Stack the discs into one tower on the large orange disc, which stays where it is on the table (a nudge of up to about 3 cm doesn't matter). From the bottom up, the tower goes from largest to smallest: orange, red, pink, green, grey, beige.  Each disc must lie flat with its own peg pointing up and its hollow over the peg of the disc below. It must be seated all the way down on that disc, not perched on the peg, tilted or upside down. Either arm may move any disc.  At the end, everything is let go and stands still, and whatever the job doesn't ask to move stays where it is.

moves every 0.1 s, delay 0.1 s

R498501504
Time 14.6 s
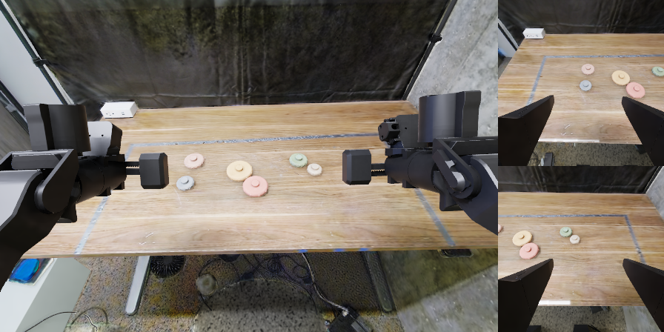C547 R558595337500565576600499501086 L432592335498562578600502501086

R491506514500497500500
R482511528501494500500
R472519539501493500500
R461527547502491500500
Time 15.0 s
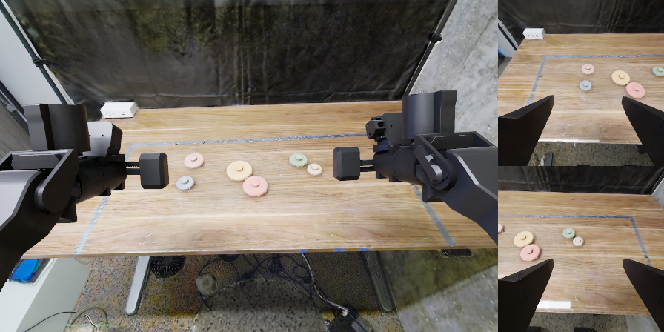C547 R553599345496565576600499505086 L432592335498562578600502501086

R452535550502489500500
R445543549502488501500
R437549544501487501500
R433554537501487501500
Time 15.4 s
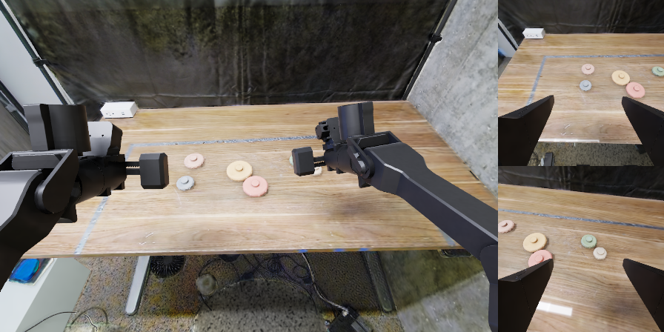C547 R534615364484563576598499521086 L432592335498562578600502501086

R433556529502487501500
R437556519502488501500
R443552511502490500500
R453546505501491500500
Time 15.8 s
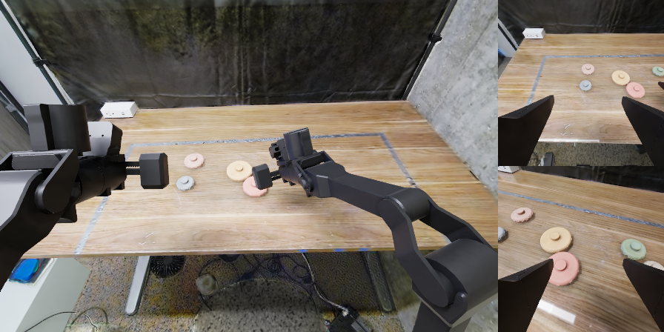C547 R508637373471562573593500537086 L432592335498562578600502501086

R464535501501493501500
R479520500501496501500
R491508499
R499502500
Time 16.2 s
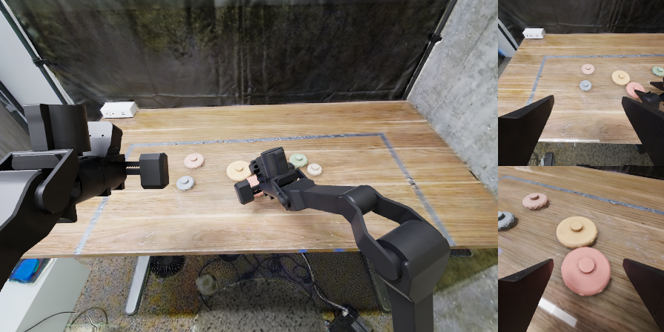C547 R496650374465561571590500544086 L432592335498562578600502501086

hold
hold
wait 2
R498500504500500500460
R496502507500500500460
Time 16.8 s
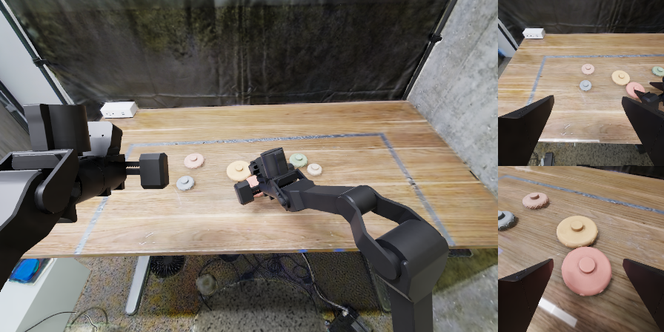C547 R496650374465561571590500544079 L432592335498562578600502501086

R496504508500500500471
R498507508500500500493
R498509505500500500509
R498510503
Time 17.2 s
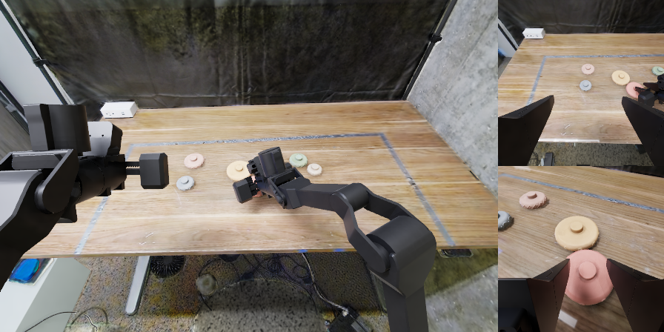C547 R495652377465561571590500544044 L432592335498562578600502501086

R498509502
R499508501
R500506500
R500505500
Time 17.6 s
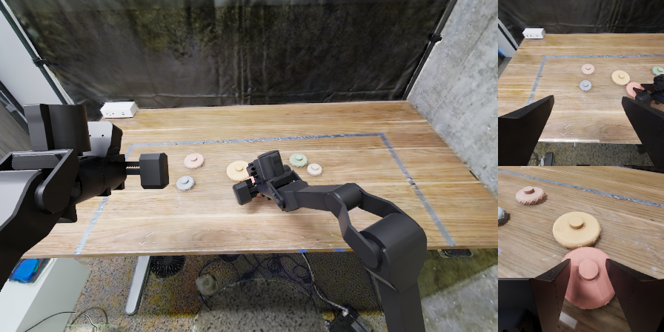C547 R494656377465561571590500544043 L432592335498562578600502501086

R500505500
R499505500
R500504500499500500460
R500502500500500500460
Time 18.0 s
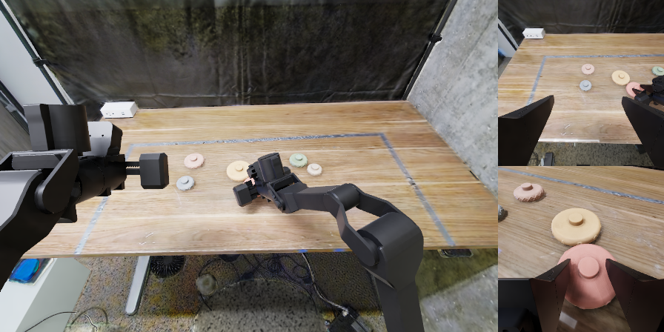C547 R494657377465561571590500544036 L432592335498562578600502501086

R501500500500500500471
R501501500500500500478
R501501501500500500479
R500501500499500500479
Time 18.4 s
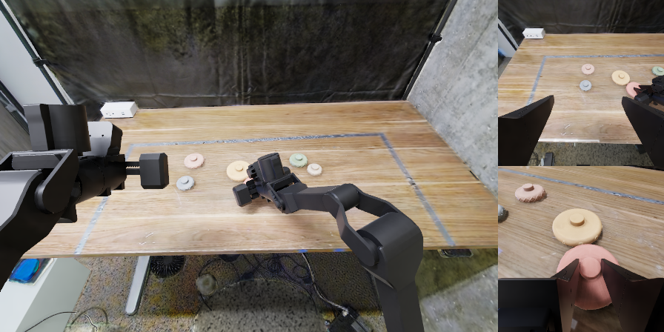C547 R494657377464560571589500545022 L432592335498562578600502501086

R500495500
R500489500
R501485500
R500487501
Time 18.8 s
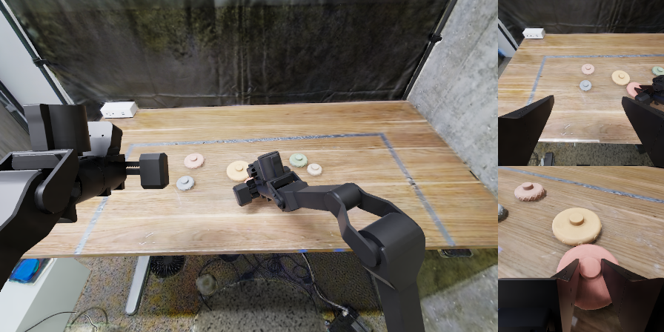C547 R494656377465562570590501545022 L432592335498562578600502501086

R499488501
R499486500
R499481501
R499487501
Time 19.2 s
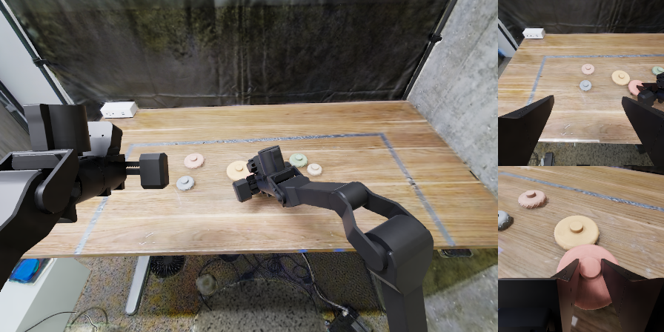C547 R494651377465562570590501544022 L432592335498562578600502501086

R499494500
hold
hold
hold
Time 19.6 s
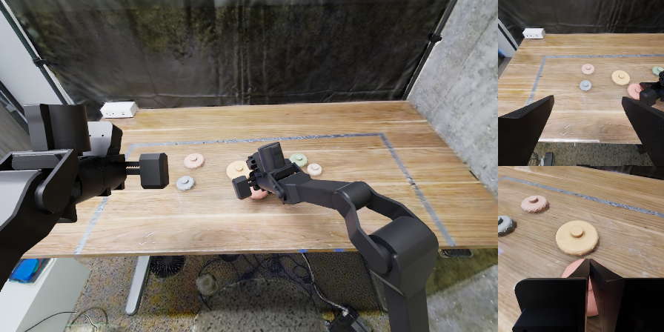C547 R494649377465561571590501544000 L432592335498562578600502501086

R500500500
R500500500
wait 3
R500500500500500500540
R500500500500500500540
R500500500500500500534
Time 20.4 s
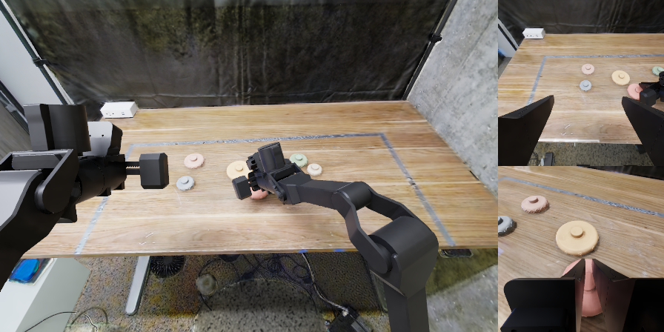C547 R494649377465561571590501544019 L432592335498562578600502501086

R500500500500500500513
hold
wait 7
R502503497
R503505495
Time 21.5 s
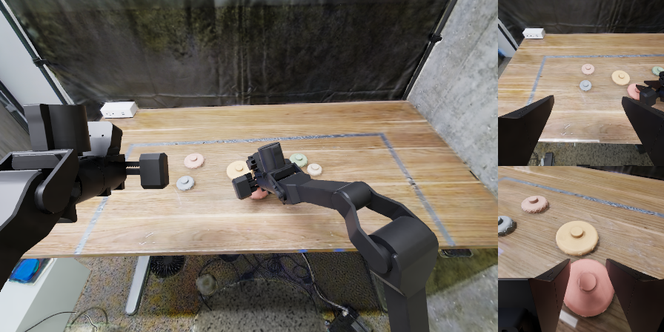C547 R494649377465561571590501544044 L432592335498562578600502501086

R503505496
R501505497
R501505499
R501506498
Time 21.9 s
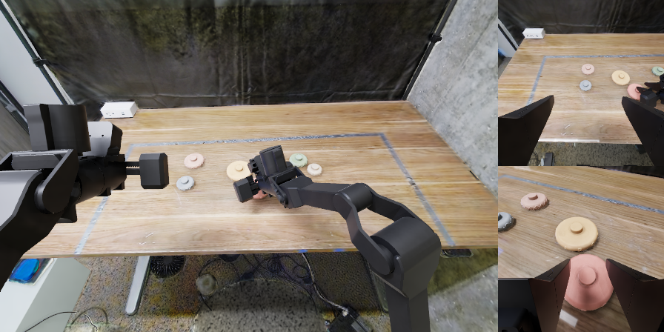C547 R495651376465561571590501544044 L432592335498562578600502501086

R501507499
R501507499
R500506500
R500505499
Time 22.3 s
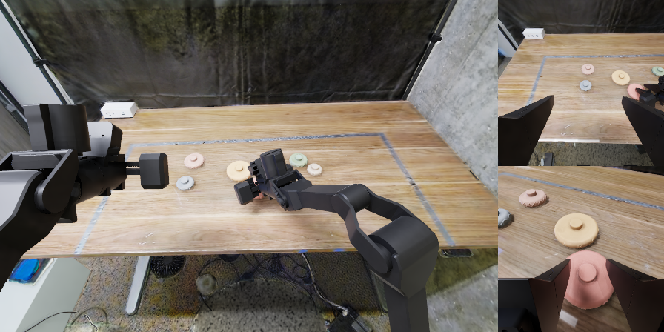C547 R495653375465561571590501544044 L432592335498562578600502501086

R500504500
R500504500
R501505500
R500505500
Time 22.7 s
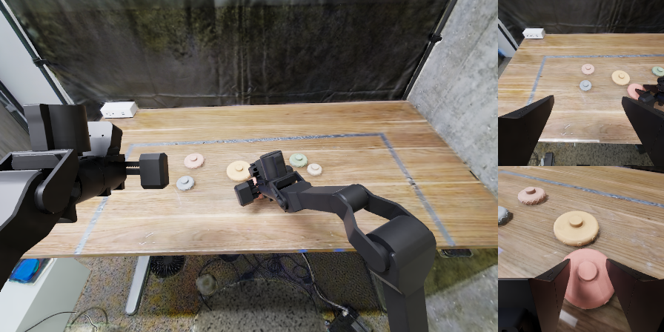C547 R496654375465561571590501544044 L432592335498562578600502501086

R500504500
R500504499
R500504500
R500504500
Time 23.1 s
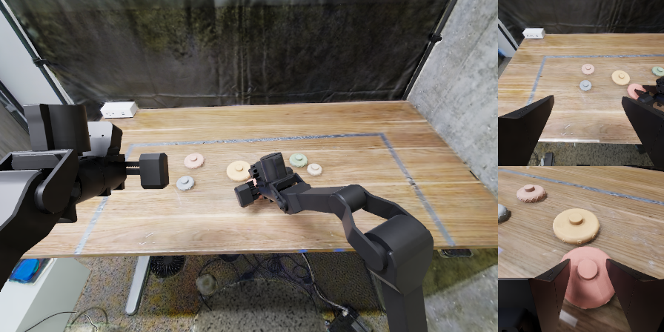C547 R496656375465561571590501544044 L432592335498562578600502501086

R500504500
R500504500
R500504499
R500502499
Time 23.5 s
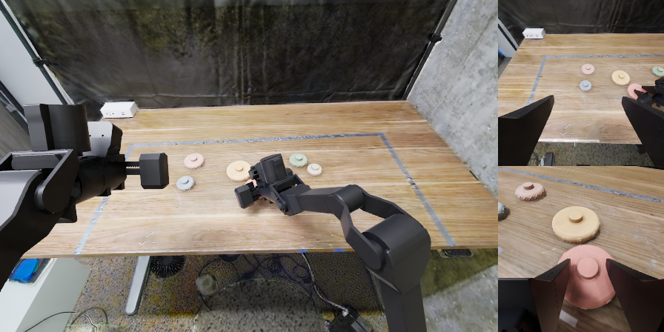C547 R496657375465561571590501544044 L432592335498562578600502501086

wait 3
R501501500
R500502500
R500502500500500500460
R500501500500501500460
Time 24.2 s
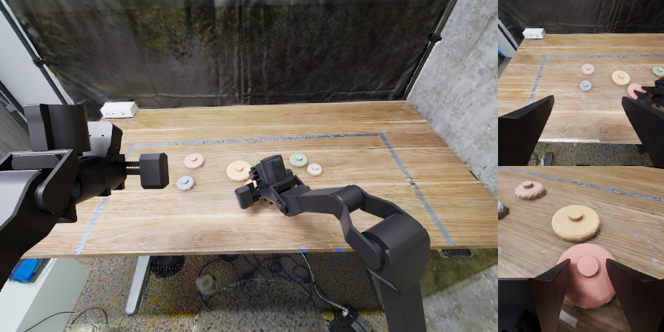C547 R496658375464561571590501544036 L432592335498562578600502501086

R500500500500501500472
R500501500500500499478
R501501500500500499479
R500501500500500500479
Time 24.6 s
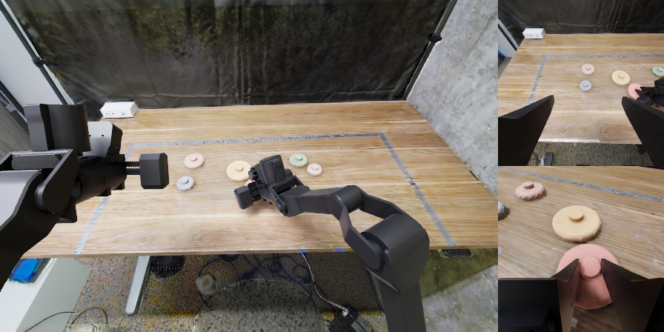C547 R495657375465561571590500544022 L432592335498562578600502501086

R500495500
R501488500
R501487500
R499484501
R499483501
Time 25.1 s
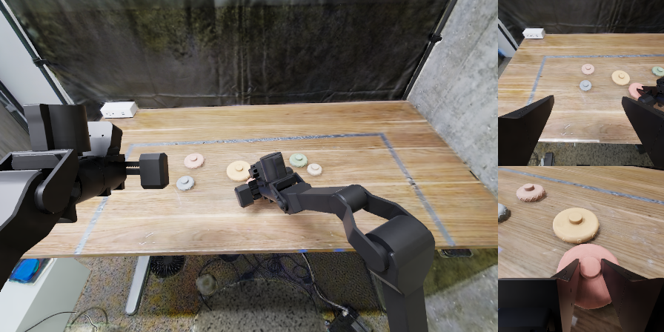C547 R496655375465562571590500544022 L432592335498562578600502501086

R499483501
R499490501
R499495501
R499498501
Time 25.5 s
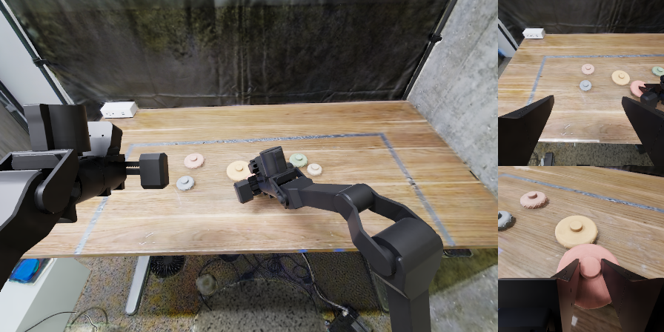C547 R496651375465562571590500544022 L432592335498562578600502501086

R500498500
hold
R500498500
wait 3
R494497504
R483493513500498500490
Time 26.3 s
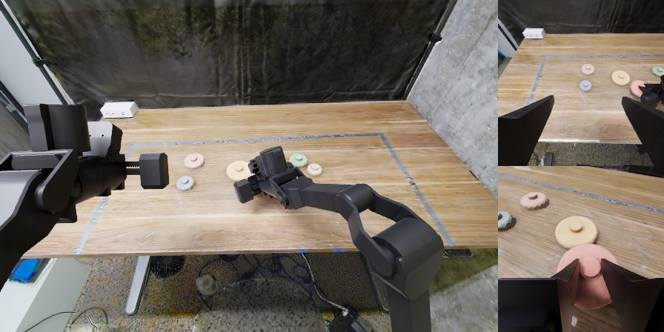C547 R495650375465561571590500544022 L432592335498562578600502501086

R474488519500497500490
R477491515500497500490
R489496507
R497499502
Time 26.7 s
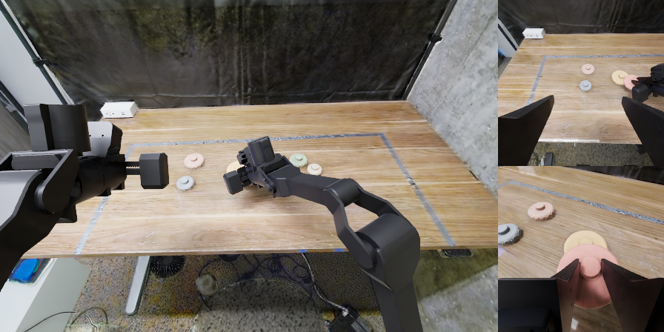C547 R487647381463561570588500547022 L432592335498562578600502501086

hold
hold
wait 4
R498500504
R495501508
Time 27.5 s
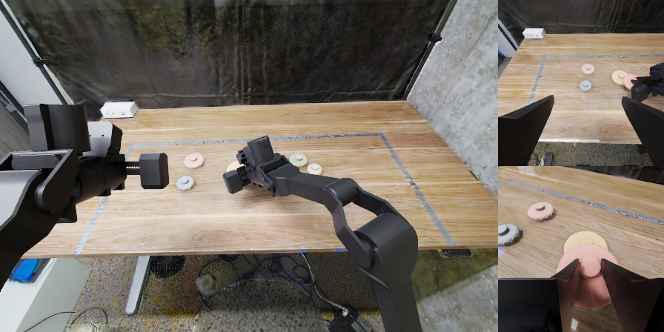C547 R487647382463561570588500547022 L432592335498562578600502501086

R495500511
R495500511
R494500510
R494501510
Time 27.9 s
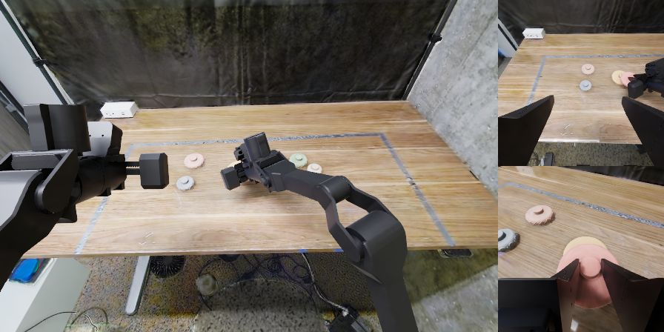C547 R485647386463561570588500547022 L432592335498562578600502501086

R494501510
R494500510
R497501507
R497501506
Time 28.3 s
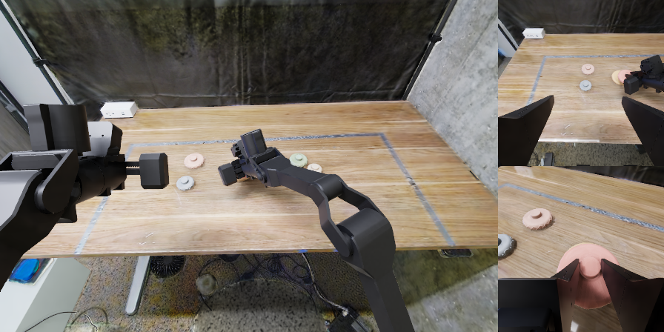C547 R483648390463561570588500547022 L432592335498562578600502501086

R496501507
R496501506
R497500506
R497502506
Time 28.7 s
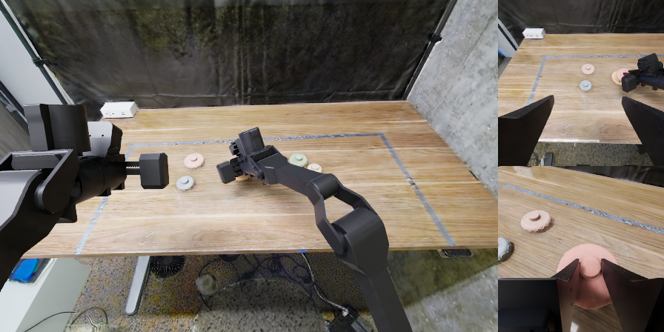C547 R481648392463561570588500547022 L432592335498562578600502501086

R497502506
R497501504
R498501503
R499503503
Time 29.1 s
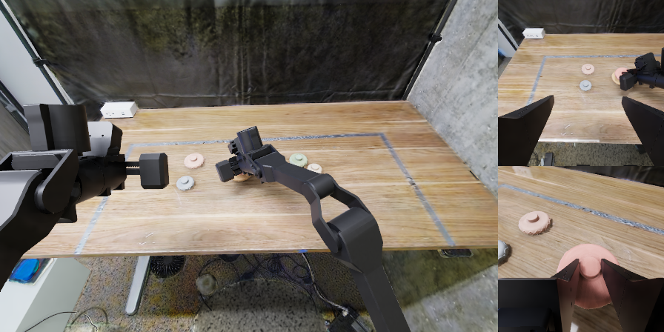C547 R480649394463561570588500547022 L432592335498562578600502501086

R498504503
R499504502
R499503501
R500503500
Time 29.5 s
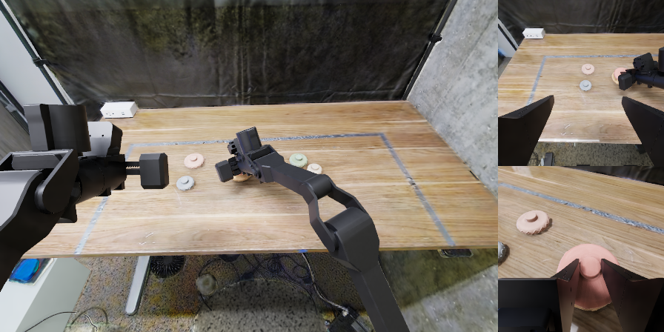C547 R480651395463562570588500547022 L432592335498562578600502501086

R500503500
R500505500
R500505500
R500504500
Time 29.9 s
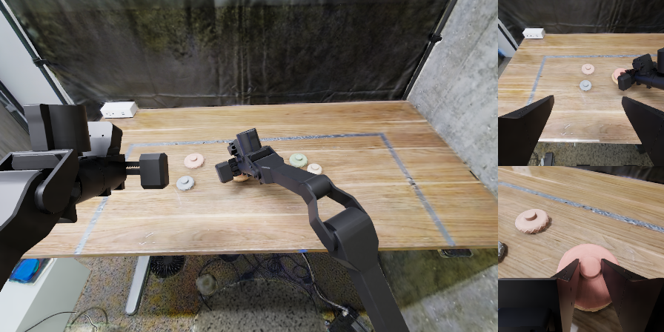C547 R480652395463561570588500547022 L432592335498562578600502501086

R500504500
R500504500
R500505500
R500503500
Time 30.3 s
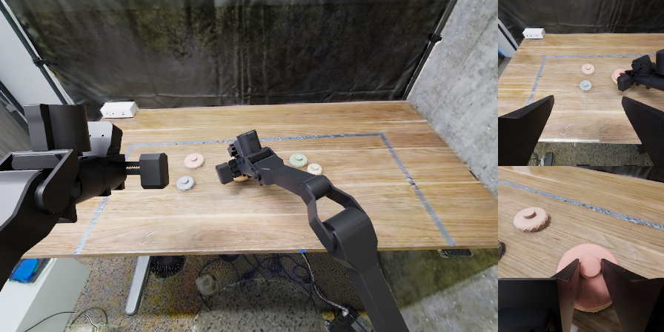C547 R480653395463561570588500547022 L432592335498562578600502501086

R500503499
R500502499
R499503499
hold
R500502499
R501502499
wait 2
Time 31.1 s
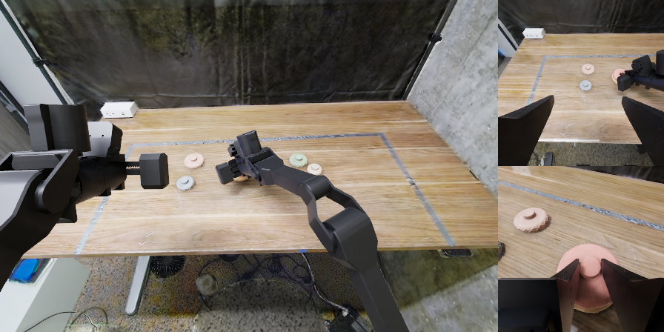C547 R480653395463561570588500547022 L432592335498562578600502501086

R499502499
hold
R500501500500500500522
R500500500500500500522
R500501500500500500520
hold
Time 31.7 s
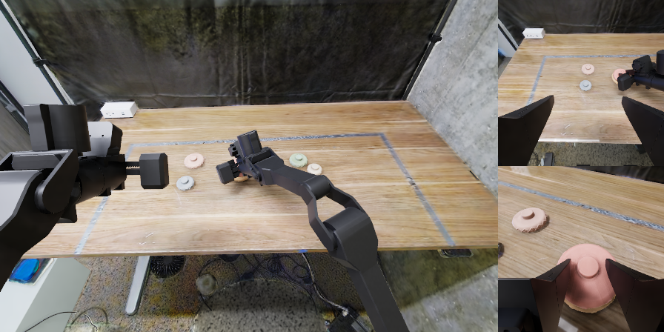C547 R480653395463561570589500546043 L432592335498562578600502501086

hold
hold
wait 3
R500494500
R500489500
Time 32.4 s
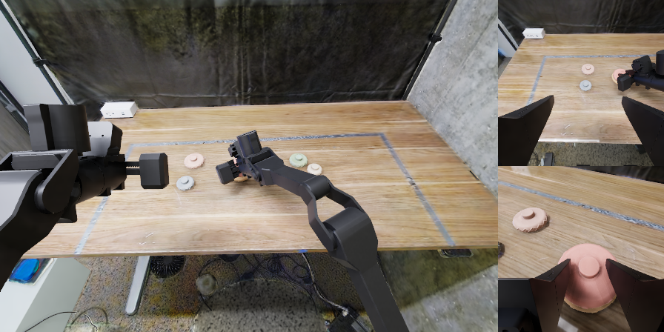C547 R480653395463561570589500546043 L432592335498562578600502501086

R500485500
R501482501
R501480501
R500480502
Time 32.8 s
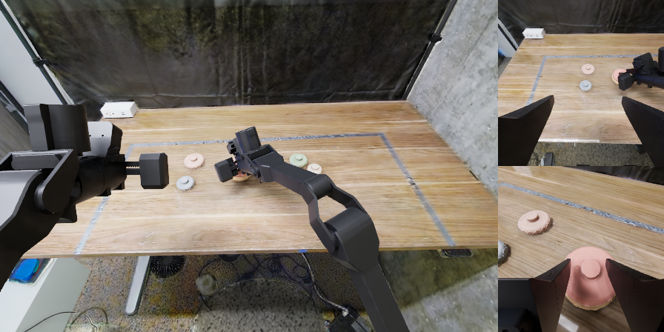C547 R479649395463562569588500547043 L432592335498562578600502501086

R500487502
R501492502
R501496501
R501496501
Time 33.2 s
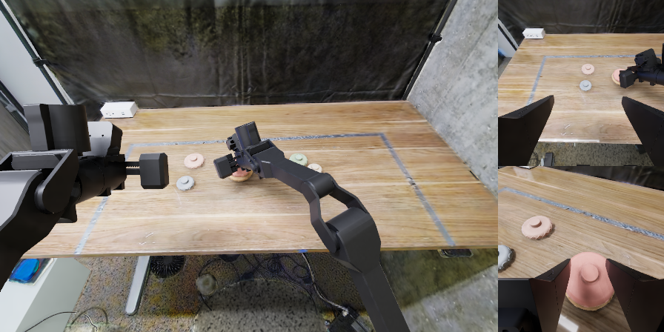C547 R479646395463562569588500547043 L432592335498562578600502501086

R501496501
R501496501
R501496501
R500497501
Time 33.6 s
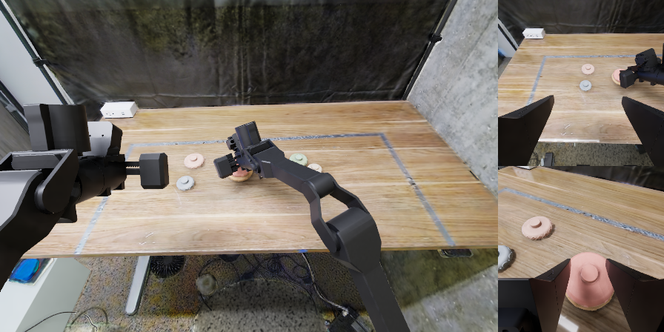C547 R479646395463561570588500547043 L432592335498562578600502501086

hold
hold
hold
hold
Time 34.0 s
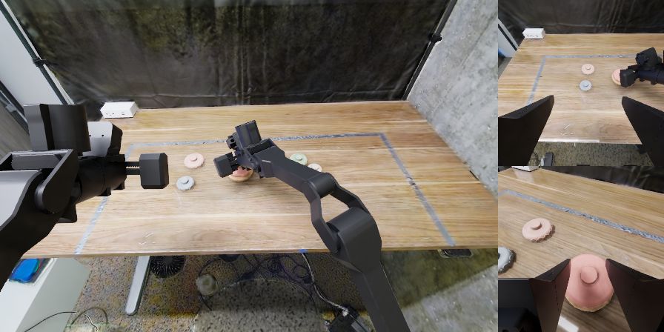C547 R479645395463561570588500547043 L432592335498562578600502501086

R517503506500503499500
R558506517500510499500
R606509526500518500500
R633512523500523500500
R624511510500522500500
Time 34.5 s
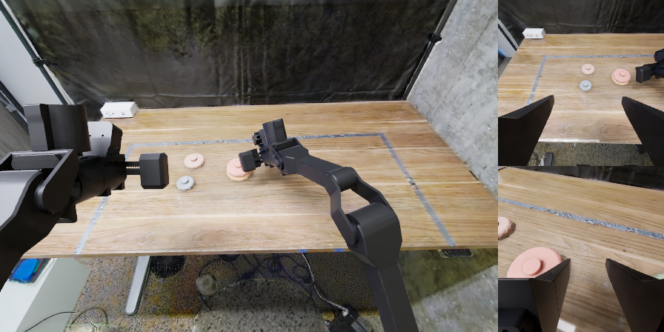C547 R508648402475561575595500531043 L432592335498562578600502501086

R584507500500515500500
R534502498500506500500
R506500499
R497499500
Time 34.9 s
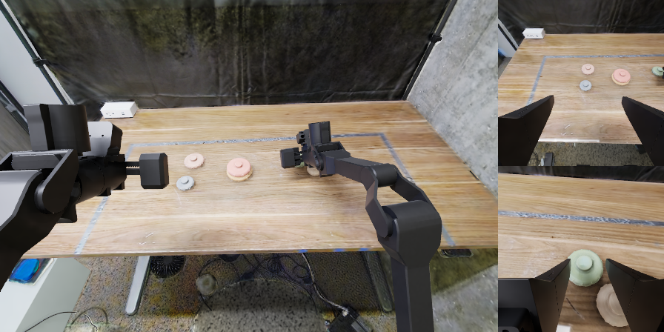C547 R536650403489561578599500514043 L432592335498562578600502501086

hold
hold
R500498500
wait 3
L500500503
L500501511
L501504523
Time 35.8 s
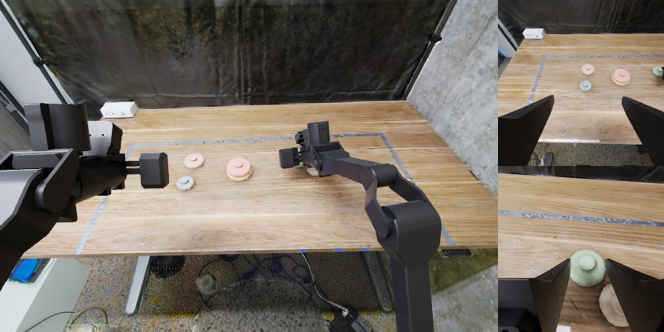C547 R536650403489561578599500514043 L432592336498562578600502501086

L502508535
L502511544499501499500
L501516552
L501522558
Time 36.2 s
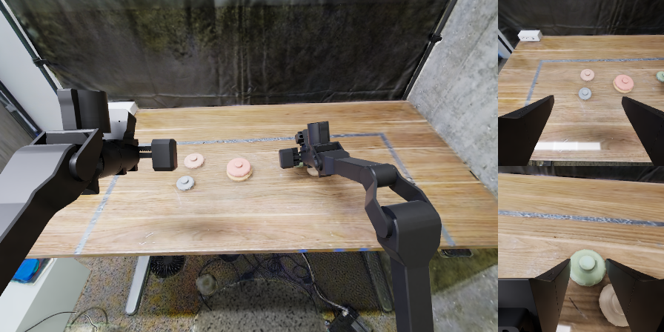C547 R536650402489561578599500514043 L433595351499563578600502500086

L503530562499500500500
L504536563498501500500
L504543562
L503549559
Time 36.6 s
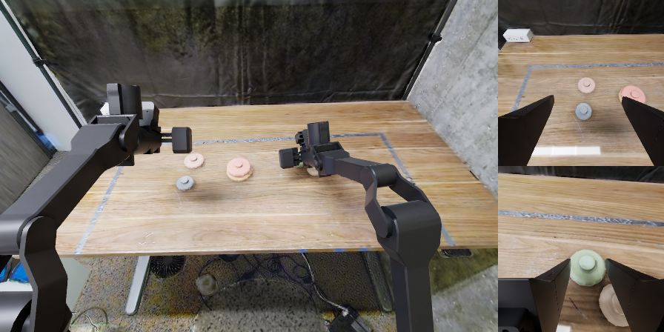C547 R536650402489561578599500514043 L434608375500564576600502499086

L504553554499500499500
L505554548
L504552540499501499500
L504549533
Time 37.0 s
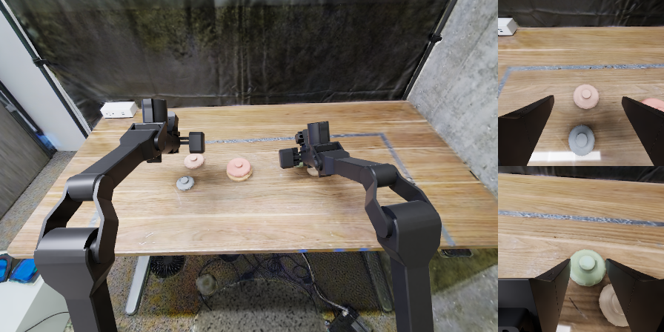C547 R536650402489561578599500514043 L436630396501566575600501498086

L503541525
L503532517
L501519510
L500508504
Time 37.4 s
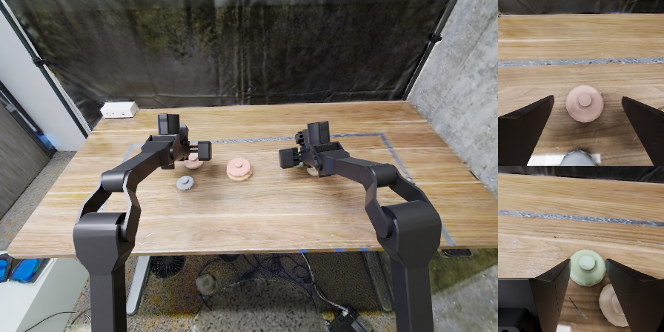C547 R536650402489561578599500514043 L437646404502566575600500497086

hold
hold
hold
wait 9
L500502505499500500460
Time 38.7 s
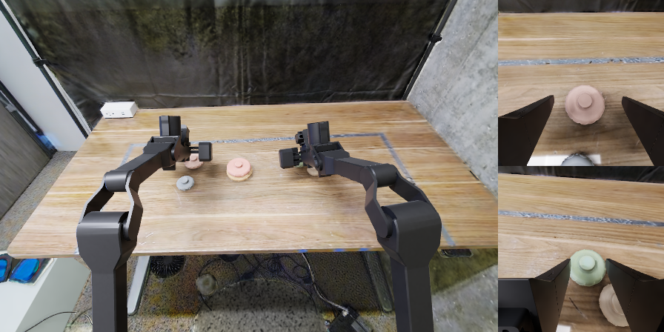C547 R536650402489561578599500514043 L437647405502566575600500497086

L500502509499500500460
L499504510500500500471
L499508508500500500492
L499510506500500500510
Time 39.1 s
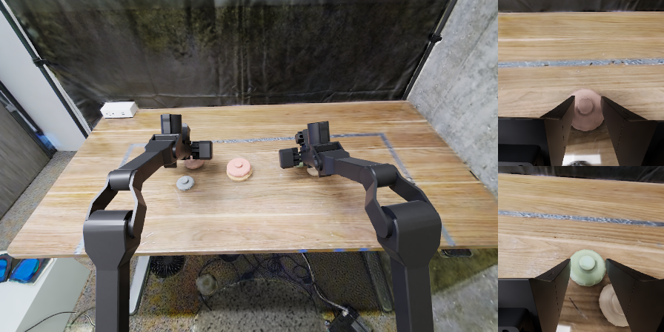C547 R536650402489561578599500514043 L437648408502567574600500498040

L499510504
L499510503
L500511502
L500510501
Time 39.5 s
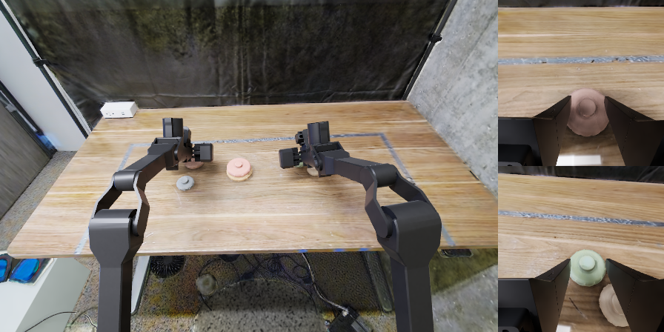C547 R536650402489561578599500514043 L436653409502567574600500498042

L500509501
L500508500
L500506500
L500506500
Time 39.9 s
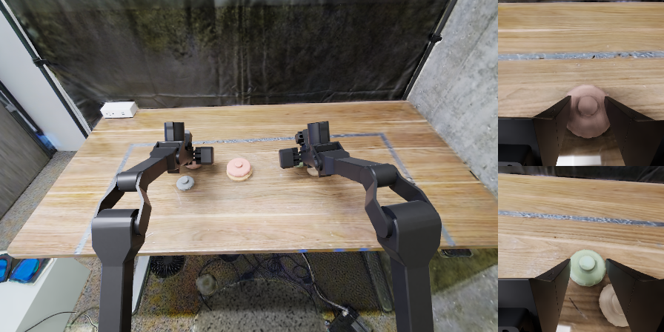C547 R536650402489561578599500514043 L436656409502567574600500498042

L500506500
L500504500500500500460
L500502500500500500460
L500499501500500500472
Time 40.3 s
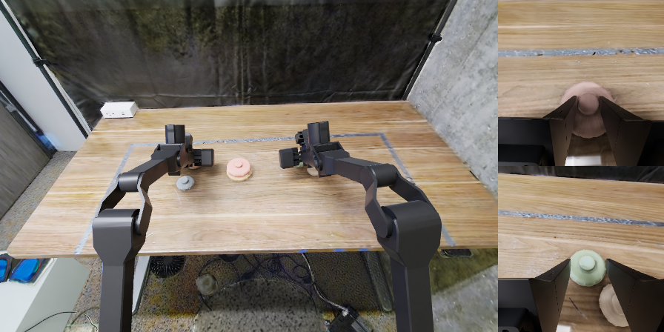C547 R536650402489561578599500514043 L437658409502567574600500498026

L500500500500500500478
L500499501501500500478
L500500500500500500478
L500494500
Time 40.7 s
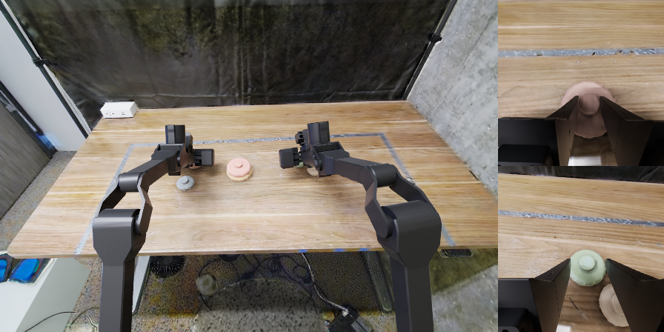C547 R536650402489561578599500514043 L437658409502567575600500498023

L500487501
L500484500
L500486500
L500487500
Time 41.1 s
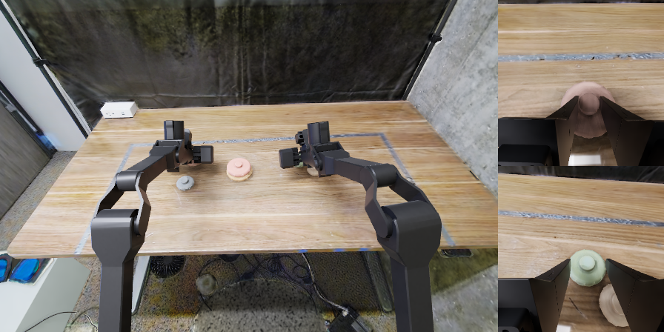C547 R536650402489561578599500514043 L437654409502567574600500498023

L500486501
L500484501
L500486500
L500493500
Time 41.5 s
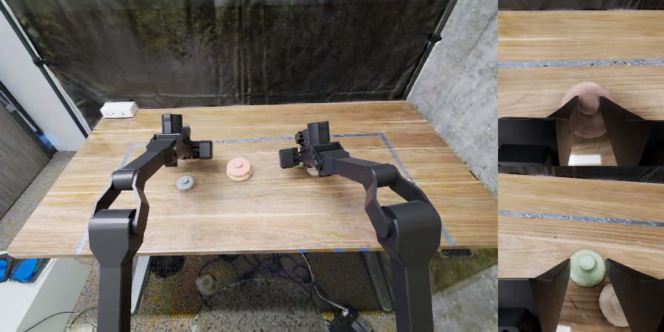C547 R536650402489561578599500514043 L437649409502567574600500498023

L500498501
hold
hold
hold
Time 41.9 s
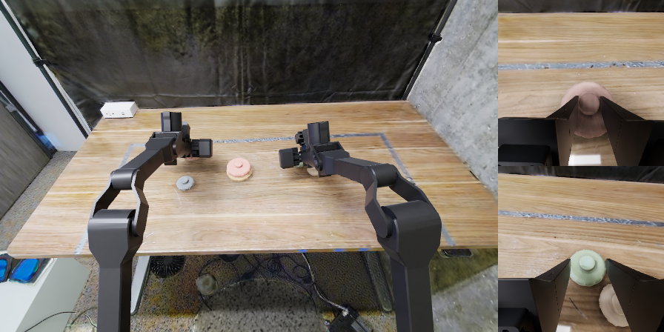C547 R536650402489561578599500514043 L437648410502567574600500498023

hold
L506499497
L522496490500503500490
L544494480500508500490
L559492469501511500490
L565493459501513500490
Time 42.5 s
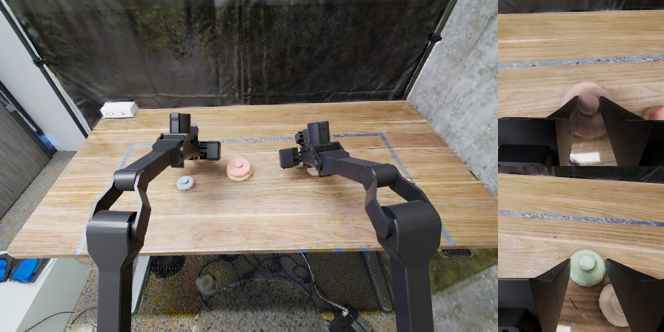C547 R536650402489561578599500514043 L448646404506567574600500491023

L564495453500513500490
L555496454500512500490
L542496460500510500490
L524500474500506500490
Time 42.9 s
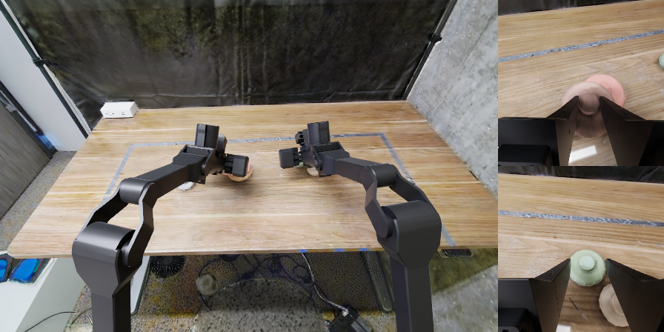C547 R536650402489561578599500514043 L472643387519567572597500474023

L509499489
L501500498
hold
hold
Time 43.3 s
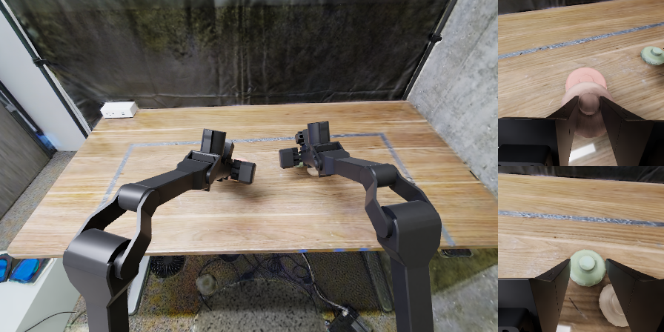C547 R536650402489561578599500514043 L476643382522566571596500471023

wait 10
L501500504
L503500508
L503500511
L503501511
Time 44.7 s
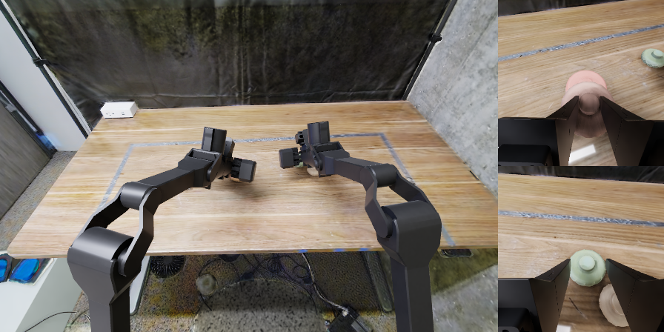C547 R536650402489561578599500514043 L476643384522566572596500471023

L503501511
L503500511
L503502510
L503502510
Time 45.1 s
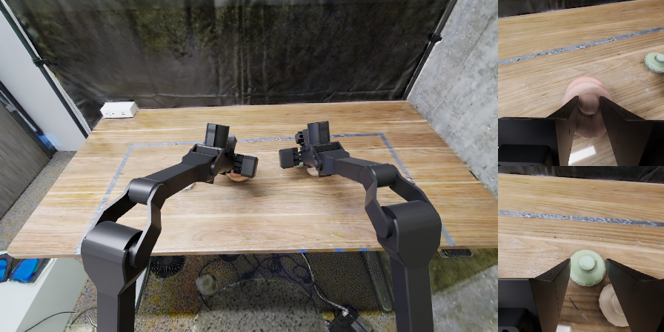C547 R536650402489561578599500514043 L478643389522566572596500471023

L502501506
L501502506
L502502507
L502501507
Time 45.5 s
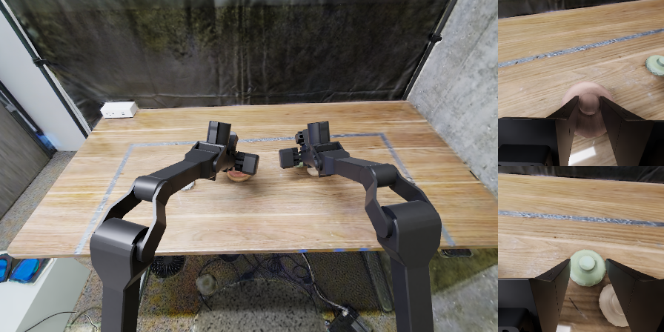C547 R536650402489561578599500514043 L478644391522566572596500471023

L502502506
L501503506
L502503505
L502502504
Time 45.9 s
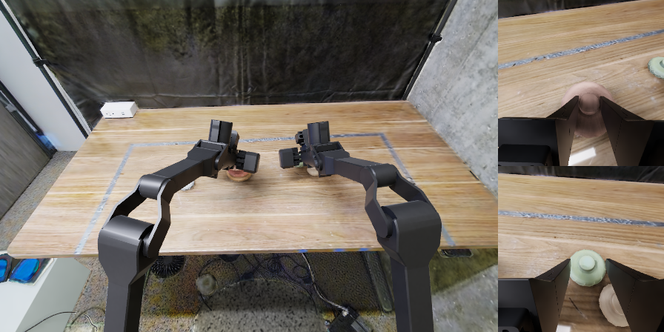C547 R536650402489561578599500514043 L479645394522566572596500471023

L501502503
L501504502
L501504502
L501504501
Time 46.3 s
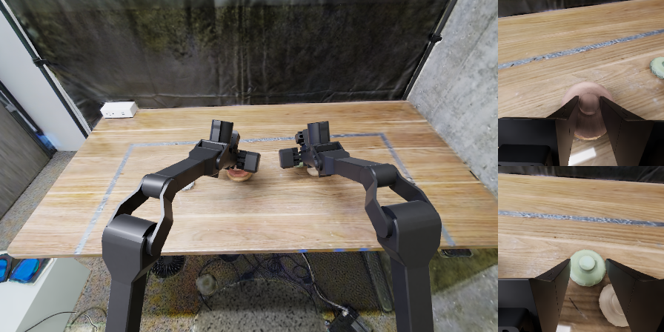C547 R536650402489561578599500514043 L479646395522567571596500471023

L501504500
L500505500
L500504500
L500505500
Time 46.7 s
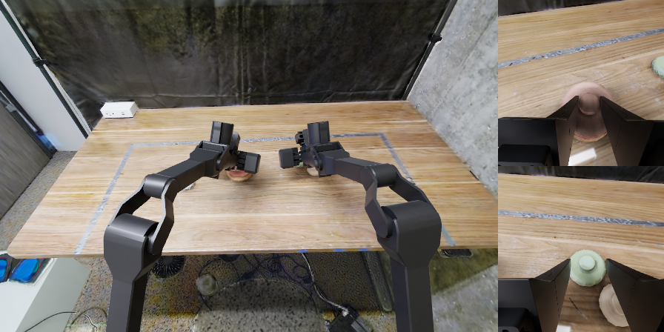C547 R536650402489561578599500514043 L479647395522566572596500471023

L499506500
L499505499
L500505499
L501505500
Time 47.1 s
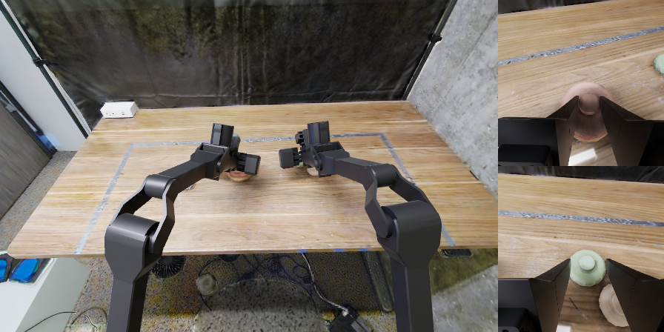C547 R536650402489561578599500514043 L479649395522566572596500471023

L501504500
L501503500
L500502500
L499503499
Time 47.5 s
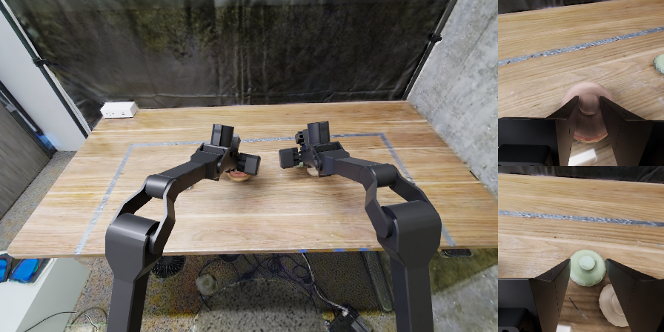C547 R536650402489561578599500514043 L479649395522566572596500471023

L499503499
L499503499
hold
L501501500499500500521
L500502500499500500521
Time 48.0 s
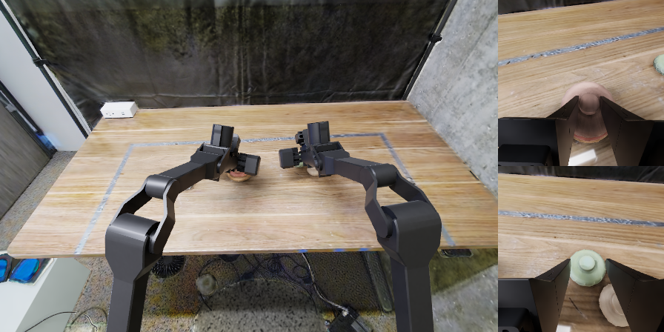C547 R536650402489561578599500514043 L479649395522566572596500471023

L499502499500500500520
L498501500
hold
hold
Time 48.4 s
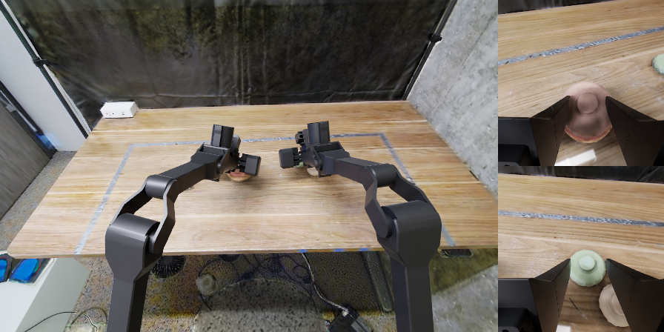C547 R536650403489561578599500514043 L480649395523566572595500470044

hold
hold
L500495500
L500488500
L500488500
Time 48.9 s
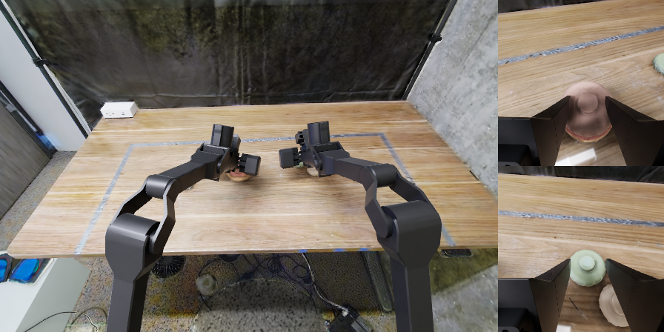C547 R536650403489561578599500514043 L479649395522567571596500471044

L501483501
L502481501
L501484501
L501491501
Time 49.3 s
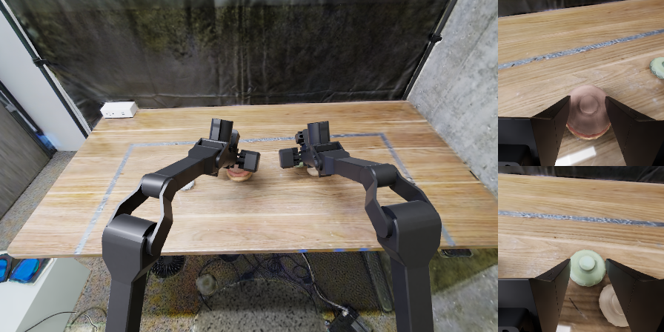C547 R536650403489561578599500514043 L479644395522567571596500471044

L501495501
L501496501
L501496501
L501497500
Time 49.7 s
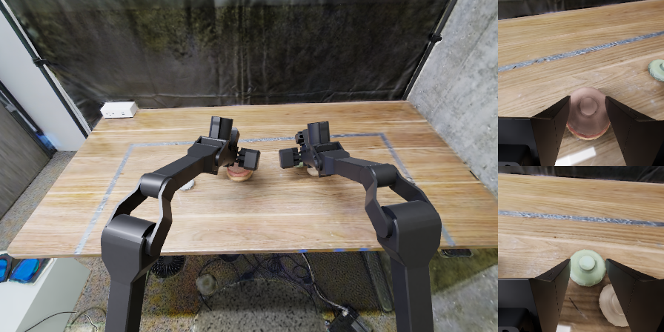C547 R536650402489561578599500514043 L479643395522567571596500471044

hold
hold
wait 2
L499502498504500497500
L498504496508500495500
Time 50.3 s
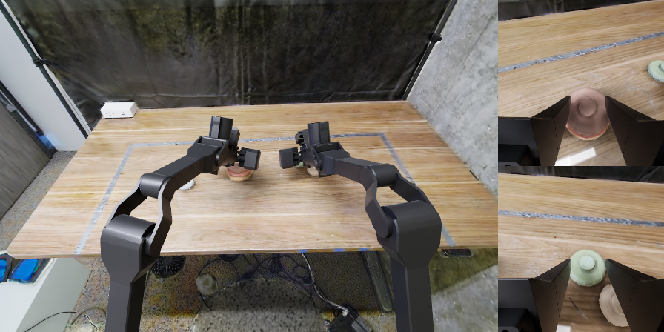C547 R536650402489561578599500514043 L479643395522566572596500471044

L498508496509500494500
L499508498509500493500
L500508499505500496500
L500507500
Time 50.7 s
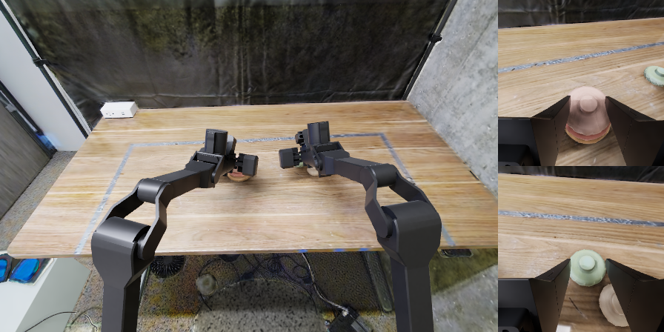C547 R536650402489561578599500514043 L479645394527555579595496471044

L501505500
L500506500
L500505500500500500460
L500503500500500500460
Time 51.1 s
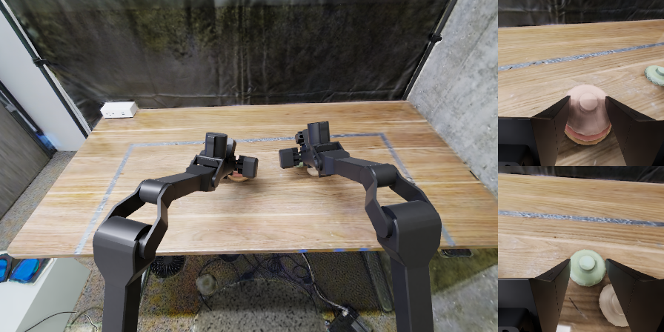C547 R536650402489561578599500514043 L479647394527554579595495471036

L500501500500500500471
L500501500500500500482
L500501499500500500482
L500501500500500500482
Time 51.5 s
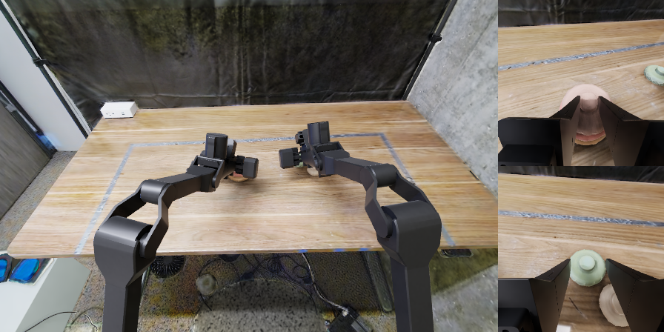C547 R536650402489561578599500514043 L479647394528554580595495470019

L499496500498500501490
L501490501496500502490
L501488501495500503490
L501485502496500504490
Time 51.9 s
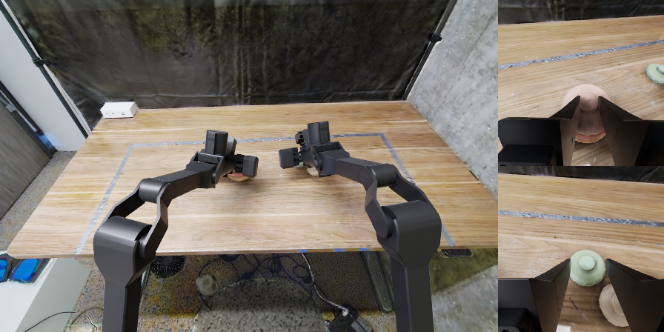C547 R536650402489561578599500514043 L479646394526558577596496471019

L502486501496500504490
L502485501496500503490
L502486501495500503490
L502486502495501503490
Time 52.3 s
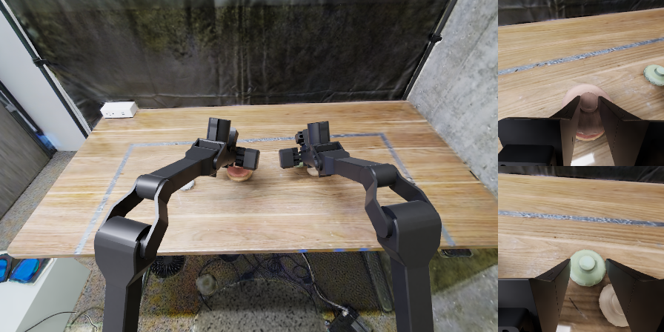C547 R536650402489561578599500514043 L479641395523564573596499471019

L501491501498500502490
L501496501
hold
hold
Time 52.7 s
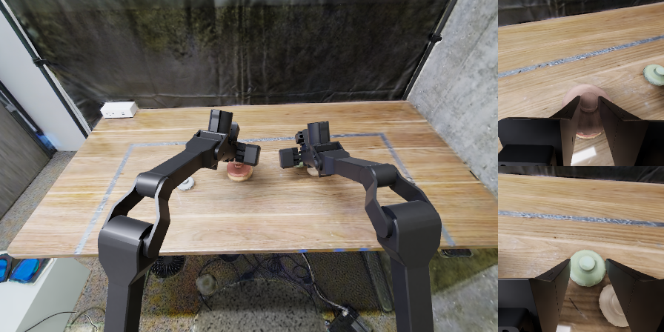C547 R536650403489561578599500514043 L479638395521567571596501471019

hold
hold
L500498500
hold
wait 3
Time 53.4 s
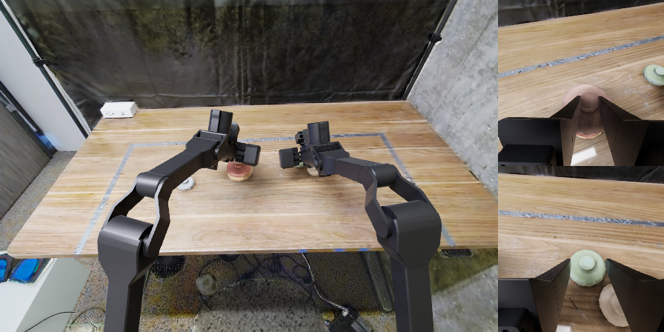C547 R536650402489561578599500514043 L479638395521567572596501471019

hold
hold
L500500500500500500485
hold
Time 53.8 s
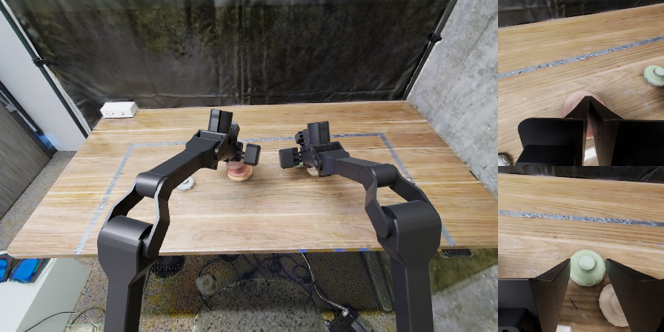C547 R536650402489561578599500514043 L479638395521566572596501471000

hold
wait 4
L500499501500500500540
L500500500500500500540
L500500500500500500535
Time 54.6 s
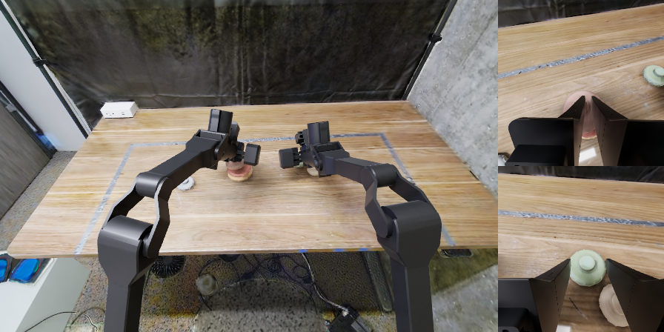C547 R536650402489561578599500514043 L479638395521566572596501471019

L500500500500500500514
hold
hold
hold
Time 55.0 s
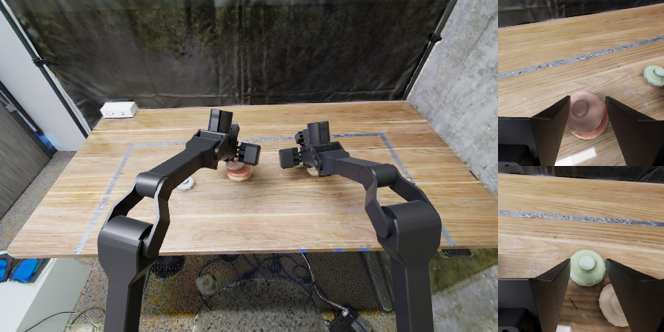C547 R536650402489561578599500514043 L479638395521566572596501471044

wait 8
L497496498
L490487494500498500500
L480474488501497500500
L469461481501495500500
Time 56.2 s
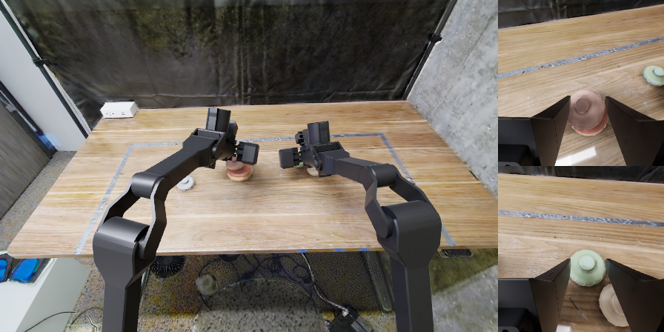C547 R536650402489561578599500514043 L477634393521566572596501472043

L460453472501494500500
L455451463501493500500
L452450455501493500500
L452453447501493500500
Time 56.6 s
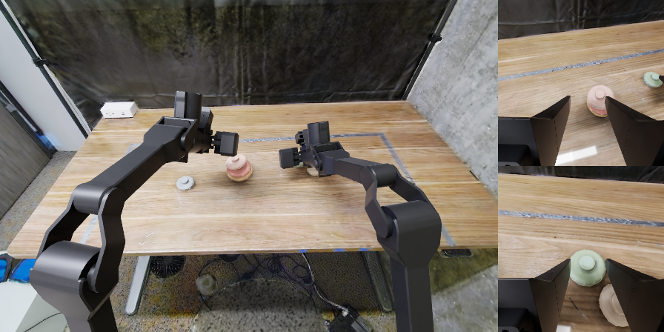C547 R536650402489561578599500514043 L461615382514565575598501480043

L453458442501492500500
L457465439501492500500
L463472438501492500500
L469478441501493501500
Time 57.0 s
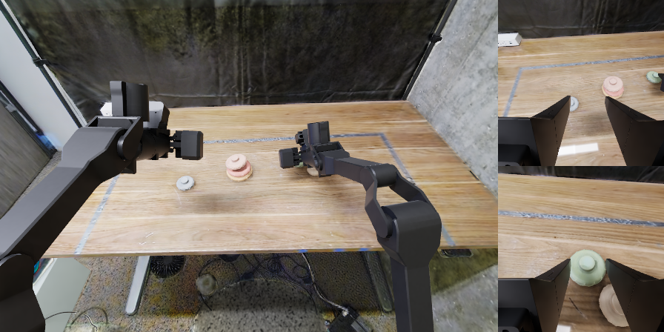C547 R536650402489561578599500514043 L443598359506563577600501492043

L475485447501494501500
L480492455500495500500
L486495466500496500500
L492497480
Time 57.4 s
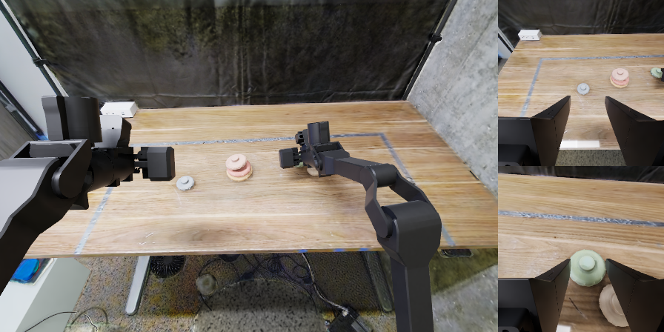C547 R536650402489561578599500514043 L434592339499563578600502500043

L498499492
L500501498
hold
hold
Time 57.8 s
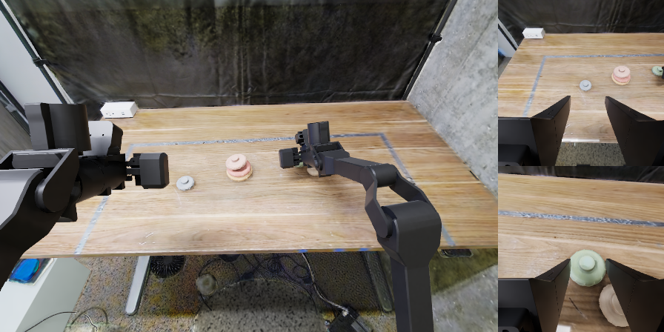C547 R536650402489561578599500514043 L433592335498563578600502501043

hold
L501500503
L505502513500501499500
L510505526500503497500
L517509538499505496500
L523514548498506495500
L528520555498506494500
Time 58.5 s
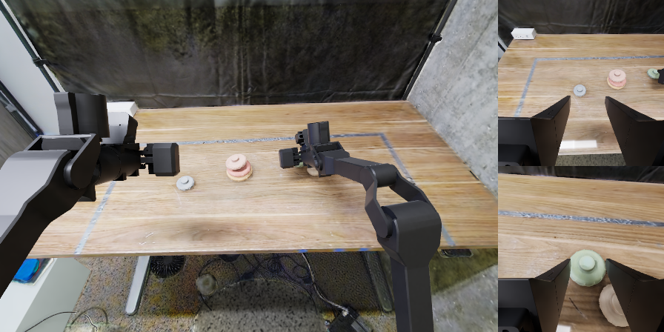C547 R536650402489561578599500514043 L437595347504563577600499496043

L533528559498507494500
L538535560497508494500
L542542558497508494500
L543547554497508493500
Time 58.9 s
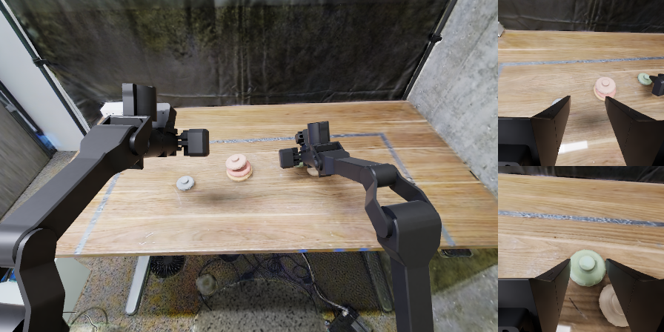C547 R536650402489561578599500514043 L451607370517566574599490486043

L543551547497508493500
L541552540497507494500
L537550532497506495500
L532543524497505496500
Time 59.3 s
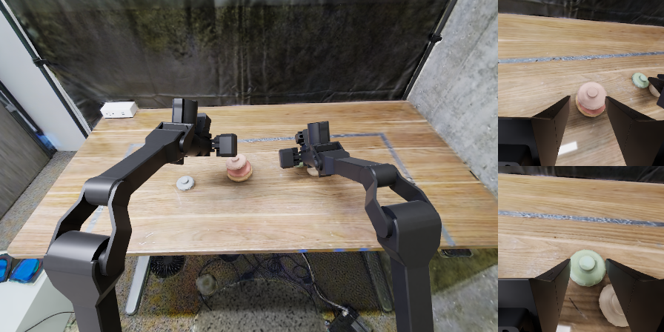C547 R536650402489561578599500514043 L468628388530567568595481477043

L523533516498503497500
L513520509
L506508504
L501501501
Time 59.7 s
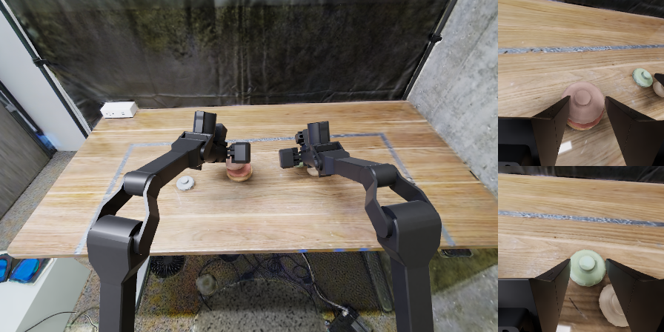C547 R536650402489561578599500514043 L476640393535568565594477474043

hold
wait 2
L501500504
L502501507
L501502506
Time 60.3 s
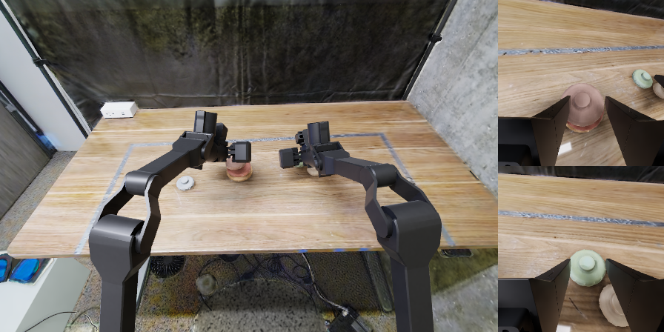C547 R536650402489561578599500514043 L476640394535567565594477474043

L501504504
L501505504
L501505504501501501500
L500506503
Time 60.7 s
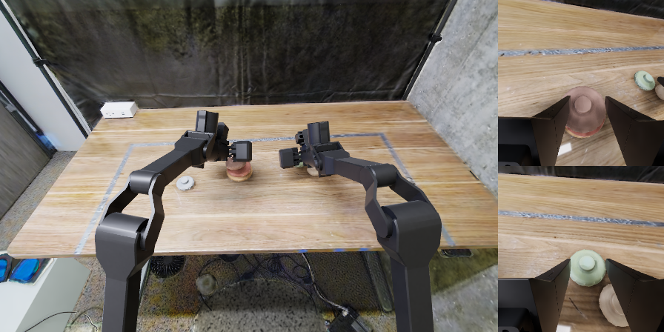C547 R536650402489561578599500514043 L477642396535567565594477474043

L500506502
L501506501
L500506501
L500504500
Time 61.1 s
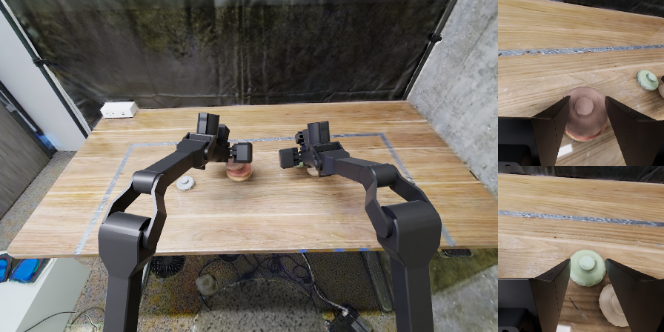C547 R536650402489561578599500514043 L477644397535567565594477473043

L500505500
L499505500
L500505500
L500505500
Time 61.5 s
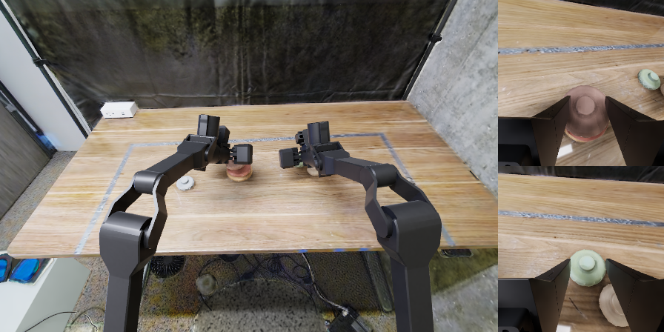C547 R536650402489561578599500514043 L477645397535567566594477473043

L500504500
L500505500
L500504500
L500505500
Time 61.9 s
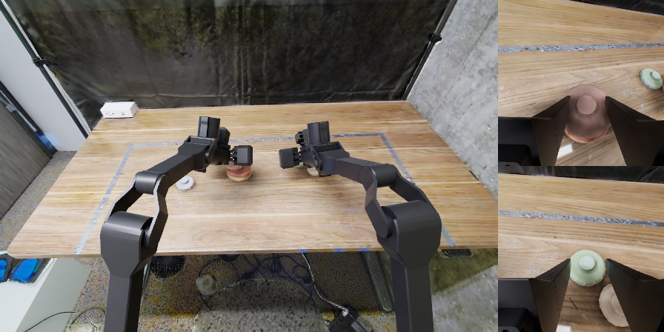C547 R536650402489561578599500514043 L477646397535567565594477473043

L500505500
L500504500
L500502499
hold
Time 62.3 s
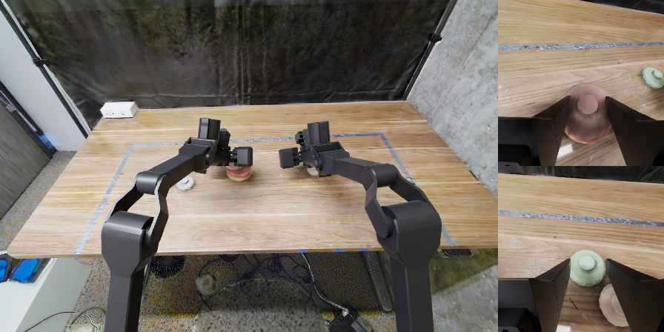C547 R536650402489561578599500514043 L477648397535567565594477473043

hold
hold
hold
hold
L500501500500499500460
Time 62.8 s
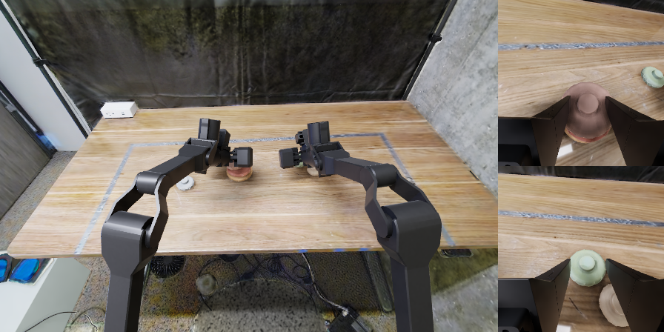C547 R536650402489561578599500514043 L477648397535567565594477473043

L500501500500500500460
L501501500500500499471
L498501500499500500478
L499501500499500500478
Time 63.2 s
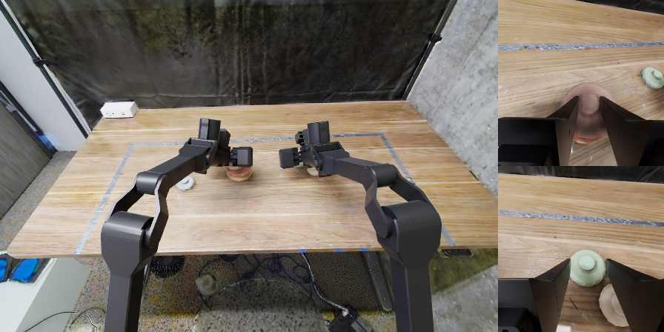C547 R536650402489561578599500514043 L477648397535567566594477473023

L501501500500500500478
L500497500501500502490
L501495499502500504490
L503493498503500506490
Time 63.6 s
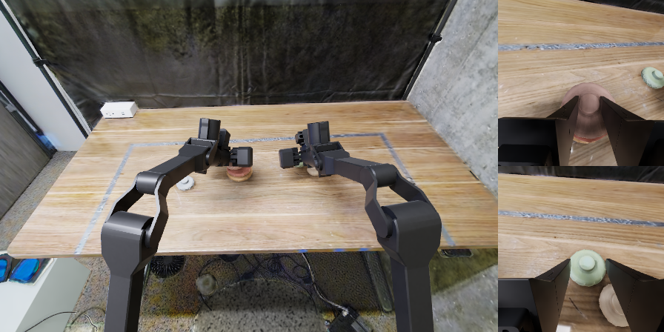C547 R536650402489561578599500514043 L477648397534567566594479473023

L504493497504500508490
L504493498504501509490
L504493499504501509490
L504494499504500508490
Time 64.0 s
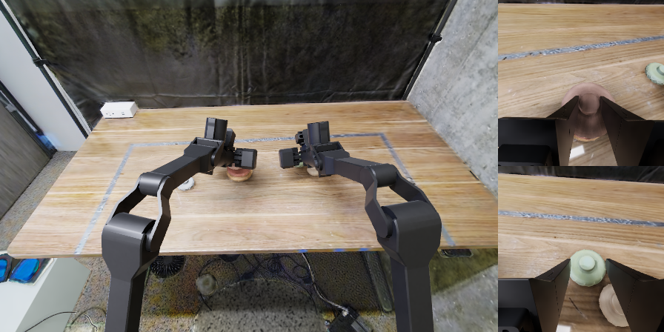C547 R536650402489561578599500514043 L479646396527568569595491472023

L503497498504500508490
L502498499503500505490
hold
L499497501
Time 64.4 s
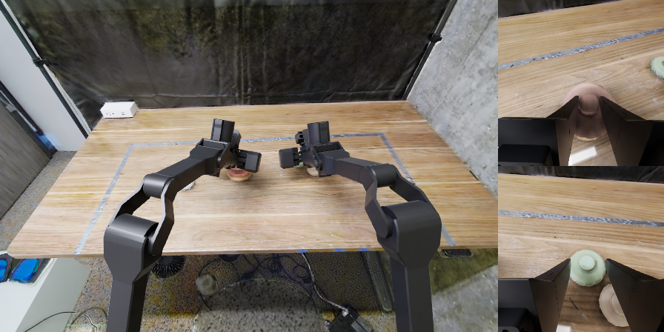C547 R536650402489561578599500514043 L480645395521567571596501471023

L500497501
L501498500
hold
hold
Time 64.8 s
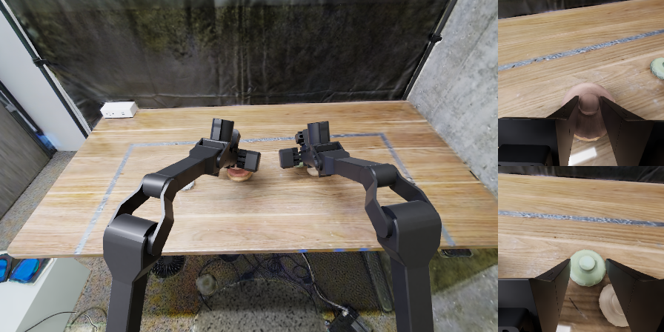C547 R536650402489561578599500514043 L479645395521567571596501471023

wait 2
L500501501
L500503500
L500504500
L500506500
L500506500
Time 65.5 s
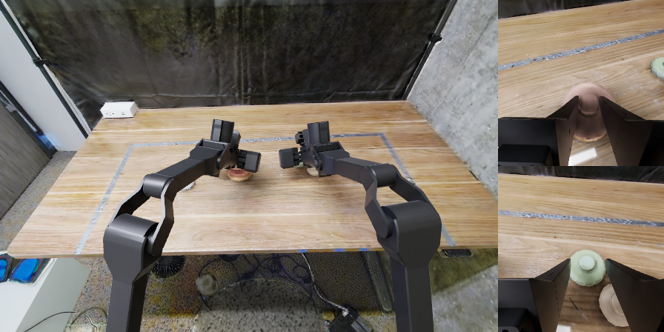C547 R536650402489561578599500514043 L480646395521566572596501471023

L500505499
L500505500
L500505500
L499505500
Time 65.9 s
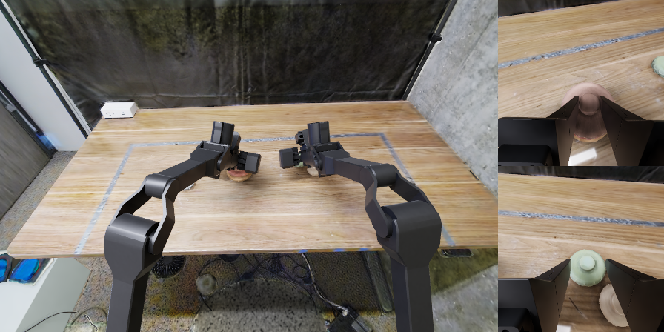C547 R536650402489561578599500514043 L480647395521566572596501471023

L500506499
L500507499
L500507499
L499505500
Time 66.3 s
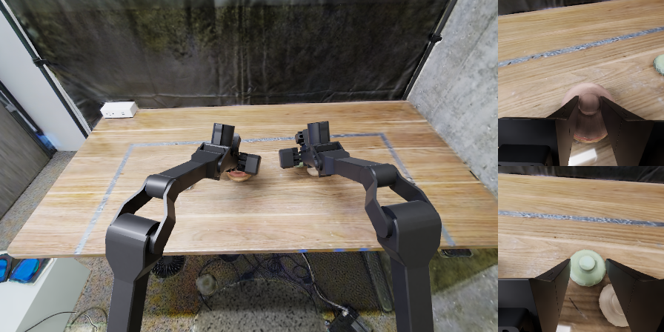C547 R536650402489561578599500514043 L480649395521566572596501471023

L500503500
L500504499
L500503499
L499503499
L499503499
L500502499
L499502500
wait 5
L500500500500500500521
L500501500500500500521
L500501500500500500520
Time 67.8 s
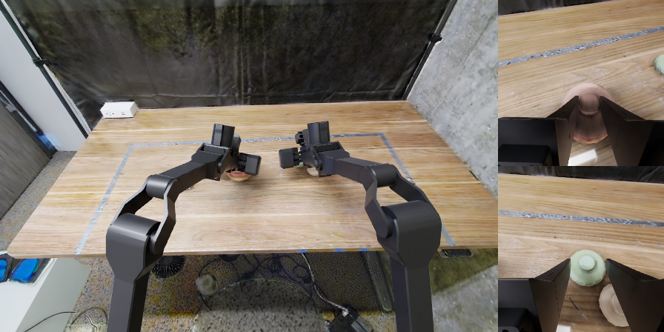C547 R536650402489561578599500514043 L480649396521566572596501471033

hold
hold
hold
hold
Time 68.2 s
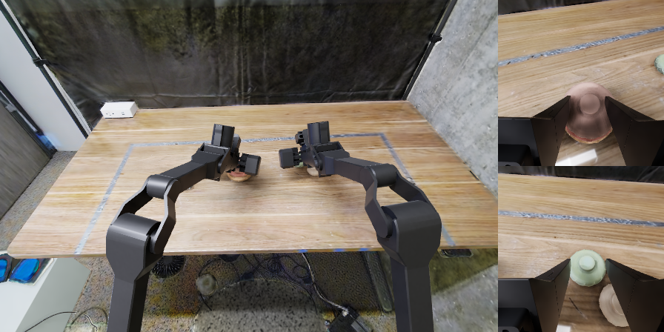C547 R536650402489561578599500514043 L480649396521566572596501471043

hold
L499494500
L500488500
L500487500
L500484501
L500483501
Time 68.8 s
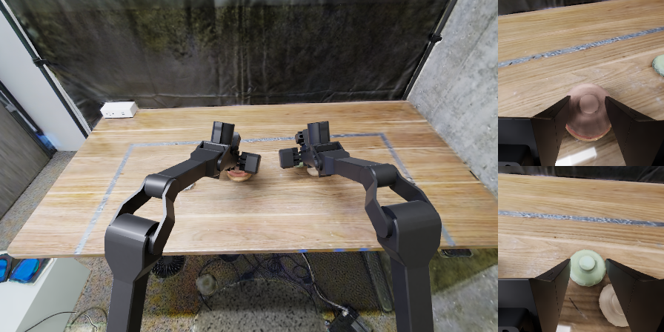C547 R536650402489561578599500514043 L480647395521567571596501471043

L500484501
L500489501
L500495501
L500497501
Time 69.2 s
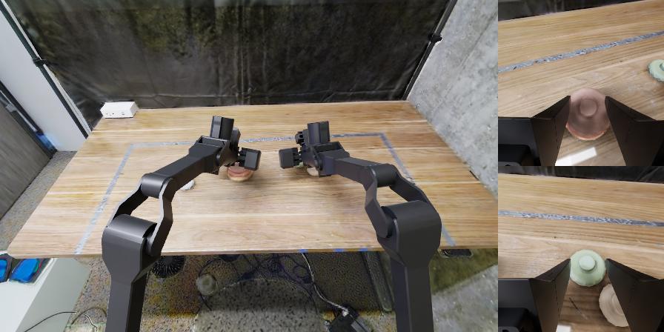C547 R536650402489561578599500514043 L480643395521567571596501471043

L500497501
L500497501
L500496501
L500498501
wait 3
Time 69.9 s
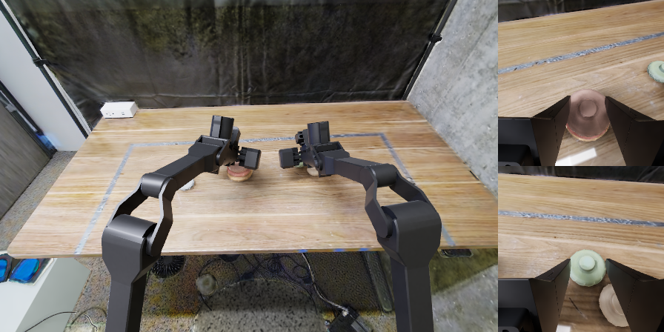C547 R536650402489561578599500514043 L480643395521566572596501471043

hold
L497496499
L490486494500499500500
L479472488500497500500
L469459481500495500500
L461452473501494500500
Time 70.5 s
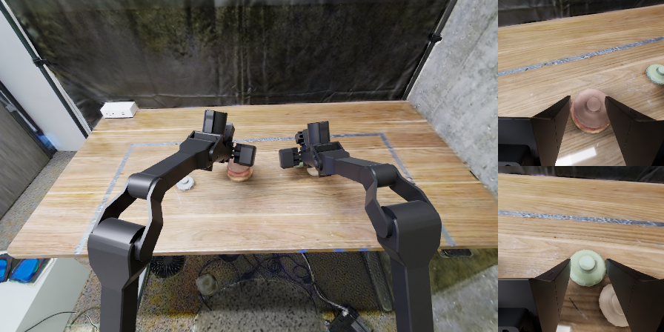C547 R536650402489561578599500514043 L474635392520566572596500473043

L454447465501493500500
L452447456501493500500
L451449448501492501500
L453454441501492501500
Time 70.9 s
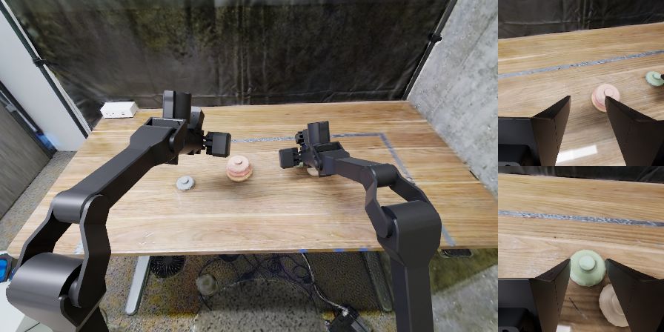C547 R536650402489561578599500514043 L456613378513565575599501483043

L457460438501492501500
L462468437501492500500
L467476440501492500500
L474484445501493500500
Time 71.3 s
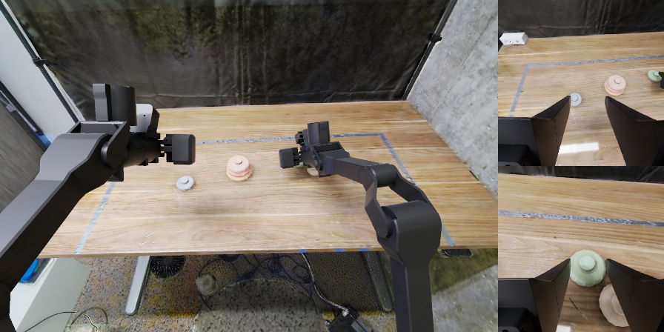C547 R536650403489561578599500514043 L440596353504563578600501493043

L480490454500495501500
L485494465500496501500
L492497480
L497500492
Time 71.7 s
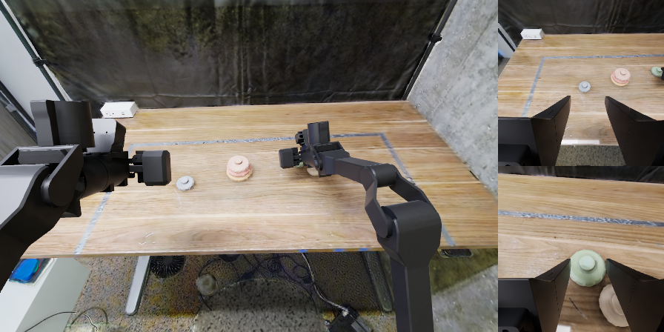C547 R536650403489561578599500514043 L433592336499562578600502500043

L499501498
hold
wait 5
R500501505
R499502508
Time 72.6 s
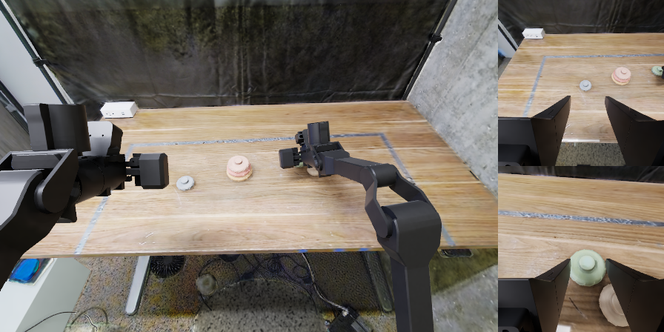C547 R536650403489561578599500514043 L433592335498562578600502501043

R499500507
R499502505
R500504506
R499506505
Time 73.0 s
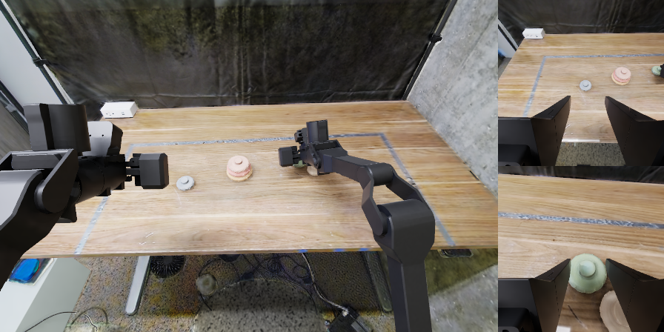C547 R535651405489561578599500514043 L433592335498562578600502500043

R499505504
R500505503
R500505502
R500504502
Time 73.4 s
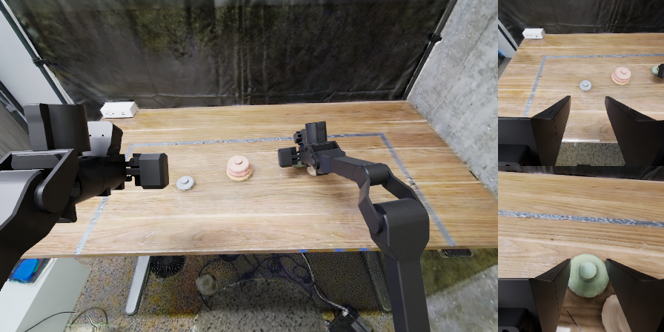C547 R535653407489562578599500514043 L432592335498562578600502501043

R499503501
R500503501
R500503500
R500504500
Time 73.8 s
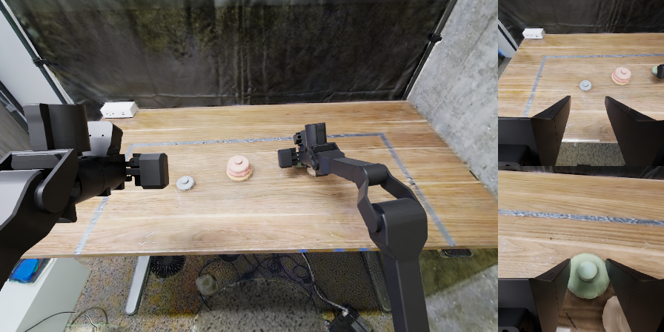C547 R535655407489561578599500514043 L432592335498562578600502501043

R500505500
R500505500
R500504500
R500504500
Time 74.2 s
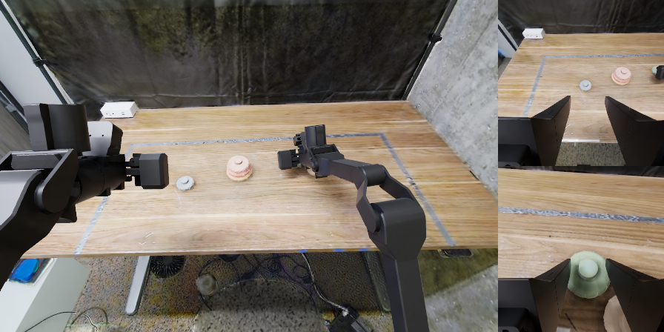C547 R535656407489561578599500514043 L432592335498562578600502500043

R500505500
R500504500
R500503500
R500503500
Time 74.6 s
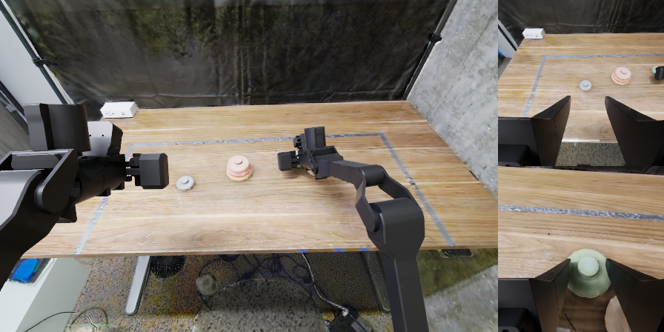C547 R535658407489561578599500514043 L432592335498562578600502501043

hold
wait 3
R500503500
R500502500500500500460
R500502500500500500460
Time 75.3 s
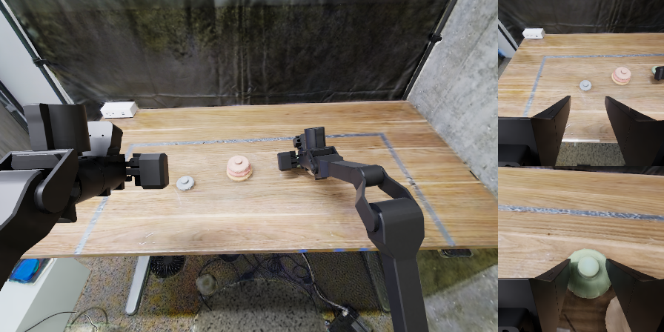C547 R535658407489561579599500514036 L432592335498562578600502501043

R501502499500500500472
R500501499500500500478
R501502499499500500479
R500502499499500500479
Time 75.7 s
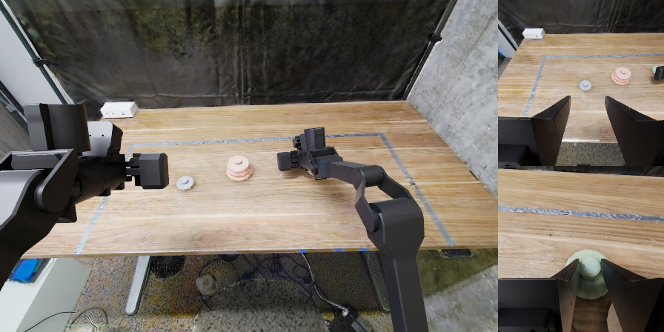C547 R535658407488560579599500515022 L432592335498562578600502501043

R501495500
R501489500
R501485500
R500483501
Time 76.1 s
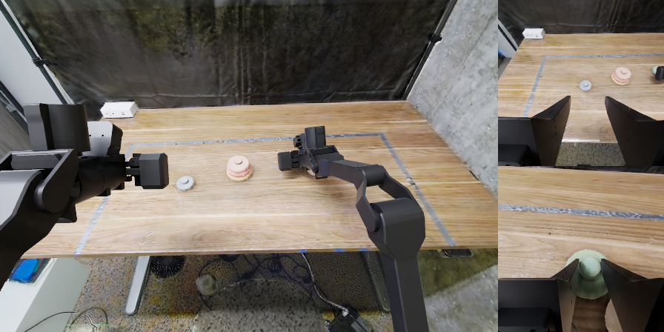C547 R535657407489562577599500514022 L432592335498562578600502501043

R498480501
R499481501
R499481501
R499481501
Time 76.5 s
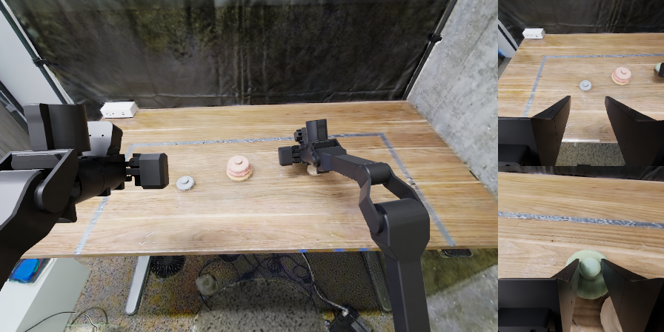C547 R535651407489562578599500514022 L432592335498562578600502501043

R499487501
R499494501
R499496501
R499496501
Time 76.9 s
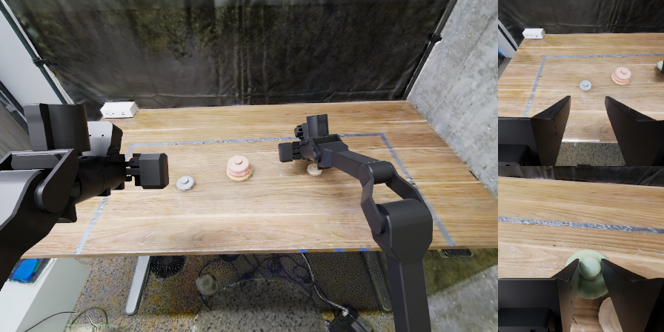C547 R535648407489562578599500514022 L432592335498562578600502501043

R500497501
R500496501
R500497500
R499498500
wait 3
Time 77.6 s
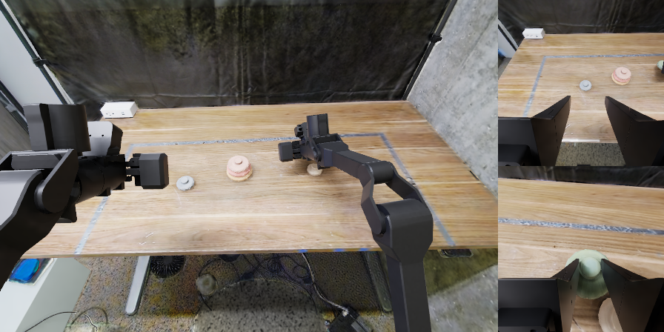C547 R535647407489562578599500514022 L432592335498562578600502501043

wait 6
R484498495500497500490
R445491482500490500490
R402485462500481500490
R383481446500477500490
R395484441500478500490
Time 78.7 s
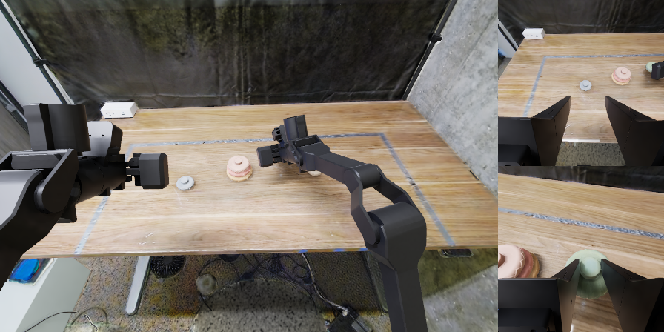C547 R510643398476561575595500531022 L432592335498562578600502501043

R432489456500485500490
R473495480500494500490
R496499496
R502502500
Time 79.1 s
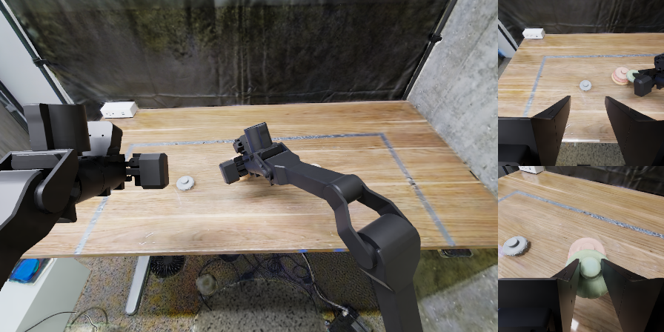C547 R486638383462561570588500547022 L432592335498562578600502501043

hold
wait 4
R497500504
R495500509
R494500511
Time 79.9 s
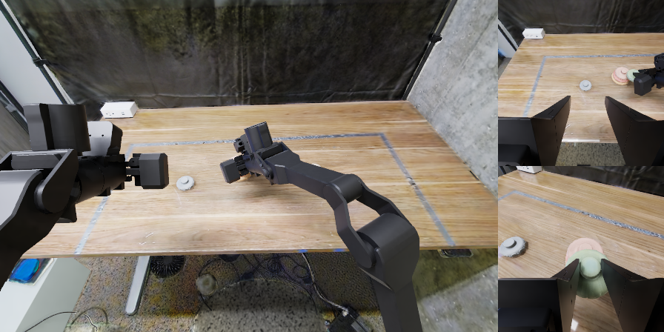C547 R486638385463561570588500547022 L432592335498562578600502501043

R494502510
R494502510
R494501510
R497501506
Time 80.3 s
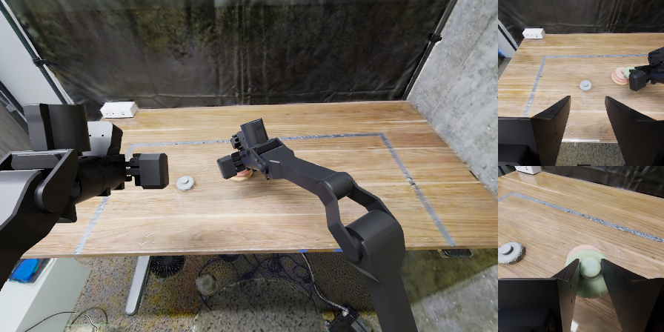C547 R483639389463561570588500547022 L432592335498562578600502501043

R497501506
R496502507
R496503507
R497502506
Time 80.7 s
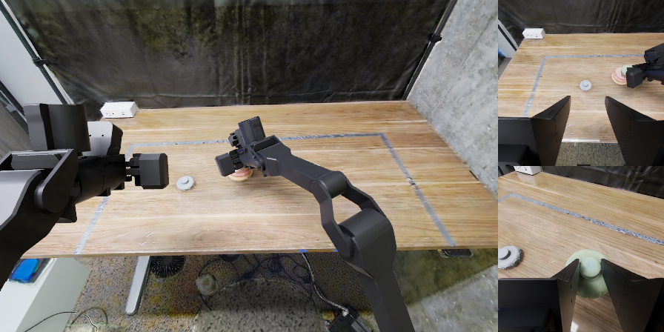C547 R482639391463561570588500547022 L432592335498562578600502501043

R497501506
R497501506
R496502504
R498503503
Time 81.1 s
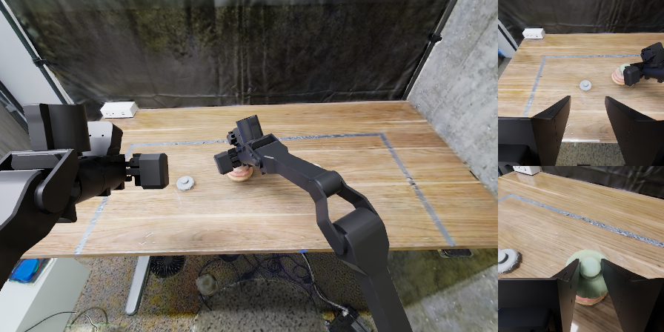C547 R480640394463561570588500547022 L432592335498562578600502501043

R498504503
R498504503
R499503503
R499503501
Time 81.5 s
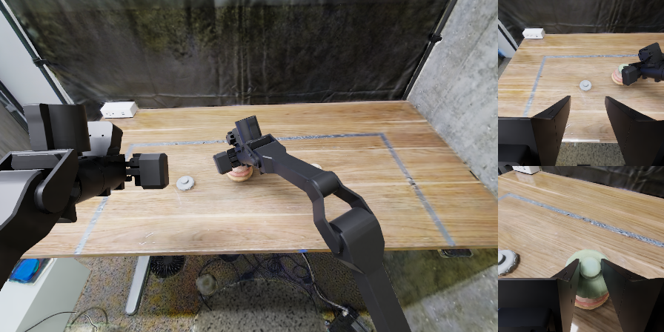C547 R480641395463561570588500547022 L432592335498562578600502501043

R501505500
R501505500
R500505500
R500505500
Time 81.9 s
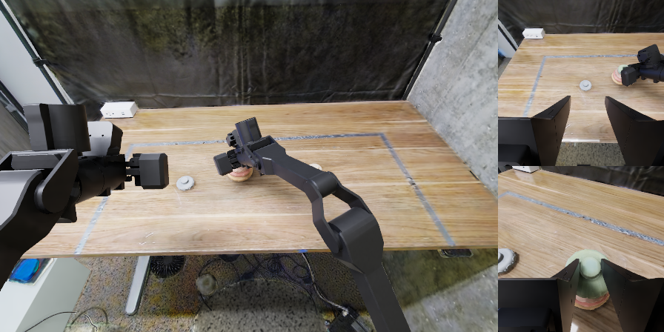C547 R480642395463561570588500547022 L432592335498562578600502501043

R500504500
R501505500
R501505500
R500505500
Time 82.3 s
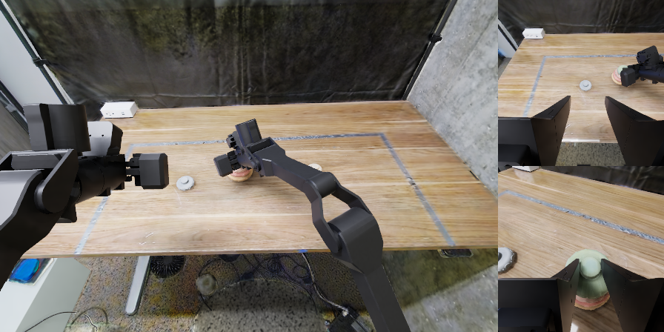C547 R480644395463561570588500547022 L432592335498562578600502501043

R500505500
R501503500
R501502500
R499503500
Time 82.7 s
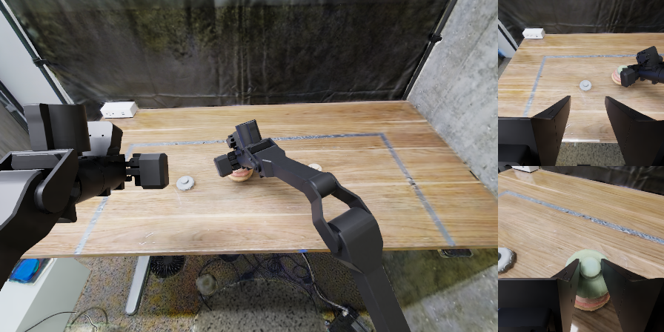C547 R480644395463561570588500547022 L432592335498562578600502501043

R499502500
R501503500
R501503500
R500502499
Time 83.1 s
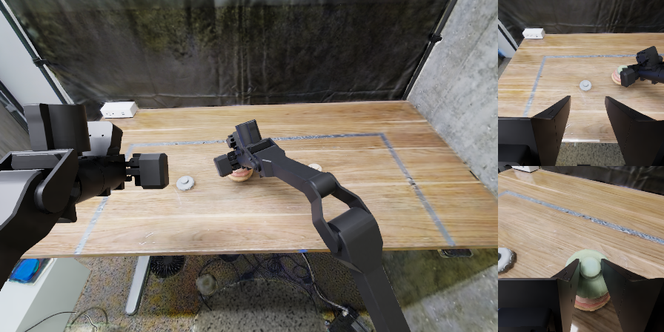C547 R480644395463561570588500547022 L432592335498562578600502501043

hold
hold
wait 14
R500499501500500500522
R500501500500500500522
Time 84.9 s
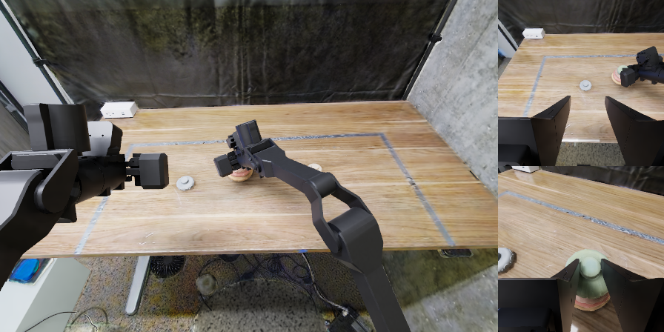C547 R480644395463560570588500547022 L432592335498562578600502501043

R500499500500500500520
hold
hold
hold
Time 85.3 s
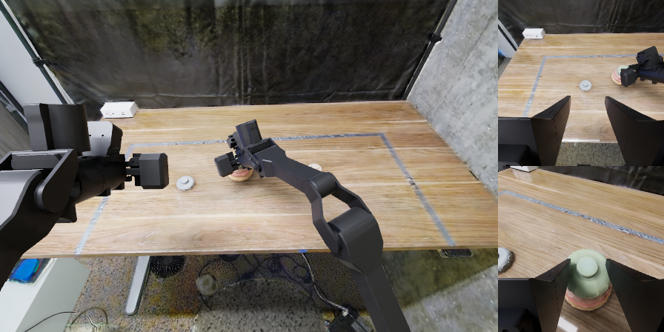C547 R480644395463561571589500546043 L432592335498562578600502501043

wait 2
R499494500
R500487501
R500484500
R500484501
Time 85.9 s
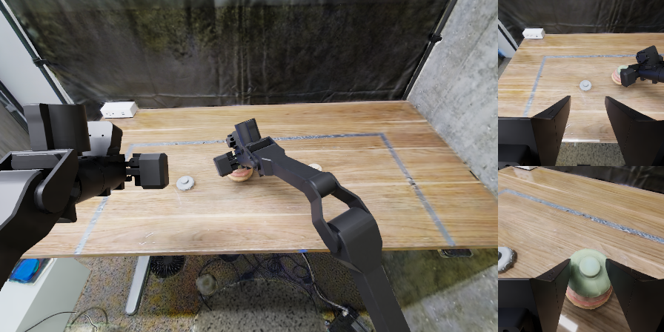C547 R480643395463562569588500547043 L432592335498562578600502501043

R501485501
R501483501
R501480502
R501484501
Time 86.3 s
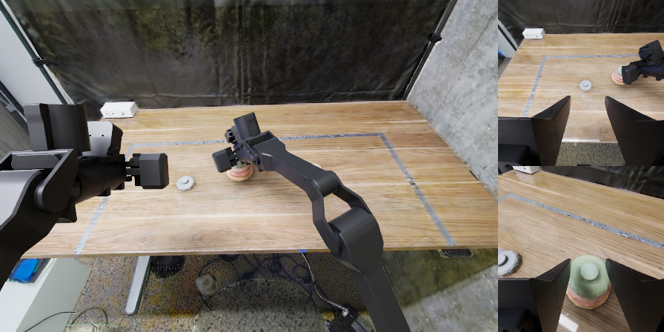C547 R479638395463562569588500547043 L432592335498562578600502501043

R501492501
R501496501
R501496501
R501496501
R501496501
R501496501
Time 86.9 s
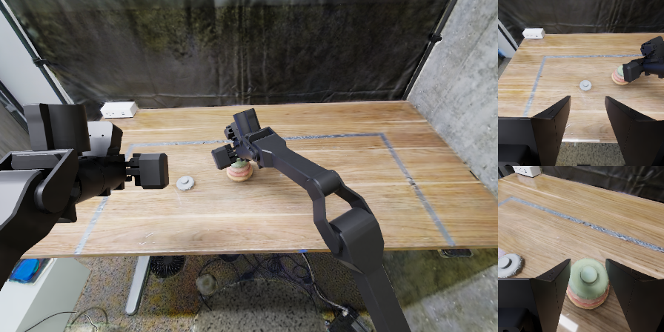C547 R479636395463562569588500547043 L432592335498562578600502501043

R501498500
R500500500
hold
hold
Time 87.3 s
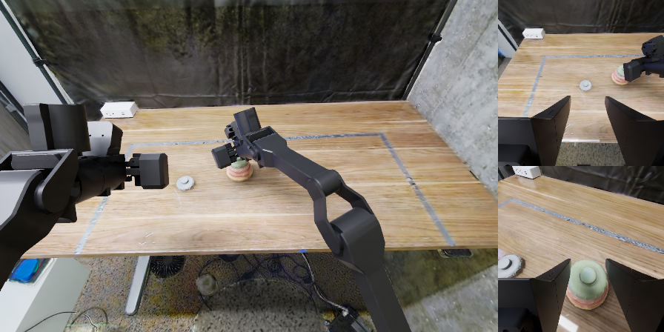C547 R479635395463561570588500547043 L432592335498562578600502501043

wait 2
R505501502
R518504506500503500500
R535509510501506501500
R552512513502509501500
R565516511502511501500
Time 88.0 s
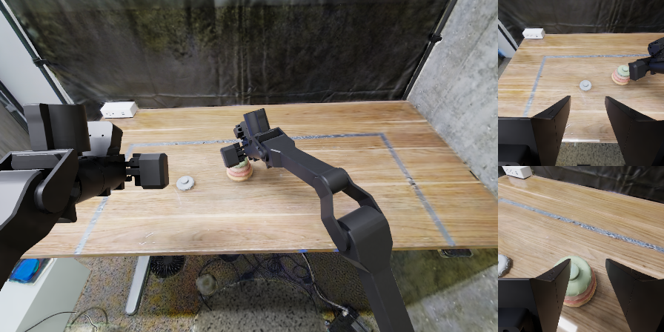C547 R489638398467561572591500542043 L432592335498562578600502501043

R573516506503513501500
R579517500503513501500
R579518493503513501500
R575517487503513501500
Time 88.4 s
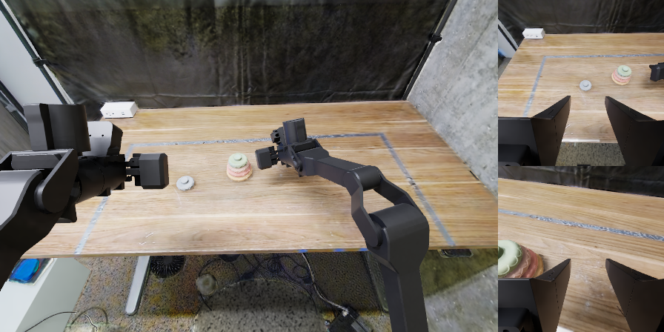C547 R519644399479558579597500525043 L432592335498562578600502501043

R567516483502512501500
R556513481502510500500
R542510483502507500500
R525505489501504500500
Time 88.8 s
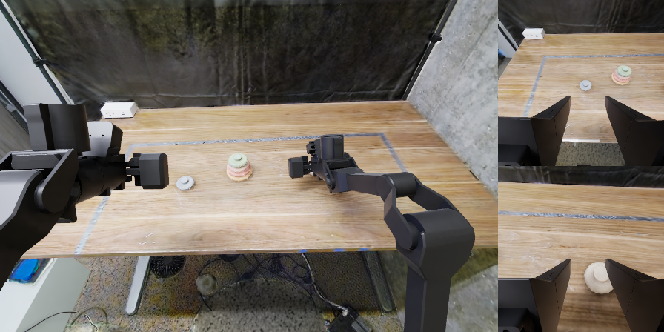C547 R544650392492555583600500510043 L432592335498562578600502501043

R509501495
hold
hold
hold
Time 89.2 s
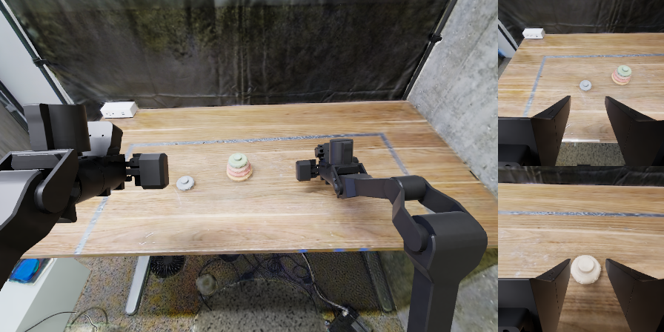C547 R548650390494554584600500507043 L432592335498562578600502501043

hold
L500502505
L500509517
L500521532
L501533545499500499500
L501544553
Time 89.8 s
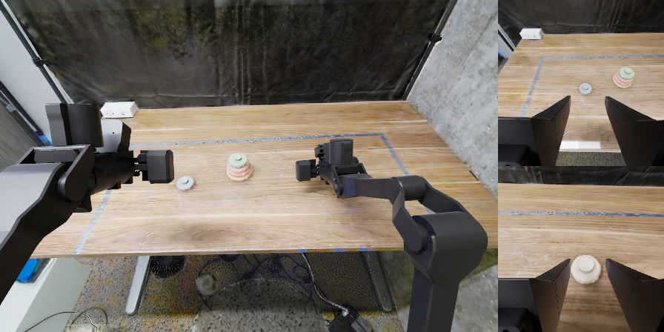C547 R548650390494554584600500507043 L433597344498562578600502500043

L501555556498500499500
L501564554
L502569548498500499500
L502570540
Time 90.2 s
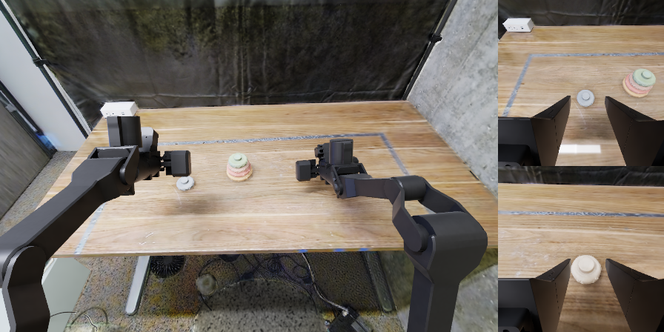C547 R548650390494554584600500507043 L433620365499564577600501500043

L501567531498500499500
L502558522
L502545515
L502528508
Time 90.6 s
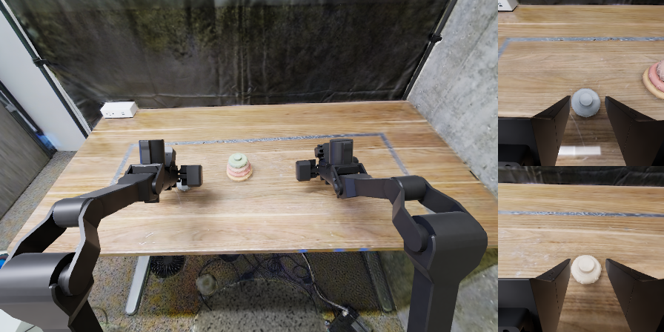C547 R548650390494554584600500507043 L433645377500566575600501500043

L501512503
L500503500
hold
hold
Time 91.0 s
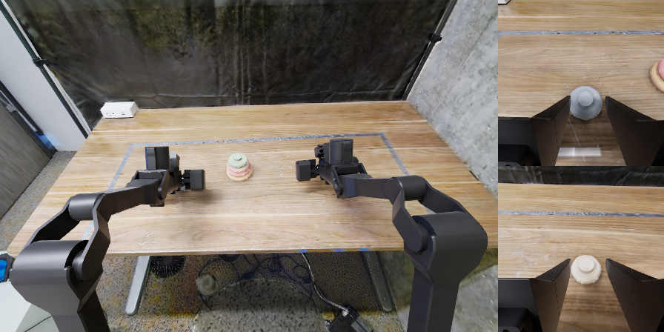C547 R548650390494554584600500507043 L434650378500566575600500500043

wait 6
L500500504
L499501508
L499501507
L500503505
L500505505
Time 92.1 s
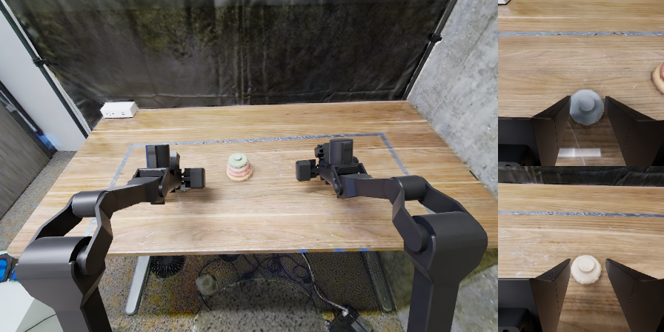C547 R548650390494554584600500507043 L433651380500566575600500500043

L500505505
L500504504
L499504503
L500505502
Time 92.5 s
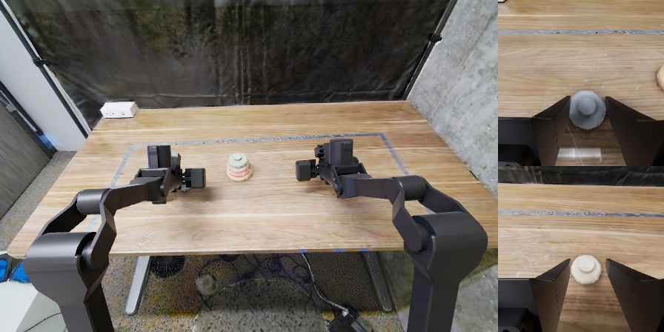C547 R548650390494554584600500507043 L433653381500566575600500500043

L501505502
L500503501
L500503501
L500503501
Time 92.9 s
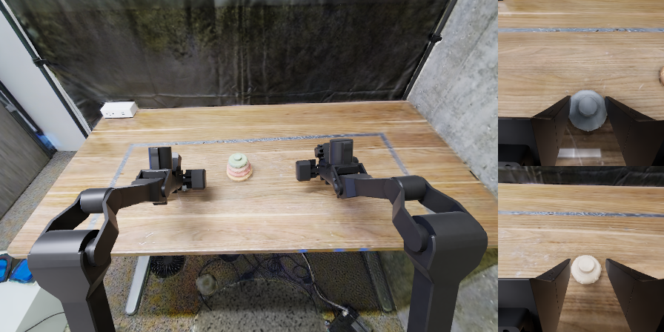C547 R548650390494554584600500507043 L433654382500566575600500500043

L500505500
L500505500
L501505500
L500504500
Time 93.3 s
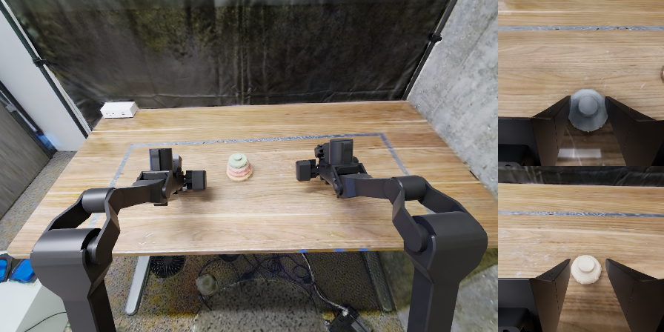C547 R548650390494554584600500507043 L433656382500566575600500500043

L500503500
L500504500
L500504500
L501505500
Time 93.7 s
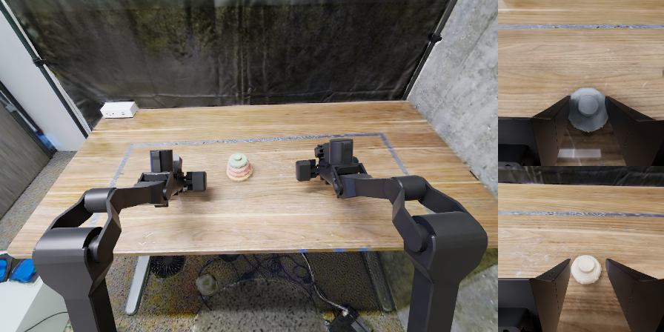C547 R548650390494554584600500507043 L433657382500566575600500500043

L500503500
hold
hold
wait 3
L500500500499500500460
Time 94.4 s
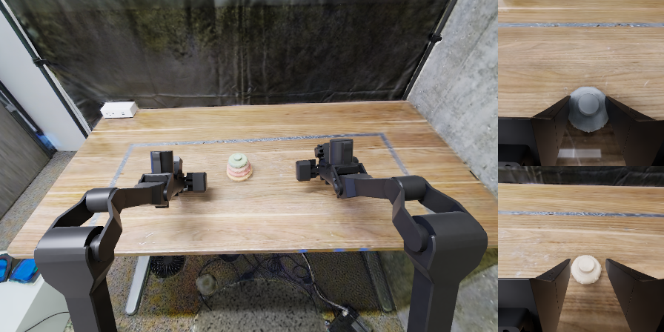C547 R548650390494554584600500507043 L433658382500566575600500500043

L500500500499500500460
L500500500500500500471
L500500500500500500478
L500500500500500500478
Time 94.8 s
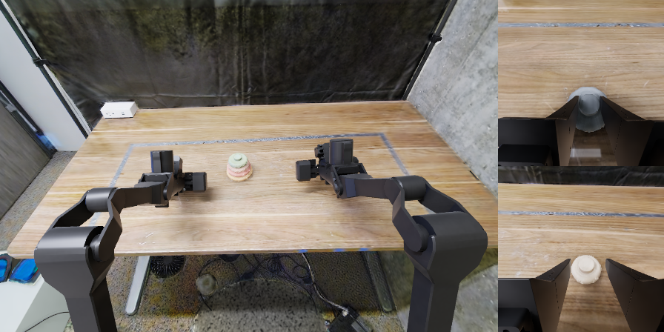C547 R548650390494554584600500507043 L433658382500566575600500500023

L500500500500500500478
L500495499
L500487500
L500489500
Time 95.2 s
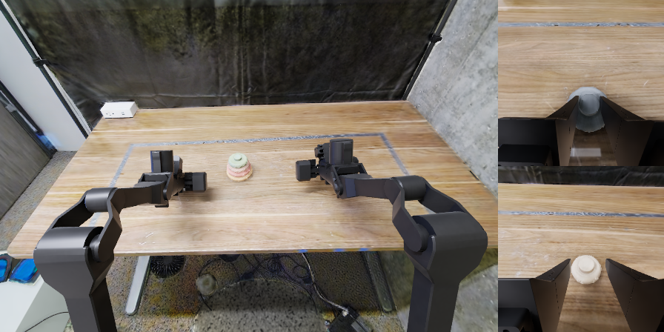C547 R548650390494554584600500507043 L433657382500567575600500500023

L500487501
L500486501
L500487501
L500493501
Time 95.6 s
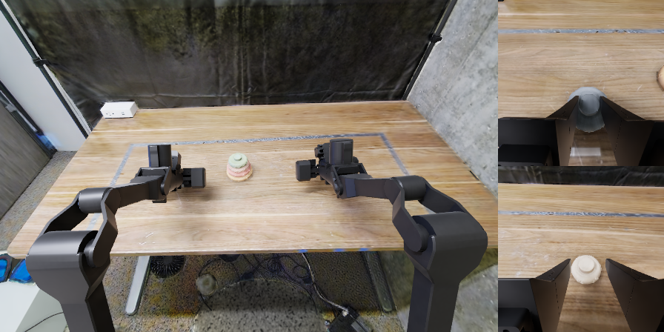C547 R548650390494554584600500507043 L433652382500566575600500500023

hold
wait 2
L512495503500503500490
L543482509500509500490
L580468510500516500490
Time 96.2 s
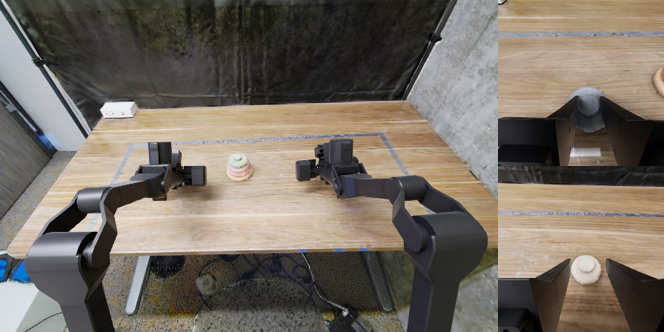C547 R548650390494554584600500507043 L437650383501567575600500498023

L601459505500520500490
L595461497500519500490
L565472494501513500490
L527489496500505500490
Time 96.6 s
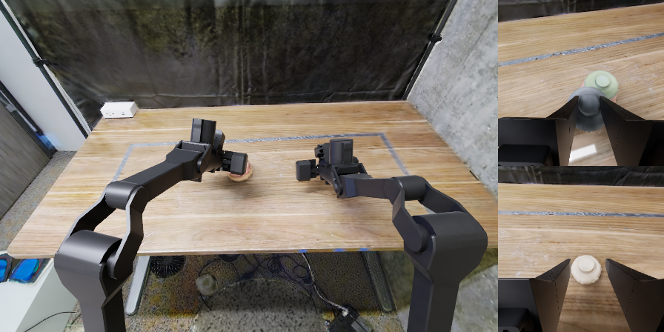C547 R548650390494554584600500507043 L472636384520566572596500473023

L505498499
L498501501
hold
hold
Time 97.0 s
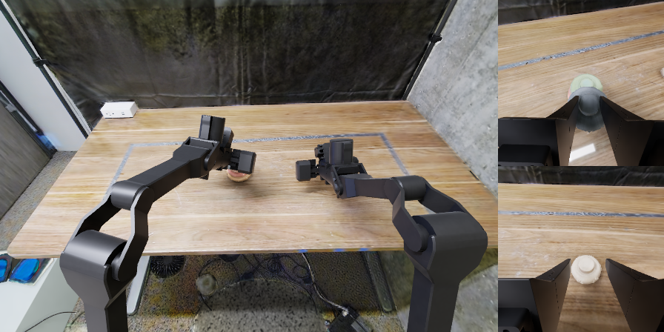C547 R548650390494554584600500507043 L476634384522567571596500471023

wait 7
L502500504
L503500508
L504501510
L503501511
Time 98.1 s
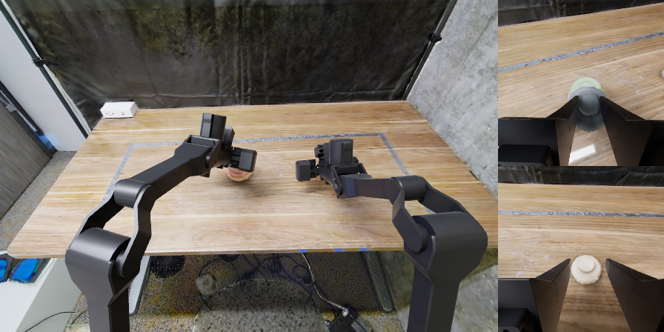C547 R548650390493554584600500507043 L477634386522566571596500471023

L503502511
L503501511
L502501506
L501502506
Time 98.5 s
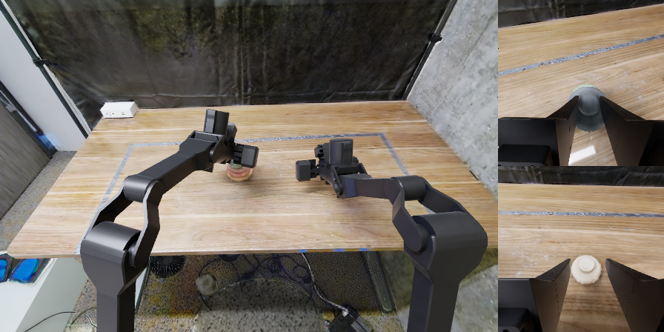C547 R548650390493554584600500507043 L478635390522566571596500471023

L501502507
L502502507
L503502505
L501503506
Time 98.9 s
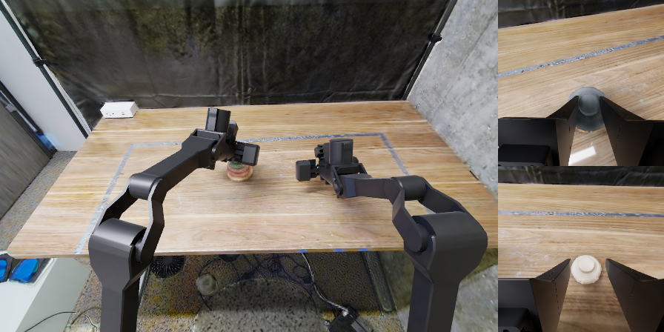C547 R548650390493554584600500507043 L479635393522567571596500471023

L502503506
L501502504
L501504503
L501504502
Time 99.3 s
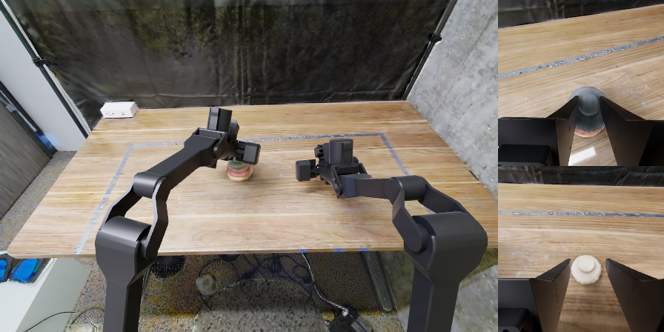C547 R548650390493554584600500507043 L479636395522567571596500471023

L501505502
L499504501
L499504501
L500505500
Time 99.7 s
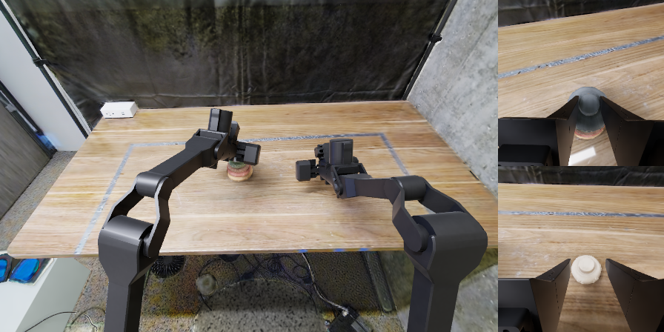C547 R548650390493554584600500507043 L480638395522567571596500471023

L500504500
L500506499
L500505500
L500504500
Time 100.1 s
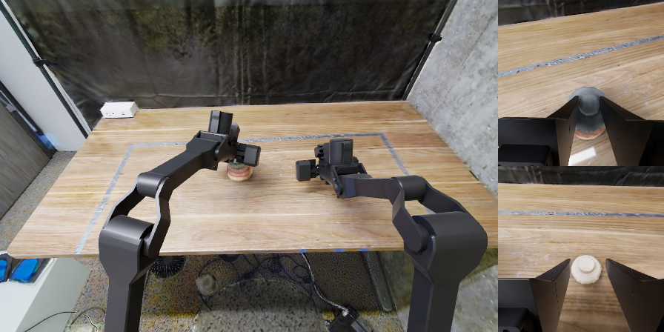C547 R548650390493554584600500507043 L480639395522567571596500471023

L500505500
L500505500
L500505500
L500503499
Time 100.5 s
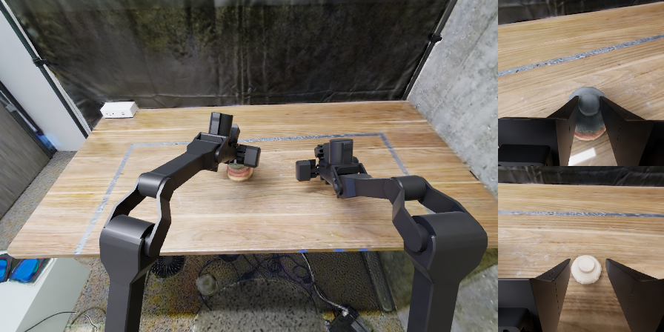C547 R548650390493554584600500507043 L480640395522566572596500471023

L500503499
L500503499
L500503499
L500504499
L499503500
L500503499
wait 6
L499501500500500500521
L500501500500500500521
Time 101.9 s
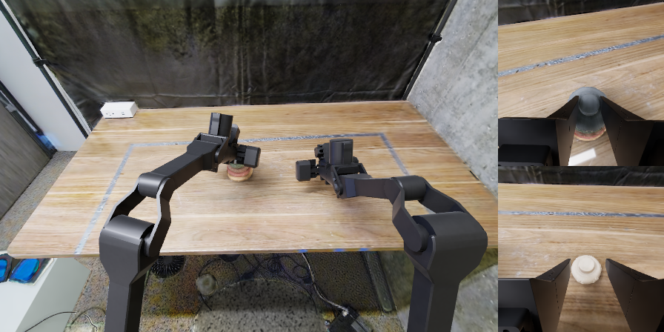C547 R548650390493554584600500507043 L480640395522566572596500471023

L500500500500500500520
hold
hold
hold
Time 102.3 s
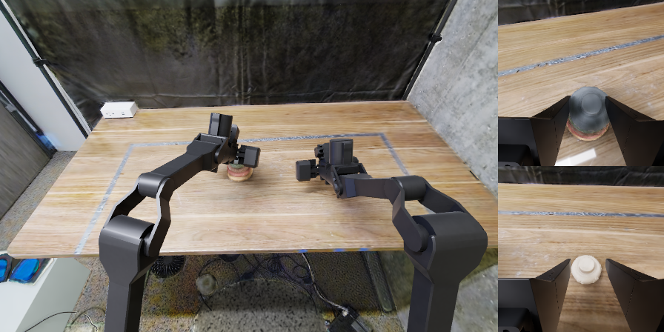C547 R548650390493554584600500507043 L479640395522566572596500471044

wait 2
L500494500
L500488500
L500486501
L500484501
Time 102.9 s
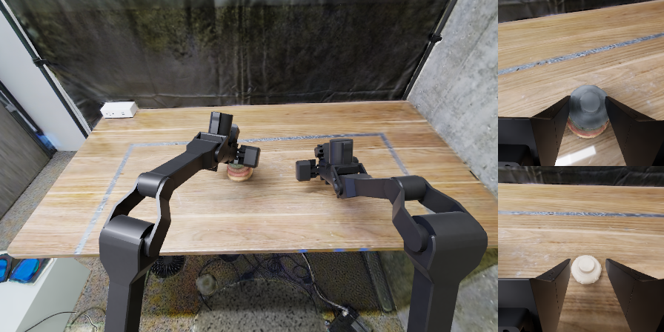C547 R548650390493554584600500507043 L479640395521568571596500471044

L501480502
L500482502
L501487502
L500493501
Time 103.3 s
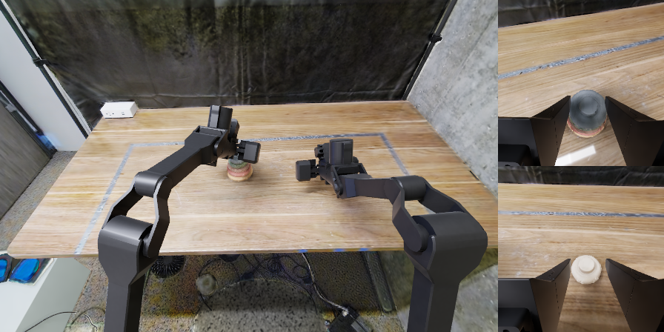C547 R548650390493554584600500507043 L479636395521568571596500471044

L499494501
L499495501
L499494502
L501493502
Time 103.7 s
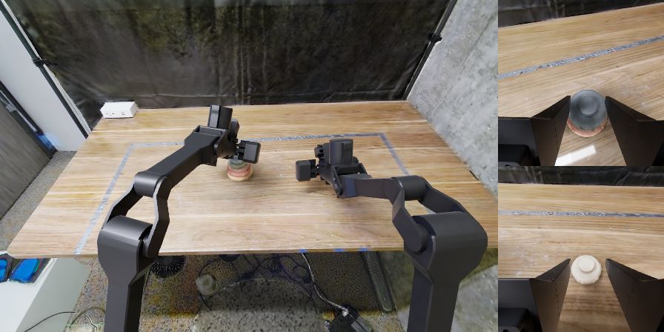C547 R548650390493554584600500507043 L479635395521568571596500471044

L501494501
L500497500
hold
hold
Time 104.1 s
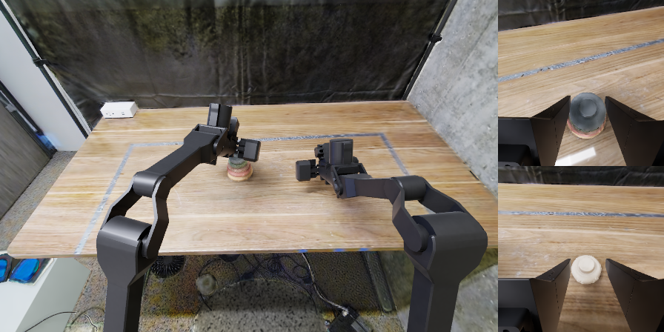C547 R548650390493554584600500507043 L479634395522567571596500471044

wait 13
L497496499
L490487495500499500500
L479474488501497500500
L469464479501495500500
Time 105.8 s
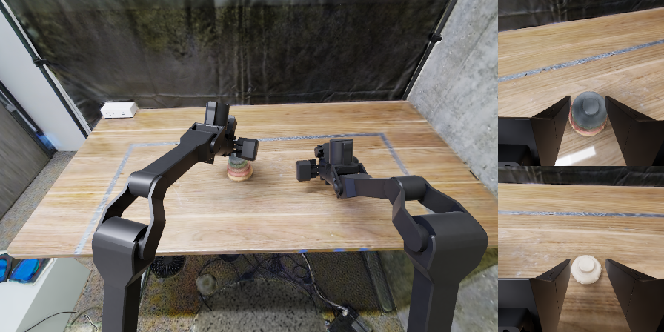C547 R548650390493554584600500507043 L477631394521567572596500472044

L461457471501494500500
L455453462501493500500
L452453454501493501500
L452456447501492500500
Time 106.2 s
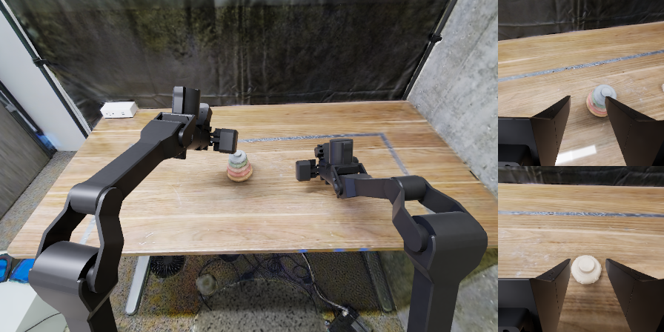C547 R548650390493554584600500507043 L461613381515565574598500480044

L455461442501492500500
L457467439501492500500
L463474439501493501500
L468482442501493501500
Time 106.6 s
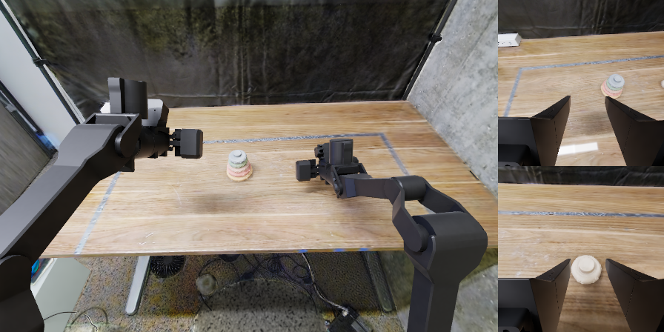C547 R548650390493554584600500507043 L443597358506564577600501491044

L475488447501493501500
L480493456501494500500
L487496467501496500500
L492499480
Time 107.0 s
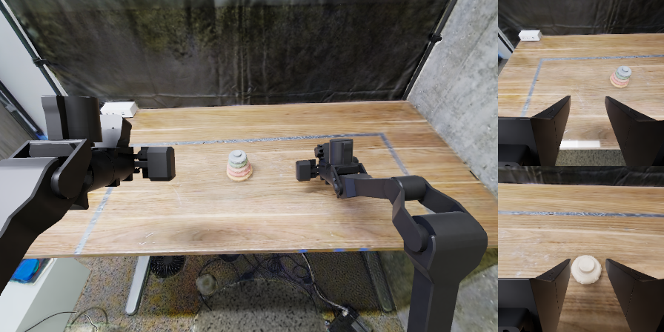C547 R548650390493554584600500507043 L434592339499562578600502500044

L498500492
hold
hold
hold
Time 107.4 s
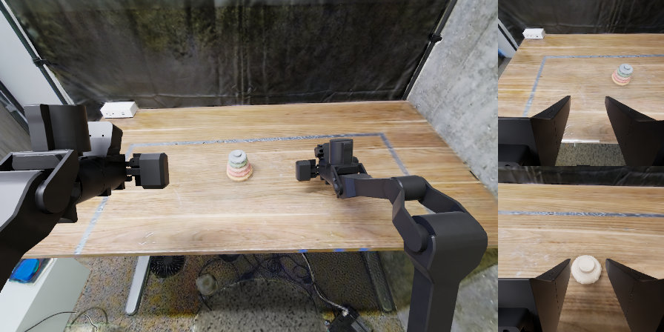C547 R548650390493554584600500507043 L432592335498562578600502501044

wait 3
R499501504
R500501508
R500501507
R500503506
R499505505
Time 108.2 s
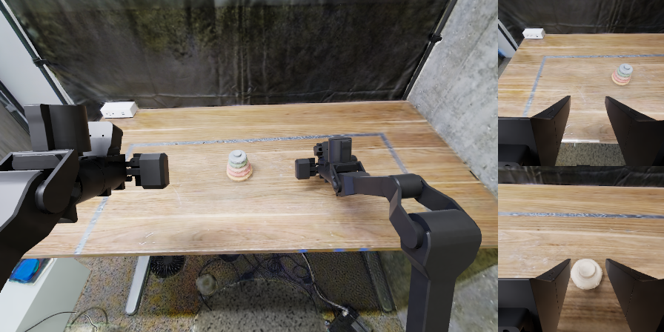C547 R548650393493554584600500507043 L433592335498562578600502501044

R499504505
R500505504
R500505503
R500505502
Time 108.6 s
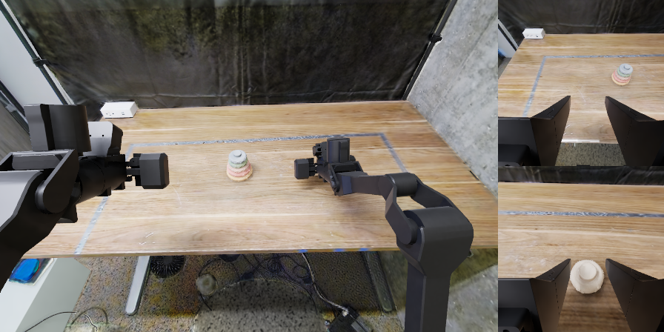C547 R548653394493554584600500507043 L433592335498562578600502501044

R500504502
R500503501
R499503501
R500504500
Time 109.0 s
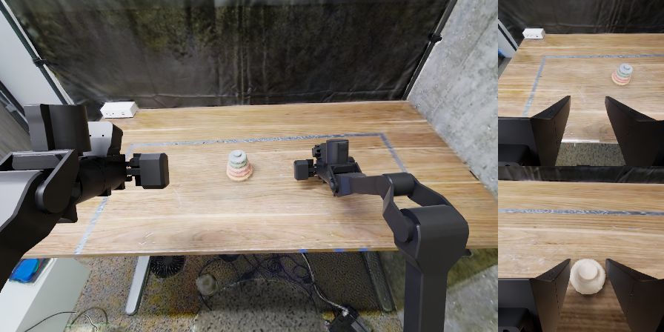C547 R548654395493554584600500507043 L433592335498562578600502501044

R500505500
R500503500
R500505500
R500505500
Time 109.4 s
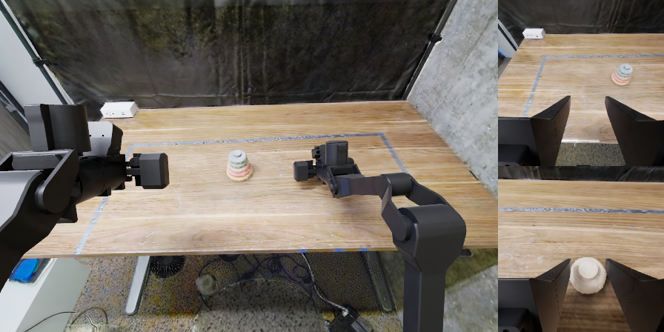C547 R548656395493554584600500507043 L433592335498562578600502501044

R500504500
R500503500
R500504500
R500504499
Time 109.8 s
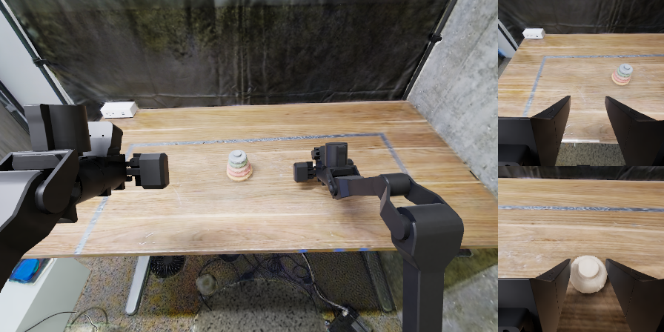C547 R548657395493554584600500507043 L433592335498562578600502501044

R500503499
hold
hold
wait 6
R500501500500501500460
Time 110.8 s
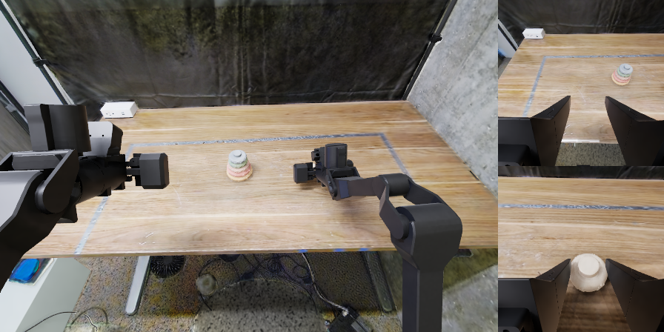C547 R548658395493554584600500507043 L433592335498562578600502501044

R500500500500501500460
R499500500500500500472
R500500500500500500479
R500500500500500500479
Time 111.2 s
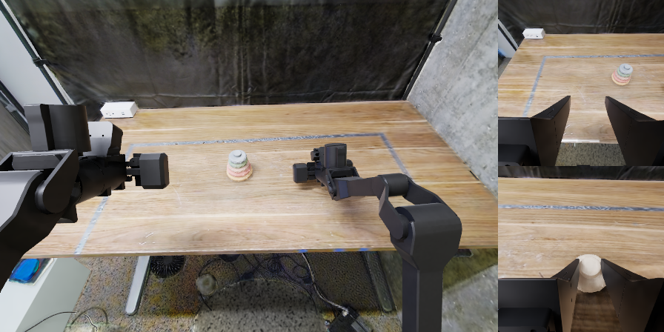C547 R547658395493554584600500508022 L433592335498562578600502501044

R501500500500500500479
R501494500
R501488500
R499485500
R499488501
R499488501
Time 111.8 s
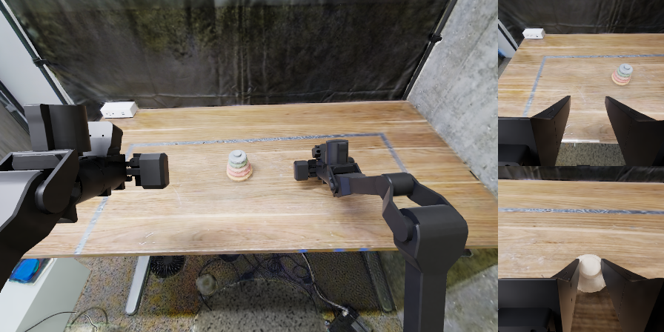C547 R548654395493554584600500507022 L433592335498562578600502501044

R500487501
R500483501
R499488501
R499495500
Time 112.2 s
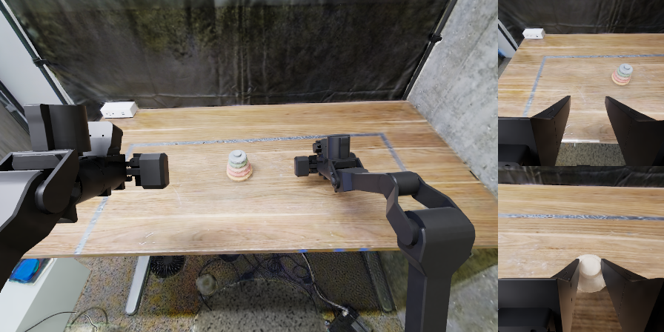C547 R548650395493554584600500507022 L433592335498562578600502501044

hold
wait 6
R486495501500498500490
R450484502500491500490
R406472498500482500490
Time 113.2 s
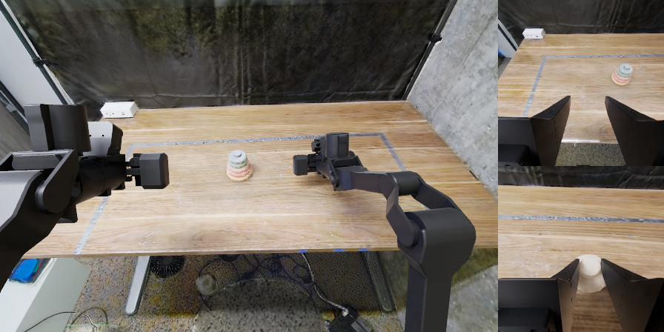C547 R544648395492554584600500510022 L433592335498562578600502501044

R376462487500477500490
R372459473500476500490
R390463466501478500490
R431475473500486501490
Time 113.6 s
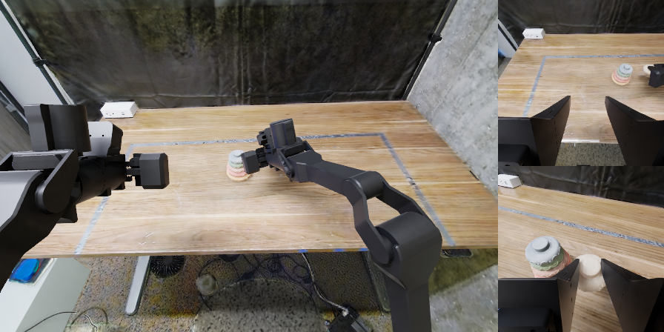C547 R497634389467554577592500539022 L433592335498562578600502501044

R473490488500494500490
R495498498
hold
hold
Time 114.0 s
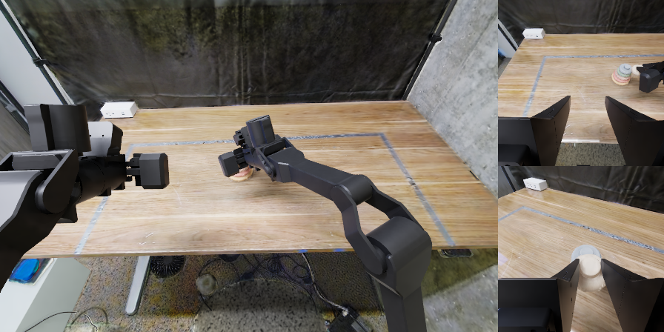C547 R485630384460554574588500547022 L433592335498562578600502501044

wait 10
R498500504
R495500508
R495500510
R495501510
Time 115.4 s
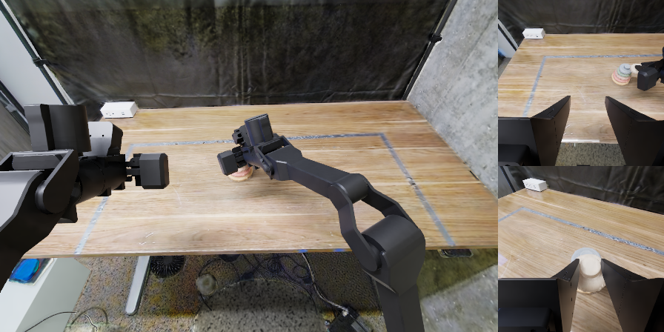C547 R484629386460554574588500547022 L433592335498562578600502501044

R495501510
R495501509
R498501506
R497501505
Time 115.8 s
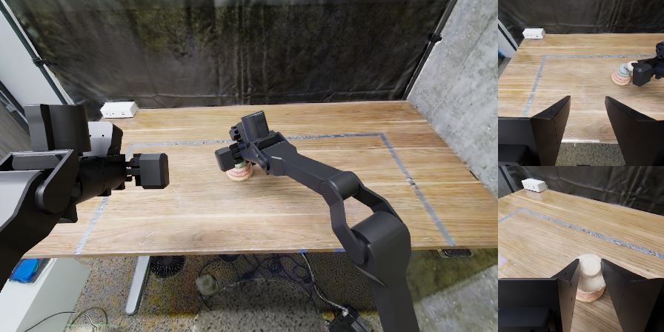C547 R482630390460554574588500547022 L433592335498562578600502501044

R497501506
R496501506
R497501505
R498502505
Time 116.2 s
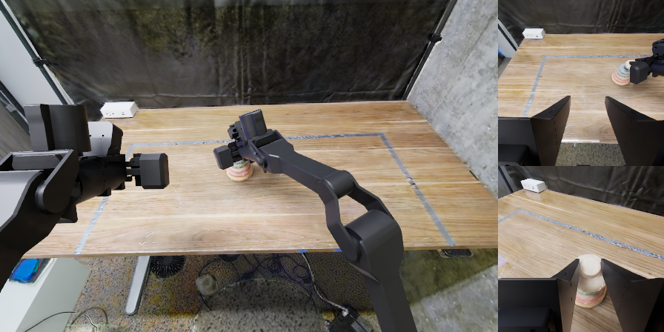C547 R481630392460554574588500547022 L433592335498562578600502501044

R498501505
R498502504
R499503503
R499504502
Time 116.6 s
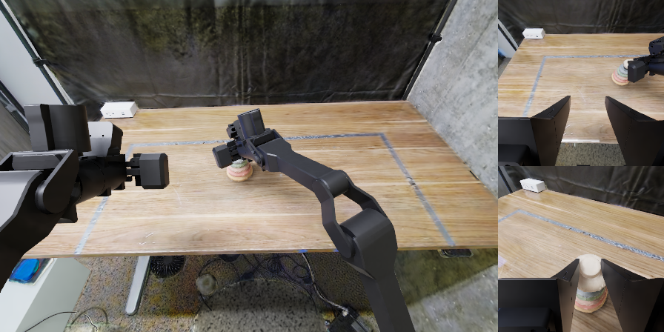C547 R480631394460554574588500547022 L433592335498562578600502501044

R500504502
R500504502
R499503500
R500504500
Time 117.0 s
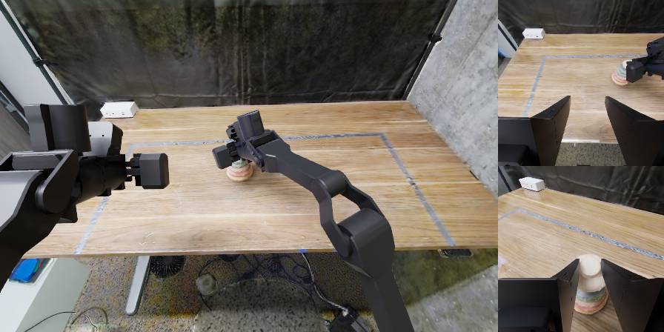C547 R480633395460554574588500547022 L433592335498562578600502501044

R501504500
R500504500
R500505500
R500504500
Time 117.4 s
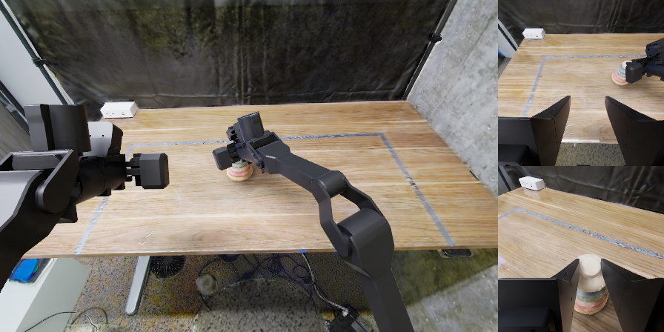C547 R480634395460554574588500547022 L433592335498562578600502501044

R500505499
R500505500
R500504500
R501502500
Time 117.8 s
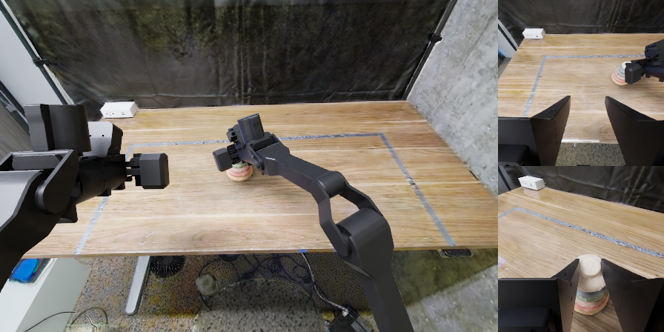C547 R480635395460554574588500547022 L433592335498562578600502501044

R500503499
R500503499
R500503499
R500502500
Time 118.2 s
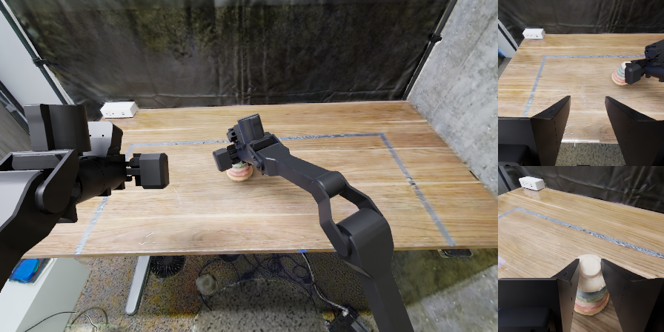C547 R480635395460553574588500547022 L433592335498562578600502501044

R500503499
hold
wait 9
R499501500500500500522
R500501501500500500522
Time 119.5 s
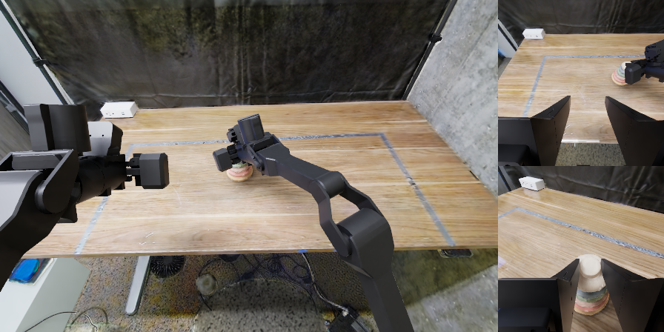C547 R480635395460553574588500547022 L433592335498562578600502501044

R500500500500500500520
hold
hold
hold
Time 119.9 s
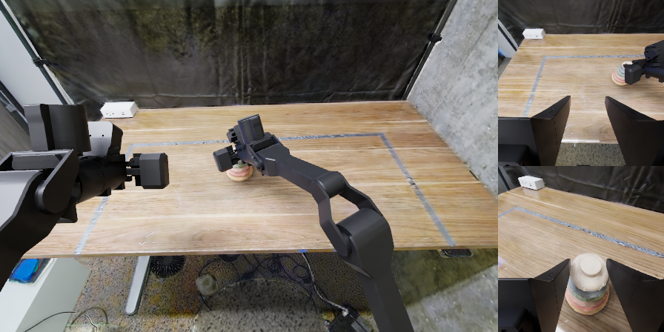C547 R480635395460554574588500547044 L433592335498562578600502501044

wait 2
R499493500
R499487500
R499487500
R500484501
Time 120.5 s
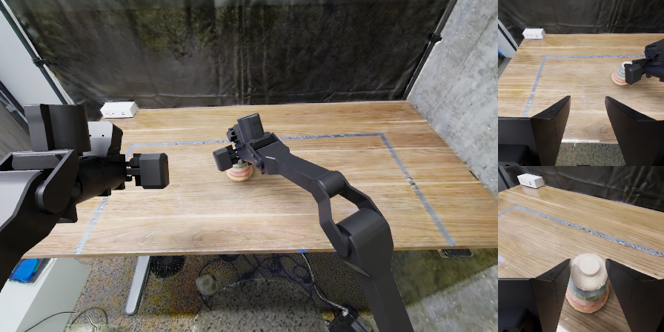C547 R480635394461555574588500547043 L433592335498562578600502501044

R500481501
R500483501
R500489501
R499494500
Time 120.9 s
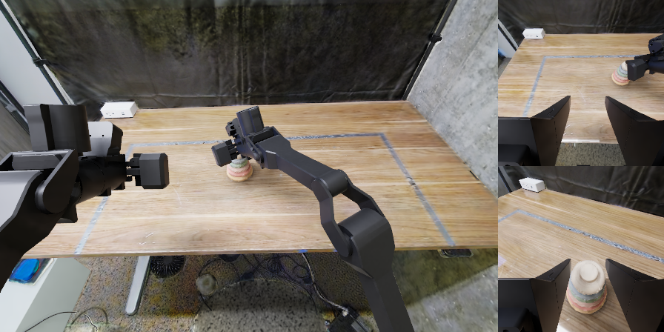C547 R480630395461555574588500547043 L433592335498562578600502501044

R500496500
R500497500
R500495501
R500494501
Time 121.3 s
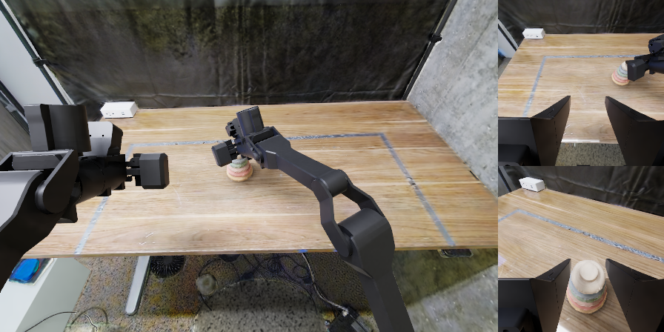C547 R480630395461555574588500547043 L433592335498562578600502501044

R500496501
hold
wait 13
R504497499
R514492498499502500500
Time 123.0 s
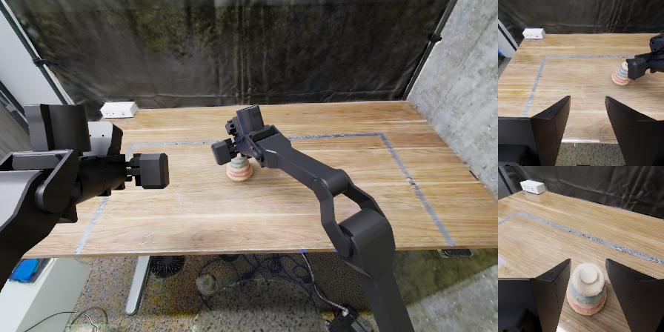C547 R480629395460554574588500547043 L433592335498562578600502501044

R528482495498504499500
R541472492498506499500
R552468485498508499500
R561465479498509499500
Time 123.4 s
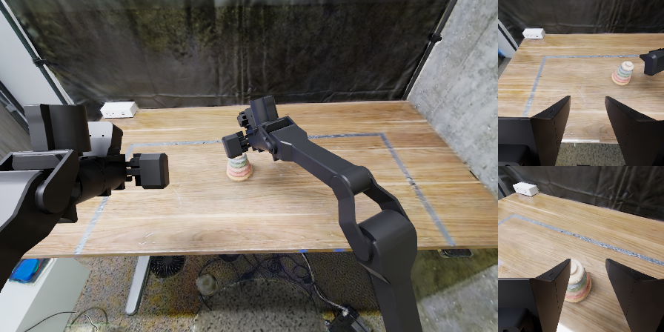C547 R492620392465556575591500542043 L433592335498562578600502501044

R568465471497510499500
R571467464496511499500
R571470456496511498500
R568475449496511498500
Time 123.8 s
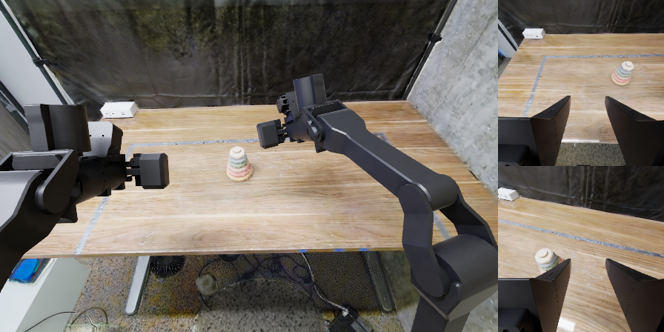C547 R519605381477559577596500529043 L433592335498562578600502501044

R564480445496511499500
R558486443497511499500
R550492443497511499500
R542498446497510499500
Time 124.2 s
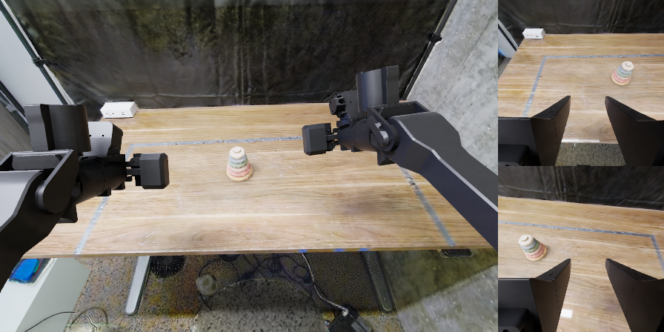C547 R544596359490562577599500513043 L433592335498562578600502501044

R535500452497508500500
R526504460497506500500
R518504470498505500500
R509503482499503500500
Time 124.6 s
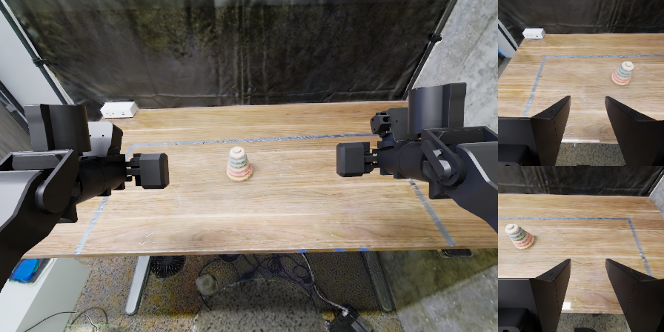C547 R557595341499565576600499502043 L433592335498562578600502501044

R504501493
R501501498
hold
hold
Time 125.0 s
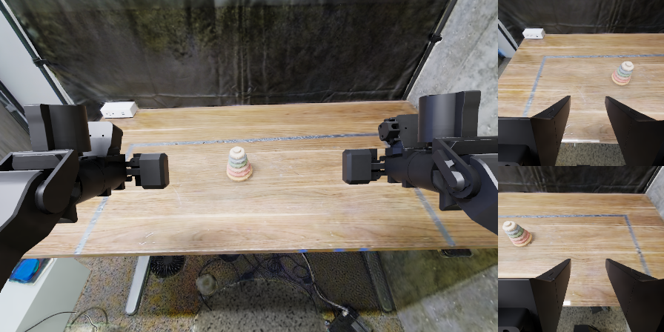C547 R558595338500565576600499501043 L433592335498562578600502501044

hold
hold
hold
hold
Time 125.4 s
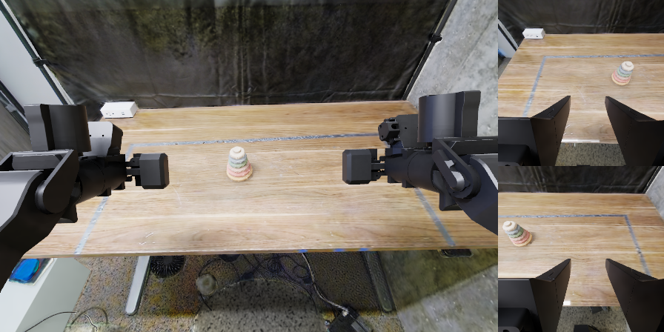C547 R558595338500565576600499501043 L433592335498562578600502501044

hold
hold
hold
hold
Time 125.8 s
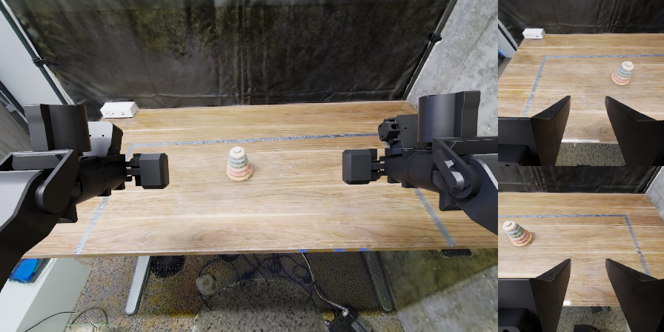C547 R558595338500565576600499501043 L433592335498562578600502501044

hold
hold
hold
hold
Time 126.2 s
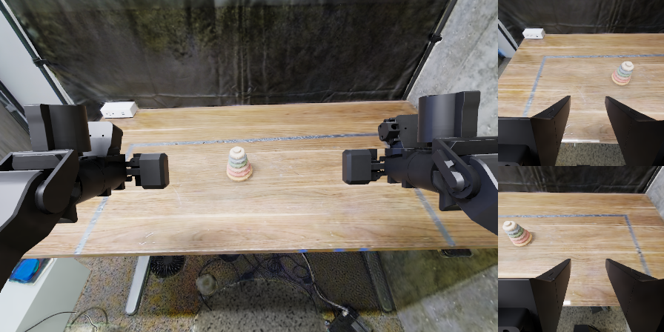C547 R558595338500565576600499501043 L433592335498562578600502501044

done
